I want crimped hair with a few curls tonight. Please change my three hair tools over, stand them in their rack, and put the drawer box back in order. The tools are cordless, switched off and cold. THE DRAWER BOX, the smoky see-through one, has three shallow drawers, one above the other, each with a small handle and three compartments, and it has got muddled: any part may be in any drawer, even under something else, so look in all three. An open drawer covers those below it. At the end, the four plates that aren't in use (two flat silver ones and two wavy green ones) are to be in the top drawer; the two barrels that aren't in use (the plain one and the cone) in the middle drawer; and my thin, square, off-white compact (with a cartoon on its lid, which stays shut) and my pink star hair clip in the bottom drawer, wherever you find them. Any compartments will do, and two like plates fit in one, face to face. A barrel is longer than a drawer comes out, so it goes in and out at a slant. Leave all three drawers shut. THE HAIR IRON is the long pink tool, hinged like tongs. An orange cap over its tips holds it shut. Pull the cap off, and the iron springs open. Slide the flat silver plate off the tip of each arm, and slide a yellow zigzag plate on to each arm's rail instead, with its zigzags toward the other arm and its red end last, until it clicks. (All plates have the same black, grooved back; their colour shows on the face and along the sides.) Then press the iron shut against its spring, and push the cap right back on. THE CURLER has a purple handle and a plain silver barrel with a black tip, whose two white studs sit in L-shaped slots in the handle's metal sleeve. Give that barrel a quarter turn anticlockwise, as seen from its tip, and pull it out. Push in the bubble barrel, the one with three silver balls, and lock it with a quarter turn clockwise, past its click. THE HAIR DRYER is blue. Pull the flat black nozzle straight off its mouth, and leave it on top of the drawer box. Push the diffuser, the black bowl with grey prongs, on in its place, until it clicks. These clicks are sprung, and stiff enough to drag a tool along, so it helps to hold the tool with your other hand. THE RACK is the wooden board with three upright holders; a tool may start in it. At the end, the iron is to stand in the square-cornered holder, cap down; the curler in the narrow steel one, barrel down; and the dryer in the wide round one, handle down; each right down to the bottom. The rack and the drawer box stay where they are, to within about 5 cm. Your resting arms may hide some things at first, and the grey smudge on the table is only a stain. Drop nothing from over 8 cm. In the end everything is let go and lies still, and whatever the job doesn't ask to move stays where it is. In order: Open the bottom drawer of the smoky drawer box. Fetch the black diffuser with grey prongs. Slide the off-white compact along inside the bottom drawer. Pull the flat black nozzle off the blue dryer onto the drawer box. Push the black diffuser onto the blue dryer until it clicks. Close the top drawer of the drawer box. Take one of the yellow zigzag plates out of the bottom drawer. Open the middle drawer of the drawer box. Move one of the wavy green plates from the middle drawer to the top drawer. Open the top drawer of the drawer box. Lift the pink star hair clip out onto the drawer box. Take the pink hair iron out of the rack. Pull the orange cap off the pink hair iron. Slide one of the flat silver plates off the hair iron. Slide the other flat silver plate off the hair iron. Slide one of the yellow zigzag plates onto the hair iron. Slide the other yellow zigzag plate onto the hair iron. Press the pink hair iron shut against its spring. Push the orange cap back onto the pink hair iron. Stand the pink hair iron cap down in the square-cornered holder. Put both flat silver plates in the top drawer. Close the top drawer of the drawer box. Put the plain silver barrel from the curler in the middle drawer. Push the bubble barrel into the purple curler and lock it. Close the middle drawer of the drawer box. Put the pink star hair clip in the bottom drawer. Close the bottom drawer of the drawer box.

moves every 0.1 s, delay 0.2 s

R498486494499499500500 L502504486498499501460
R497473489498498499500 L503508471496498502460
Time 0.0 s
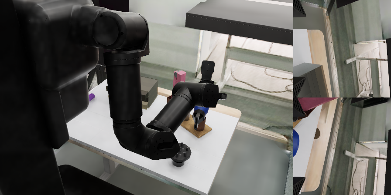C535 R564676504518559579598500478108e494636390 L439680576548558566580503439106e360641461

R498465487499497498500 L505511462495497502460
R494481481496494497500e517487472 L505510463495497502463e489495485
R492497474494491496500e519482465 L505509463494498502480e485494490
R491507469492490496500 L503510464495499503490
R490508470492490496500 L506510463495498503500
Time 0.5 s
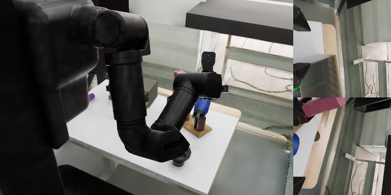C535 R562667497513562577599495487108e498632382 L440684561542565563582501443057e359639455

R490508472492489496500 L507512462494497503500
R491509472492489496500 L508510464494497502500e495496490
R491509469491489495500 L511513467494497502500e496498497
R489510467491488495500 L514517470494498503500
R491509473493490497500 L514515476494498502500
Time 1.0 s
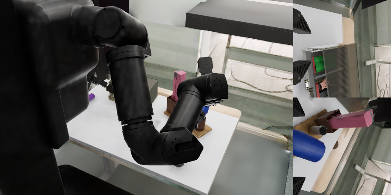C535 R557671482504572570599488507108e503623368 L443690544535572559586501448055e360638448

R491509472492490497500 L516514483495498502500
R490510467491488495500 L518515487495497503500e514506509
R492508473493491496500 L517512490496498502500e507505514
R491509472492491497500 L515511496497499502500
R488509469491488496500 L516513496496498502500
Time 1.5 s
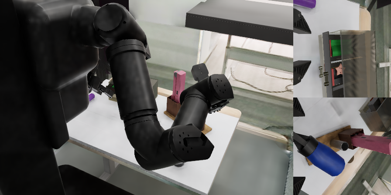C535 R552675468497580560595483528108e505612358 L451698534529579553588500452055e366639448

R491508474493491496500 L515509496497498501500
R491508473492490496500 L513508498498499501500e504504516
R488509469491487496500 L513510499497499501500e503505520
R491507474493491497500 L510508502
R491509473492491497500 L511506501498499501500
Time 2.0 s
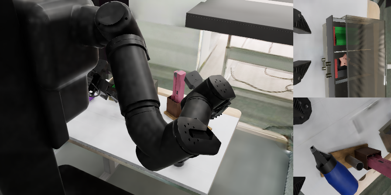C535 R547679453492589546585482549108e507602350 L458704533525583549589500455055e371641453

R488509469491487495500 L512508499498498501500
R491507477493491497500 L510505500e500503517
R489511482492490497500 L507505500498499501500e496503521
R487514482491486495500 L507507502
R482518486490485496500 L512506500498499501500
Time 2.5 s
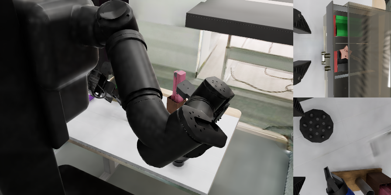C535 R542684442493595531573484567108e510594348 L462707532523585547590500457055e375643458

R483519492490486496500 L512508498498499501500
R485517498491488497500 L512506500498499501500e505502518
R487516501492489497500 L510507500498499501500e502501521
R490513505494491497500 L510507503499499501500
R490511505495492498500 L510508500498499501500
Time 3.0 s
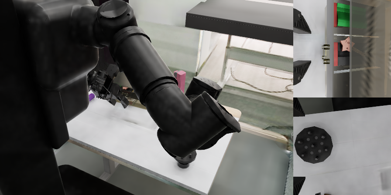C535 R536693439495599514555491583108e520591352 L467711532520587544591500459055e377643464

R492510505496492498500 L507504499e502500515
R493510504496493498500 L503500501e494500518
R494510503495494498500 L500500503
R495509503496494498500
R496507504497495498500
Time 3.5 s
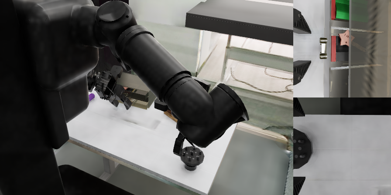C535 R532698441497600506545496589108e529592359 L469713531519588543592500460055e377643471

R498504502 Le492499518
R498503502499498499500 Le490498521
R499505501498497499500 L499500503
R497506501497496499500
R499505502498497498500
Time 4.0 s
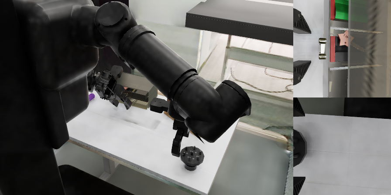C535 R530700442499600502539499592108e533593363 L469713532519588543592500460055e375643475

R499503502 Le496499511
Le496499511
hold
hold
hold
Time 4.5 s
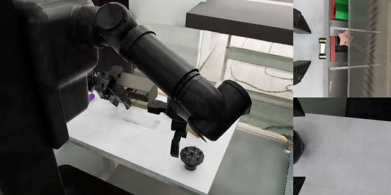C535 R530701442500600501537499593108e534594365 L469713532519588543592500460055e374643477

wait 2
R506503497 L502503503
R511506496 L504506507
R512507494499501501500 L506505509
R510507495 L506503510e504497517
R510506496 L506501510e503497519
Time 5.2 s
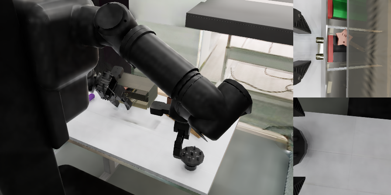C535 R534704441499600500538500593108e534594365 L471715534519588543592499460055e375642480

R509505496500501500500 L504500512
R509505496 L504499506
R508506495 L502500502
R508506496 L502500499500501500465
R507505496500501500500 L502500499500501500465e498497510
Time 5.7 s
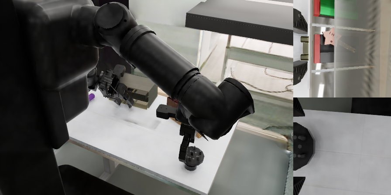C535 R538706439500600500539500592108e535593365 L472715538519588543592500460055e377641485

R506503498 L502499500500500500473e497497512
R505503498 L500500501500500500486
R504504497 L500500501500500500486
R504504497 L500500501500500500486
R502502498
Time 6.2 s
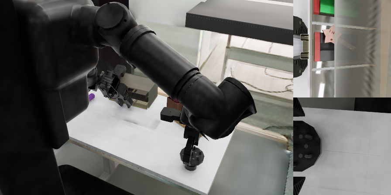C535 R542708438500600500540500592108e535593365 L472715537519588543592500460034e376641488

hold
R500500500500501500469 Le497498508
R499501500500501500469 Le497497509
R499501500500500501473
R499500500501500501484
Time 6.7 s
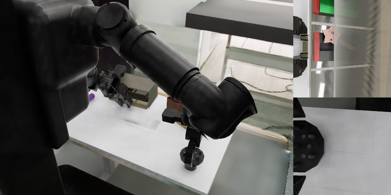C535 R543709437500600500540500592093e535593365 L472715538519588543592500460034e376640489

R499500500501500500486
R498500499500500500486
R498500500500500500486
R498500500
R498500501
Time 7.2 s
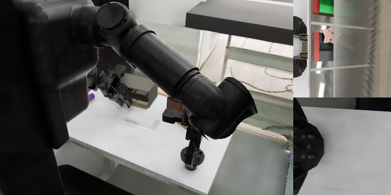C535 R543709437500600500540500592092e535593365 L472715538519588543592500460034e375640490

R498500501
R498500500
R498500500
R498500501
R498500501
R498500500
R498500500
R498500500
R498500500
R498500501
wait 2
R489489504500496501490 L496500493
R480478508500493501490 L493500486
R484479508500493500490 L494501486
R479489510500491499490 L496501489
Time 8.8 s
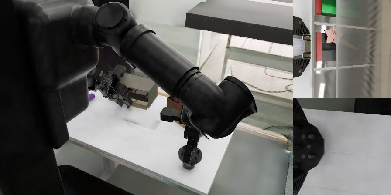C535 R538704439499600500535500594092e536592366 L471715534519588543591500459034e374640488

R472496513500488499490 L496500489
R468497514500487501490 L495500488
R469497515501487500490 L495501488
R468497517501487500490 L496501489
R473497514500490501490 L497500491e495499501
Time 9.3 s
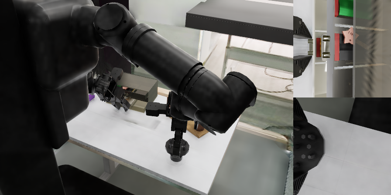C535 R526701444501600500517500599092e538593369 L469715530519588543591500460034e371641486

R475497515501491500490 L496500490e494499501
R472497516501489500490 L496500489
R469497515501489501490 L495501487
R475497515501490500490 L495501487
R477498512501491501490 L495501487
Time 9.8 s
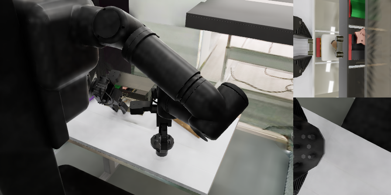C535 R510700451501600499496501600092e535602373 L466716524519588543591500460034e367641484

R479498511501492501490 L495501488
R484498509500493500490 L497500492
R485498509500494500490 L499500496
R487498509501495500490 L500500497500500500514
R487499507501495500490 L500500497500500500514
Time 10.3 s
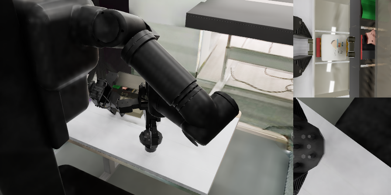C535 R502700455500600500483500599092e532608376 L465716521519588543591500460034e366641482

R492500504500497500490 L500500498499500500512
R493500504500497500490 L500501498499500500505
R494499504500497500490
R493499504500497500490
R495500504
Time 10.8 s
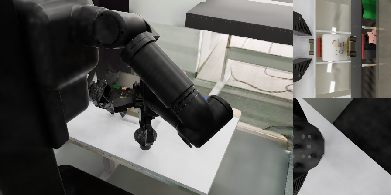C535 R497699457500600500477500597092e530612378 L464716520519588543591501459047e365641482

R494500504500497500490
R494500504500497500490
R496499504
R498500502
hold
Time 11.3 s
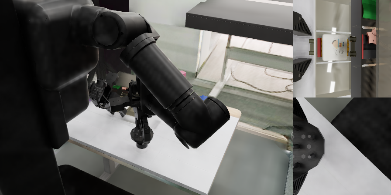C535 R493699459500600500473500596092e529615380 L464716520519588543591501459047e365641482

hold
hold
R487503506500493500490 L500487498
R473505511500486500490 L499475496
R476504511500489500490 L499478498
R477504512501489500490 L501487503498500501522
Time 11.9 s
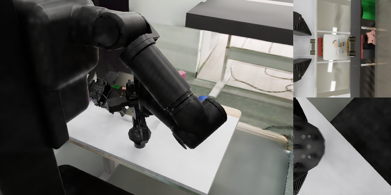C535 R487700461500600500462500593092e526618384 L464710519519589542592500460047e366641483

R472505513501486500490 L502491508495500502522
R470505512500486500490 L506491515495500502516
R474505512500488500490 L506496516495500502506
R477505511500490500490e497509523 L506499515495499502500e516500508
R480504510500490500490e499506522 L505499516495499503500e517500508
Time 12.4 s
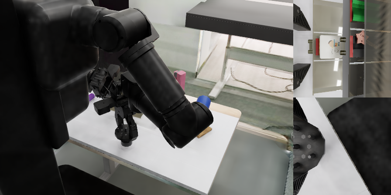C535 R475703466500600500444500583092e522625392 L465707522516593534591499459067e368640486

R483503508500491500490 L505499514495500503500
R484503507500493500490 L505499516496500503500
R486503506500493500490 L505500515495500503500
R487502506500493500490 L505499515495499503500
R488502506500494500490 L503498511
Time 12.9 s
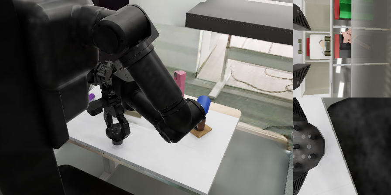C535 R465705470500600500431500572092e520629401 L468708528510597523592500460067e376639492

R488502506500495500490e501501515 L502498505e499496512
R494501503e505498512 Le496496511
R495502503500498500490 L499500503
R495503503500497500490
R493503503500497501490 L500499502
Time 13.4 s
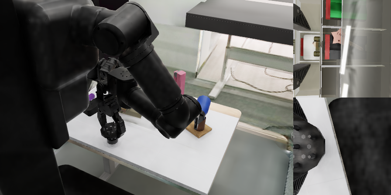C535 R461706472501600500426500567092e519630406 L469708529509597521592500461067e378638496

R496504502 L500499502
R498506500 L500499502e496496508
R499507500e504498506 Le496496509
R499505500e505497506 L499499503
R502502500
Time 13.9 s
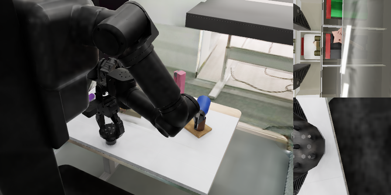C535 R459708473500600500425500566092e518630408 L468708529509597522592500461067e377638497

R501501500500499500516
R501501500500500500516
R501501499500500500514
R501501499500500500508 Le498498505
Le498498505
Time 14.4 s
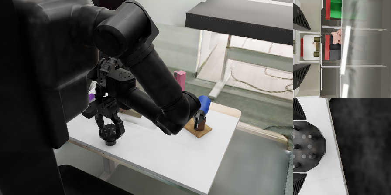C535 R459708473500600501424499566105e519630410 L468708530509597522592500460067e377637498

hold
hold
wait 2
R503486500 L501503501
R505471501 L502507502
R506463504 L501508503
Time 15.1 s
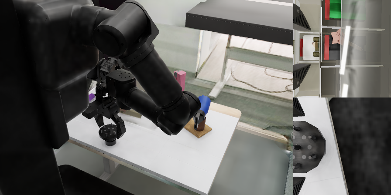C535 R460707472500600500424500565108e521629410 L469708530509597522592500460067e377637499

R504477504 L501505502
R515487506501499499478e518488506 L502504502
R528489506501498499478e527481506 L502506502
R537487511502498499481 L502507502500501500500e501497506
R524491507501499499490 L501505501e500497507
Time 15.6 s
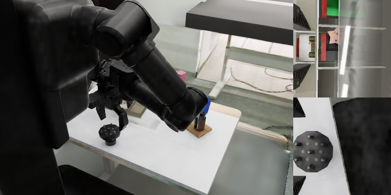C535 R468696474500600500423500564091e527624410 L469712531509597522592500460067e378636500

R524491508502499499500 L500502502
R528490506501498500500
R538489510502498498500e525475502
R525493508e518481504
R525492507 L500501500500500500475
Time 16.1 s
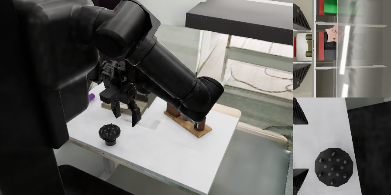C535 R481692477501600502421499561085e537616409 L469713532509597522591500460067e378636501

R528491506501498500500 L500500500500500500475
R538489510502498499500 L500500500500500500481
R526493506 L500500500500500500487
R526492507501499498500 L500500500500500500487
R529491507 L500500500500500500487e498497505
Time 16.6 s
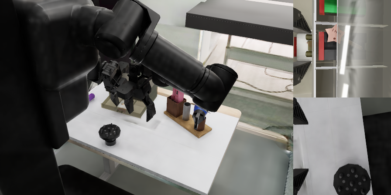C535 R495688479502600504419499558085e545606409 L469713531509597522591500460056e378635502

R538489510502499499500 Le498497506
R525493507
R526492506501499498500
R529491507
R538489510501499499500
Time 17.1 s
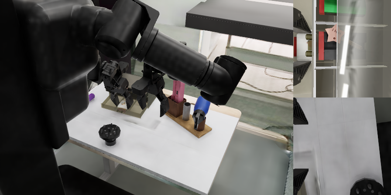C535 R508684482503600506417499555085e549600408 L469713531509597522591500460056e378635503

R525492507
R525492507501499499500
R529491507501498499500
R538488510502499499500
R523492507
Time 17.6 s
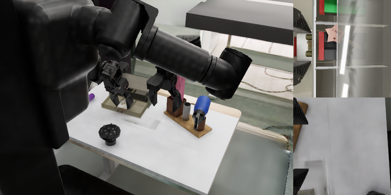C535 R522680485504600507415500553085e551595408 L469713531509597522591500460056e378635503

R524492507501499499500
R529491507
R532489509502499499500
R532489509 Le498497505
R535489508501498499500 Le498497505
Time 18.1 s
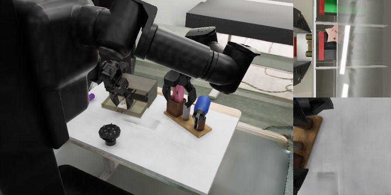C535 R535676488504600509413499550085e553591409 L469713531509597522591500460056e378635503

R525491508
R520492508502500499500
R521493507
R525492507501499499500
R523492508
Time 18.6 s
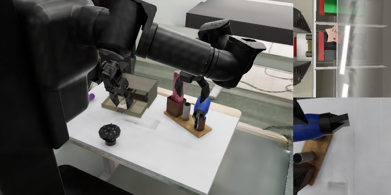C535 R549673490505599510412499548085e553589412 L469713531509597522591500460056e377634504

R513494506
R511495505502499500500
R512495505
R513495505
R508500505502497499500
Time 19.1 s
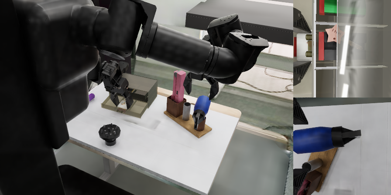C535 R558670492505599511411499546085e554588414 L469713531509597522591500460056e377634504

R506504504502495498500
R503504502502496499500
R500505502502496500500
R500506500502496499500 Le499497505
R499507500502496499500 Le499497505
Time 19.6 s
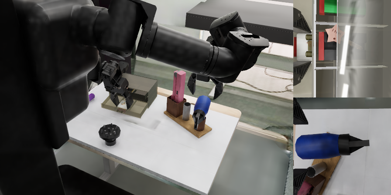C535 R560672493506599515408500540085e554588415 L469713531509597522591500460056e377634504

R499506500501497499500
R499503500e502494499
R498500501e502494499
R500498501
R500499502
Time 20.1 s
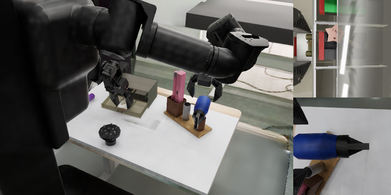C535 R560675493507598516407501536085e554588414 L469713531509597522591500459056e378633505

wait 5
R500505502501500500500 L504496499
R500510502502500500500 L508491497
R499514500 L515492494
R499514499 L518496493
R499514499 L516499493
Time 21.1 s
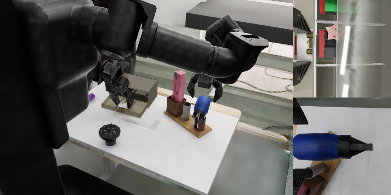C535 R561677494507598519407500536085e554588414 L472711530509597522592500460056e379633505

R498515499 L514500495
R498515498 L512500495
R498515498 L511499496
R499510498 L512499495
R499505498 L512499496e510496505
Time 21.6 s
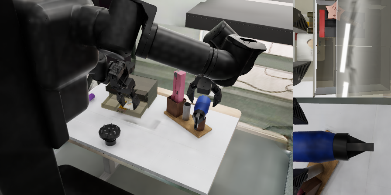C535 R560684494507598519407500536085e553590414 L479711527509597521591500460056e386634505

L508499497e506495507
R499501499500501500460 L506499499
R499502499500501500460 L506500498
R499502499500500500466 L508500496
R500501499500500500484 L507502497
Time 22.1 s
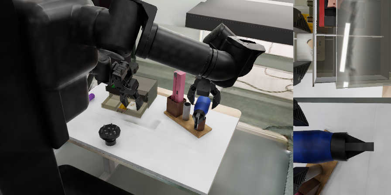C535 R560685494507598519407500537061e553591414 L482711525509597521592500460056e389633505

R500501499500500500486 L504505499
R500501499500500500486 L503505500e503496506
R500501499500500500486 L503502500e502495508
hold
L501500500500500500514
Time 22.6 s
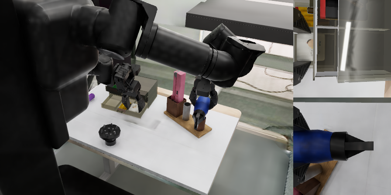C535 R560685494507598519407500537060e553591414 L484713525509597522591500460056e391632506

L501501500500500500506
hold
hold
hold
hold
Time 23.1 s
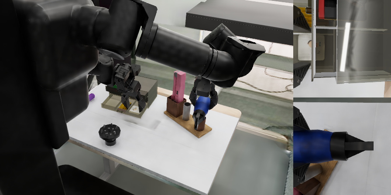C535 R560685494507598519407500537060e553590414 L484713525509597522592500460062e390631507

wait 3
R500487499 L499481495500504498500
R500474499 L498462492501508497500
R500465500 L498466493501513494512
R501464502 L500477493501516492512
R501462503 L497484494502517493510
R502460503 L498484492502518494500
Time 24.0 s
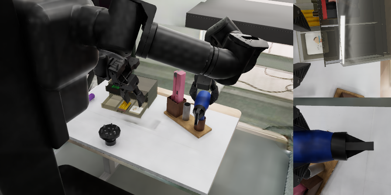C535 R560673493507598518407500537060e554587413 L484700521523595519581493442071e383629512

R502474503 L497490497502510497500
R494483502500504503490 L498490498502510496500
R484484498499509507490 L498487493501516494500
R480494498499513509490 L497484495502518493500
R478507496498514510490 L498483495503517493500
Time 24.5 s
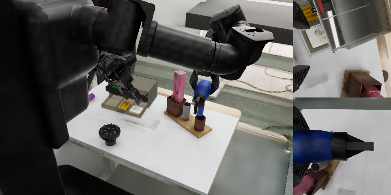C535 R556662493502599517411494546060e555584411 L484693517537592513561487422073e375624518

R473515493497514511490 L497484493503517494500
R474515492496515511490 L497484493502518494500
R473514492496515511490 L497484494502518493500
R473514493497514511490 L497484494502517493500
R473514493497514511490 L496485493502517494500
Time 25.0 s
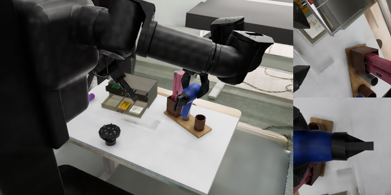C535 R544668491489598514428482567060e555584406 L484685513551586503533483407073e369618523

R473514493497515511490 L497485493503517493500
R472513493497515511490 L497484493503518493500
R472513493497514511490 L497484492502518494500
R471513493497514512490 L497484494502517494500
R472514493497515512490 L497485494502517493500e491490504
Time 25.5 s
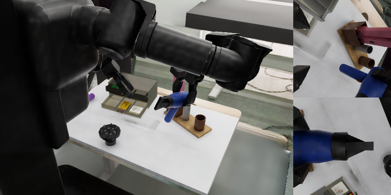C535 R529676488472595515457474586060e554586400 L483676508560578485495485401073e363610528

R472514493497515511490 L497485493502517493500e491492503
R472513493497514511490 L497485492501517493500
R471512493497514512490 L498484493502517493500
R472513493497514511490 L497486494502517494500
R472513494497514511490 L497485494502517493500
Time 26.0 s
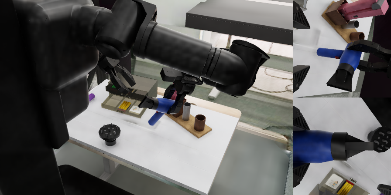C535 R516683486458589520488472595060e552587396 L482668503562571466461491408073e360604531

R472512494497514512490 L497486495502517493500
R475510496497514512490 L497486494502517494500
R477509498497514511490 L498486495502516494500
R480507501498514511490 L500492497501509496500
R480505502498513511490
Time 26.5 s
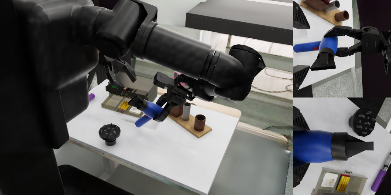C535 R506689484450582528516477596060e551589393 L481660499558565450436499423073e360601533

R484504503498512510490
R485503504498512510490
R486503505498513510490
R487504506498513510490
R487503506498512509490
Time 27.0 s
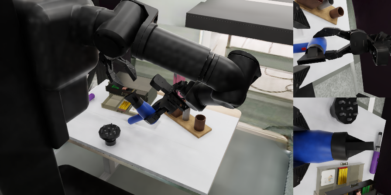C535 R498692486444572539545487588060e549592392 L481660499558564450434500424073e361601533

R489502505498510508490
R490500504499508507490
R491500505499507507490
R492500505499507507490
R492500506500508506490
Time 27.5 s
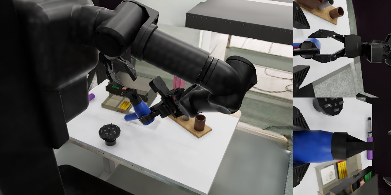C535 R494694488442567546560497580060e548595391 L481660499558564450434500424073e361601533

R493499505500506505490
R495498503500502503490
R498497503
R498496503
R498496503
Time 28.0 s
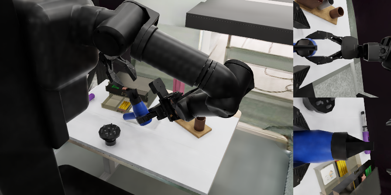C535 R493695489442565550565500576060e547597391 L481660499558564450434500425073e361601533

R498496503
R498496503
R498496503
R499497503
R499497502
R500498502
R500498502
R500499502
R500499502
R500499502
R501499501
R501499501
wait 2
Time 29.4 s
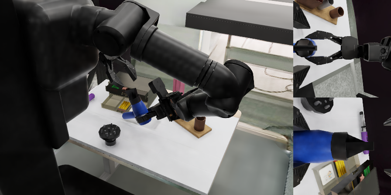C535 R492694489442564550565500576060e547597391 L482660499558564450434500424073e362602533

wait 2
L502508499499500499493
L503516497499500498493
L503520494498500499494
L503517494
L504514495
L504513495
L505512495
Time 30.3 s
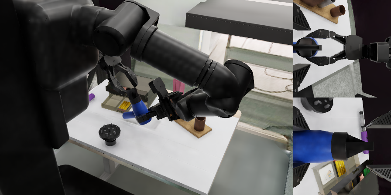C535 R492694489442564550565500576060e547597391 L483669497559562449435500424067e363605531

L506511495
L504506496
L503505496
L504506497
L504507496
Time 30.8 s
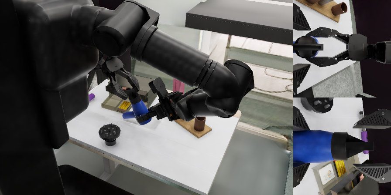C535 R492694489442564550565500576060e547597391 L485673496559562449435500424067e366608530

L504506497
L504506496
L504506496
L502504497
L501502498
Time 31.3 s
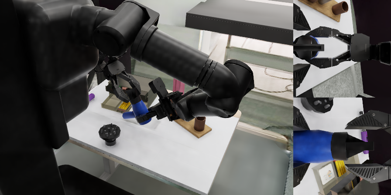C535 R492694489442564550565500576060e547597391 L486676494559562449434500424067e367609530

hold
L502500499499500499467
L502500499500500499467
L501500499500500500475
L501499499500500500486
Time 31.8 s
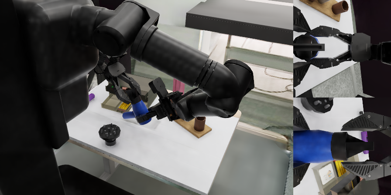C535 R492694489442564550565500576060e547597391 L487677494559562448435500424049e368610529

L501499499500500500486
L501499499500500500486
L499495501
L497491503
L495488505
R502502500 L495486506
R503503499 L496486506
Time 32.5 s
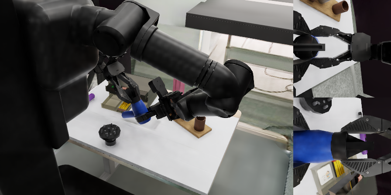C535 R491693490441563550565500576060e547597391 L485675494559562449435500424049e366609530

L496487505
L499491504
L501495502
L501497500
L501497500
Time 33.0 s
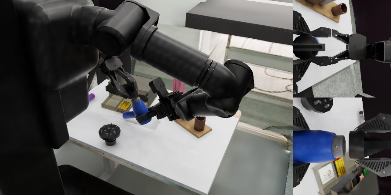C535 R492694490442564550565500576060e547597391 L483671496559562449435500424049e364607531

L501497501
L501498501
L501498501
L501498501
L501498501
L501498501
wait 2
L497494507500499501490
L494489514501497502490
L495496527503493505490
L498504533504490508490
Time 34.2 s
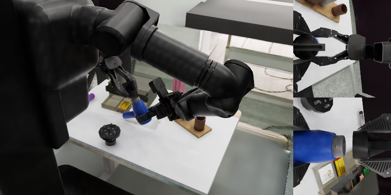C535 R492694490442564550565500576060e547597391 L482669501559564451437498422049e363605532

L499506530504491508490
L499505530504491507490
L499507533504490508490
L500506529504492507490
L501505530504491507490
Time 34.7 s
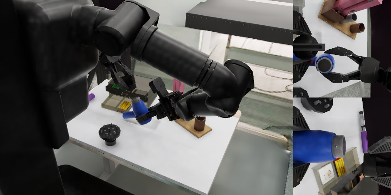C535 R492694490442564550565500576060e547597391 L480672517556576466452495412049e364601534

L500507533504489509490
L500505530503491507490
L500505530503492507490e511502501
L499508534504490509490e515503501
L501505525503492506490
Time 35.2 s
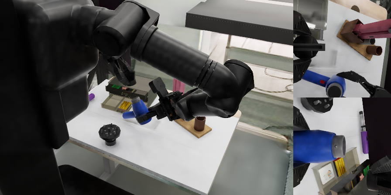C535 R492694490442564550565500576060e547597391 L479676533548585480469495405049e369600535

L500505525503492506490
L499507531504490508490
L500506530504491507490
L500505527503492506490
L499505523503493506490
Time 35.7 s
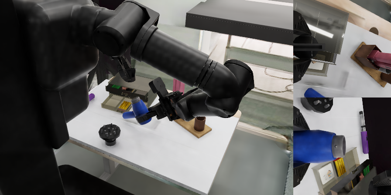C535 R492694490442564550565500576060e547597391 L478680547539592492485498401049e376600536

L500505519502495504490
L501507514501497503490
L500509512501497503490
L500510509
L500511509
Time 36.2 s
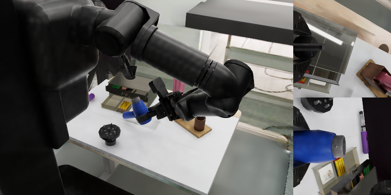C535 R492694490442564550565500576060e547597391 L478682555533594497492499400049e382599537

L500511507501499501490
L500510504
L500510502
L499510502
L500510501
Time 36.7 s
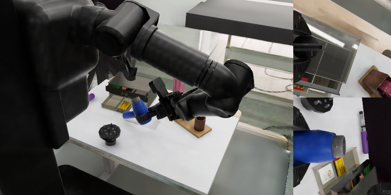C535 R492694490442564550565500576060e547597391 L478686558532595499494501400049e384600536

L500510502
L500508500
L499505500
L500503499
L500503499500501500520
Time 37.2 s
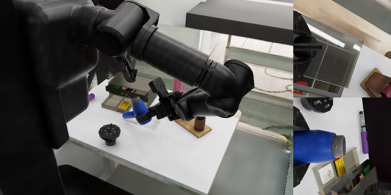C535 R492694490442564550565500576060e547597391 L478689560532595498494500400049e385601536

L500503499500501500520
L500503499500500500517
L499502499500500500507
L499502499
L499502499
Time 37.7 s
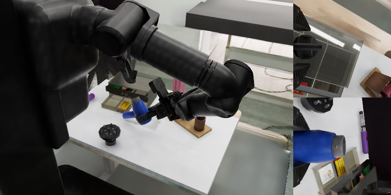C535 R492694490442564550565500576060e547597391 L479689559533594498493500400067e385601536

L499502500
L499502500
L499502499
L499502499
L499502500
L499502500
L499502500
L499502500
L499502500
L499502499
L499502499
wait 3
L495477500
L490454500
L495454492501503499540
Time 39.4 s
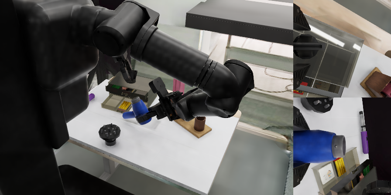C535 R492694490442564550565500576060e547597391 L476685558531595497493499400067e383599536

L497471476501507499540
L496486475500507499533
L497496476500507499516
L498505470500508500500
L498509462500509500500
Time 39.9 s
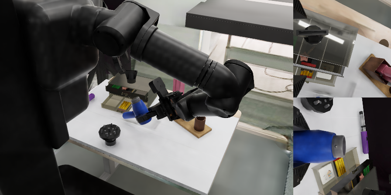C535 R492694490442564550565500576060e547597391 L474675550533594495484501401109e377596538

L498507475500506500500
L497507476500506500500
L497508470500508500500
L496510463499509500500
L497507476500506500500
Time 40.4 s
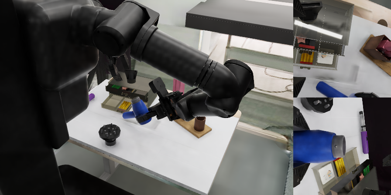C535 R492694490442564550565500576060e547597391 L473679535532594491471501404108e375598537

L496507477500505500500
L495509471500506500500
L494512463499508501500
L495508475500505501500
L496507476500505500500
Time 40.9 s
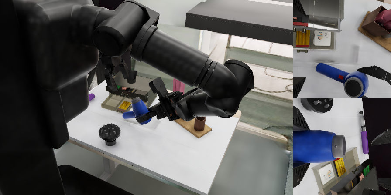C535 R492694490442564550565500576060e547597391 L471683519530594487459500409108e374601535

L494509470500506500500
L492512464499506500500
L495508475499504500500
L496508476500504500500
L495509471500505500500
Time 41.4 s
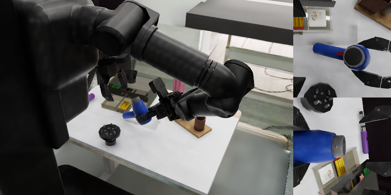C535 R492694490442564550565500576060e547597391 L468688506529594484452500412108e374605534

L493510469499505500500
L493510472500505500500
L493511469500506500500
L493510468499506500500
L493509471499505500500
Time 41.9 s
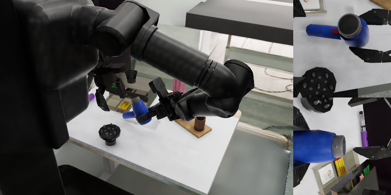C535 R492694490442564550565500576060e547597391 L465692493528594482445500416108e375608531

L495508476500504500500
L495507478500504500500
L496506481500503500500
L497505483500503500500
L497505485
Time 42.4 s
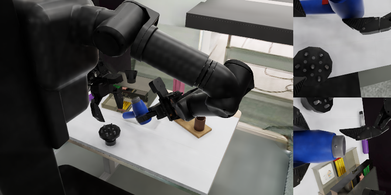C535 R492694490442564550565500576060e547597391 L462697481527594480439500421108e376612529

L497505486500502500500
L497504487499503500500
L498503489
L498502492
L500501495
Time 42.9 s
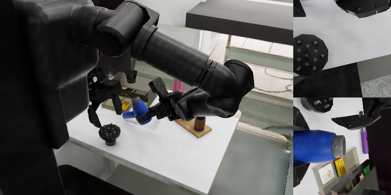C535 R492694490442564550565500576060e547597391 L461699475526594478437500423108e377614527

L499501494500502500500
L499502493
L499502493
L500502494
L499501496e506498502
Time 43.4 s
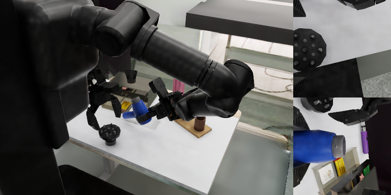C535 R492694490442564550565500576060e547597391 L460700472526594478435500424108e378615527

L500500498e505497503
L502499502
hold
hold
hold
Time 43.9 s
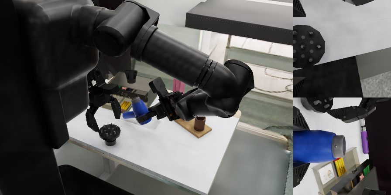C535 R492694490442564550565500576060e547597391 L460700471526594478435500424108e379615527

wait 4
L500505500500501500500
L500509500
L498511500
L499512500
L499508499
L498506497
L499507497
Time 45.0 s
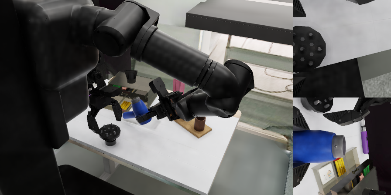C535 R492694490442564550565500576060e547597391 L460704472526594478435500424108e379615527

L498508497
L498508497
L499508497
L499507498
L498504498
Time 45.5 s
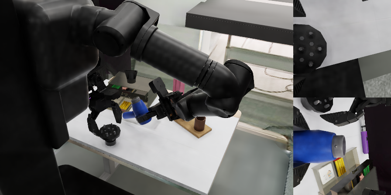C535 R492694490442564550565500576060e547597391 L460708472526594478435500424108e379616526

L498502497
L499502497500500501469
L499501498500500501469
L500500498499500500473
L500500499499500500484
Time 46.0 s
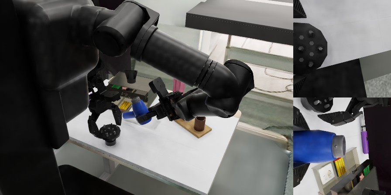C535 R492694490442564550565500576060e547597391 L460709472525594478434500425093e380616526

L499501499500500500487
L499501499500500500487
L499500499500500500486
hold
hold
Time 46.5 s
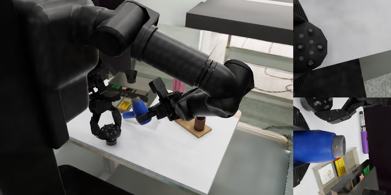C535 R492694490442564550565500576060e547597391 L460709472525594478434500424092e379616526

hold
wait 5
L501480507498500498490
L502459513496500495490
L509450527494500490490
L510453533491500488490
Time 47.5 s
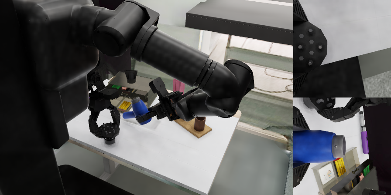C535 R492694490442564550565500576060e547597391 L459702473528593475435499424092e374612528

L509456539491499488490
L509456538491499488490
L511457539491499488490
L512458539491499488490
L514468529493499491490e487496497
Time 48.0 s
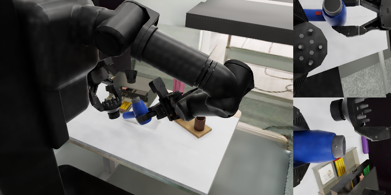C535 R492694490442564550565500576060e547597391 L464676491548577457434499425092e358599533

L516479519496499493490e498503498
L516487508496500495490
L515491505496500496490
L515493502497500497490
L513495501498500497490
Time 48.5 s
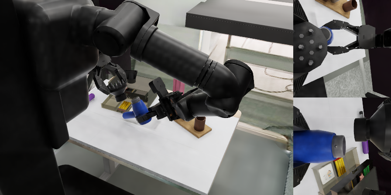C535 R492694490442564550565500576060e547597391 L472667498556568452435500424092e355598532

L513495500498500497490
L513496500497500498490
L509496499
L508497500499500498490
L508496500
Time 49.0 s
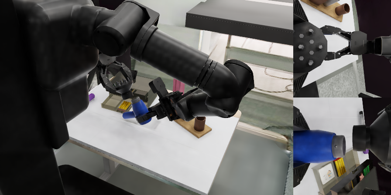C535 R492694490442564550565500576060e547597391 L477666499558564450435500424092e358600533

L509496500498500498490
L509496500
L508497500498500499490
L508496499
L507497500499500498490
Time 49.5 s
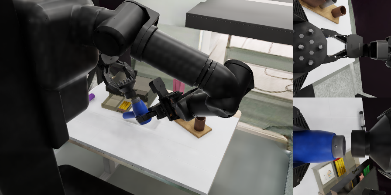C535 R492694490442564550565500576060e547597391 L480665499559562449435499424092e360601533

L504498500
L502499500
L502499499
L502498499
L501498500
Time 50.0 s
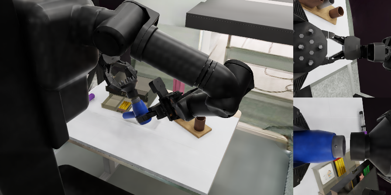C535 R492694490442564550565500576060e547597391 L482664499560561448435500424092e362602533

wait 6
L502503498
L504506496
L503508495500500501490
L502509495
L503510496
L503508496
L503507496
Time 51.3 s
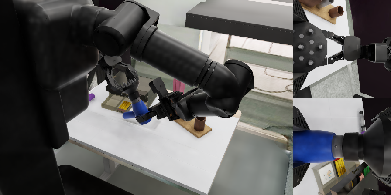C535 R492694490442564550565500576060e547597391 L484667497560561448435500424092e364603533

L503508497
L503508496
L503508496
R498498501 L503508496
R497498501 L503508496
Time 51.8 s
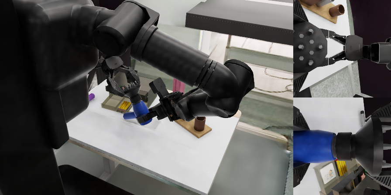C535 R493694489442565550566500575060e547597391 L485670496560561448435500424092e365605532

R498499501 L502506497
R498497501 L501504498
R497497502 L500503498
R497497502 L500503498
R496496502 L500503498
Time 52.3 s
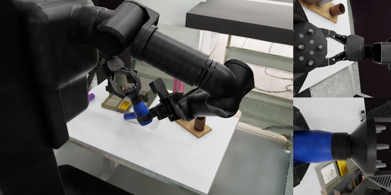C535 R493695489443565550566500575060e547597391 L486671495560561448435500424092e366606532

R496496502 L500503498
R496497502 L500503498
R496497502 L500503498
R496496502 L500503498
R497497502 L499503498500500500517
R497497502 L499502499500500500517
R498498501 L498502500500500501514
L498501501500500501508
R501501500 L491489507
R501502500 L485477513
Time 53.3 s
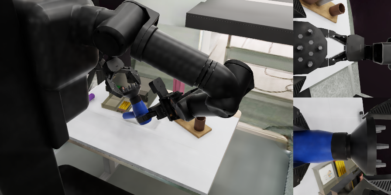C535 R492694489442564550565500576060e547597391 L485671495560561448435499424108e364604532

R501502500 L490482512
R502501499 L488485513501497500500
R503501499500499499490 L481483516500495502500
R504501499 L481482520500494502500
R516495499502493495490 L483494518500489502460
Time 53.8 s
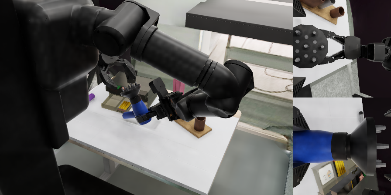C535 R492694489441564550565500576060e547596391 L478662502561562450438498422108e357600532

R526489499503486491490 L482508520500484504460
R534487503504485489490 L480515516499482506460
R534485504505486490490 L482515514498482506463
R533486503504486490490 L485516512498483505480
R534487502504485489490 L488516512499482505490e486504489
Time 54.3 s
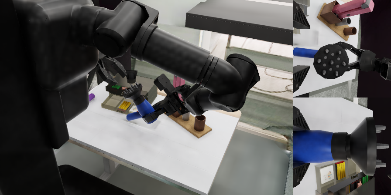C535 R501689487439569539545490589060e549593393 L470664512568565467462494408064e346595529

R533486504504485489490 L491516509499482506500
R534486503504486489490 L493515507498483505500
R533485504505486490490 L495515507498483505500
R533485503504485490490 L496517507498482506500
R533485504504485490490 L499516504499483505500
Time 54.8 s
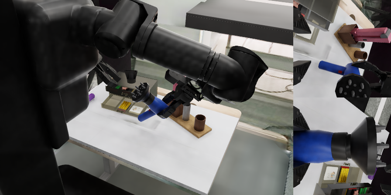C535 R517683486444579524510478597060e552590396 L466672519569572492499490401055e341598525

R532485505505486490490 L501516503499483505500
R533485505505486490490 L501516502498483505500
R532485504504486490490 L502515503498483505500
R532485505504486490490 L501516504498482505500
R532485505505486490490 L502516504499482505500
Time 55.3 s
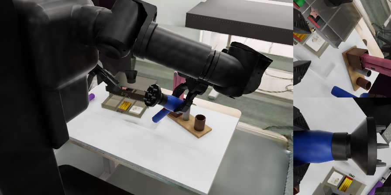C535 R530677485452586515480473594060e553589401 L467679522563577511529490405055e344603524

R532484505505486490490 L501517503498483505500
R531484504504486491490e500504516 L502516503498483504500e513525488
R529485505504487491490e499504517 L501516504499482505500e514526486
R527486506505488492490 L501517502497482505500
R523488506504488492490 L502516503498483505500
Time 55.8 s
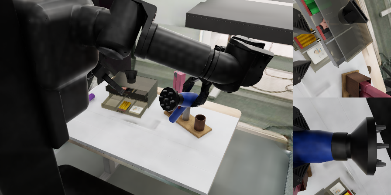C535 R544670484464593508449474582060e553590409 L467686526549582529560492421055e351614520

R521490508504488492490 L501516504499483505500
R517491509504487492490 L502516503498482505500
R516492509504487491490 L501517503498482505500
R513493511504487491490 L502516505498483504500
R511494512505486491490 L502516506498484505500
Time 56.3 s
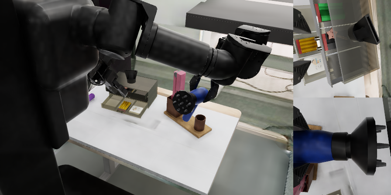C535 R554666486479598505424480561060e553590418 L469694530528587541585497447055e362625514

R509495513505485491490 L504511509499489503500
R508496513504485492490 L506506511499495501500e512506495
R506496514504486492490 L504503513
R508495513504485490490 L505501512
R507496511505484490490 L505501511
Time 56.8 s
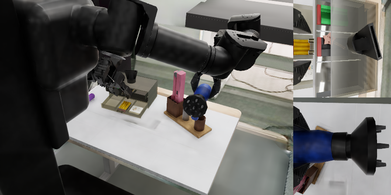C535 R558666491493599507407491536060e553588423 L471698535519588543591500460055e369629511

R508496511504484490490 L506499513
R505496507503491494490 L506500513
R502496504502498498490 L505500512
R503499501 L503499507
R502500502e503488499 L503499506
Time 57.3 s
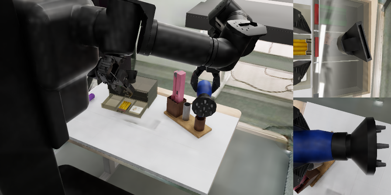C535 R560665494502599511402500518060e554583424 L473698540519588543591500460055e372629512

R501500502e504485499 L504500506
R504497501 L504500508
R504497501 L503500505
R502498502 L502499503
R502499502 L501499502
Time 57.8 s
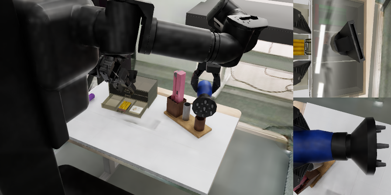C535 R560665494502599511402500519060e555579423 L474698543519589542591500459055e373628513

R502499502e502488500 L500499499
R502499502e503486500 L498499497
R504497501 L498499497
R503498502 L497501498
R502499503 L498501499
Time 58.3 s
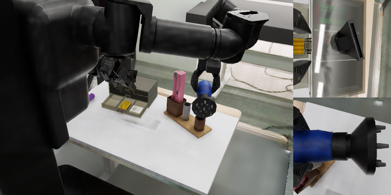C535 R560665494502599511402500519060e556577423 L474697542520588543591499459055e373628513

R502499503 L498502499
R502499503 L498502500
R502499503 L498502500
R502498503 L498502499
R502498503 L498501499
R502499503 L498501500
R502499502 L498502500
R502499502 L499502500
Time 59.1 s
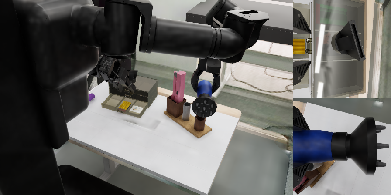C535 R560665494502599511402500519060e556576423 L474698542519588543591499460055e373628513

R502499502 L499502500
R502499502
R502499502
R502499502
R501499501
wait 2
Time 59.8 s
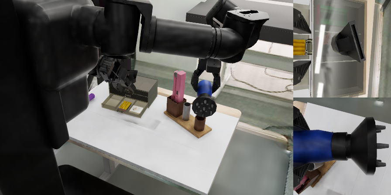C535 R560665494502599512402500519060e556576423 L474698542519588543591500460055e373628513

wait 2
R501503501
R501506502
R500506501
R499506500
R500508500e500495503
R499507500e501493503
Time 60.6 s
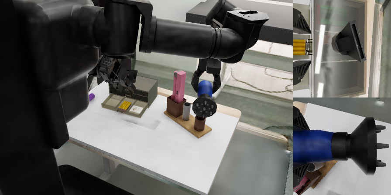C535 R560667495502599512402499520060e556576423 L474698542519588543591500459055e373628513

R501504499
R501505500
R500505499
R499506499
R499508499
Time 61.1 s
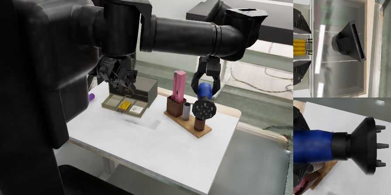C535 R560669495502599512402500520060e556575423 L474698542519588543591500459055e373628513

R499507499
R499504499e500495503
Re500494503
hold
hold
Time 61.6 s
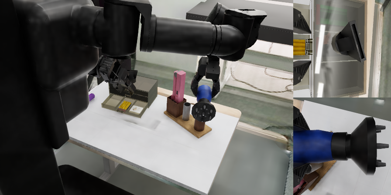C535 R560671495502599512402500519060e556575424 L474698542519588543591500459055e373628513

hold
R499506500 L497501494
R499512500 L494502488
R500516499 L493504487499500501500
R499516499 L493506490498500502500
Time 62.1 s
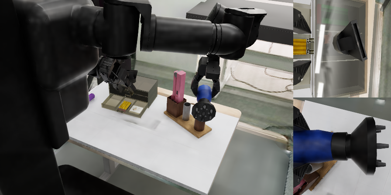C535 R560673495502599512402500520060e556575424 L473698540520588543591499459055e372628512

R500515498 L495507493496500502493
R500514498 L496509493495500502493
R500514498 L496509495496499502494
R499514499 L498508495496499502500
R499510499 L498505497497500501500
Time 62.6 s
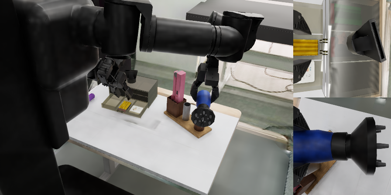C535 R560680495502599512402500519060e555577425 L471702535517591537591500459049e372629511

R500509498 L498504498497500501500
R501509499 L498504498497499501500
R500509499 L498504499498499501500
R500505499 L499504498497500501500
R500503498 L498505497497500502500
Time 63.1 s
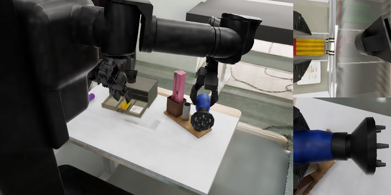C535 R560684495502599512402500519060e555579425 L470705533514594532591500459048e373629511

R500502499 L499504498497499501500
R500502499
R500502499499500500522
R500502499499500500522
R500502498499500500519
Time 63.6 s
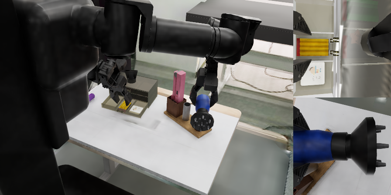C535 R560684495502599512402500519067e555579426 L469707531513595528591500460048e373630511

R500502498499500500508
R500502498
hold
R500501498
R500501498
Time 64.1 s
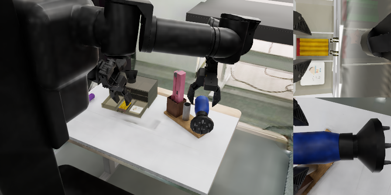C535 R560684494502599511402500519081e555578426 L469707532513595528592499460048e373630511

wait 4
R500486499 L500505500
R500471500 L500510500
R502472504 L499509499
R492476504500502500500 L499510498
R482475502498504500500 L499513498
R473485505498505501472 L498513497
R468499505497506501472 L498511497
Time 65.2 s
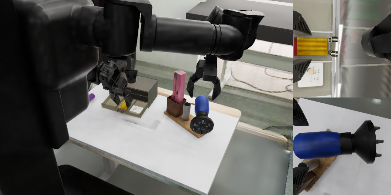C535 R556672494502600509403500523081e555576426 L470711532513595528592499460048e374630510

R464508503496507501478 L499510497
R477506501497504501492 L499507498
R476506500497503501500 L499504497
R470506502497506501500 L499504496
R467507501496505502500 L499504496
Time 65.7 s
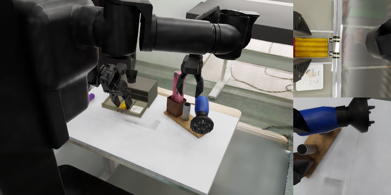C535 R541672497501600503406500535054e554577428 L470714533513595529592499460047e375631510

R469507500496505502500 L498504496500501501480
R465507502496506501500 L498504496500501501480
R466508501498506500500 L499503497500501501485
R469508501500505500500 L499503497500501501487
R475508500502504499500 L499503497500501500487
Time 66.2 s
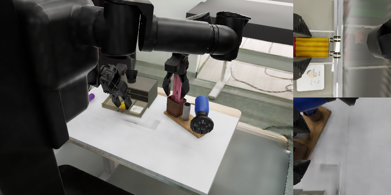C535 R525675498500600498411501545054e553580430 L470715532513595529591500460041e375631510

R478509500504503498500 L498503497500500500487
R481509500506503497500 L498503497
R483508500506503496500 L498503497
R485507499507502497500 L498503497
R486507499507502497500 L498503497
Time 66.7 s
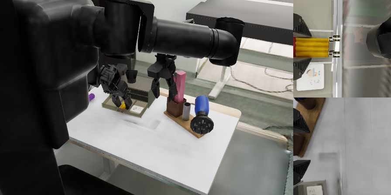C535 R516679499506600506414502551054e553584428 L470714532513595529591500460041e375631510

R487508498507502496500 L498503497
R487508498507501496500 L498503497
R488508497506501497500 L498503497
R490507498505502497500 L498503497
R491506498504501498500 L498503497
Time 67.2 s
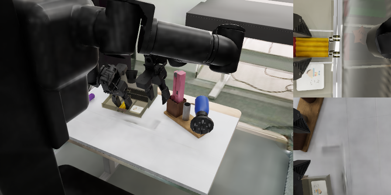C535 R511682500513597520416501554054e553587424 L470715532513595529591500460041e375631510

R491505498504501498500 L498503497
R491505499504501498500e496512495 L498503497
R490505498504501498500 L498503497
R492504499503501499500 L498503497
R495502499 L498503497e500498503
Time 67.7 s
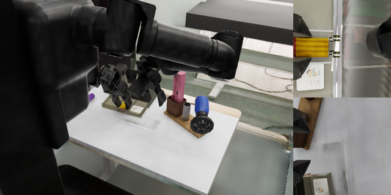C535 R508684500519594527417501556054e552591422 L470715532513595529591500460041e375631510

R498501500 L498503497e500498503
L498503497
L498503497
L498503497
L498503497
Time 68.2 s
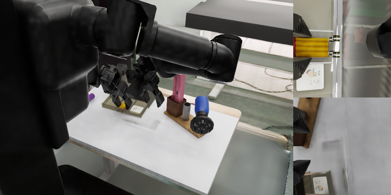C535 R507685500519594528417500556054e551593422 L470715532513595529592500460041e374630511

L498503497
L498503497
L498489497
L498475497
L496467499
L492468498500501499490
L480482494
L471493491501502499490
L467499488
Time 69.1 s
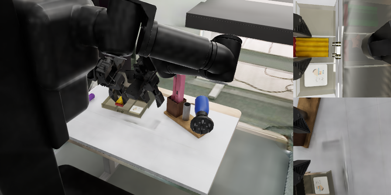C535 R507685500519594528417500556054e551593422 L463703529513595528591500458041e366627512

L469498487500502500490
L468498487
L477499492
L479499491500502500490
L475499491
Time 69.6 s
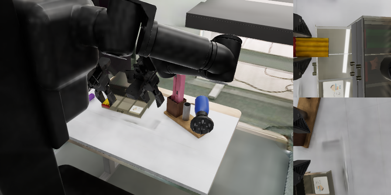C535 R507685500519594528417500556054e551593422 L448703524514595528590500456041e351623511

L471503494
L475505496500501500490
L480506500
L483508502500501500490
L486508504
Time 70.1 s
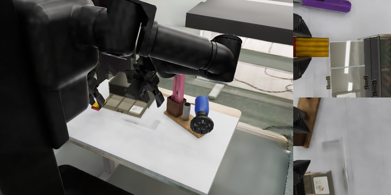C535 R507685500519594528417500556054e551593422 L437705522514595528589500454041e342618510

L487508506
L489508506501501500490
L490508506
L490508506
L491507506
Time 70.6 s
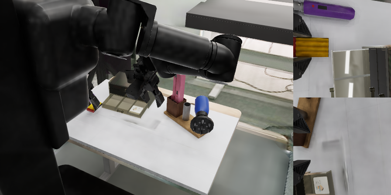C535 R507685500519594528417500556054e551593422 L431709524515595528588500453041e338615509

L494504504
L495504503
L495505503
L494505504
L497506502
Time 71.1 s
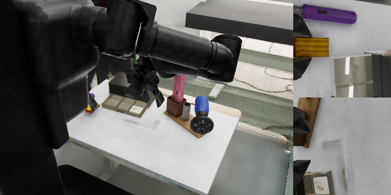C535 R507685500519594528417500556054e551593422 L428712526515595528588500453041e337615509

L498506502
L500507500
L501504501
hold
hold
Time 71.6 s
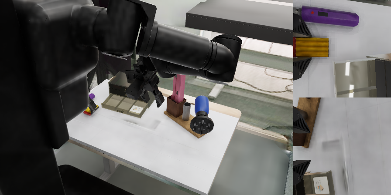C535 R507685500519594528417500556054e551593422 L427715526515595528588500453041e337615509

L501500500500501500514
L501500500500501500514
L501499501500500499511
L501499502500500499505
hold
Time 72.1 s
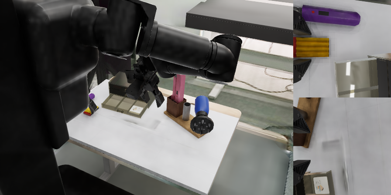C535 R507685500519594528417500556054e551593422 L428715526516595527588499452053e337615509

hold
hold
hold
hold
hold
hold
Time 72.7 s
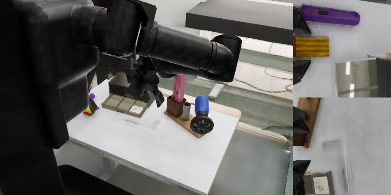C535 R507685500519594528417500556054e551593422 L427715527515595527588499452053e338615509

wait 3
L507479501501500500500
L513458503
L527465507503499498500
L534483510504498497500
L532493505502499498500
L531495508503498498500
L534496509504498498500
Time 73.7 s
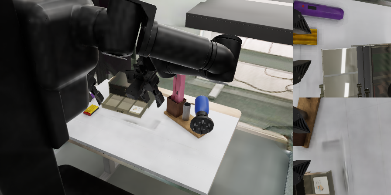C535 R507685500519594528417500556054e551593422 L440703530517593532589500454053e343618511

L523498505
L519500504501499499500
L523502505502499500500
L527502505503499499500e524515495
L524504505e521513494
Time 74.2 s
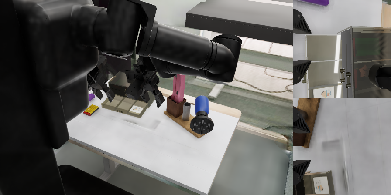C535 R507685500519594528417500556054e551593422 L452702533518592536590500456053e353623511

L518506503501498499500
L516505504
L514504503501499500500
L514503503
L513504501501499500500
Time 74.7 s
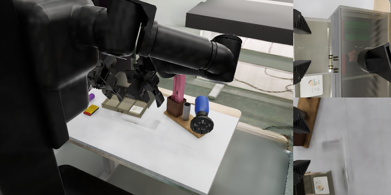C535 R507685500519594528417500556054e551593422 L462703536519590540591500458053e362628509

L512504502502499499500
L511504501
L510504501
L509502501
L505501500
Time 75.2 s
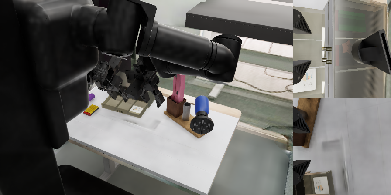C535 R507685500519594528417500556054e551593422 L468705537519589541591500459053e367630509

L505502499501500500500
L507502500
L508502499
L507502501501500499500
L504502499
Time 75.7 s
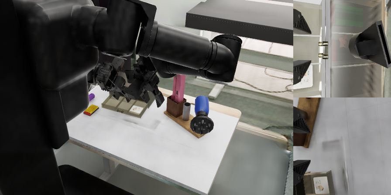C535 R507685500519594528417500556054e551593422 L471706538519589542591500459053e370631509

L501501498
L500501497
L500501497
L500501498
L500502498
L500502498
L500501498
L500501497
L500501497
L500501498
L500502498
L500502498
L500501498
L500501497
L500501497
L500501498
L500501498
L500501498
L500502498
L500502498
L500501498
L500501497
L500501498
L500501498
L502501501
L503502503
L504501505
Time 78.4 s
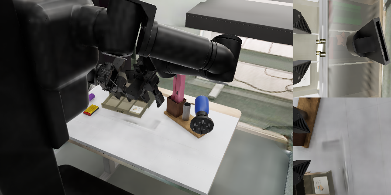C535 R507685500519594528417500556054e551593422 L472706539519588543591500459053e372631509

L504500505
L505499506
L504500505
L503500503
L502500501
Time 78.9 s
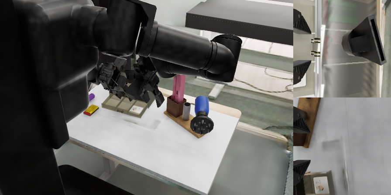C535 R507685500519594528417500556054e551593422 L473706541519588543591500459053e373630510

L502499500499500500466
L501499500499499500466
L501499500500499500474
L501500500500500500486
L501500500500500500486
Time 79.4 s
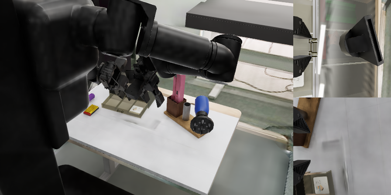C535 R507685500519594528417500556054e551593422 L473706541519588543591500459034e373631509

L501500500500500500486
L496500490
L492500479
L490500476
L491500478
L492500481
L493500482
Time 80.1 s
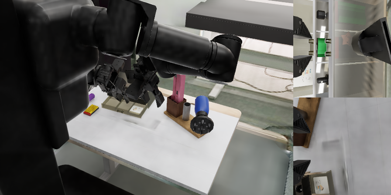C535 R507685500519594528417500556054e551593422 L470706534519588543591500459034e370632507

L494500484
L494500486
L495500487
L495500487e494505489
L495500488e494505489
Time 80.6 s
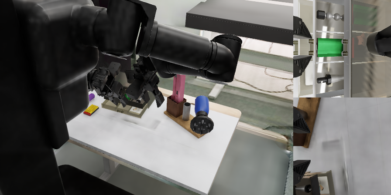C535 R507685500519594528417500556054e551593422 L467706526519588543591500459034e366633503

L496500489
L497500491
L497500492
L497500492
L497500491
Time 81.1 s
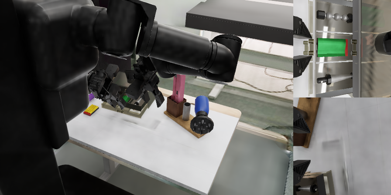C535 R507685500519594528417500556054e551593422 L465706522519588543591500459034e364634501

L498500494
L499500497
L499500498
L499500497500500500514
L500500498500500500514
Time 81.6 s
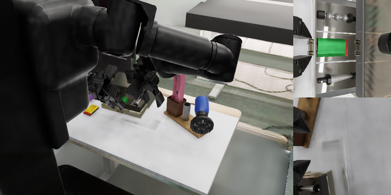C535 R507685500519594528417500556054e551593422 L464706520519588543591500459035e364634500

L500501498500500500512
L500501499500500500506e499502495
hold
hold
hold
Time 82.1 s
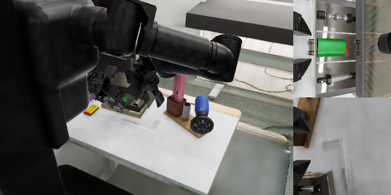C535 R507685500519594528417500556054e551593422 L464706520519588543591500459047e363635499

hold
hold
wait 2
L499486498
L498472495
L501475502
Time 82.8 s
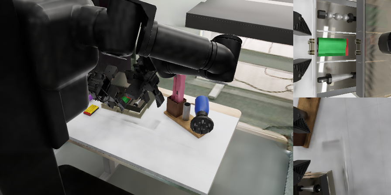C535 R507685500519594528417500556054e551593422 L464703519519588543591500459047e363635499

L505484510499500500500
L505492515
L507496516
L507499512499500500500
L506499512
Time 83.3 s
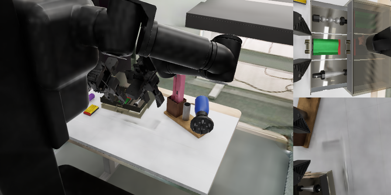C535 R507685500519594528417500556054e551593422 L466697523518589541591500459047e364634502

L506498513499500500500e507501501
L506499512e508501501
L504500508
L503500506499500501500
L504499507
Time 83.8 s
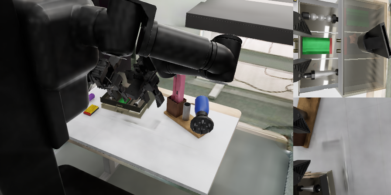C535 R507685500519594528417500556054e551593422 L468698527518590540591500459047e367633503

L504498510499500501500
L502499506
L501500506495500502500
L500502506489500505500
L500499511492499504500
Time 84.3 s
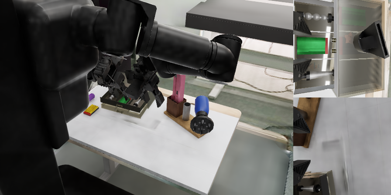C535 R507685500519594528417500556054e551593422 L469699528515594532591500458047e370632506

L501497509
L500499502
hold
hold
hold
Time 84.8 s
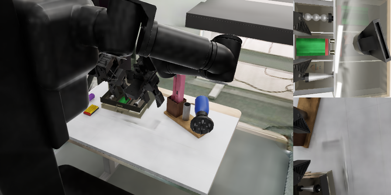C535 R507685500519594528417500556054e551593422 L469698531513595528591500459047e372631508

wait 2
L500506500
L500511500
L499508500
L499508499
L500509499
L499510498
L499506498
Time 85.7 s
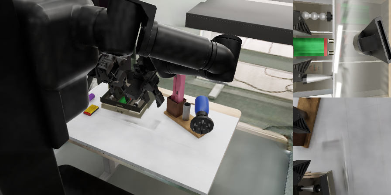C535 R507685500519594528417500556054e551593422 L469702532513595528591500459047e373632508

L499506498
L500508498
L499509498
L499507498
L499505498
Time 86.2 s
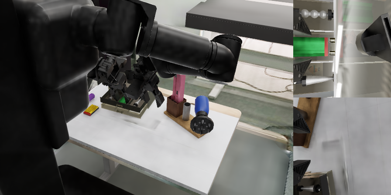C535 R507685500519594528417500556054e551593422 L469705532513595528591500459047e373632508

L500504497e500497504
L499504496499499500480e500497505
L499504496500500500480
L499503497500501500484
L498503498500501500486
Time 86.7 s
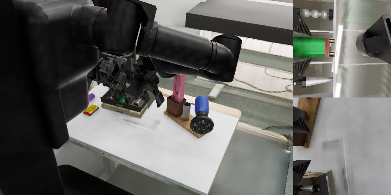C535 R507685500519594528417500556054e551593422 L469705532513595529592500460042e373631508

L498503497499500501486
L498503497499500501486
L498503498
L499503498
L499503498
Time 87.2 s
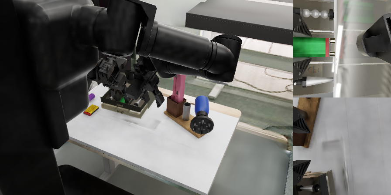C535 R507685500519594528417500556054e551593422 L469705532513595529592500460042e373631509

L498503498
L498503497
L498503497
L499494499496500502490
L501486500492500504490
L503480505491500504490
L503478507491500503490
L499481501495499502490
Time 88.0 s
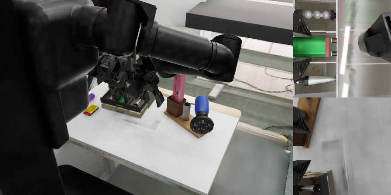C535 R507685500519594528417500556054e551593422 L469701530508598518591500459042e375629511

L497483494e495493509
R490503510501499499500 L492487492501500499490e486491510
R479507521502497499500 L485490501503501499490
R474509525503496499500 L484490503503501499490
R485506515 L490494501
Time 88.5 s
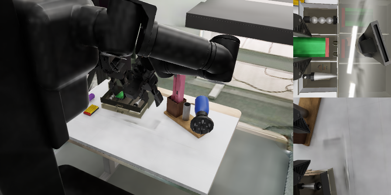C535 R501686506519593531416500554054e549596427 L465693530507599516592500460042e372625517

R484507515501498499500 L486498505501500499490e483489509
R480508521502497499500 L478500511e476484511
R477508522502497499500 L476499514502500500490
R479509522502497499500 L478498511
R477509524502497499500 L476498510502500499490
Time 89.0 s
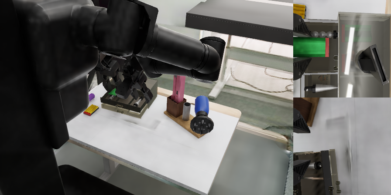C535 R491690516519592535413499549054e542601438 L456692534508598518591500459042e363620519

R485506515 L483499507
R486505513501498499500e487510510 L485499505e486487506
R485507517501498498500 L482497507e483483507
R481507517501498499500 L480497511
R484505516502498499500 L484497507502500500490
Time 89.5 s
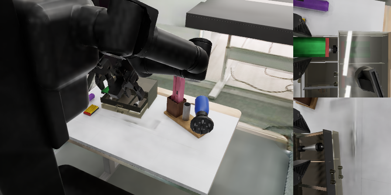C535 R482693525519590538411500546054e535606446 L447691538508598519592500460042e354615521

R487505514 L485498506
R488505512501498500500 L486499505
R489505511 L487499506
R491504510501498499500 L488498505500500499490
R495502507 L492499502e491490502
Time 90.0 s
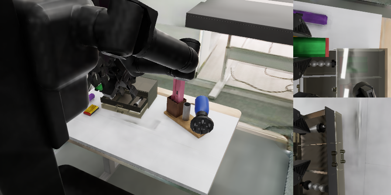C535 R476695531519590540410499543054e529608452 L440690541509597521591501460042e348610521

R496502506 L492500502e493491503
R496502507 L492499503
R495501507501499499500 L491499504501500500490
R498501504 L496499502
R498501504 L496500501
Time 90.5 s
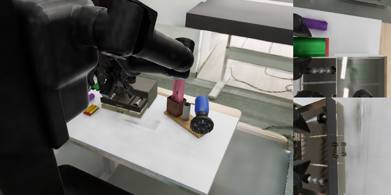C535 R473696535519589542409500542054e525609455 L436689543509597521591500460042e344607522

R498501505 L494500502
R496501506501499500500 L492499503
R497501505 L493499502
R499501503 L496500500
hold
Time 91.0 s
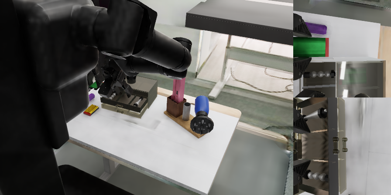C535 R471697537518589543409499541054e523609456 L434689544509597522591500460042e342605522

hold
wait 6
R503500503
R506500505
R506500506
R505499506
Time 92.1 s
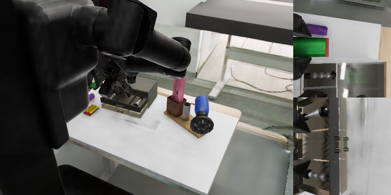C535 R472697538519588543409499540054e523609456 L434689544509597521591500459042e341605521

R503499505
R502499506
R502500507
R502499505
R502499502
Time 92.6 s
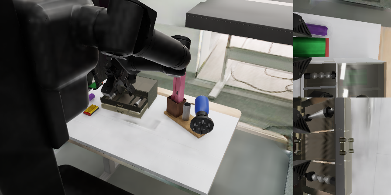C535 R474697541519588543409500541054e523608458 L434689544509597521591500459042e341605521

R501500501
R500500501500500500465
R500500501500500500465
R500500500500500500473
R500500500500500500486
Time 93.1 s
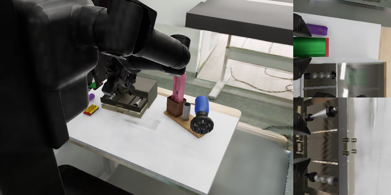C535 R474697541519588543409500541034e523608458 L434689544509597521591500459042e341605521

R500500500500500500486
R500500500500500500486
R496500490
R492500480
R490500477
R490500479
R491500481
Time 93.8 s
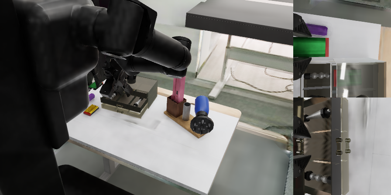C535 R472697536519588543409500540034e524609456 L434689544509597521591500459042e341605521

R492500483
R493500485
R494500486
R494500486
R494500487
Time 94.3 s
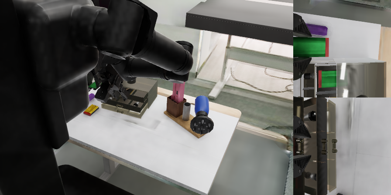C535 R468697527519588543409500540034e525611452 L434689544509597521591500459042e341605521

R494500488
R495500490
R496500491
R496500492
R496500492
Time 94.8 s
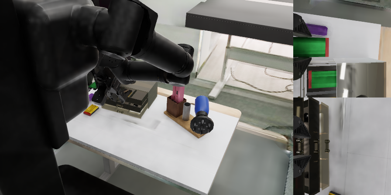C535 R466697523519588543409500540034e525613450 L434689544509597521591500459042e341605521

R496500491
R497500494
R498500497
R499500498
R499500498499500500514
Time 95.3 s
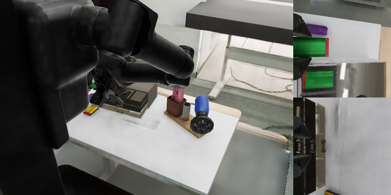C535 R465697521519588543409500540034e525613449 L434689544509597521591500459042e341605521

R499500497499500500514
R499500498500500500511
R499499499500500500505
hold
R499500498
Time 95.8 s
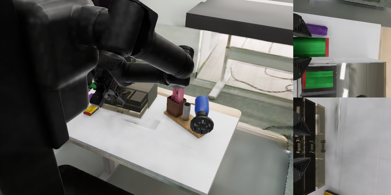C535 R465697520519588543408500540046e526613449 L434689544509597521591500459042e341605521

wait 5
R499486497
R498471495
R499476500
R511486499501502501517 L513494496
R523490494499504501517 L526488491
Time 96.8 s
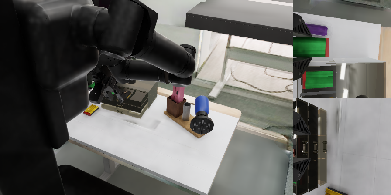C535 R464690518519589543408500540046e528612448 L434689544509597521591500459042e343606522

R529488493499505501513 L535484488
R520491497500503500506 L523489493
R523493495500504500500 L523491492
R530493492499505501500 L527490490
R536493491499506501500 L533488487e529504510
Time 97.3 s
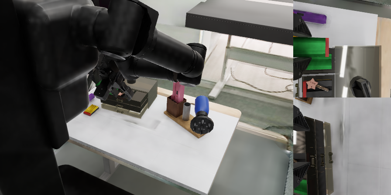C535 R476686514520590539412500547063e536608442 L447683539509597522592501460042e352610524

R523494496500504500500 L520492494e518497510
R523494495500504500500 L519495495
R529493493499505501500 L523497492
R533493493499506500500 L526496489
R532492493500505500500 L525499492e526499507
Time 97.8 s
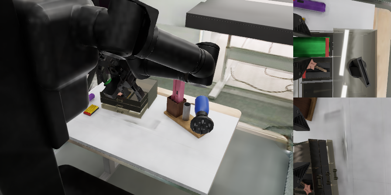C535 R489683510522591535416499554063e542603434 L458680534509597521591500459042e362612526

R534492491499505501500 L527501492e529496508
R524494495500504500500 L518501494
R521494497500503500500 L515503494
R522495494499504501500 L518504494
R527494495500505500500 L521504492e524494506
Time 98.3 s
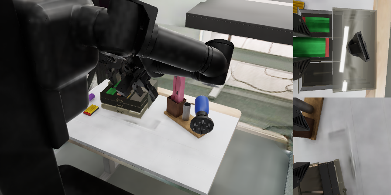C535 R503681505524592531421500561063e549597425 L469681530510597521591500460042e374612528

R523494496500504500500 L518505495499500501490e522490508
R521495496 L514504497
R520495497500503500500 L514503496
R517495496500503500500 L513504495
R515495497500502500500 L512503496e515491505
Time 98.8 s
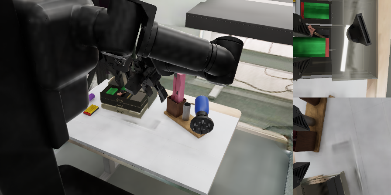C535 R514679502525592529425500566063e552593419 L477683527509598520591500459042e383611530

R509497499 L507502499e511487508
R508497500500501500500 L507500500
R509497499 L508502498
R510497500500502500500 L509502496
R507498501 L505501499e508489506
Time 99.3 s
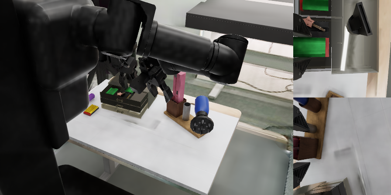C535 R518678500525593527426500568063e553590416 L481684526509598520591500459042e388609531

R507498501 L505501499e509487507
R508498500 L506500500
R509498499501502500500 L507501497
R508498500 L506502498
R504498500 L503501499e506492504
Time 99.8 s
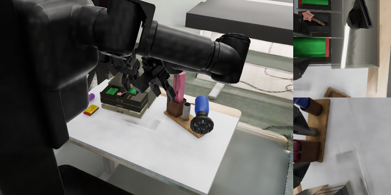C535 R520677500525593527428500569063e553589415 L484685525509598520591500459042e391607532

Le504491504
L501498501
hold
hold
hold
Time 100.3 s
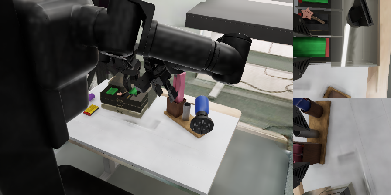C535 R521677500526593527428500570063e554589414 L485686525509598520591500460042e393605532

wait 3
L501505500
L501511501
L500514501501500499490
L499515500502500499490
L498510498e504496501
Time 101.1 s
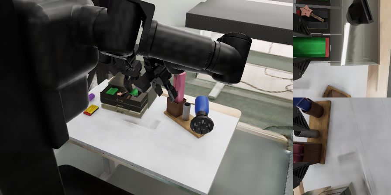C535 R521677500526593527428499570063e554589414 L486688525510597521591499459042e394605532

L498508498501500500490e505494502
L500506502503500500490
L500508500503500499490
L499509499503500499490
L498510498503500499490
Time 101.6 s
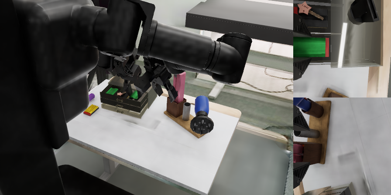C535 R521677500526593527428499570063e554589414 L486692525511596525592500460042e395605531

L499509498503500499490
L498507498e503498501
L499504498e504495502
L500500501
L500500501500500500514
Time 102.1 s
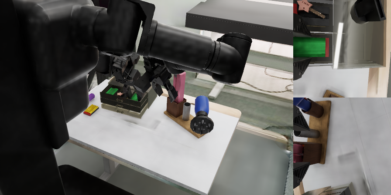C535 R521677500526593527428499570063e554589414 L485696525512595528592500460042e396607531

L500501500500500500506
hold
hold
hold
hold
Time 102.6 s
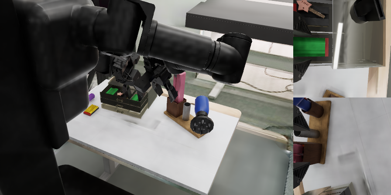C535 R521677500526593527428499570063e553589414 L485696525512595528592500460048e396605531

R504487507499508500512 L495486503500502500500
R508473514499516500512 L490471505499504500500
R507466522502517500510 L487476511499505501490
R506467520501517500500 L486490511499505501490
R503480513501510500500 L489499507499503501492
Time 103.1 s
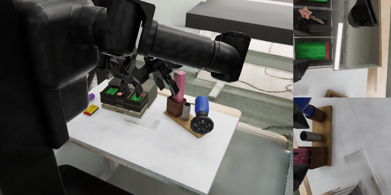C535 R525667504531593520445501583074e553589419 L481688527513596526589500455043e391602534

R504479514501510500500 L489500506499504501500
R508474513500516500500 L487500506499505501500
R504479514501511500500 L489500507499503501500
R504480513501511500500 L491499504499504501500
R507474514500516500500e497488525 L490499504498507501500
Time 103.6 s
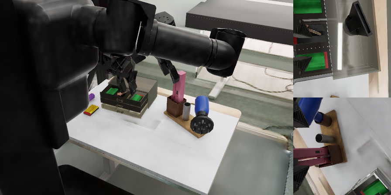C535 R527657510534593514461500592075e552588427 L476689529513596524586501449038e386597537

R504479514501510500500e500484521 L491499504499505501500e494489505
R506482513501510499500 L491499506499505501500
R507481513500516500500 L489499504498509502500
R506482516500519500500 L486499507498511503500
R506487514500519499500e492468533 L487498506497512503500
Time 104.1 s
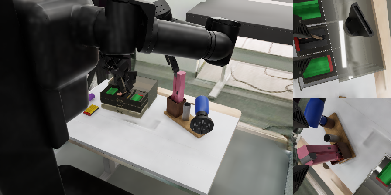C535 R530647515536593505486500599075e550583437 L472688530514597519579500438038e382592539

R507494512500518498500 L486498507497512503500
R506499511500518498500 L486498508497512502500
R504507508500518500500 L491498506499507501500
R503511508500518499500 L496499505
R502517505499519500500e483498524
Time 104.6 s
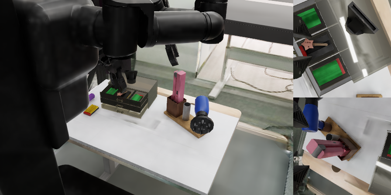C535 R532645521535593492524500597075e544575452 L466688532514598511564499424038e380586541

R501521504499518500500
R502520504500517499500
R500523502499515500500
R499522501499513500500e484504516
R500519501499512500500e485501515
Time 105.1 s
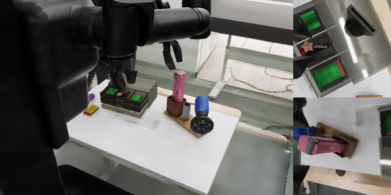C535 R533654523532593482549500587075e537576461 L466688532514598511564500423038e379586541

R501513502500510499500
R501513502500510499500
R499515500499509500500
R499514500500509500500e488502510
R500513500500509500500e488500509
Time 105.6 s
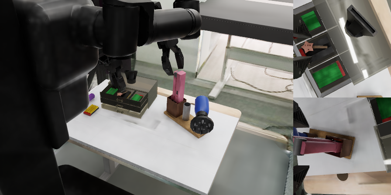C535 R533661524528593476565500576075e531579467 L466688533514598511564500423038e379586541

R501508502500507499500
R501508502500506500500
R499510499499505500500
R499509500499505500500
R499509500500505500500
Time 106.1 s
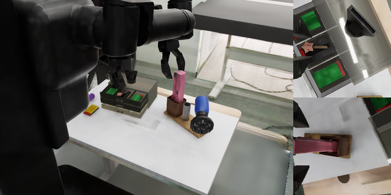C535 R534666525525593473574500568075e526581471 L466688533514598511564500423038e379586541

R499507500500504500500
R499505499e496497504
R499502499e498495503
R501498501
hold
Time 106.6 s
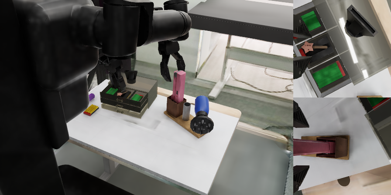C535 R533669525523593471577501564075e523582472 L466688533514598511564500423038e379586541

hold
hold
R502504497500501500478 L500504500
R505507494500501500478 L500509500
R506510492500500500483 L500512499
R505510492500500500493 L500513498
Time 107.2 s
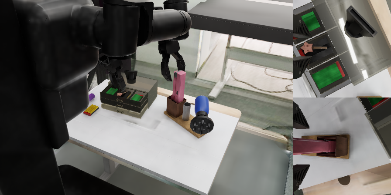C535 R534670524523593471577500564057e524582472 L466690533514598512564500423038e379587541

R502507495 L501508498
R502506496 L501507497
R503506496 L501507498
R504507494 L500508498
R503507495 L501505498
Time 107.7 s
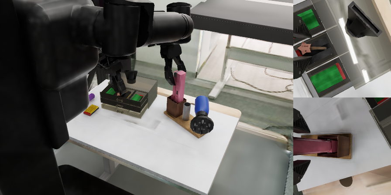C535 R536673522523593471577500563054e525584470 L466693533514598512564500423038e380588541

R503506495 L501502498
R503506495 L501501498
R502504497 L501502498500500500475
R500503498 L501502498500500500475
R500502499500500500467 L501502498499500500481
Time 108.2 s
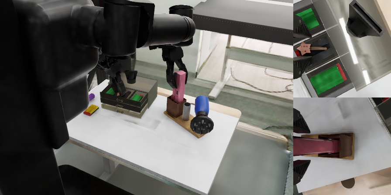C535 R537676520523593471577500563054e527586468 L466694533514598512564500423030e380589540

R500502499500500500467 L501501498499500500486
R501501500500500500475 L500501497499500500486
R501501500500500500485 L500501497499500500486
R500501500500500500485 L500501497
R500501500500500500485 L500501497
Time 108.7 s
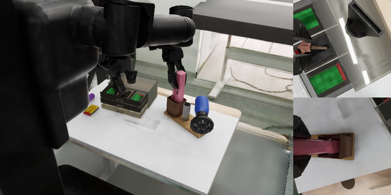C535 R537676520523593471578500563036e527585468 L466694533514598511565500424028e380588541

L500501497
L500501497
L500501497
L500501498
L500501498
R501489499 L500488498
R501477499 L500474498
R502468502 L500474515501497499490
R501467504 L498482527502494498490
R501467503 L494493531501493499490
R502467503 L495497530501493498490
R502467503 L496499528501493498490
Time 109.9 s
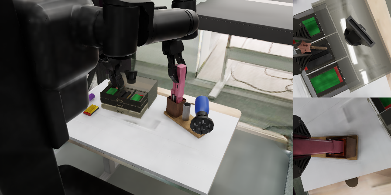C535 R537663519523593470577501563036e531576468 L463687540514598511570498428028e376585541

R502466503 L496499525501494499490
R496465500504500502490e510468494 L497499521501495499490
R490464497506499505490e515464488 L497498520501495499490e494504499
R481470495510497509490 L497498519501495499490e494504498
R475480493513497512490 L497500516501496499490
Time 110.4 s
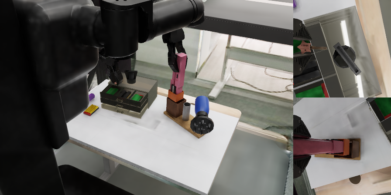C535 R533649517518595475576503564036e537566462 L461687550514598513576497435028e373585541

R469484488514497516490 L497500515501497499490
R469485489514496516490 L497499515500496499490
R470490488514496515490 L497500515500496499490
R467492486513496515490 L498501514501497499490
R468494487513497515490e519513457 L498505510
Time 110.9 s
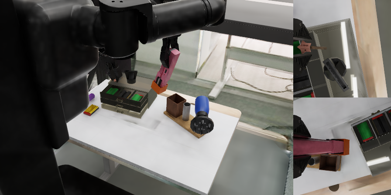C535 R520644511496600496571506570036e548563447 L460687555515598513580496439028e372586541

R468497487513497516490e517508454 L499509506
R471502486512497515490 L500507503
R471507486513496514490 L501503501
R471514485511496514490 L501500503500499500514
R473519485510497513490 L501500503500499500510
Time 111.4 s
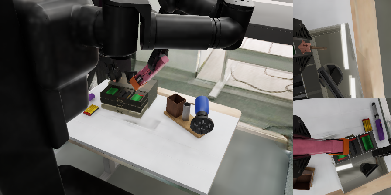C535 R504645505469593517565508576036e556571425 L459690557515598514580496441028e372586541

R482517489507498509490 L501499502501500500507
R483521488505498508490
R482525491507498509490
R479529488506498510490 L500500502
R486519490503499506490 L500500502
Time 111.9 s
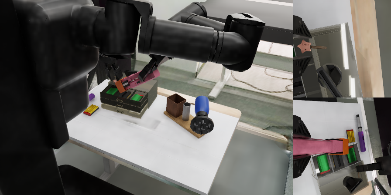C535 R494655500452583529560506580036e556576408 L459690558515598514581496441036e372587541

R488519492504499505490
R485522496507498507490
R481530489505498509490
R487520491503499506490
R487519493504498506490
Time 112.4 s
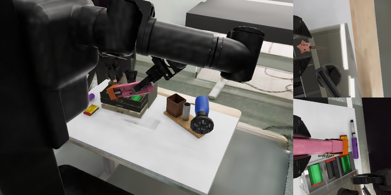C535 R486668496442574535557506582036e555581402 L459690558515598514581497441036e372587541

R483522496507497508490
R480530490506498509490
R486519492503499506490
R486517494503499506490
R483520497507498508490e490527502
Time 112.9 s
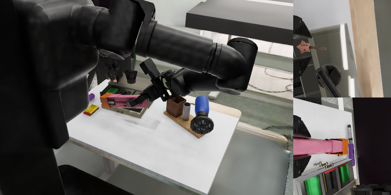C535 R480681492434565538554506584036e552589401 L459690558515598515581497441036e372587541

R482522493505498508490e489527502
R483523492504499508490
R482522496507498508490
R482523494506498508490
R484521493505498507490
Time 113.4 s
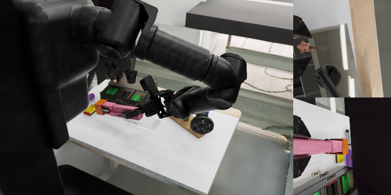C535 R474693490426552543551502586036e547601404 L459690558515598515581497441036e372587541

R486517496505498507490
R486515497505499506490
R489512498504499505490
R492509500503499504490
R494507503503500503490
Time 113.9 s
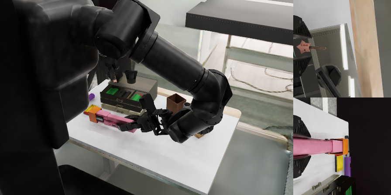C535 R467705486420541543548501588036e539614408 L459690558515598515581497441036e372587541

R495506503502500503490
R496501502
R497501504
R497501505
R497501504e491508500
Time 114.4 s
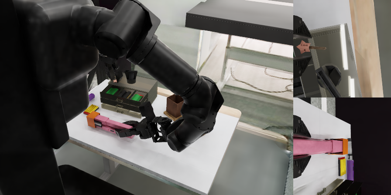C535 R467709485419540544548501588036e534620410 L459690558515598515581497441036e372587541

R497501504e491508499
R498502504
R499504503
R500504502
R500503501
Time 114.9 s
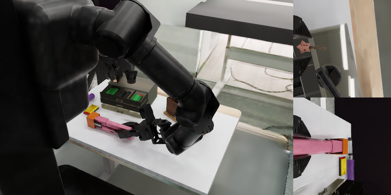C535 R466711486418538544548500588036e530623411 L459690558515598515581497441036e372587541

R500502501
hold
hold
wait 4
L496489490500504498536
L492478481501508497536
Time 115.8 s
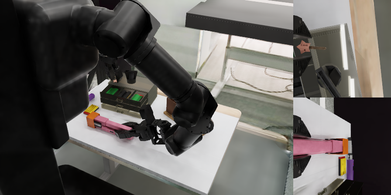C535 R466711487418537544548500588036e529623411 L459690558515598515581497441036e370586540

L494481486501506497528
L494492481501508496511
L488500473501512494500
L486503471500511495500
L485504469500511496500
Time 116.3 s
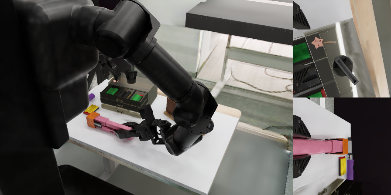C535 R466711487418537544548500588036e529623411 L454685547525596514569492428072e360584539

L486503467501513495500
L486504469500511496500e476506489
L486503469500511496500e476507488
L487502467501512494500
L487503470500510495500
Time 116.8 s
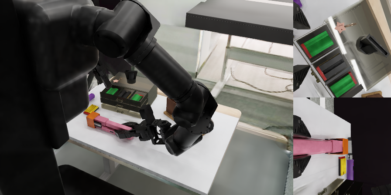C535 R466711487418537544548500588036e529623411 L449686534535593510553490416072e349585534

L486504469500511496500
L486503469501513495500
L489503476500508497500
L490504480500509496500
L491505477501513494500
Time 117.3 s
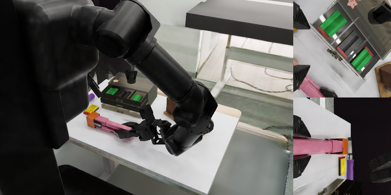C535 R466711487418537544548500588036e529623411 L442687519545589504531488406072e339586528

L488510476501515494500
L491511478501517493500
L492513484501516494500
L494513487501516494500
L496513491501515494500
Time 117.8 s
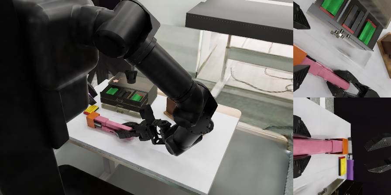C535 R466711487418537544548500588036e529623411 L439691509555583493503489401072e334587525

L496514492501514495500
R500502500 L497514493502514494500e502510498
R501502500500501501490 L497513494502514494500e503511498
R501502500 L498509497500507497500
R501502500 L500507499500507498500
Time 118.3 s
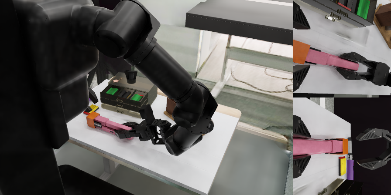C535 R466712487418537544548500588036e529624411 L438697504561576478474494404072e335590525

R501502500 L500507497501510496500
R501502500500500500490 L499508498502509496500
R501502500501500501490 L497509496501508497500
R501502500 L499508496501508497500
R501502500 L499508497501508497500
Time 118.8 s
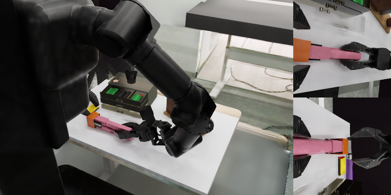C535 R466712486418535545548500588036e527625412 L438700503562573471459498409072e338593525

L499506498500507498500
L498504500
L499502500
hold
hold
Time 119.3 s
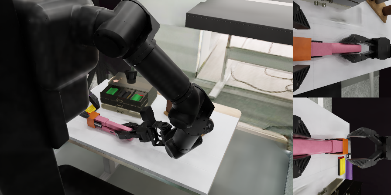C535 R466712486418535545548500588036e526626412 L438702502562571465451500413072e341596526

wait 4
L498505500
L496509500500499499500
L497511499
L497512499
L499507500
L499506501
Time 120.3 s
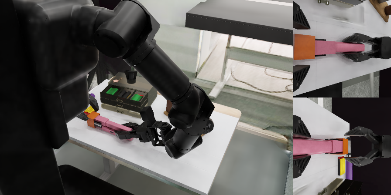C535 R466712486418535545548500588036e526626412 L437706501562570466452500412072e342597526

L501506501
L501507501
L500507501
L500507501
L500506501
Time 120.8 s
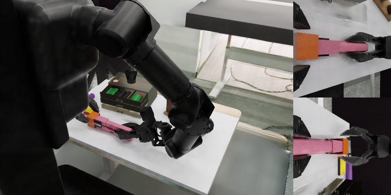C535 R466712486418535545548500588036e526626412 L437710501562570466452500412072e344600526

L501504501
L501502501
L501500501500500500463
L501500501500500500463
L501499501500500500470
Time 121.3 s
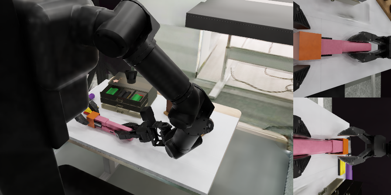C535 R466712486418535545548500588036e526626412 L437711501562570466452500412065e345601526

L501499501500500500486
L501499502500500500486
L501499502500500500486
L501499501
L501499501
L501499502
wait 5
L496500504
L492500506
L489500507
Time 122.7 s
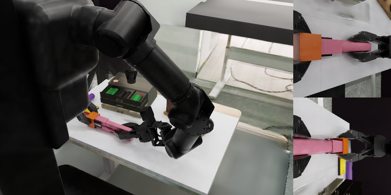C535 R466712487418535545548500588036e526626412 L436711502562570465451499413049e344600526

L489500506
L489500505
L489500505
L492500503
L493500503
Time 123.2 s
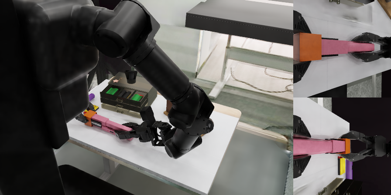C535 R466712487418535545548500588036e526626412 L432711505562570465452500413049e342600525

L493500503
L492501503
L491502503
L491502503
L490502503
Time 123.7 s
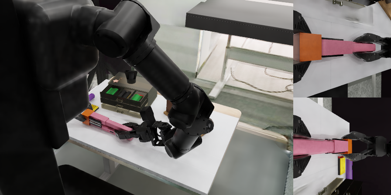C535 R466712487418535545548500588036e526626412 L429711506562570465451500413049e341599525

L492502502
L496501500
L498501498
L498501499
L498501499
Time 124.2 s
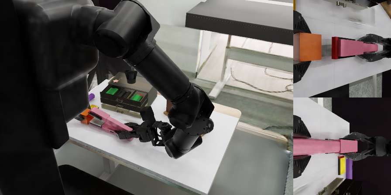C535 R466712487418535545548500588036e526626412 L427711507562570466452500412049e340598525

L498501499
L498501498
L498501498
L498501499
hold
L499501499
L499501498
L499501498
L499501498
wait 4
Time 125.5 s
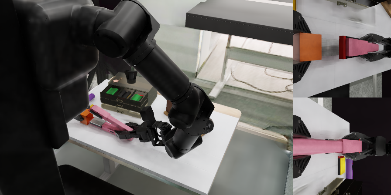C535 R466712487418535545548500588036e526626412 L427711507562570465452500412049e339597524

hold
L491495489
L481491478
L476489474
L486492483
L492496478500499500490
L494497470500498499490
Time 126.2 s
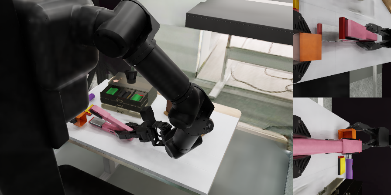C535 R466712487418535545548500588036e526626412 L420708498562571466452500412049e333595521

L492497463
L506499469499493501490
L521500474500488501490
L518498479499493499490
L520499485498493499490e503511496
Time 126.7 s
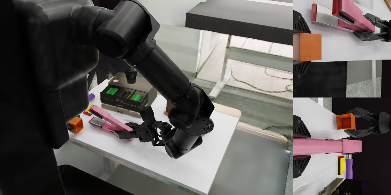C535 R466712487418535545548500588036e526626412 L423708484566571474462501407049e331596519

L526502491499488500490e506515496
L529499488499488500490
L525500488500490500490
L522500491500492499490
L520500491499493500490
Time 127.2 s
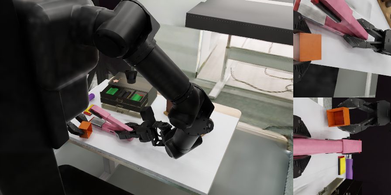C535 R466712487418535545548500588036e526626412 L434708480569571486479501402049e334602518

L517500494499493500490
L516499494499494499490
L513501495500494500490
L513501495500495500490
L508499496
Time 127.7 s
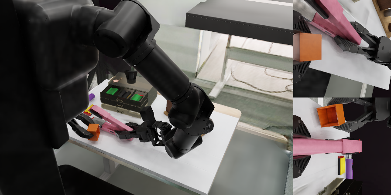C535 R466712487418535545548500588036e526626412 L442709477571571494491500400049e339608517

L507500498500497500490
L508502499500496500490
L509501496499497500490
L505504499
L503506500
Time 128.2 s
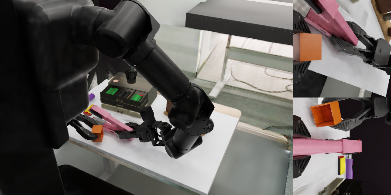C535 R466712487418535545548500588036e526626412 L446709475571570498497500400049e342612516

L501508501e500506495
L501505501e499504495
L501502501
L501501501
L501501501500499500520
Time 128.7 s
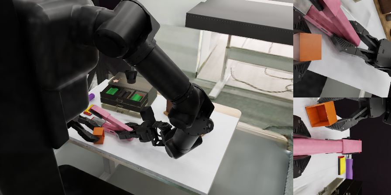C535 R466712487418535545548500588036e526626412 L447712475571571498498500400049e342614515

L501501501500499500520
L502500501500500499516
L501500501500500500507
hold
hold
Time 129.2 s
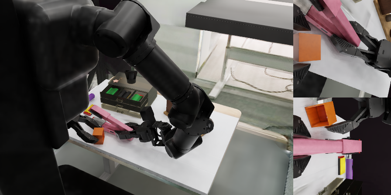C535 R466712487418535545548500588036e526626412 L447712475571571498498500400067e343614515

L501500502
L501500502
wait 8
L500483500
L500467500
L497458505501501500495
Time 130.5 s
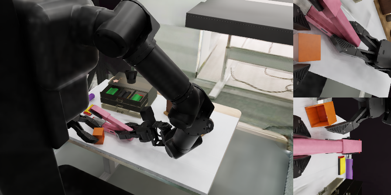C535 R466712487418535545548500588036e526626412 L447710475570571498498500400067e341611516

L491459508501503502495
L484458516501505505500
L479457522502506506500
L484463525503506506500
L488471522503506507500
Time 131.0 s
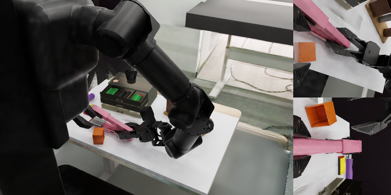C535 R466712487418535545548500588036e526626412 L439690481565576495491501400063e333598519

L495482521504508509500
L500491521504509510500
L506496519504509509500
L508500517504509509500
L508503514504509509500
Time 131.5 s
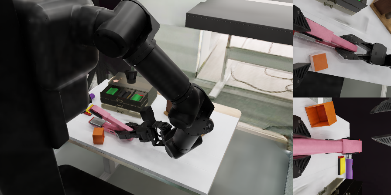C535 R466712487418535545548500588036e526626412 L436683490547588490475502403063e334590523

L507504514504507508500e526511514
L506505512503507507500e524511511
L506506509502506507500
L505506510502506507500
L505504509502505506500
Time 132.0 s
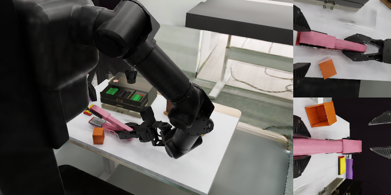C535 R466712487418535545548500588036e526626412 L438686495533594489462502407063e346593531

L504504509502504505500
L504504506501504505500
L503504507502504505500
L503504506502504505500
L502503504501503504500
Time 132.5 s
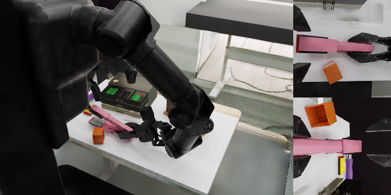C535 R466712487418535545548500588036e526626412 L440688499522597490454501411063e357594535

L500502502
hold
hold
hold
hold
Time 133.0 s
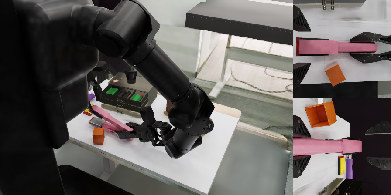C535 R466712487418535545548500588036e526626412 L440689500518598490452500412063e362594536

L500504501
L500508501
L499507499
L499507497
L501507498
L500507498
L499507497
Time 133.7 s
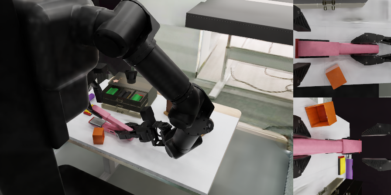C535 R466712487418535545548500588036e526626412 L441692501519598490452500412063e362595536

L499508497
L500507497
L500504497
L500502497
L500502498499501500464
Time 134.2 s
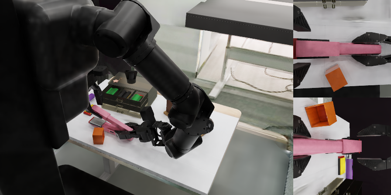C535 R466712487418535545548500588036e526626412 L440695501518598490452500412063e362596536

L500502498500500499464
L500501499500500500472
L500500500500500500486
L500500500500500500486
L500500500500500500486
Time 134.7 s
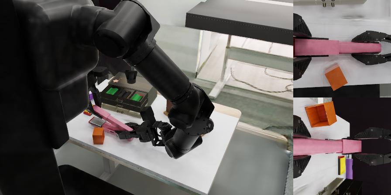C535 R466712487418535545548500588036e526626412 L440695500519598490452500412042e361596536

hold
L495499503
L490497505
L486497508
L488496507
L483495509
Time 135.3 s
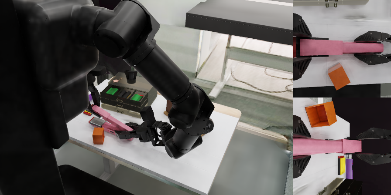C535 R466712487418535545548500588036e526626412 L437694502519598489452500412042e358593535

L478493512
L472492515
L470491516
L480505511498500496490
L491518504496500492490
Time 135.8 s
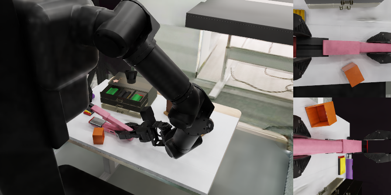C535 R466712487418535545548500588036e526626412 L426691509520597489451500413042e345588532

L494527498494499492490
L498529495494499492490
L502525494495499493490
L504521493496499494490
L509515493497500496490
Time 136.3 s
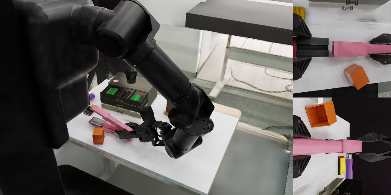C535 R466712487418535545548500588036e526626412 L426701509534592482452501412042e338588528

L510511492497500497490
L512506492498500497490e505511499
L511504492e504511498
L512503491499500499490
L512502492499500498490
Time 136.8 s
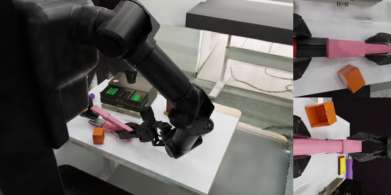C535 R466712487418535545548500588036e526626412 L431706505539589479452500412042e340593527

L507501495
L506501495
L508501495499500499490
L508501495
L507502496
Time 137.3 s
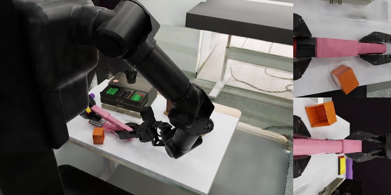C535 R466712487418535545548500588036e526626412 L435707503541588478452500412042e343595528

L507502495
L507502495
L505501496
L503501497
L501501498
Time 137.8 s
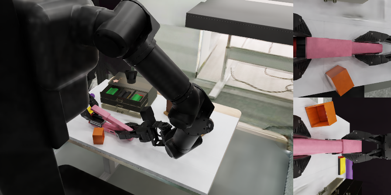C535 R466712487418535545548500588036e526626412 L438707502541588478452500412042e345596529

L501500498499500500514
L501500499499500500511
L502500498500500499509
L501500498
L500500498
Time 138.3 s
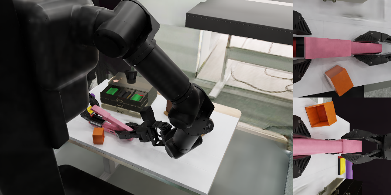C535 R466712487418535545548500588036e526626412 L438707502542588478452500412051e345597529

hold
hold
L499504499
L499507499
L499508499
L500507498
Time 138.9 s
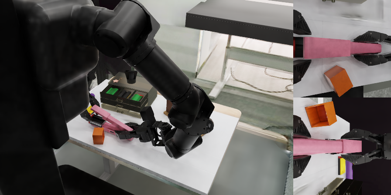C535 R466712487418535545548500588036e526626412 L438708502542588478452500412051e346597528

L500508499
L500507499
L500504499
L500502499
L500502499500500500476
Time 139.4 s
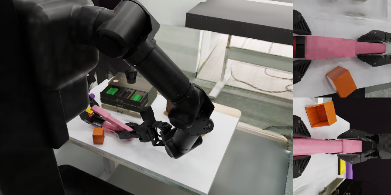C535 R466712487418535545548500588036e526626412 L438711502542588478452500412051e347599528

L500502499500500500476
L501501498500500500481
L501500499500500500486
L501500499500500500486
L501501500500500500486
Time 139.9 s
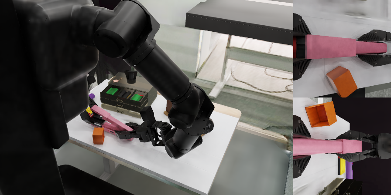C535 R466712487418535545548500588036e526626412 L438712502542588477452500412042e346598528

L496500502
L491500505
L487501507
L487501508
L484500510
L480500512
L475501515
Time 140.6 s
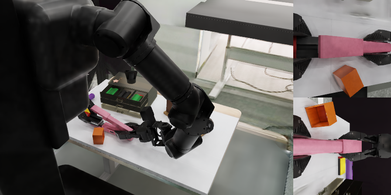C535 R466712487418535545548500588036e526626412 L432712504542588477452500412042e342596527

L473501516
L475501509
L479501502
L485501490
L491501481
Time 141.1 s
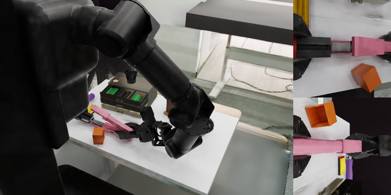C535 R466712487418535545548500588036e526626412 L420712510542588478452501412042e335593524

L494501479
L494501482
L495502485
L495501486
L495501487
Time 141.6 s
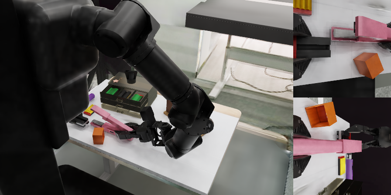C535 R466712487418535545548500588036e526626412 L416713501542588478452501412042e332592521

L495501486
L497501491
L497501492
L498501493
L497502491
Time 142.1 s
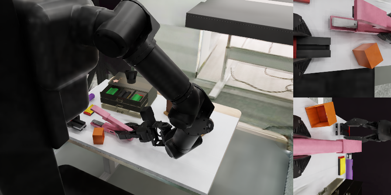C535 R466712487418535545548500588036e526626412 L415713497542588478452501412042e331592520

L498504495e498505496
L499506497e499506497
L499507499
L501505499
L502502499
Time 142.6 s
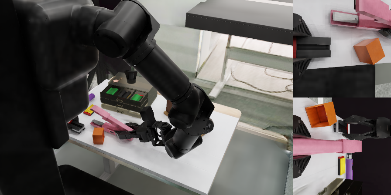C535 R466712487418535545548500588036e526626412 L413715494542588477452500412042e331593519

hold
L502500500500500500517
L502500500500500500517
L501500500500500500514
L500500500500500500506
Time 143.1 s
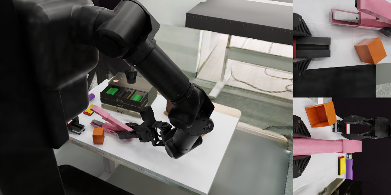C535 R466712487418535545548500588036e526626412 L414716494542588478452500412052e331594519

hold
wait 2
L501478502500499500500
L502456504500497500500
L511466518500489500496
L517487526500483501500
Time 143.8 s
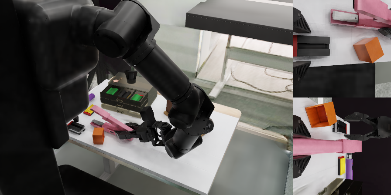C535 R466712487418535545548500588036e526626412 L413708495541588478454499411057e329591519

L515498530500482502500
L515500527500482501500
L512502526501482501500
L509502520500482502500
L507502515499482502500
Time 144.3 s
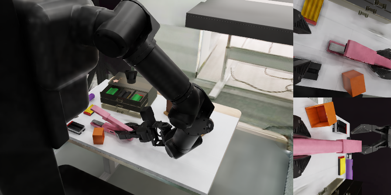C535 R466712487418535545548500588036e526626412 L421705509544589494490498401054e328589519

L507502514499482502500
L504503511499482502500
L504503510500482502500
L503503508499481502500
L504502507499482501500e501510496
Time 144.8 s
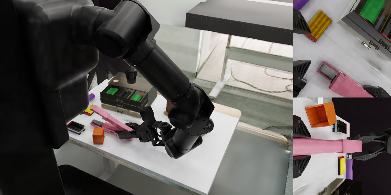C535 R466712487418535545548500588036e526626412 L423706515541591506521497402054e330592520

L503502507499482502500e501511496
L503503506499481502500
L504502508499482501500
L503503506499482502500
L503503508499481502500
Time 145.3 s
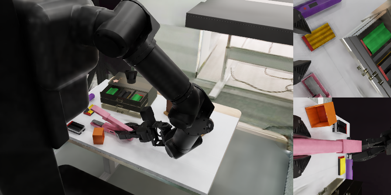C535 R466712487418535545548500588036e526626412 L425707520534592518553497415054e332597519

L504502506499482501500
L503502507499483502500
L503503504499485501500
L503502504500489501500
L501503503499488501500
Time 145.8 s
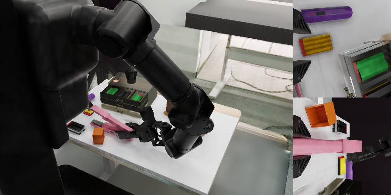C535 R466712487418535545548500588036e526626412 L426708524524593527578499437054e335602518

L503501506499486501500
L502502504499488501500
L503501501499495500500
hold
hold
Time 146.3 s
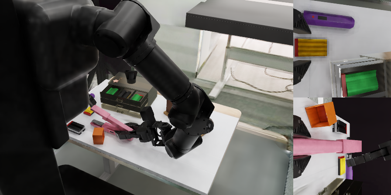C535 R466712487418535545548500588036e526626412 L427709526516594530588499453054e338606518

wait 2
L500504500
L500509499
L499511499
L499510498
L499508499
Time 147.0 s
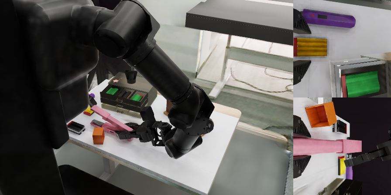C535 R466712487418535545548500588036e526626412 L427711526517594529588499453054e339607518

L499508498
L499508498
L499508498
L499505499
L499503499
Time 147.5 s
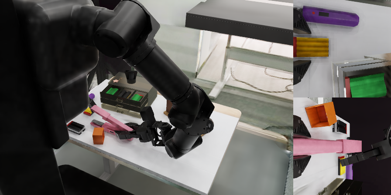C535 R466712487418535545548500588036e526626412 L427715526517594529588499453054e340609517

L500501499500500500473
L500501499500500500473
L499501499500500500480
L499501499500500500487
L499501499500500500487
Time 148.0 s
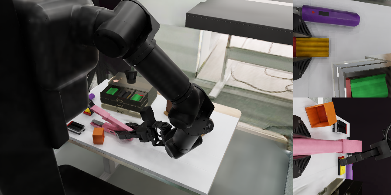C535 R466712487418535545548500588036e526626412 L427715526517594529588499453041e339608517

L499501499500500500487
L499501499
L499501498
L499501498
L499501499
L496489493500505501490
L493476488500510501490
L493481488501513500490
L493492487501515499490
L490499484500515500490
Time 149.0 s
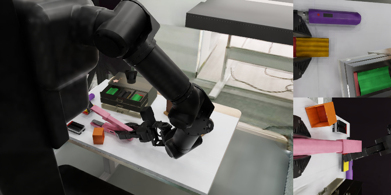C535 R466712487418535545548500588036e526626412 L425710522520594528582500442041e336605517

L491499488500514500490
L493499490500516500490
L493499491500518500490
L495498494501518500490
L496498497501518500490
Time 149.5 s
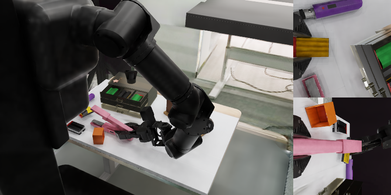C535 R466712487418535545548500588036e526626412 L421710514528594519561499420041e332599518

L498499499500519500490
L498499502501519500490
L499499504501519500490
L498499503501519500490
L499498504501519500490
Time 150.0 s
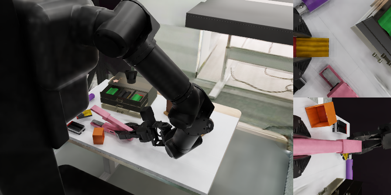C535 R466712487418535545548500588036e526626412 L420710512533594508528498404041e331595519

L498499503501519500490
L499499504501518500490e499499500
L498500502501518500490e500500500
L499499502501518500490
L499499501500519500490
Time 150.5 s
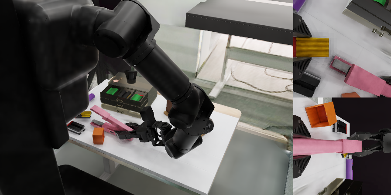C535 R466712487418535545548500588036e526626412 L419710512534594495489499401041e332593521

L500499502500519499490
L500500502500519499490
L502501501501517500490
L506500500501515500490
L508500498500509500490
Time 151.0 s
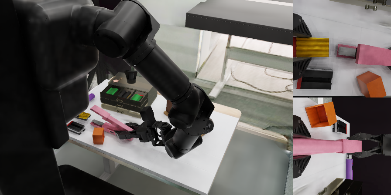C535 R466712487418535545548500588036e526626412 L418710512531594485459499409041e334593522

L508501499
L507501498
L506501498
L504500499
L502500500
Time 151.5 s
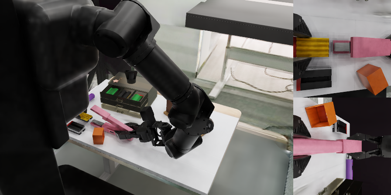C535 R466712487418535545548500588036e526626412 L421711510530594482451499413041e337595524

Le497503497
Le497503497
hold
hold
hold
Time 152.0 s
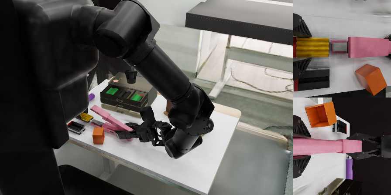C535 R466712487418535545548500588036e526626412 L422711510530594482451499413041e337596523

hold
hold
L502499499
L504499497501499500490
L504499497
L503499497
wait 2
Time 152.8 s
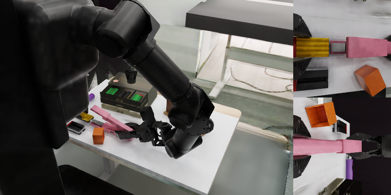C535 R466712487418535545548500588036e526626412 L422711510530594484452500412041e337596523

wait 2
L504500498
L506500497
L505500498
L505500497
L506500496
L506499496
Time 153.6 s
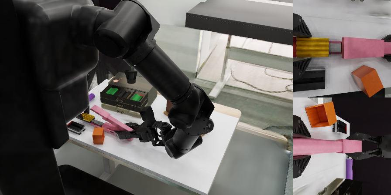C535 R466712487418535545548500588036e526626412 L424711509530594484452500412041e338597524

L504499497
L503499498
L502499498
L502499499
L502499499
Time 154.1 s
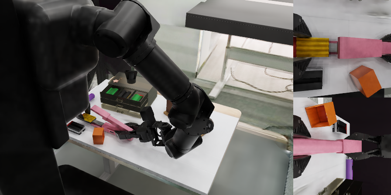C535 R466712487418535545548500588036e526626412 L426711508530594484452500412041e340599524

L502499499
L502499499
L502499499
L501499499
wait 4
L507500496
L512501493
L514501493
L511501494
L510501495
L510501495
L510501495
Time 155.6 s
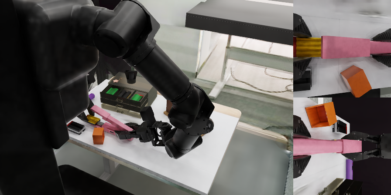C535 R466712487418535545548500588036e526626412 L432711504530594483452500412041e344601525

L509501495
L508500496
L507500497
L507500497
L507500497
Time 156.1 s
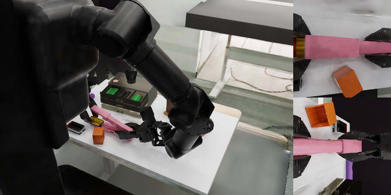C535 R466712487418535545548500588036e526626412 L436711502530594483452500412041e348604526

L508500496
L507500497
L504500498
L503500499
L503500499500500500514
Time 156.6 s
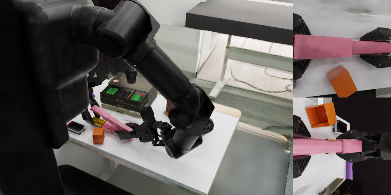C535 R466712486418535545548500588036e526626412 L438711501529594484453499412041e350605526

L504500499500500500511
L503500499500500500509
L497502502
L497503502
L497503502
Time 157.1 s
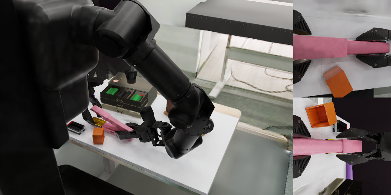C535 R466712486418535545548500588036e526626412 L440710500530594483452499412051e351606527

L497503502
L497503502
L497503502
L497502501
L498501501
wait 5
L488483506
L477465512
L478456519501498499500
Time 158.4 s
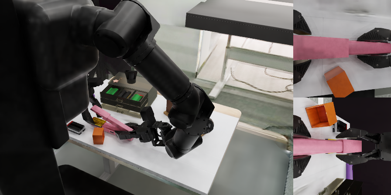C535 R466712486418535545548500588036e526626412 L436707501529594483453498412051e347602526

L484455520501497498500
L503463523501490498496
L520472527501483498500
L528477527501482498500
L527482525501482498500
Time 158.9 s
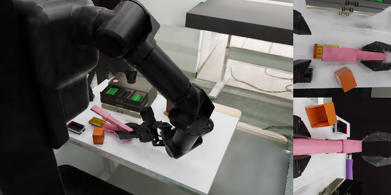C535 R466712486418535545548500588036e526626412 L434689512533594489470499405049e339594526

L525487521502481498500e511516500
L522490518501481499500e511519498
L520494512500481498500
L520496513501481498500
L517499508500481499500
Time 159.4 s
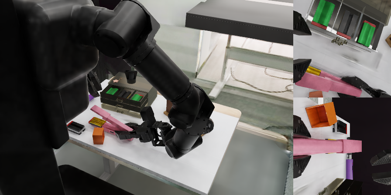C535 R466712486418535545548500588036e526626412 L445684521536593502501502400048e344600527

L518499509500481498500
L516502507500481498500
L515503505500481499500
L515504503500481499500
L516504504500481498500
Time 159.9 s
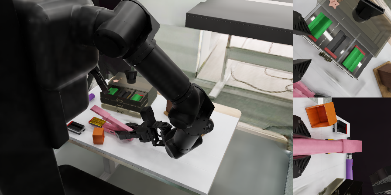C535 R466712486418535545548500588036e526626412 L453684525535593516536502407048e350608524

L515504503499481498500
L514504503499481499500
L514503502500482499500
L514503502500483498500e514522484
L513504502499484498500e514521484
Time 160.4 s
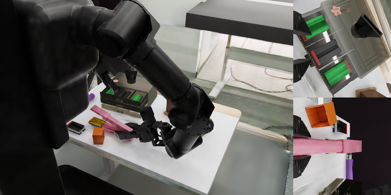C535 R466712486418535545548500588036e526626412 L461686528528591529568502427048e356618519

L512504503499484499500
L507502502500490500500
L507501501500492499500
L507501503501490499500
L508502501500490499500
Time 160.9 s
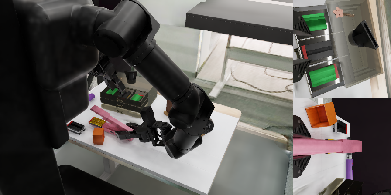C535 R466712486418535545548500588036e526626412 L465687530523591534581501442048e362625513

L507502501499491499500
L507501503500491499500
L507501503500490499500
L506502501500492500500e511503498
L503501500500496500500e506500502
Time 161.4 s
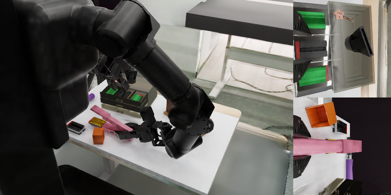C535 R466712486418535545548500588036e526626412 L469688531518591538590500457048e367629510

L502499501
L501499501
L501499501
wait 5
L501505499
L501510499
L500508498
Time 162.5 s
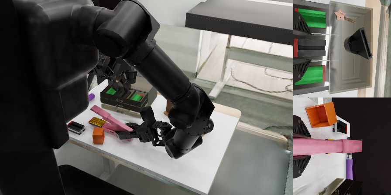C535 R466712486418535545548500588036e526626412 L470689531517591539592500460048e369630509

L499508498
L500509499
L499510499
L499509498
L500508498
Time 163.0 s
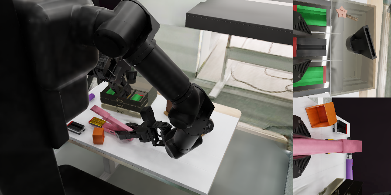C535 R466712486418535545548500588036e526626412 L470693531517591539592500460048e369631509

L500508498
L499506498
L499504499
L499502499e499497504
L500501499500501500479e499497504
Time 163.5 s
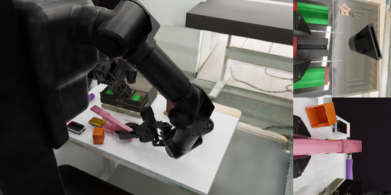C535 R466712486418535545548500588036e526626412 L470696531517591539592500461048e369631508

L500501499500501500479
L499501500500500500484
L499501500500500500486
L499501500500500500486
L498501500500500501486
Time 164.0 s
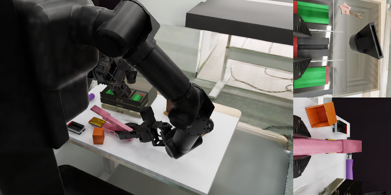C535 R466712486418535545548500588036e526626412 L470696531517591538592499460041e369630509

L498501500
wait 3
L499491501
L499481501
L502473503
L503473504
L499476502501503499490
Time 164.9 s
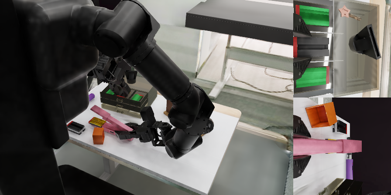C535 R466712486418535545548500588036e526626412 L469690530516591538592501460041e369629511

L494477501501506500490
L484486499500512501490
L479493497500517502490
L474497497500518503490
L476496495499519502490e474472518
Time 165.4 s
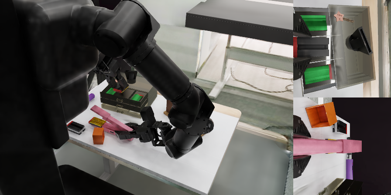C535 R466712486418535545548500588036e526626412 L463683529520592534583503445041e362623516

L475497496499519503490e475471517
L475497497500519503490
L475498495500519503490
L474498496500519503490
L475498496500519503490
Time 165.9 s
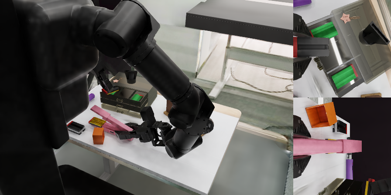C535 R466712486418535545548500588036e526626412 L450683525525594523559504419041e350611522

L475498497500519503490
L475498495500519503490
L474497496500518503490
L475497495499519503490
L476498495500519503490
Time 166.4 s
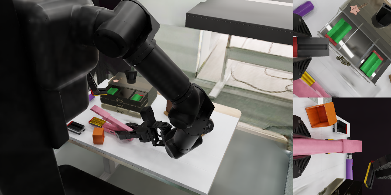C535 R466712486418535545548500588036e526626412 L436683522526596512527505404041e342601524

L480499494500518503490
L482500491499519503490
L486502490499519503490
L487503489499519503490
L490504487499518503490
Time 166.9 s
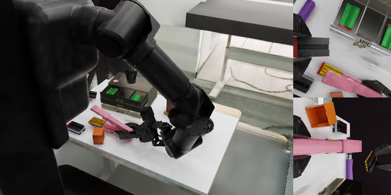C535 R466712486418535545548500588036e526626412 L425684518522598501488504401041e338594525

L492504487499517503490
L494505487499517503490
L495505487499516503490
L498502491499510501490
L501502492499507501490
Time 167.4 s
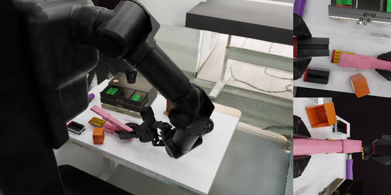C535 R466712486418535545548500588036e526626412 L421687513516599494460501408041e339592527

L501503493500508501490
L502503492499508501490
L503502493499504500490
L507501496
L507501496
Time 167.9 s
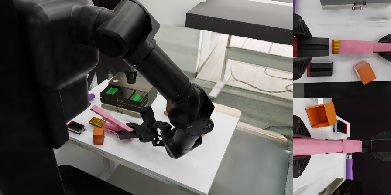C535 R466712486418535545548500588036e526626412 L422688510514599492452499413041e341592528

L506501496
L503501498
L502500498
hold
hold
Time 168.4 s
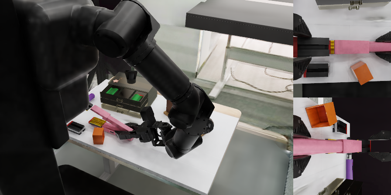C535 R466712486418535545548500588036e526626412 L423689509514599492452499413041e343593529

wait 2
L502500499
L503501498
L504501498
L504501498
L505501498
L505502497
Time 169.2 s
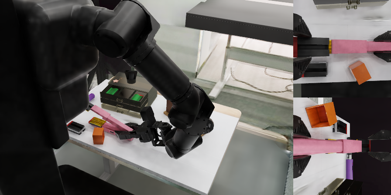C535 R466712486418535545548500588036e526626412 L425689508514599492451499413041e345594529

L504502498
L504502498
L505502498
L504501498e509500505
Le506498504
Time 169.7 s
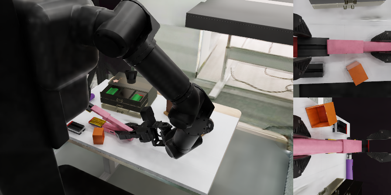C535 R466712486418535545548500588036e526626412 L428690507514599492451499413041e347596530

hold
hold
hold
L506502497
L512504494
L513504493
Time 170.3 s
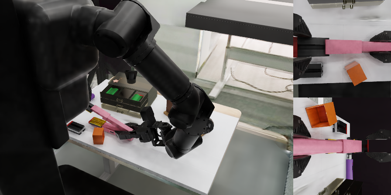C535 R466712486418535545548500588036e526626412 L429690506514599492451500413041e350596531

L511504494
L510504495
L510503495e516505503
L510503495e516504504
L510503496
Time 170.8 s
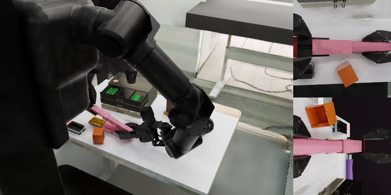C535 R466712486418535545548500588036e526626412 L435692503514599491451499413041e356601531

L508503496
L507503496
L506502496
L506502497e512499504
L507502496e513498505
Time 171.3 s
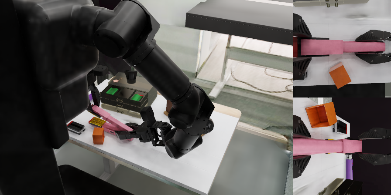C535 R466712486418535545548500588036e526626412 L439693501514599492451499413041e362603532

L506502498
L504501499
L504500499
L504500498500500500514
L504499498500500500512e507494505
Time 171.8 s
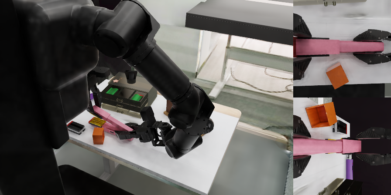C535 R466712486418535545548500588036e526626412 L440694500513599492451499413042e365602533

L504499499500500499509e505493505
L500500504
hold
hold
hold
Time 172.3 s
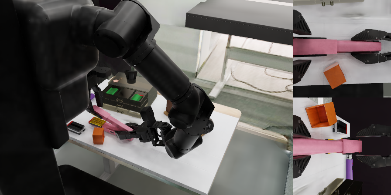C535 R466712486418535545548500588036e526626412 L441694499513599491451499413051e366601534

R499500501500500501514 L496486500500499499500
R499499501500500501514 L493471498499498498500
R499498502500501500512 L495468499499498497500
R496483505503501504506 L498482485499494492517
R494470505505500507500 L499493470497490487517e465504486
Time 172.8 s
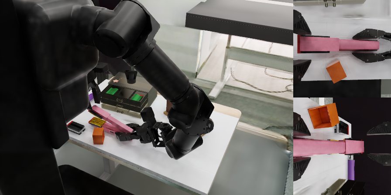C535 R466714486418536545548501588047e526626412 L439685498515598491453499412051e361600533

R496477505504500505500 L496499473496494492513e477498492
R495482506505500507500 L496502478497495493505
R492480507507500512500 L500502473497491488500
R490482507507501513500 L496508468495490488500
R491484507507501512500 L498512469494490488500
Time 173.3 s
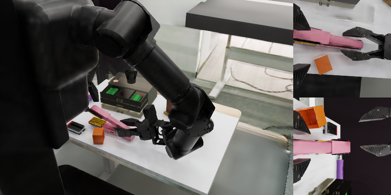C535 R464704487414522546547501588049e524627412 L440683487537592492468505405067e348600528

R495489506505501507500 L500516477495491490500
R497496506502502502500 L499518481495492492500
R500496504 L501518489497493493500
R500496504 L500518491497495494500
R499496503502500501462 L501516494498496495500
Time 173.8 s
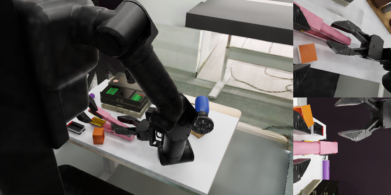C535 R462701487412512547547501588049e513633415 L443690478558581494484503401067e336603518

R499496504502501501462 L500515495498496497500
R499495505501501501470 L503513495498496496500
R498495503501500501486 L504513496498496495500
R498495502502500501486 L500510497499498498500
R498495502502500501486 L500508497499498499500
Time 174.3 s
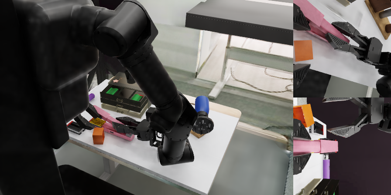C535 R463701488413511547548501588026e513633416 L445696476565576496492501400067e334606515

R498495503 L503507497499498497500
R498495503 L502508497499498497500
R498495503 L501508497499498498500
R498495503 L502508497499498497500
R498495503 L502508497499497497500
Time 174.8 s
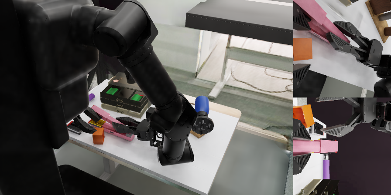C535 R463701488412511547547501588026e513633416 L446699476569573497496500400067e334608513

R498496503 L500507497
R498496503 L500504497
R498496503
R499496503
R499496503
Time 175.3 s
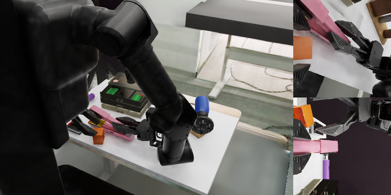C535 R463701488412511547547501588026e513633416 L447702475570571498498500400067e335610512

R499496503
R499496503
R499496503
R499496503
R499496502
R500496502
R500497501
R500497501
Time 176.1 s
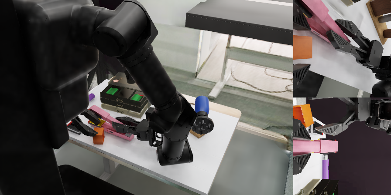C535 R462701488413511547548501588026e512633416 L447702475570571498498500400067e335610512

R500497502
R500498502
R499498502
R500497502
R500497502
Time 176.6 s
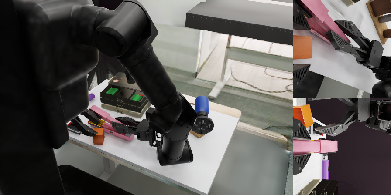C535 R462701488412511547548501588026e513633416 L447702475570571498498500400067e335610512

R500497501
R500498501
R499501501499500498490 L500505500
R499504501498500495490 L500510500
R501506500497499494490 L499512499
R501507499496499494490 L499513499
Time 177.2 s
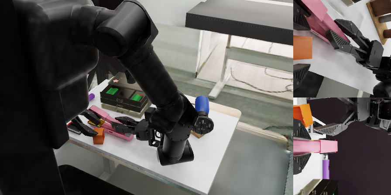C535 R461701488413514548548500588026e516632415 L447703475570571499498500400067e336611511

R501507499496499494490 L499513499
R501506499497499494490 L499512499
R501505499498500496490 L499508499
R501505499498500497490 L499507500
R501506499497500496490 L500507500
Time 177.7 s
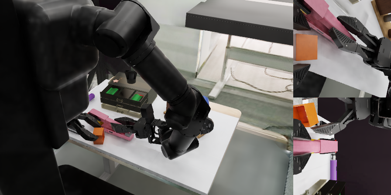C535 R461703489414523546548500588026e525627413 L447709475570571499498500400067e337614510

R501506499497500495490 L500507500
R501507499497500495490 L500504499
R501508499496499494490 L499502499
R501509499496499493490 L500501499500500500467
R502509499496500493490 L500501500500500500467
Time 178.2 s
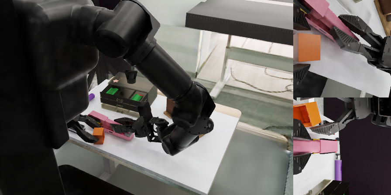C535 R461705489416531545548501588026e529624411 L447711475570571499498500400067e338615510

R502507498497500496490 L500500500500500500474
R502505498 L500500500500500500486
R503505498 L500500500500500500486
R503505498 L500500500500500500486
R503505498
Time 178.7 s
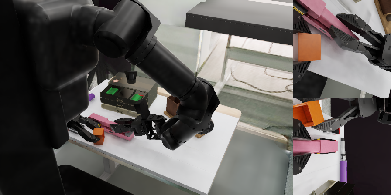C535 R460706489418536544547501588026e532621411 L446711474570571498497500400049e336612510

R503505498
R503505498
R502504498
R502504498 L494487503500502499490
R502505498 L488473505500504499490
R502505498 L486467509500505499490
R502505498 L482476514500506499490
R502505498 L475486520501507500490
R502506498 L472491522501507500490
R502506498 L473493522501507499490
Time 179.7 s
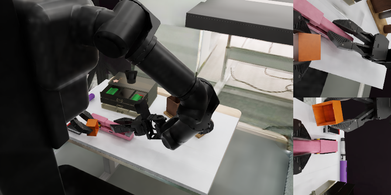C535 R460706489418536544547501588026e532621411 L436700480570570490486499401049e329601512

R502506498 L471498524501508500490
R502507498 L472500523501507501490
R502507498 L473499525501506500490
R502506498 L473498526501507500490
R502506498 L480500522502505501490
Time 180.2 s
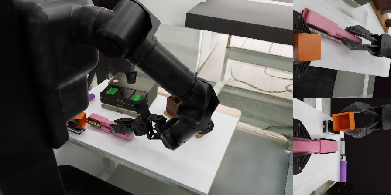C535 R460706489418536544547501588026e532621411 L422698489569570479472499404049e323591512

R502506498 L489500523502505500490
R502506498 L491500526501508499490
R502506498 L498502532501508500490
R502506498 L507503529501506500490
R502506498 L512501525501505499490
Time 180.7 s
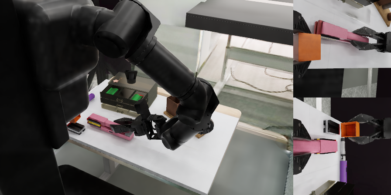C535 R460706489418536544547501588026e532621411 L416699500565570471460499408049e323589513

R502506498 L511502521501504500490
R502506498 L511503518501503499490
R502506498 L510505514501503499490
R502506498 L508508510e507512500
R502506498 L508508507e506512499
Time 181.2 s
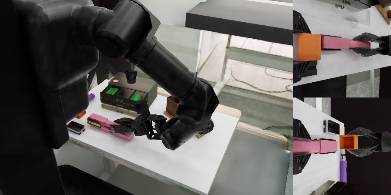C535 R460706489418536544547501588026e532621411 L420702507563570467454500411049e327594516

R502506498 L505510502500501500490
R502506498 L504511500
R502506498 L505510499
R502506498 L504508499
R502505498 L503507499
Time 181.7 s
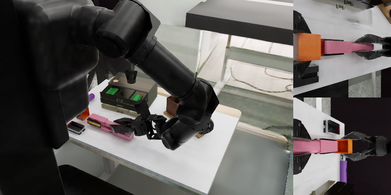C535 R460706489418536544547501588026e532621411 L424707508563570466452501412049e331599516

R502505498 L502507499
R502506498 L502507498
R502505498 L502506498
R502505498 L501505499
R502505498 L500502500
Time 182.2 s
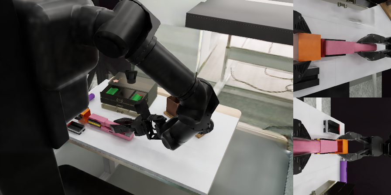C535 R460706489418536544547501588026e532621411 L425710507563570466452501412049e333601517

R502505498
R502505498
R502505498
R502505498
R502505498
R502505498
R502505498
R502505498 L503500498500499501490
R502505498 L505500497
R502505498 L505499497
R502505498 L503499500
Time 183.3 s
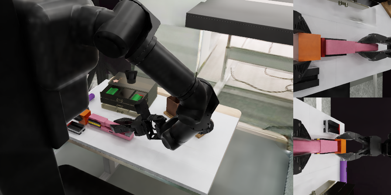C535 R460706489418536544547501588026e532621411 L426711506562571467453500412049e333602517

R502505498 L502499500
R502505498 L502499501
R502505498
R502505498
R502505498
R502505498
R502505498
R502505498 L503500499
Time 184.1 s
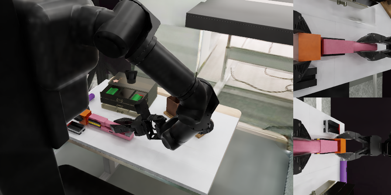C535 R460706489418536544547501588026e532621411 L426710506562571467453500412049e333602517

R502505498 L505500497
R502505498 L507500497
R502505498 L507500497
R502505498 L505500498
R502505498 L505500498
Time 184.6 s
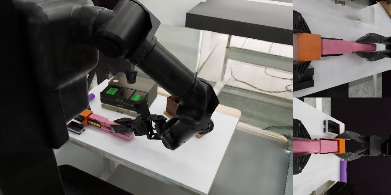C535 R460706489418536544547501588026e532621411 L429711505562571467453500412049e334603517

R502505498 L506500497
R502505498 L505499498
R502505498 L502499499
R502505498 L502499499
R502505498 L502499499
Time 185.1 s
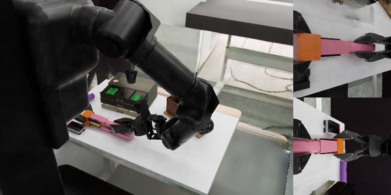C535 R460706489418536544547501588026e532621411 L430711504562571467453500412049e335604517

R502505498 L502499499
R502505498 L502499499
R502505498 L502499499
R502505498 L501499500
R502505498 L501499500
R502505498
R502505498
R502505498
R502505498
R502505498
R502505498
R502505498
R502505498
R502505498
R502505498 L504499498
R502505498 L508499496
R502505498 L510499494
R502505497 L511499494
R502505497 L510499495
R502505498 L509499495
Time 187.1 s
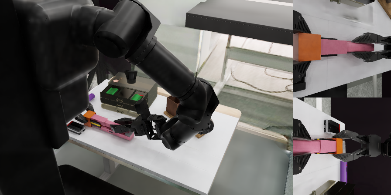C535 R460707489418536544547501588026e532621411 L434711502562571467453500412049e336605517

R502505498 L506499497
R502505497 L506499497
R502505497 L507499497
R502505498 L506499497
R502505498 L507499496
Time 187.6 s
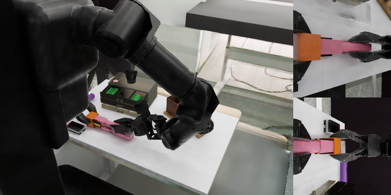C535 R461707489418536544547501588026e532621411 L436711501562571467453500412049e337605518

R502505497 L509499495
R501505497 L500500500
R500505498 L500500500
R500505498
R500505497
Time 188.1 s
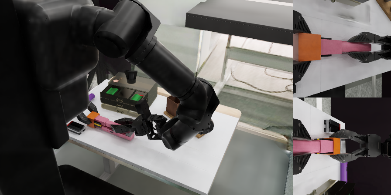C535 R461707489418536544547500588026e532621411 L437711501562571467453500412049e337606518

R500505497
R500505497 L500500499500500501514
R500504497 L500500499500500501512
R500504497 L491489504500500501509
R500504497 L477482511
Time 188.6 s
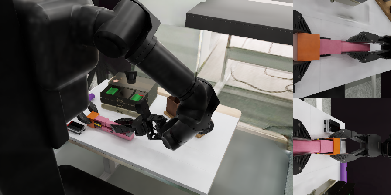C535 R461707489418536544547501588026e532621411 L438709500563570466452500412058e336604518

R500504497 L479486512
R506491496 L484494505502499504500
R513477494 L484498500503499507500
R518466495500501499490 L482499500504500507500
R508470503 L487500499503500505500
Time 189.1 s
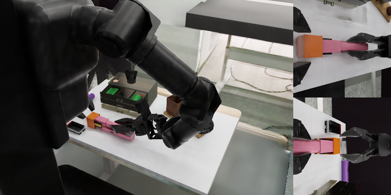C535 R465704486419540543548503588026e536617409 L430703503559574468452500412059e331598517

R508470511501501501490 L488504498503499506500
R513468515499502500490 L486506497503499507500
R519461521500503499490 L484506496503500508500
R511470517 L488505498503500506500
R510471516501502500490 L490504498503499505500
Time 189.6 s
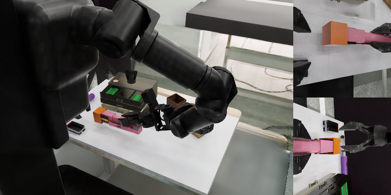C535 R472693489422544544551505586026e544607404 L426703501552580472452500412059e329595517

R513469517499502499490 L487506498503499506500
R518462522500503498490 L486506497503500507500
R511469519e506487493 L489505499502500505500
R510470517502501500490e505489494 L490504499502499505500
R512468516500502499490 L487506500503499506500
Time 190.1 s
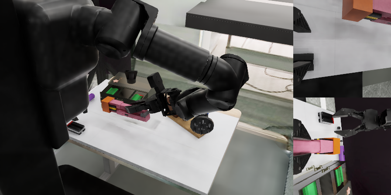C535 R480682495425548546554505584026e549597401 L424704498547585474452500412059e328594517

R517463521500503498490 L488505498503500506500
R511469518 L489504500502500505500
R510470517501501499490 L490504499502499504500
R513469516499502499490 L488505499503499505500
R518461523501503498490 L487505497503500506500
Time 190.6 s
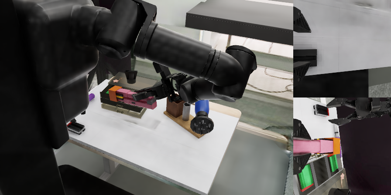C535 R488672501429553546558509581026e552590399 L421705497541589478452501412059e328594517

R511470517 L489505498502500505500
R511472516499501497490 L491504498502499505500
R516471516496502495490 L489505498503499505500
R521462524498503494490 L489504496502500505500
R521465523495503491490 L486506496503500507500
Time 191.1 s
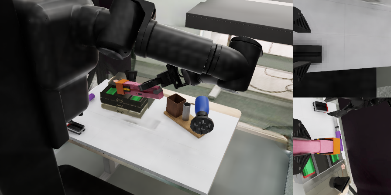C535 R497661507435562545563510577026e554584401 L417706495534592482452501412059e329594517

R521470521491502487490 L485506495504500508500
R518472521491501486490 L490504496502500506500
R516474521492501486490 L494502498
R514480517491501486490 L494502501
R513483516490501487490e497501544 L494502502
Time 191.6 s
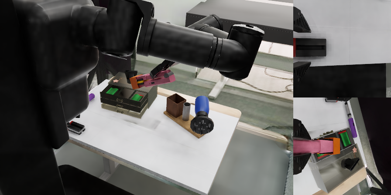C535 R509654513453582533569511571026e555580411 L415707493528595485452500412059e330596517

R513486516490501486490e494499547 L494503503
R512488516491501486490 L494503503
R512489514490500486490 L494503503
R513492512489500486490 L494503502
R514493512489501485490 L494503502
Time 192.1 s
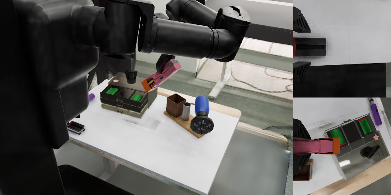C535 R518651516479597511574509566026e551576437 L415707493528595485452500412059e330596517

R514493511489501485490 L495502502
R515493511489501485490 L495502502
R516494511489501485490 L495502502
R517494510489501485490 L495502502
R517494509489501485490 L495502502
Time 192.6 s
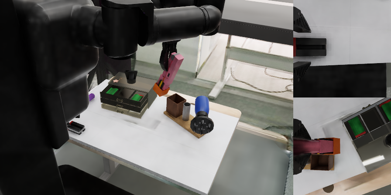C535 R524651519501599490577505563026e541567457 L415707493527595485452500412059e330596517

R516496510491501486490 L496501501
R515497510492501488490 L498501500
R513500508495500492490e474488519
R511502507498500495490e484492510
R509500507500500497490
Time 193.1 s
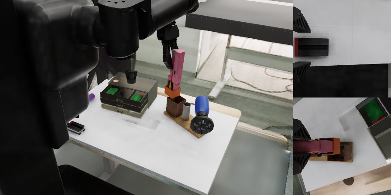C535 R530652521520594472579501562026e527559472 L414707494527595485452500412059e330596517

R506502506
R504503505
R504504504
R504504504
R503501503
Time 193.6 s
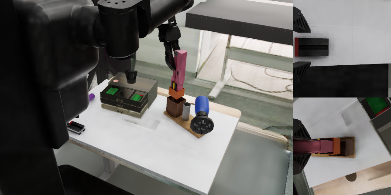C535 R533654523522593472579500561026e523558475 L413707494526595485452500412059e330596517

R501499502e496496502
R500498503e496495502
R502496504
R502496504
R501497503
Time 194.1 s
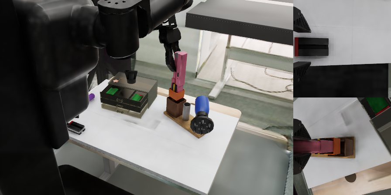C535 R533655523522593471579500561026e522558475 L413708494526595485452500412059e330596517

R501497503
R501497503
R501497503
R501498503 L500505500
R501500503 L500510500
R501501503 L500511500
R501502502501499500490 L500509501
R500503501 L500507501
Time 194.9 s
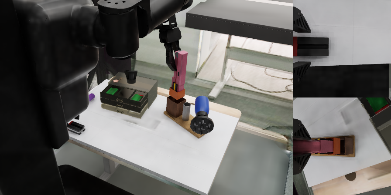C535 R534655524522593472579499561026e522558475 L413711494526595485452499412059e331597517

R500502500 L500507500
L500507500
L500507500
Re498493501 L501505501
Re497493501 L501502501
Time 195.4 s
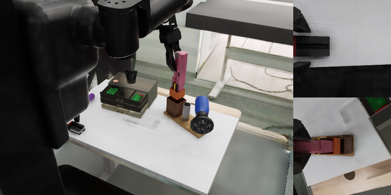C535 R534655524522594473579499562026e522558475 L413714494526595485452499412059e332599517

R502498501 L501500501501500499468
R501498502 L501500501500500499468
L500500500500500500475
L499500501500500500486
L499500501500500500486
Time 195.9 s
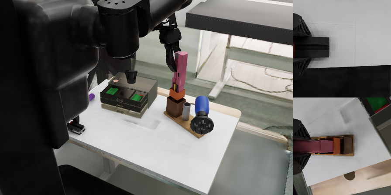C535 R534656524522594473578499562026e521557475 L414715494527595485452500412042e332599517

L499500501500500500486
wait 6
R500503500
R500506499
R500506498
R499507497
R499508498
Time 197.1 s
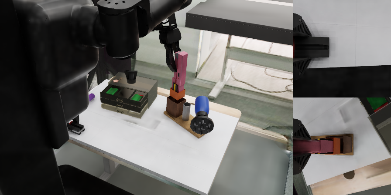C535 R534657525523594473578499562026e521558476 L414715494527595485452500412042e332599517

R499506498
R500506498
R500508499
R499507499
R499507500
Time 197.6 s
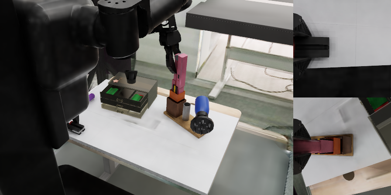C535 R534659524523594473579499562026e521559476 L413715494527595485452500412042e332599517

R499508500e498500501
R499506499e498498501
hold
R502499501
R500501501
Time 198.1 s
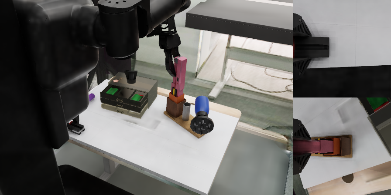C535 R533661524522594473579499562026e520560476 L413715494527595485452500412042e332599517

hold
hold
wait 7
R500505500 L503486503500498500490
R500511500 L507472507500496500490
R500514500 L513464510501495499490
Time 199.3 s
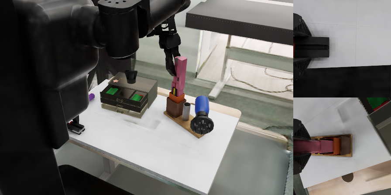C535 R534662524522594473579499562026e520561476 L413713494526595485453499412042e331598517

R499509500 L510477507501497499490
R499507501 L514481510500494499490
R499508501 L518478515499490501490
R499510501 L526473523501489500490
R499507500 L521481516501493499490
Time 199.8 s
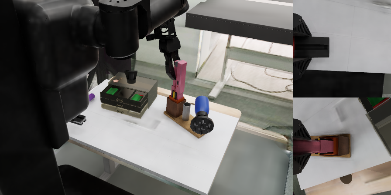C535 R533668524522594473579499562026e519564477 L419700500526596488467497406042e331596519

R500507501 L520483515501492499490
R500509501 L521480516500487500490
R500509500 L523480518501488499490
R500510499 L524483519501486500490
R500512500 L526485518500482501490
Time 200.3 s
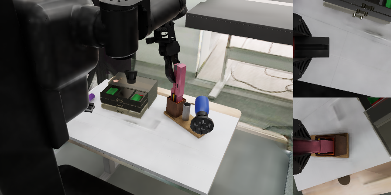C535 R533672524522594473578499562026e518567477 L427691507528596494484498401042e337598522

R500513500 L529486520500481500490
R499514500 L527490518500481500490
R500513500 L525494515499481501490e520520499
R500513500 L524496513499481501490
R501507500 L524498512499480500490
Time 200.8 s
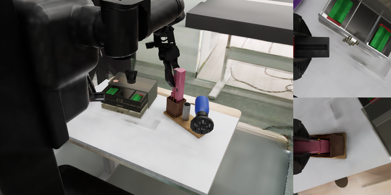C535 R533678524522594473578499562026e517571478 L439686516526597503518498402042e346606523

R500503499 L523499511499481501490
R500501500500500500530 L522500509499481501490
R500501500500500500530 L522500509499481501490
R500500499500500501525 L521501507499481501490
R499501499499500501511 L522502506499481501490
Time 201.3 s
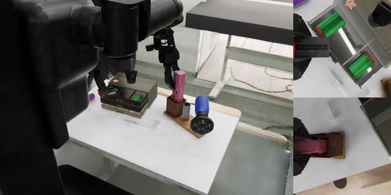C535 R534680525523594473578499562049e516573478 L452685524521597512556499417042e356614522

R498501499 L520502505498483501490
R499501499e503505498 L518501504498485501490
R499502499e504505497 L516500505499487500490
R496504497 L515500504499488500490e514501503
R497503497 L513500504499488501490e513498506
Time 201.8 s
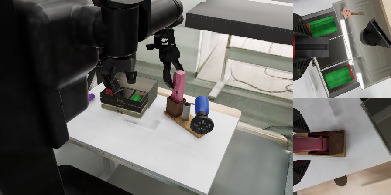C535 R534679525523594473578499562055e516574478 L460686527515598516576499435042e364619521

R498502498 L514499504500490501490
R498502498 L513499503500491500490
R498502497 L511499503500492500490
R498502497 L509500502499493500490e509495506
R498502498 L506499501499497500490e505490510
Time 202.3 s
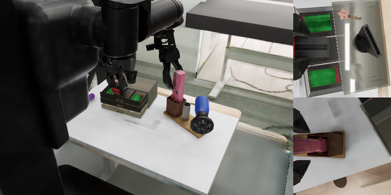C535 R534679525522594473578499562055e517574478 L466686530510598517588499452042e370620521

R498502498 L505498503501497500490
R499502498 L506499503500495500490
R499502498 L508500500499495500490e510495505
R498502498 L507500500499495500490e509492508
R498502498 L505498501
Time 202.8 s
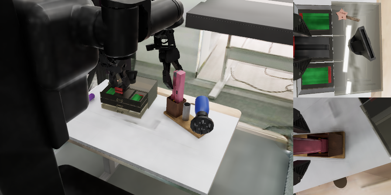C535 R534679525522594473578499562055e517574478 L468686531508598518592499460042e373619523

R498502498 L503498499
R499502498 L502498498
R499502498 L502498499
R499501499 L502499499
L502499499
L502499499
L501499499
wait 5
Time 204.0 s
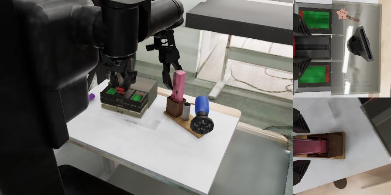C535 R533680525522594472578500562055e517574478 L469686531508598518592499461042e375618524

hold
R492492509 L501505501501500500490
R485484518 L502510502502501500490
R480480519506499503500 L501513501
R479482512511499507500 L499514499501500500490e500497503
R479486502513499512509 L498515499503500499490e498497503
R479490497514499514509 L497514502505500499490
R480492493514499514507 L498513500505500499490
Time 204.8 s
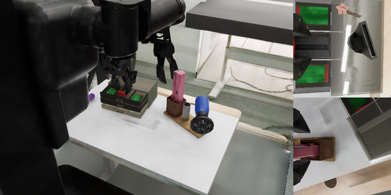C535 R522673530511598487577500563059e525572471 L470692532510597522592499460042e375618524

R479493492514499514500 L498513498504500498490
R479494491515499514500 L498509496
R480494490514499514500 L497505498
R481495486513499514500 L498502500500500500514e501494505
R482496484514499513500 L498501501501500501505e502493506
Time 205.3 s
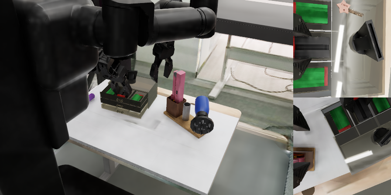C535 R512670526486598513576503565063e545575449 L470696531513596526592499460042e374618524

R483498478514498513500 L499500502
R483499474513498513500
R487501469512498512500
R488502464511497512500
R493504470507498508500
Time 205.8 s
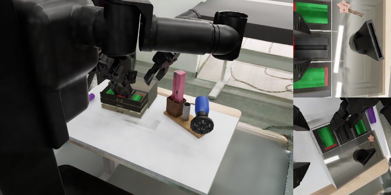C535 R503668515463586535572503569063e555578421 L470696532512595527592500460047e375617525

R493505471507499507500 Le501494505
R489502469510498510500 Le501493506
R493505469505498508500
R494506470505498507500
R491502472509498508500
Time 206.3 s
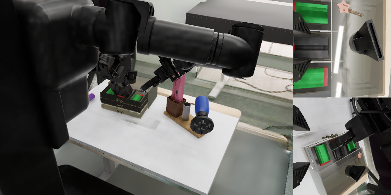C535 R499669502450575544569504572063e555578401 L470696532512595527592500460047e375616526

R493507466507499508500
R494506470506499508500
R495505475505498507500 Le501493505
R497506478504499505500 Le501492506
R497504482504499504500
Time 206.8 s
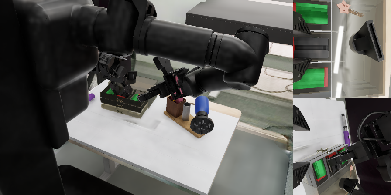C535 R494669489438559552566502575063e553577390 L470696531512596527592500460047e375615526

R497504484504499504500
R498504486504499504500
R498504486503499503500
R497504488503499503500
R498503490502500503500 Le501494505
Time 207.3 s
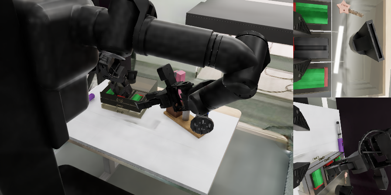C535 R492669482433549555564501577063e553578388 L470696532512595527592500460047e376613528

R498503491501500502500 Le501493506
R498502492502499502500
R498502493502499502500
R499503492502500501500
R499502494502500501500
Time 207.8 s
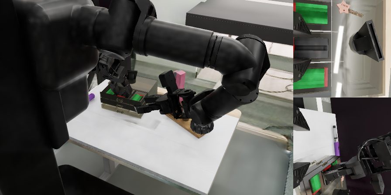C535 R491670477430544556563501578063e552579387 L470696532512595527592500460047e377612529

R499502496
Le500496503
Le500496503
hold
hold
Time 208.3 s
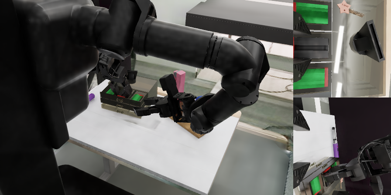C535 R490670476429542557563500578063e552580388 L470696532512595527592500460047e377611530

hold
L500485500
L500469500
L497471489504500497500
L492482475508500495500
L491497474504501498500
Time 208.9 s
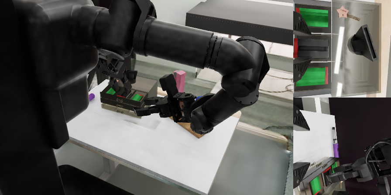C535 R490670476429542557563500578063e552580388 L469686530514594532592500461047e375611530

L490506473504501499500
L489506474508499497500e498514489
L487511465505501498500e499514489
L493518479
L497525491
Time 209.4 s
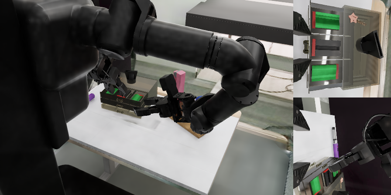C535 R490670476429542557563500578063e552580388 L464688518518589542592500460047e373615526

L500524504501500500507
L501521511500500500507
L506511519500500500506
L509503524
L512498527
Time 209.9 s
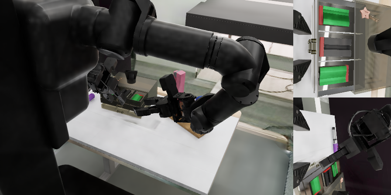C535 R490670476429542557563500578063e552580388 L465698522519589541592499460053e373617525

L511498526
L510498522
L509498520
L508498517
L508498515
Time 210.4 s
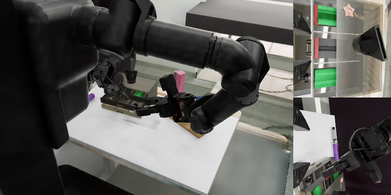C535 R490670476429542557563500578063e552580388 L469697532519589542592500460053e375614527

L507499514
L507499513
L507499513
L507498512
L505498509
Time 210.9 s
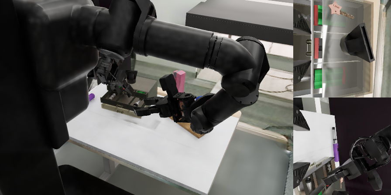C535 R490670476429542557563500578063e552580388 L472698539519589542592500460053e377613529

L504499507
L504499506
L504499508
L504499506
L503499504
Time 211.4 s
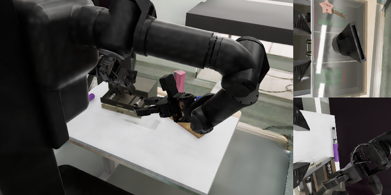C535 R490670476429542557563500578063e552580388 L474697542519589542592500460053e378612529

L502498502
L501498499
L500498497
L499499497
L498501498
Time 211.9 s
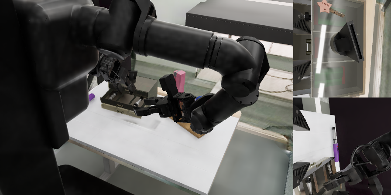C535 R490670476429542557563500578063e552580388 L474697542519589542592499460053e379612529

L498501499
Le503498502
Le503498502
hold
hold
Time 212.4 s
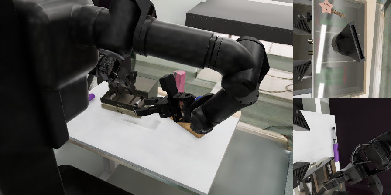C535 R490670476429542557563500578063e552580388 L473697541519589542592500460053e378611530

hold
L490496490499501501491
L480493480499501501491
L470495483498502501492
L465499485497502501500
L462499491498502502500
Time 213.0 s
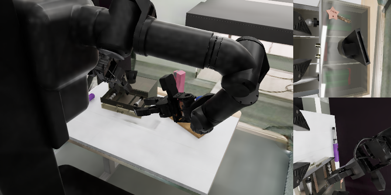C535 R490670476429542557563500578063e552580388 L467695536519590540591499458046e373610530

L478500492
L478502493
L471504492499501500500
L461508490498501502500
L476504493
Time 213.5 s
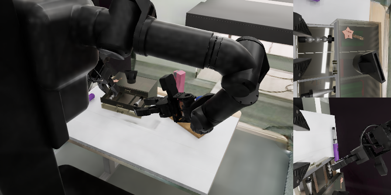C535 R490670476429542557563500578063e552580388 L450695532518591538590500456045e359606529

L477504492498501501500
L470504492
L463507491499501502500
L464507489498502501500
L464506490
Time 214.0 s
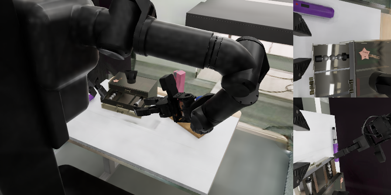C535 R490670476429542557563500578063e552580388 L438697529518592536589500455045e347602526

L471505492499501502500
L474505491
L472504492499501501500e476491486
L469506491498501502500
L473504493
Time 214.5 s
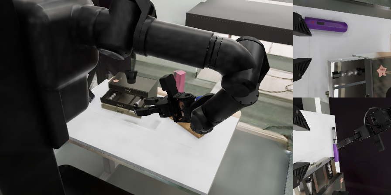C535 R490670476429542557563500578063e552580388 L423699525518592534588500453045e336597522

L478503495499501500500
L480505494
L483505496499501501500
L485506495
L486507496499501502500
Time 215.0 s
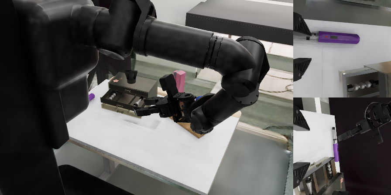C535 R490670476429542557563500578063e552580388 L412701523518593531587499451045e328592517

L486508496
L491505499
L492506498
L492506499499501500500
L490507498
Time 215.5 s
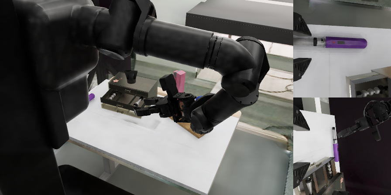C535 R490670476429542557563500578063e552580388 L408703522518594530587499450045e326591516

L491506499
L492506498
L492506498499500502500
L492505499
L495502500
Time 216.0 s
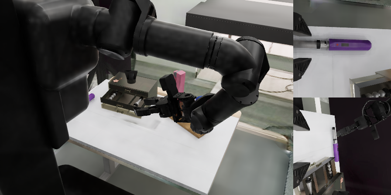C535 R490670476429542557563500578063e552580388 L405706521518594529586499450045e325591515

L497501501
L498501500
L498501500
L498501500
L498501500
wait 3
L499505500
L499509500
L501511499500501499490
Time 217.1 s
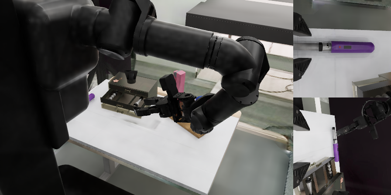C535 R490670476429542557563500578063e552580388 L404707521516594529586500450045e325591515

L501511499500501499490
L500507499500500500492
L501506499
L501507500
L501507500
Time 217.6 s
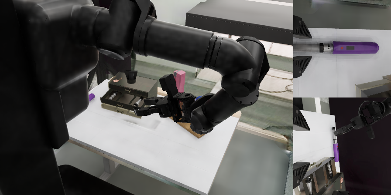C535 R490670476429542557563500578063e552580388 L404711521517594529586500449035e327593515

L501506500
L501507499
L501506499
L501504499
L502502499
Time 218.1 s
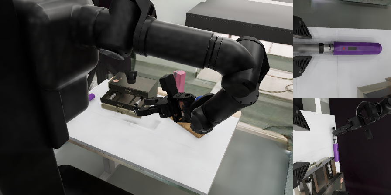C535 R490670476429542557563500578063e552580388 L404715521517594529586500449035e328595516

L502501499500500500472
L502500500500500500472
L501500500500500500479
L501500500500500500489
L501500500500500500489
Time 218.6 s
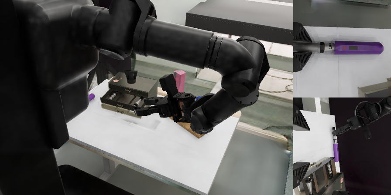C535 R490670476429542557563500578063e552580388 L404715521517594529586500449018e328595516

L501500500500500500489
L501484500
L501468500
L505459503
L508458503501501498490
L517465499501508496490
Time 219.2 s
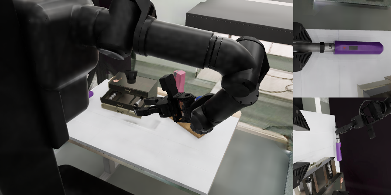C535 R490670476429542557563500578063e552580388 L403706520516595528586501449018e325591515

L526472497501514494490
L532481495501518494490
L533487496502518494490
L534490495502518493490
L533491494502519493490
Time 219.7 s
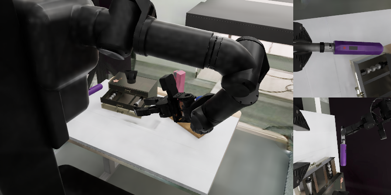C535 R490670476429542557563500578063e552580388 L414695516529593523571495429018e323585515

L532492495502519494490
L533492495502518494490
L533492495502518494490
L533492494502519494490
L533491495502519494490
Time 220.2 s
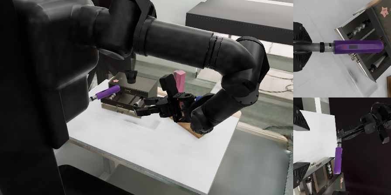C535 R490670476429542557563500578063e552580388 L430692511545589511541490409018e328588519

L533491495502518494490e514511508
L533492495502518494490e515512507
L532493493501518494490
L530494494501518494490
L528494496502518494490
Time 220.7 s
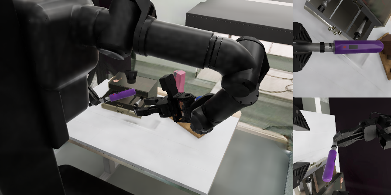C535 R490670476429542557563500578063e552580388 L447689505556583493503490401018e337593524

L522498497502518494490
L516502497501519494490
L510506499501518494490
L507508501501518494490
L503511501501518495490
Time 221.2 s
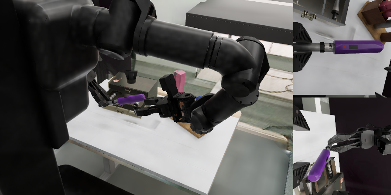C535 R490670476429542557563500578063e552580388 L456689503559577476471493405018e344596528

L502512502501518495490
L503511500501517495490
L505509499501516495490e515513501
L508503497501510497490e511510500
L509498496500503498490
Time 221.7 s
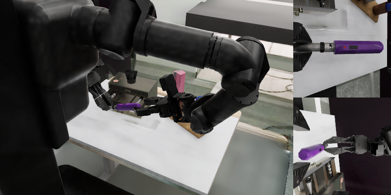C535 R490670476429542557563500578063e552580388 L457695502554573458440498420018e350599530

L508495494
L505496496
L505496496
L507495496
L508494495
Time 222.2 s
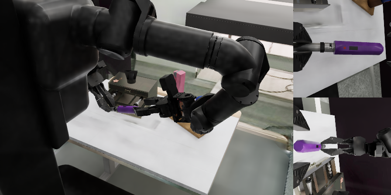C535 R490670476429542557563500578063e552580388 L459695500554572457438499421018e353602530

L507494496
L505495499
L504495500
L504496500
L503496500
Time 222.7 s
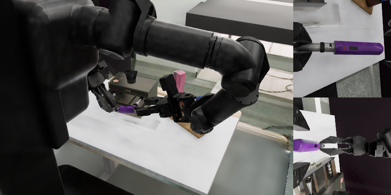C535 R490670476429542557563500578063e552580388 L461694499554572457438499421018e354602530

L503496501
L503497501
L503497501
L503497501
L503496500
L503496500
L503496500
L503497501
L503497501
L502498501
L502498500
L502498500
L502498500
L502498500
L502498500
L501498500
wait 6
R498505502500500500482
R496510504500500500482
R495512504500499501486
R495512503500499501495
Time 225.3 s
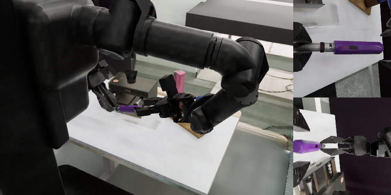C535 R489672477429542557563500578049e552582389 L461693499555572457438500421018e354602530

R497507502
R497505502
R497506503
R496507503
R495506503
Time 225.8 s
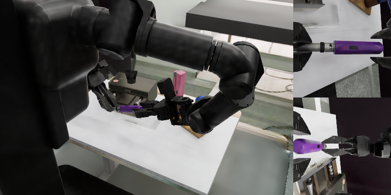C535 R488676479429541557562500578046e552585393 L461693499555572457438500421018e354602530

R495505503
R495504503
R496503502
R498502500
hold
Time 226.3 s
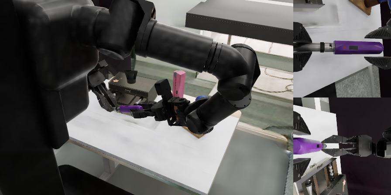C535 R486678480429541557563500578046e552587395 L461693499555572457438500421018e354602530

R499501500499500500469
R499501500500500500469
R499499500500500500476
R500499500500500500486
R499499500500500500486
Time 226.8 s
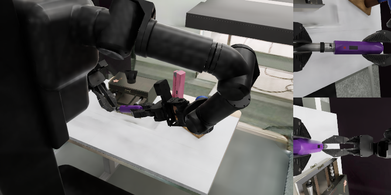C535 R485678480429542557563501578030e552588396 L461693499555572457438500421018e354602530

R499499500500500500486
hold
R500499500510494492490
R500499500520488484490
R500500501528483478490 L500500500
R500500501533480474490 L499500499
R500500501535478472490
R500499501537477471490 L500500500
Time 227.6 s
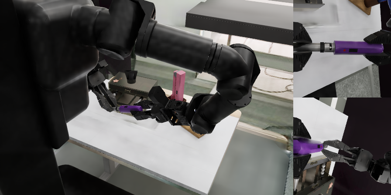C535 R485678480429542557531445578030e552588397 L461693498554572456438499422018e354602530

R500499501536478471490e500497494 L500501500
R500499500535479472490e499496490
R499500499527485478490
R499500499520488484490 L501501499
R499500498511493491490
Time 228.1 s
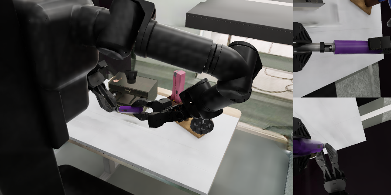C535 R485678481429542557472409532030e552587396 L461693498554572457438499421018e354602530

R499500498504498496490
R499500498
hold
hold
hold
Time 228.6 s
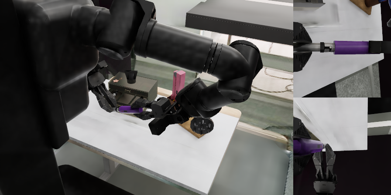C535 R485678481429542557465409524030e553586395 L461693498554572457438499421018e354602530

L496502503
L491504507
L488507509
R501502499 L486510512
R501502499 L485508514
L483507517
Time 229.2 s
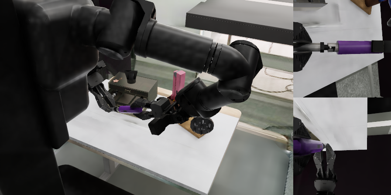C535 R485678481429542557465409524030e552586395 L458695501555571456438500422018e352601530

L492498521500495504490
R501498502 L500491524499491506490
R500498502 L509490524499487506490
R500498502 L510498523499484508490
R501498502 L509501519498484509490
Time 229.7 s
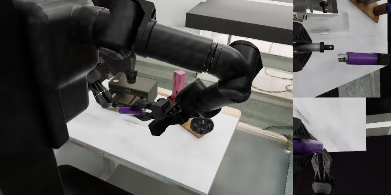C535 R485678480429543556465410524030e552586395 L457694511555575463451494413018e351599530

R501498502 L510500517499484508490
R500498502 L508500515499484508490
R500498502 L507500512498485508490
R500498502 L506500511498484508490e506508499
R500498502 L505500509498484509490e506509498
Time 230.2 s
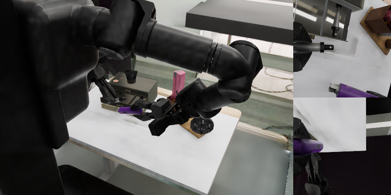C535 R485678480429543556465410524030e552586395 L462694519552582478481485403018e354600531

R500498502 L503501504497483509490
R501499502 L503501504498483508490
L501502502498484508490
L501502501497484509490
L500502502497483509490
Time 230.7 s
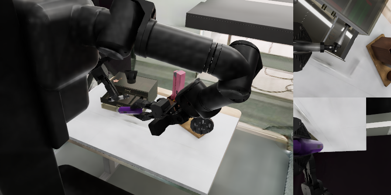C535 R485678480429542556465409524030e552586395 L464694522544589490515481403018e358604530

L501502503498483509490
L500503502498484509490
L501502501497484508490
L500503502497483508490
L500503502498483509490
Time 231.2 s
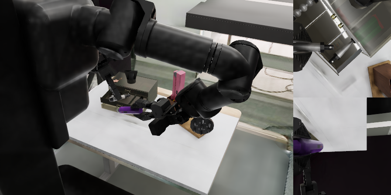C535 R485678480429542557465409524030e552586395 L465695524533594498545482412018e364609529

L501503501497484509490
L502502500497484508490e512515491
L501502502498483508490e511515490
L501503499497483508490
L501503501497483508490
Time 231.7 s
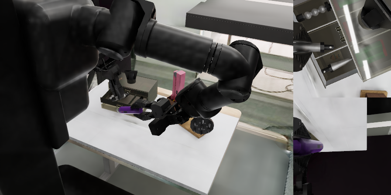C535 R485678480429542557465409524030e552586395 L466695525518598502573489432018e370614526

L502502500497484508490
L501502500497484508490
L502502500497483508490
L501502500498490505490e510498502
L501501499e503495505
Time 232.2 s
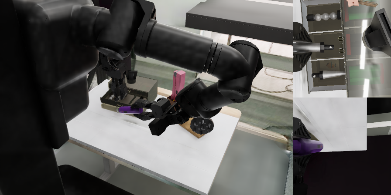C535 R485678480429542557465409524030e552586395 L467696526501600500592499460018e377619524

L498500503
L497501501
L497501501
L498501501
L498501500
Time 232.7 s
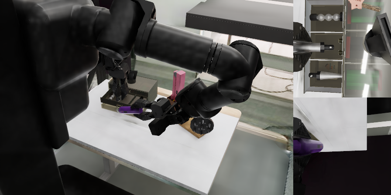C535 R485678480429542557465409524030e552586395 L467696526501600500592499461018e379618524

L498501500
L498501500
L498501500
L498501500
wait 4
L502505505
L504509509499501501490
L505508511
L506506510e509490509
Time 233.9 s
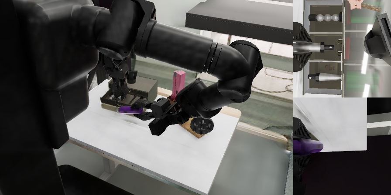C535 R485678480429542557465409524030e552586395 L468698528500600499592500460018e380617525

L505506509501500499490e506489509
L504506512
L503506512504499499490
L504504511505500498490
L503502503
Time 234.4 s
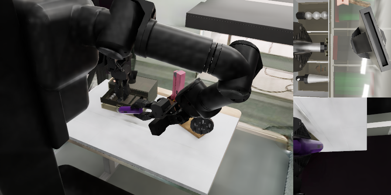C535 R485678480429542557465409524030e552586395 L470701533501600502592500461018e382615527

L501504503505500498490
L502505505508500497490e495499501
L501505499505500498490e497497502
L501503501507500498490
L501504503509500496490
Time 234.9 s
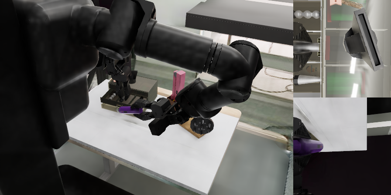C535 R485678480429542557465409524030e552586395 L471703535505599511592500460018e381616526

L499507497509500495490
L498507497510500496490
L499505495505500498490
L499504495
L500501500500500500514
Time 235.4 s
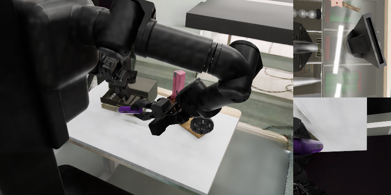C535 R485678480429542557465409524030e552586395 L471705536512595527592500460018e378618525

L500501500500500500513
L500501500500500500511
hold
hold
hold
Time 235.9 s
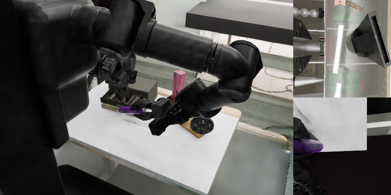C535 R485678480429542557465409524030e552586395 L471705536512595527592500460029e377618525

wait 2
L500490500
L500479500
L496475502
L492478503
L486489502
L485496503
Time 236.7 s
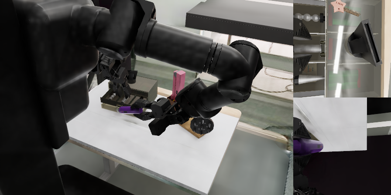C535 R485678480429542557465409524030e552586395 L468697536512596527592500460030e374616526

L484501502
L485501501
L486501500
L487501500
L488501500
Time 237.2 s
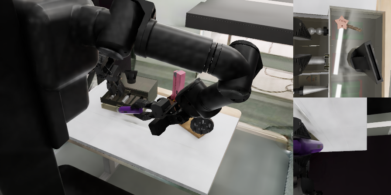C535 R485678480429542557465409524030e552586395 L461697537512595527592500460030e367614526

L488501501
L492501500
L493501500
L493500500e495494503
L492501501e495493504
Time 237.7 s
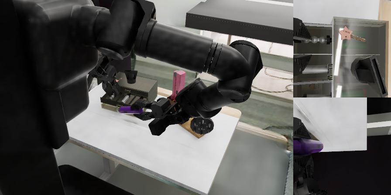C535 R485678480429542557465409524030e552586395 L457698537512595527592500460030e362613526

L493499501
L493499501
L493500502501499500500
L495500501
L497500499
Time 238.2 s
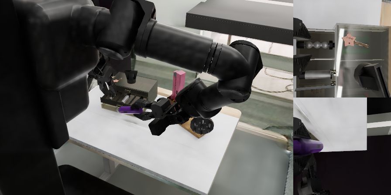C535 R485678480429542557465409524030e552586395 L453698537512595528592500460030e360611527

hold
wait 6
L499505500
L498510500
L498508499
L500507498
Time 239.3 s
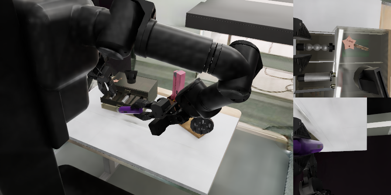C535 R485678480429542557465409524030e552586395 L452700537512595528592500461030e359611526

L502508498
L501509498
L501508498
L501508499
L501508498
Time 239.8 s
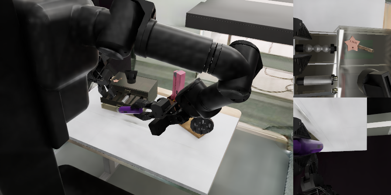C535 R485678480429542557465409524030e552586395 L452703537512595528592500461030e360612526

L501505498
L501502498
L501501499499501500476
L501502499499501500476
L501501500500500500483
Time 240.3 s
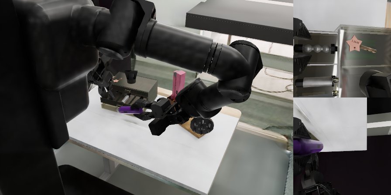C535 R485678480429542557465409524030e552586395 L452705537512595527592500461020e360613525

L501500500500500500490
L501500499500500500490
L501500499500500500490
hold
L502500499
L502500499
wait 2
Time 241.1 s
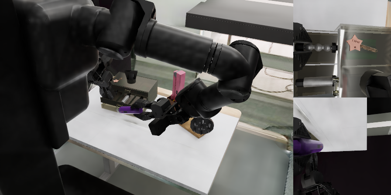C535 R485678480429542557465409524030e552586395 L452705537511595528592500461017e361612526

hold
L500496500495500502490
L500491501490500504490
L501489504488500505490
L502488505489500505490
L500489501490500505490
L499489497490500504490
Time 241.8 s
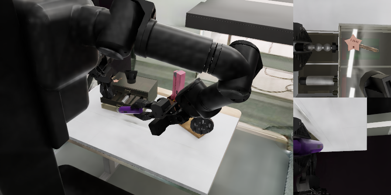C535 R485678480429542557465409524030e552586395 L451702536503600509592501461017e364609529

L496489491492500503490
L494489487494500503490
L493486483495500502490
L493483483496500501490
L493479483498502500490
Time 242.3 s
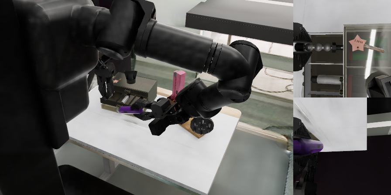C535 R485678480429542557465409524030e552586395 L449697530497600496592501461017e365606531

L494477484499503498490e488486505
L497487489501509495490e489485505
L499498495503515492490
L499504495503517492490
L499504496503517492490
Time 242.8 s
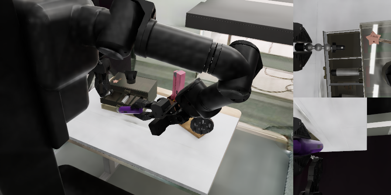C535 R485678480429542557465409524030e552586395 L447690523505600496584494446017e359602532

L499504496502517492490
L498504496502516492490
L499504497503516492490
L499504495503516492490
L499503495503516492490
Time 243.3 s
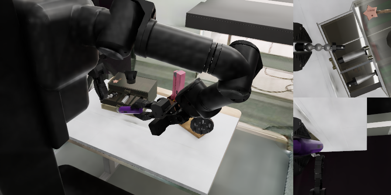C535 R485678480429542557465409524030e552586395 L447693520520598497562486423017e354599531

L498503495502517492490
L498504495502517492490
L499504496503516492490
L498504494502516492490
L498504493502516492490
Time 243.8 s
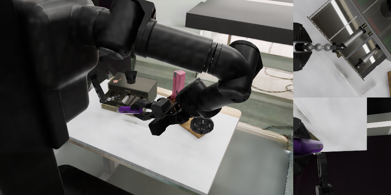C535 R485678480429542557465409524030e552586395 L448695518534594494532482407017e350598530

L497504494502516492490
L498504493502516492490
L498505493502516492490e490502494
L499504493502516492490e491502494
L498505493502516492490
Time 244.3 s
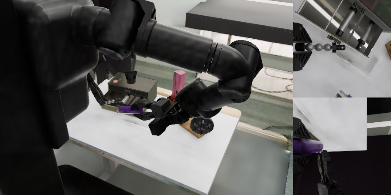C535 R485678480429542557465409524030e552586395 L448696515544589487502484401017e346596529

L498505494502516492490
L496506493502516493490
L496506494502516492490
L497506495502516492490
L496508495502516493490
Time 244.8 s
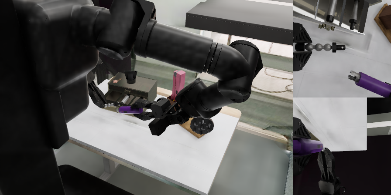C535 R485678480429542557465409524030e552586395 L449698512553581475470491405017e344597527

L497507494502516492490
L497507494502516492490
L500505494502512495490
L503502494501508497490
L504499494501506497490
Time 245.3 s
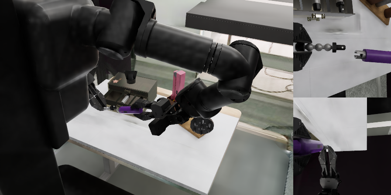C535 R485678480429542557465409524030e552586395 L448700509555575464444501417017e345600527

L504498496e500504498
L504497495
L505496494
L504497496
L503498498
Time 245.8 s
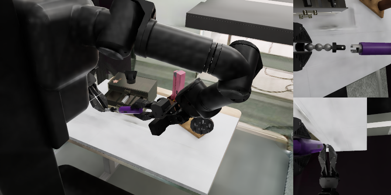C535 R485678480429542557465409524030e552586395 L450699506555574462440503420017e347601527

L502499500
hold
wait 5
L501499499501500502490
L501498498502499503490
L504496496
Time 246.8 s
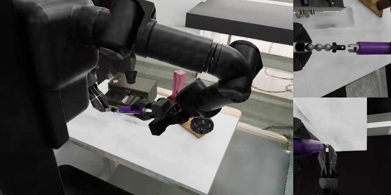C535 R485678480429542557465409524030e552586395 L450699506554576462440502420017e347601527

L503497496501500501490
L503497497
L506496495
L506496495
L506496496
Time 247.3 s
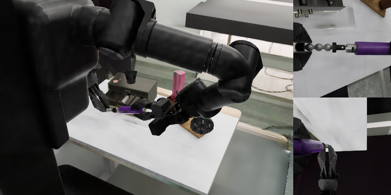C535 R485678480429542557465409524030e552586395 L452698504552577464441503420017e348601528

L506496496
L507494495
R498499500 L509493493
R498499500 L509493493
L505496496
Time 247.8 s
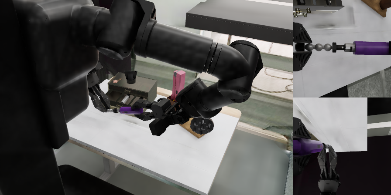C535 R485678480429542557465409524030e552586395 L455696502552577464441503420017e349601528

L505497497
L505497497
L502498499
L502498499
L502498499
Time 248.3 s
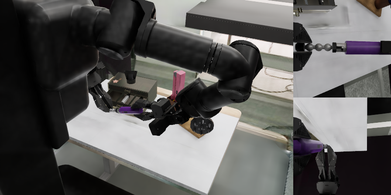C535 R486678480429542557465410524030e552587395 L456696502552577464441503420017e350601529

L502498499
L502498499
L502498499
L501499499
L501499499
R499499500490505508490 L501498499
R499499500480511516490 L501498499
R499500500472516523490 L501498500
R499500500467519527490 L500497500
R498500500464521529490 L500497500500501501490
R498500499463522530490 L500498500
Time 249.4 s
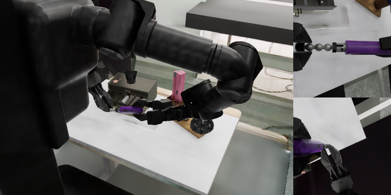C535 R486678481429543557510427568030e552588396 L456695502552578464441503420017e350601529

R498500498464521530490 L501498499
R498500497465520529490 L501499498
R498500497472516523490e498499488 L501499497
R498499497479512517490e498498488 L501499497
R498499498489506509490 L501498497
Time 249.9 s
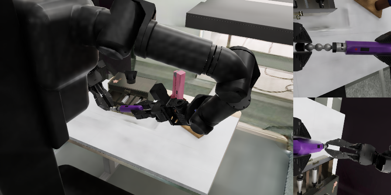C535 R486678481429542557558488581030e551589395 L456695503551578465440503420017e350600529

R498499498496502504490 L500498497
R499499499 L501498498
R499499499 L501499497
R499499499 L501499498
R499499499 L501499498
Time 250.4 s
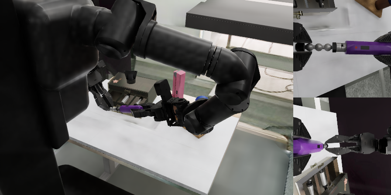C535 R486678481429542557563502577030e551589392 L456695503551578464440502420017e350601529

R499499499 L501499498
L501499498
L501499498
L501499498
L500499498
L500499498500500500538
L500498498501500500538
L499500500501500500532
R501501499 L498502503501500501514
R501500499 L498492506500494502500
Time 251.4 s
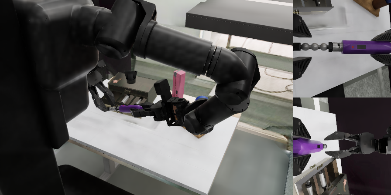C535 R485678480429541557563502578030e551589392 L457693501552577464440503420051e349600529

R502500500 L499482507500489502500
R510496493 L500489508500485502500
R518491487 L500502507500482503500
R525486488497501496490 L497510505499481504500
R527482491495500493490 L497510504499481503500
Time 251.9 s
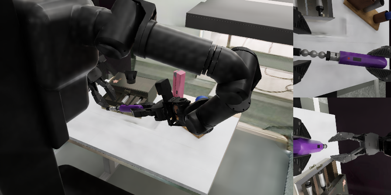C535 R488676478428541556563502578030e551585390 L459689504557579475458501409053e347599528

R527474503494499490490 L497510505499482503500
R526472511493499487490 L497509504499483503500
R519474512496500490490 L497507503499488503500
R519475512495500489490 L498507501499489502500
R522475510492499487490 L499508505499486503500
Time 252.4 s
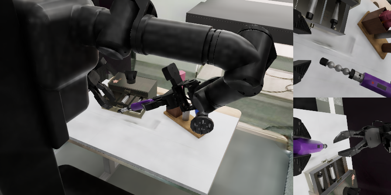C535 R500665477437561548562502578030e551570381 L460693507559580493490498400053e345603525

R519475513495499489490 L498507501499489503500
R520477514495499489490 L498507503500489502500e498512491
R524477514492499487490 L498508504499485502500e498515489
R521478515496499489490 L497508501498488502500
R520480518496499490490 L498507501499489502500
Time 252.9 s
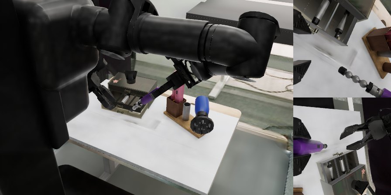C535 R509656480449578537561502579030e551565380 L461695509557582505513497401053e346607523

R526483517492500488490 L498508505500485503500
R521482520495499489490 L499507501499489503500
R522485521496499489490 L498508502499489502500
R526488522493499488490 L498508505499485502500
R521489520496500491490 L497509501498488503500
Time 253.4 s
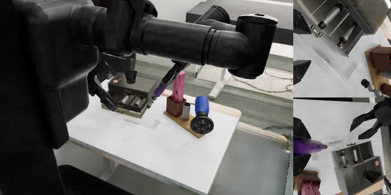C535 R521649488466591524559501581030e554568391 L462697511552583518538497407053e348614518

R519490521497500492490 L499508502499488503500
R525493520494500491490 L499509505500483503500
R523493523495500491490 L499510502499481503500
R521494520495500492490e501512532 L498511502498481503500
R518495516496500493490e500509527 L499510503498482503500
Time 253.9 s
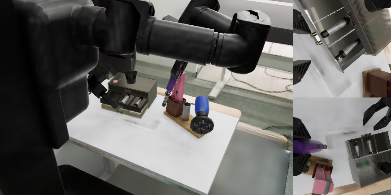C535 R532645497481597514558500582030e557574406 L462700513541586531564497423053e352622513

R515497515496500494490 L499511503498482503500e511521478
R515497512496500494490 L499510504499481503500e513522475
R515496512497501495490 L498511503499480503500
R514497511498501495490 L501510508499482503500
R514497511498501495490 L503510512499484503500
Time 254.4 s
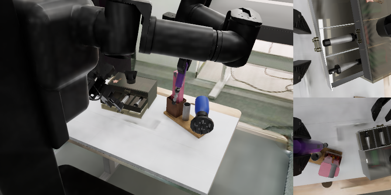C535 R538644503489599507557500582030e556575417 L463703516527588540585498447053e359630505

R513497509497501495490 L506506520499491502500
R513496509497501495490 L508504524
R513496510498500495490 L508501530
R514496510498500495490 L508500528e509499504
R509497506499501497490 L507500523e508500502
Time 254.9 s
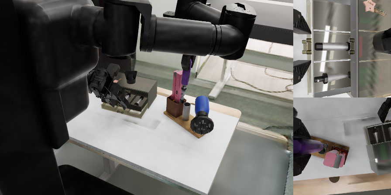C535 R544643508498600501556500583030e556574425 L468705526519589542592499460053e367634503

R504498503 L506501521
R503498501 L505501518
R503499502 L504501517
R503499502 L504501515
R503499501e501492501 L503501515
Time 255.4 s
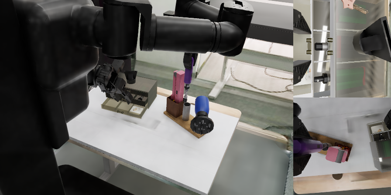C535 R544643509500600500556500583030e555573427 L471705534519589542592499460053e371633505

R503499501e501491501 L503501515
R505497501 L503501514
R505497500 L502500509
R504498500 L501500507
R503498500 L501501507
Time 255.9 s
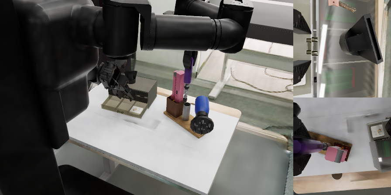C535 R544643509500600501556500583030e556571427 L474705540519589542592500460053e374632507

R503499501 L501501509
R503499501 L501501508
R503499500 L500500507
R503499500 L499500505
R503499501 L497500501
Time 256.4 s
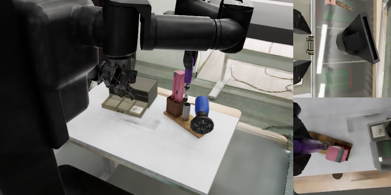C535 R545643509500600501556500583030e556571427 L475706542518589542592500460053e375632508

R503499501 L496500498
R503499500 L496500498
R503499500 L496503498
R502499501 L496503500
R502499501 L496503499
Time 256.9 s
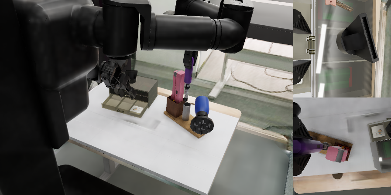C535 R545643509500600501556500583030e556571427 L475705542519589542592499460053e375632508

R503499500 L496503499
R503499500 L496503499
R503499500 L496503500
R503499500 L496503500
R503499500 L497502499
R502499501 L498502499
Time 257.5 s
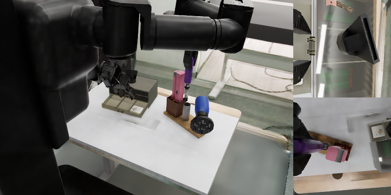C535 R545643509500600501557500582030e556571427 L474705542519589542592500460053e375632508

L498502500
L498502500
L498501499
L498501499
L498502500
L498502500
L498502499
L498501499
L498501499
hold
L499502499
L499502499
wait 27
R501502499 L496490492499501500484
R502503498 L493481484498502501484
R502504497 L494471493496504502487
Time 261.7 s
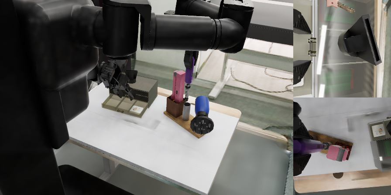C535 R546643509501600501557499582030e556571427 L473703539518589541591500459047e374630510

R502505497 L496465504494506503495
R501505497 L498460515496505503500
R501508498 L495469521496506502500
R500511498 L491479524495506503500
R499514498 L487487528497504503500
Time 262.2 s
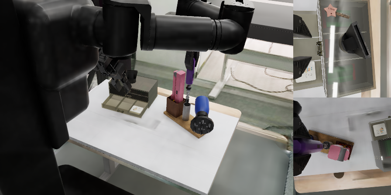C535 R547644509501600501557499582030e556572426 L470690538517594529586500449038e372626515

R499515499 L490491525497504502500
R499516499 L490494521497503502500
R499517499 L491493521498502502500
R498516499 L492495517498503502500e500483515
R498515498 L493496517498502502500e500482515
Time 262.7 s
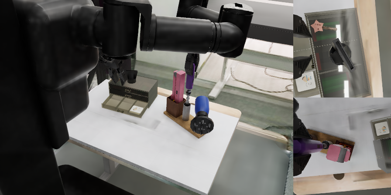C535 R547652508501600501557498582030e555575426 L465687548514597521582501443038e371618523

R498514499 L493496516498502502500
R499514499 L493496514498502502500
R499508499 L495497510
R499508499 L496497509499501500500
R499509500 L495498508498502501500
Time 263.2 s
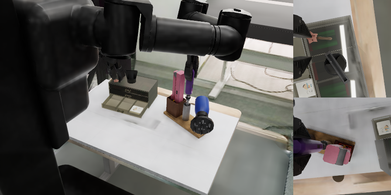C535 R547658508501600501557499582030e555577427 L462686554512598517580501440038e372613528

R498509499 L495497511
R498508499 L497496509499501500500
R498509499 L497497507499502500500e501489507
R498509499 L496497509499501501500e501489508
R499507499 L496497508
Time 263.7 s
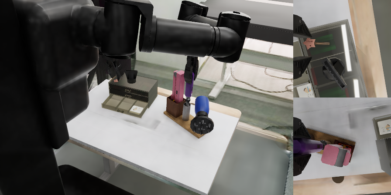C535 R547662508501600501557499582030e555579427 L460685557511598513577500437038e372610530

R499504499 L498497505
R499501499 L500498502
L500498502
L500498502
L500498501
hold
L500499501
L500499502
L500499502
L500498502
L500498501
L500498501
L500498502
L499499502
L499498502
L500498502
L500498502
L500498502
L500498502
L500498502
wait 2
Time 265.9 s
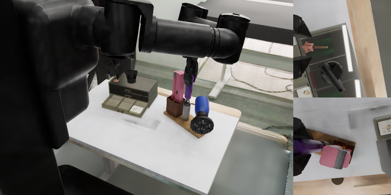C535 R547663508500600501557499582030e554580427 L459685558511599513577500437038e372608531

hold
R500504500499501501490 L499504500
R500508500 L500509500
R501506500 L500508499
R500505500 L500508497
R500506501 L501508498
R500506501 L501509498
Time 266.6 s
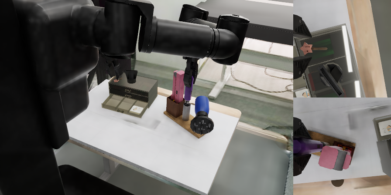C535 R546665508499600500558500582030e554581427 L459687559511599513577500437038e373608531

R500506501 L501508497
R501506501 L501508497
R500505500 L501508498
R500503501 L501505498
R500502501 L501503498
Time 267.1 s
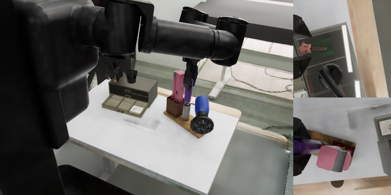C535 R546668508499600500558500582030e554581427 L459690559511599513577500437038e373609531

R501501501501500500516 L501503498499500500475
R501501501501500500516 L501503498499500500475
R501500500500500500514 L501502498500500500481
R500501500499500500506 L501501498500501500486
L501501498500501500486
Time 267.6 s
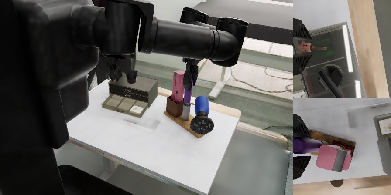C535 R546668508499600501558500582043e554582427 L459691559511599513578500437028e373609531

L501501498500500500486
L501501498
L501501498
L501502497
L501502497
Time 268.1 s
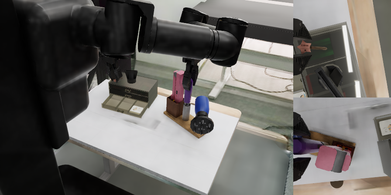C535 R547668508499600500558500582044e554581427 L459691559511599513578500437028e373609531

L501501497
L501501498
L501501498
L501501498
L501501498
L501501498
L501501498
L501501498
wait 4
R500486500 L499491498
R500472500 L498480496
R501467502 L493482487501495500490
R501470501 L489489477501491500490
R500477501 L488498472499493500490
R502480496 L489499473500492499490
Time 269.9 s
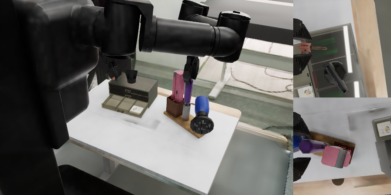C535 R546656508499600500558501582044e555577426 L456686550509599513582500443028e368611529

R504480490 L487498472500490500490
R505485492 L491500478499494500490e485499496
R505491490 L494506483500494499490e489497498
R505493485 L492511485501492500490
R506493484 L494518485500494501490
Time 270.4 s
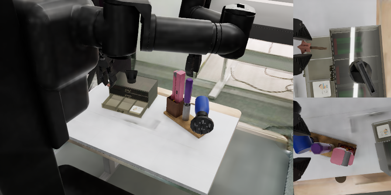C535 R548649503499600500558501582044e556573422 L452687539508599514590499456028e360615524

R505493486 L496521493500495501490
R504494487 L500519499500496500490
R504494488 L500518502
R504495489 L501515504500498500490e505498503
R504495489 L501513504e505497504
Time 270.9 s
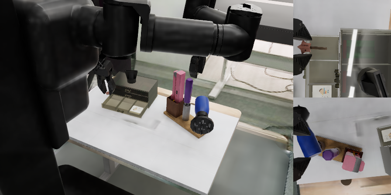C535 R551647497499600500558501582044e557571415 L451696536507599514592499462028e359617521

R503495489 L501511506501498501490
R503495489 L502511507
R502496494 L502506505
R502497494 L500506504
R501497494 L501507504501499500490
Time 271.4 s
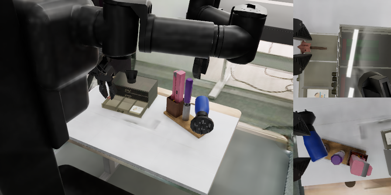C535 R553644492500600500558500582044e557570409 L452703537506599514593500464028e362618521

R502496493 L500507503
R500497496 L500504503e502496504
L500503504e502496505
L500503506501499500490
L500505506
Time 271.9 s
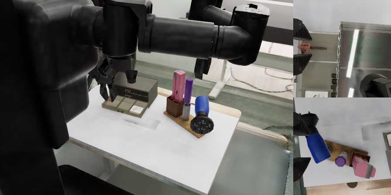C535 R554644490500600500558500582044e557569407 L453706536506599514593500464028e363618521

L501505505
L500503503
L500500503
L500499502
L500499503
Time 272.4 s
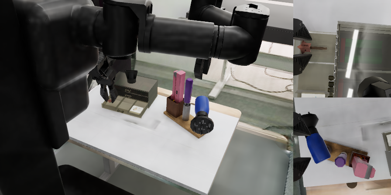C535 R554643490499600500558501582044e557569407 L453708537506599514594500465028e364618522

L500499503
L500499503
L500499503
L500499503
L500498502
L501498502
L500499502
L500499502
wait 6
L500504502
L500508504
L500510502
L500509500500499500490
L500508499
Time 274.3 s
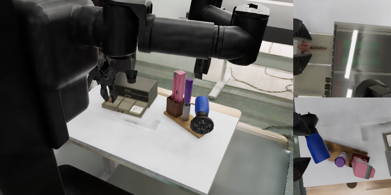C535 R554643490499600500558501582044e557569407 L452710540506599515594500466028e364619521

L501508497
L500509497
L500508497
L499506497
L500503497
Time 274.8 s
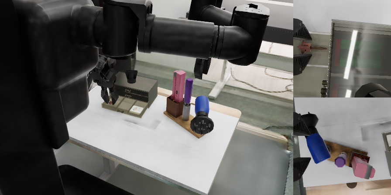C535 R554643490499600500558501582044e557569407 L453713540505599516594500467028e365619521

L501502497499500500514
L501502497499500500508
L500502497499501500505
L499501498
hold
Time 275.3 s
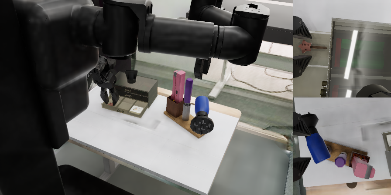C535 R554643490499600500558501582044e557569407 L453714540506599515594500466035e366620521

hold
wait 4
L500486499
L500470499
L508470491505501497500
L514478481509501495500
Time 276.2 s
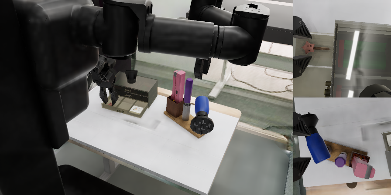C535 R554643490499600500558501582044e557569407 L452709539504599514594501466035e365620520

L515492465509503495519
L516500462511503495519
L513503465508503496515
L512507464507503496506
L514508468511502496500
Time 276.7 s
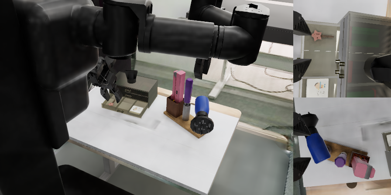C535 R554643490499600500558501582044e557569407 L459704527513594532593500463052e363624516

L511510467507503497500
L504517481
L501523496
L503521505
L506517511
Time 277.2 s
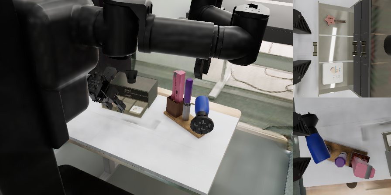C535 R554643490499600500558501582044e557569407 L463710518519589542592500460053e366630509

L510507520
L512499525
L513496526e508500503
L513496524e508500501
L511497520
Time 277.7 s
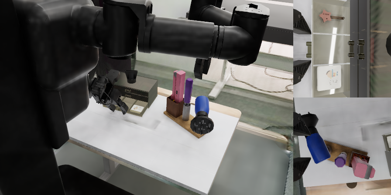C535 R554643490499600500558501582044e557569407 L466714527518589542591501459053e370630510

L510498518
L509497517
L508497515
L508497513
L508497513
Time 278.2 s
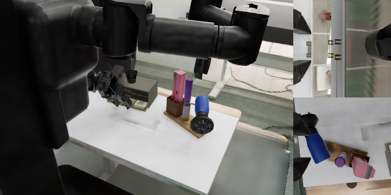C535 R554643490499600500558501582044e557569407 L470714536518589542592500460053e374629512

L508497513
L508498512
L506498508
L505498507
L505498507
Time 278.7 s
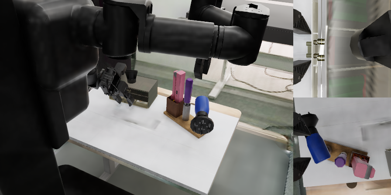C535 R554643490499600500558501582044e557569407 L472714541518589542592501460053e376628513

L506497508
L506497506
L505498503
L504497502
L502497499
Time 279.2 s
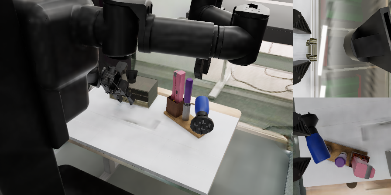C535 R554643490499600500558501582044e557569407 L473714543518589542592501460053e377627514

L501497497
L500498497
L500500498
hold
hold
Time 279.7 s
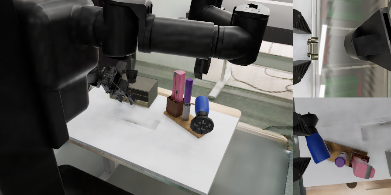C535 R554643490499600500558501582044e557569407 L473713542518589542592500460053e376628514

hold
L496497490
L492494481
L492492478
L493491480
L490481480
L487472476
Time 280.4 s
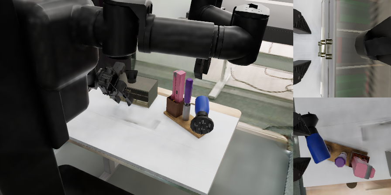C535 R554643490499600500558501582044e557569407 L469709535518589543592500460053e371628513

L487466474
L488465474
L494479484e489501494
L500493494e496503494
hold
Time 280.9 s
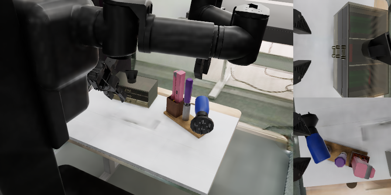C535 R554643490499600500558501582044e557569407 L464696525518589542592500460053e365627512

hold
hold
hold
hold
hold
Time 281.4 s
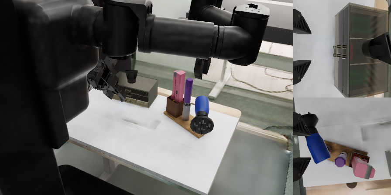C535 R554643490499600500558501582044e557569407 L464696525518589542592500460053e364628511

hold
hold
hold
hold
hold
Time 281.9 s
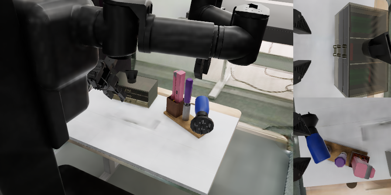C535 R554643490499600500558501582044e557569407 L464696525518589542592500460053e364628511

hold
hold
hold
hold
hold
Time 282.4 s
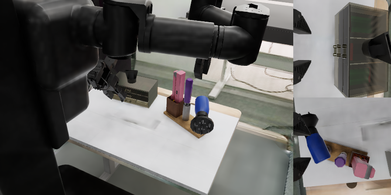C535 R554643490499600500558501582044e557569407 L464696525518589542592500460053e364628511

done
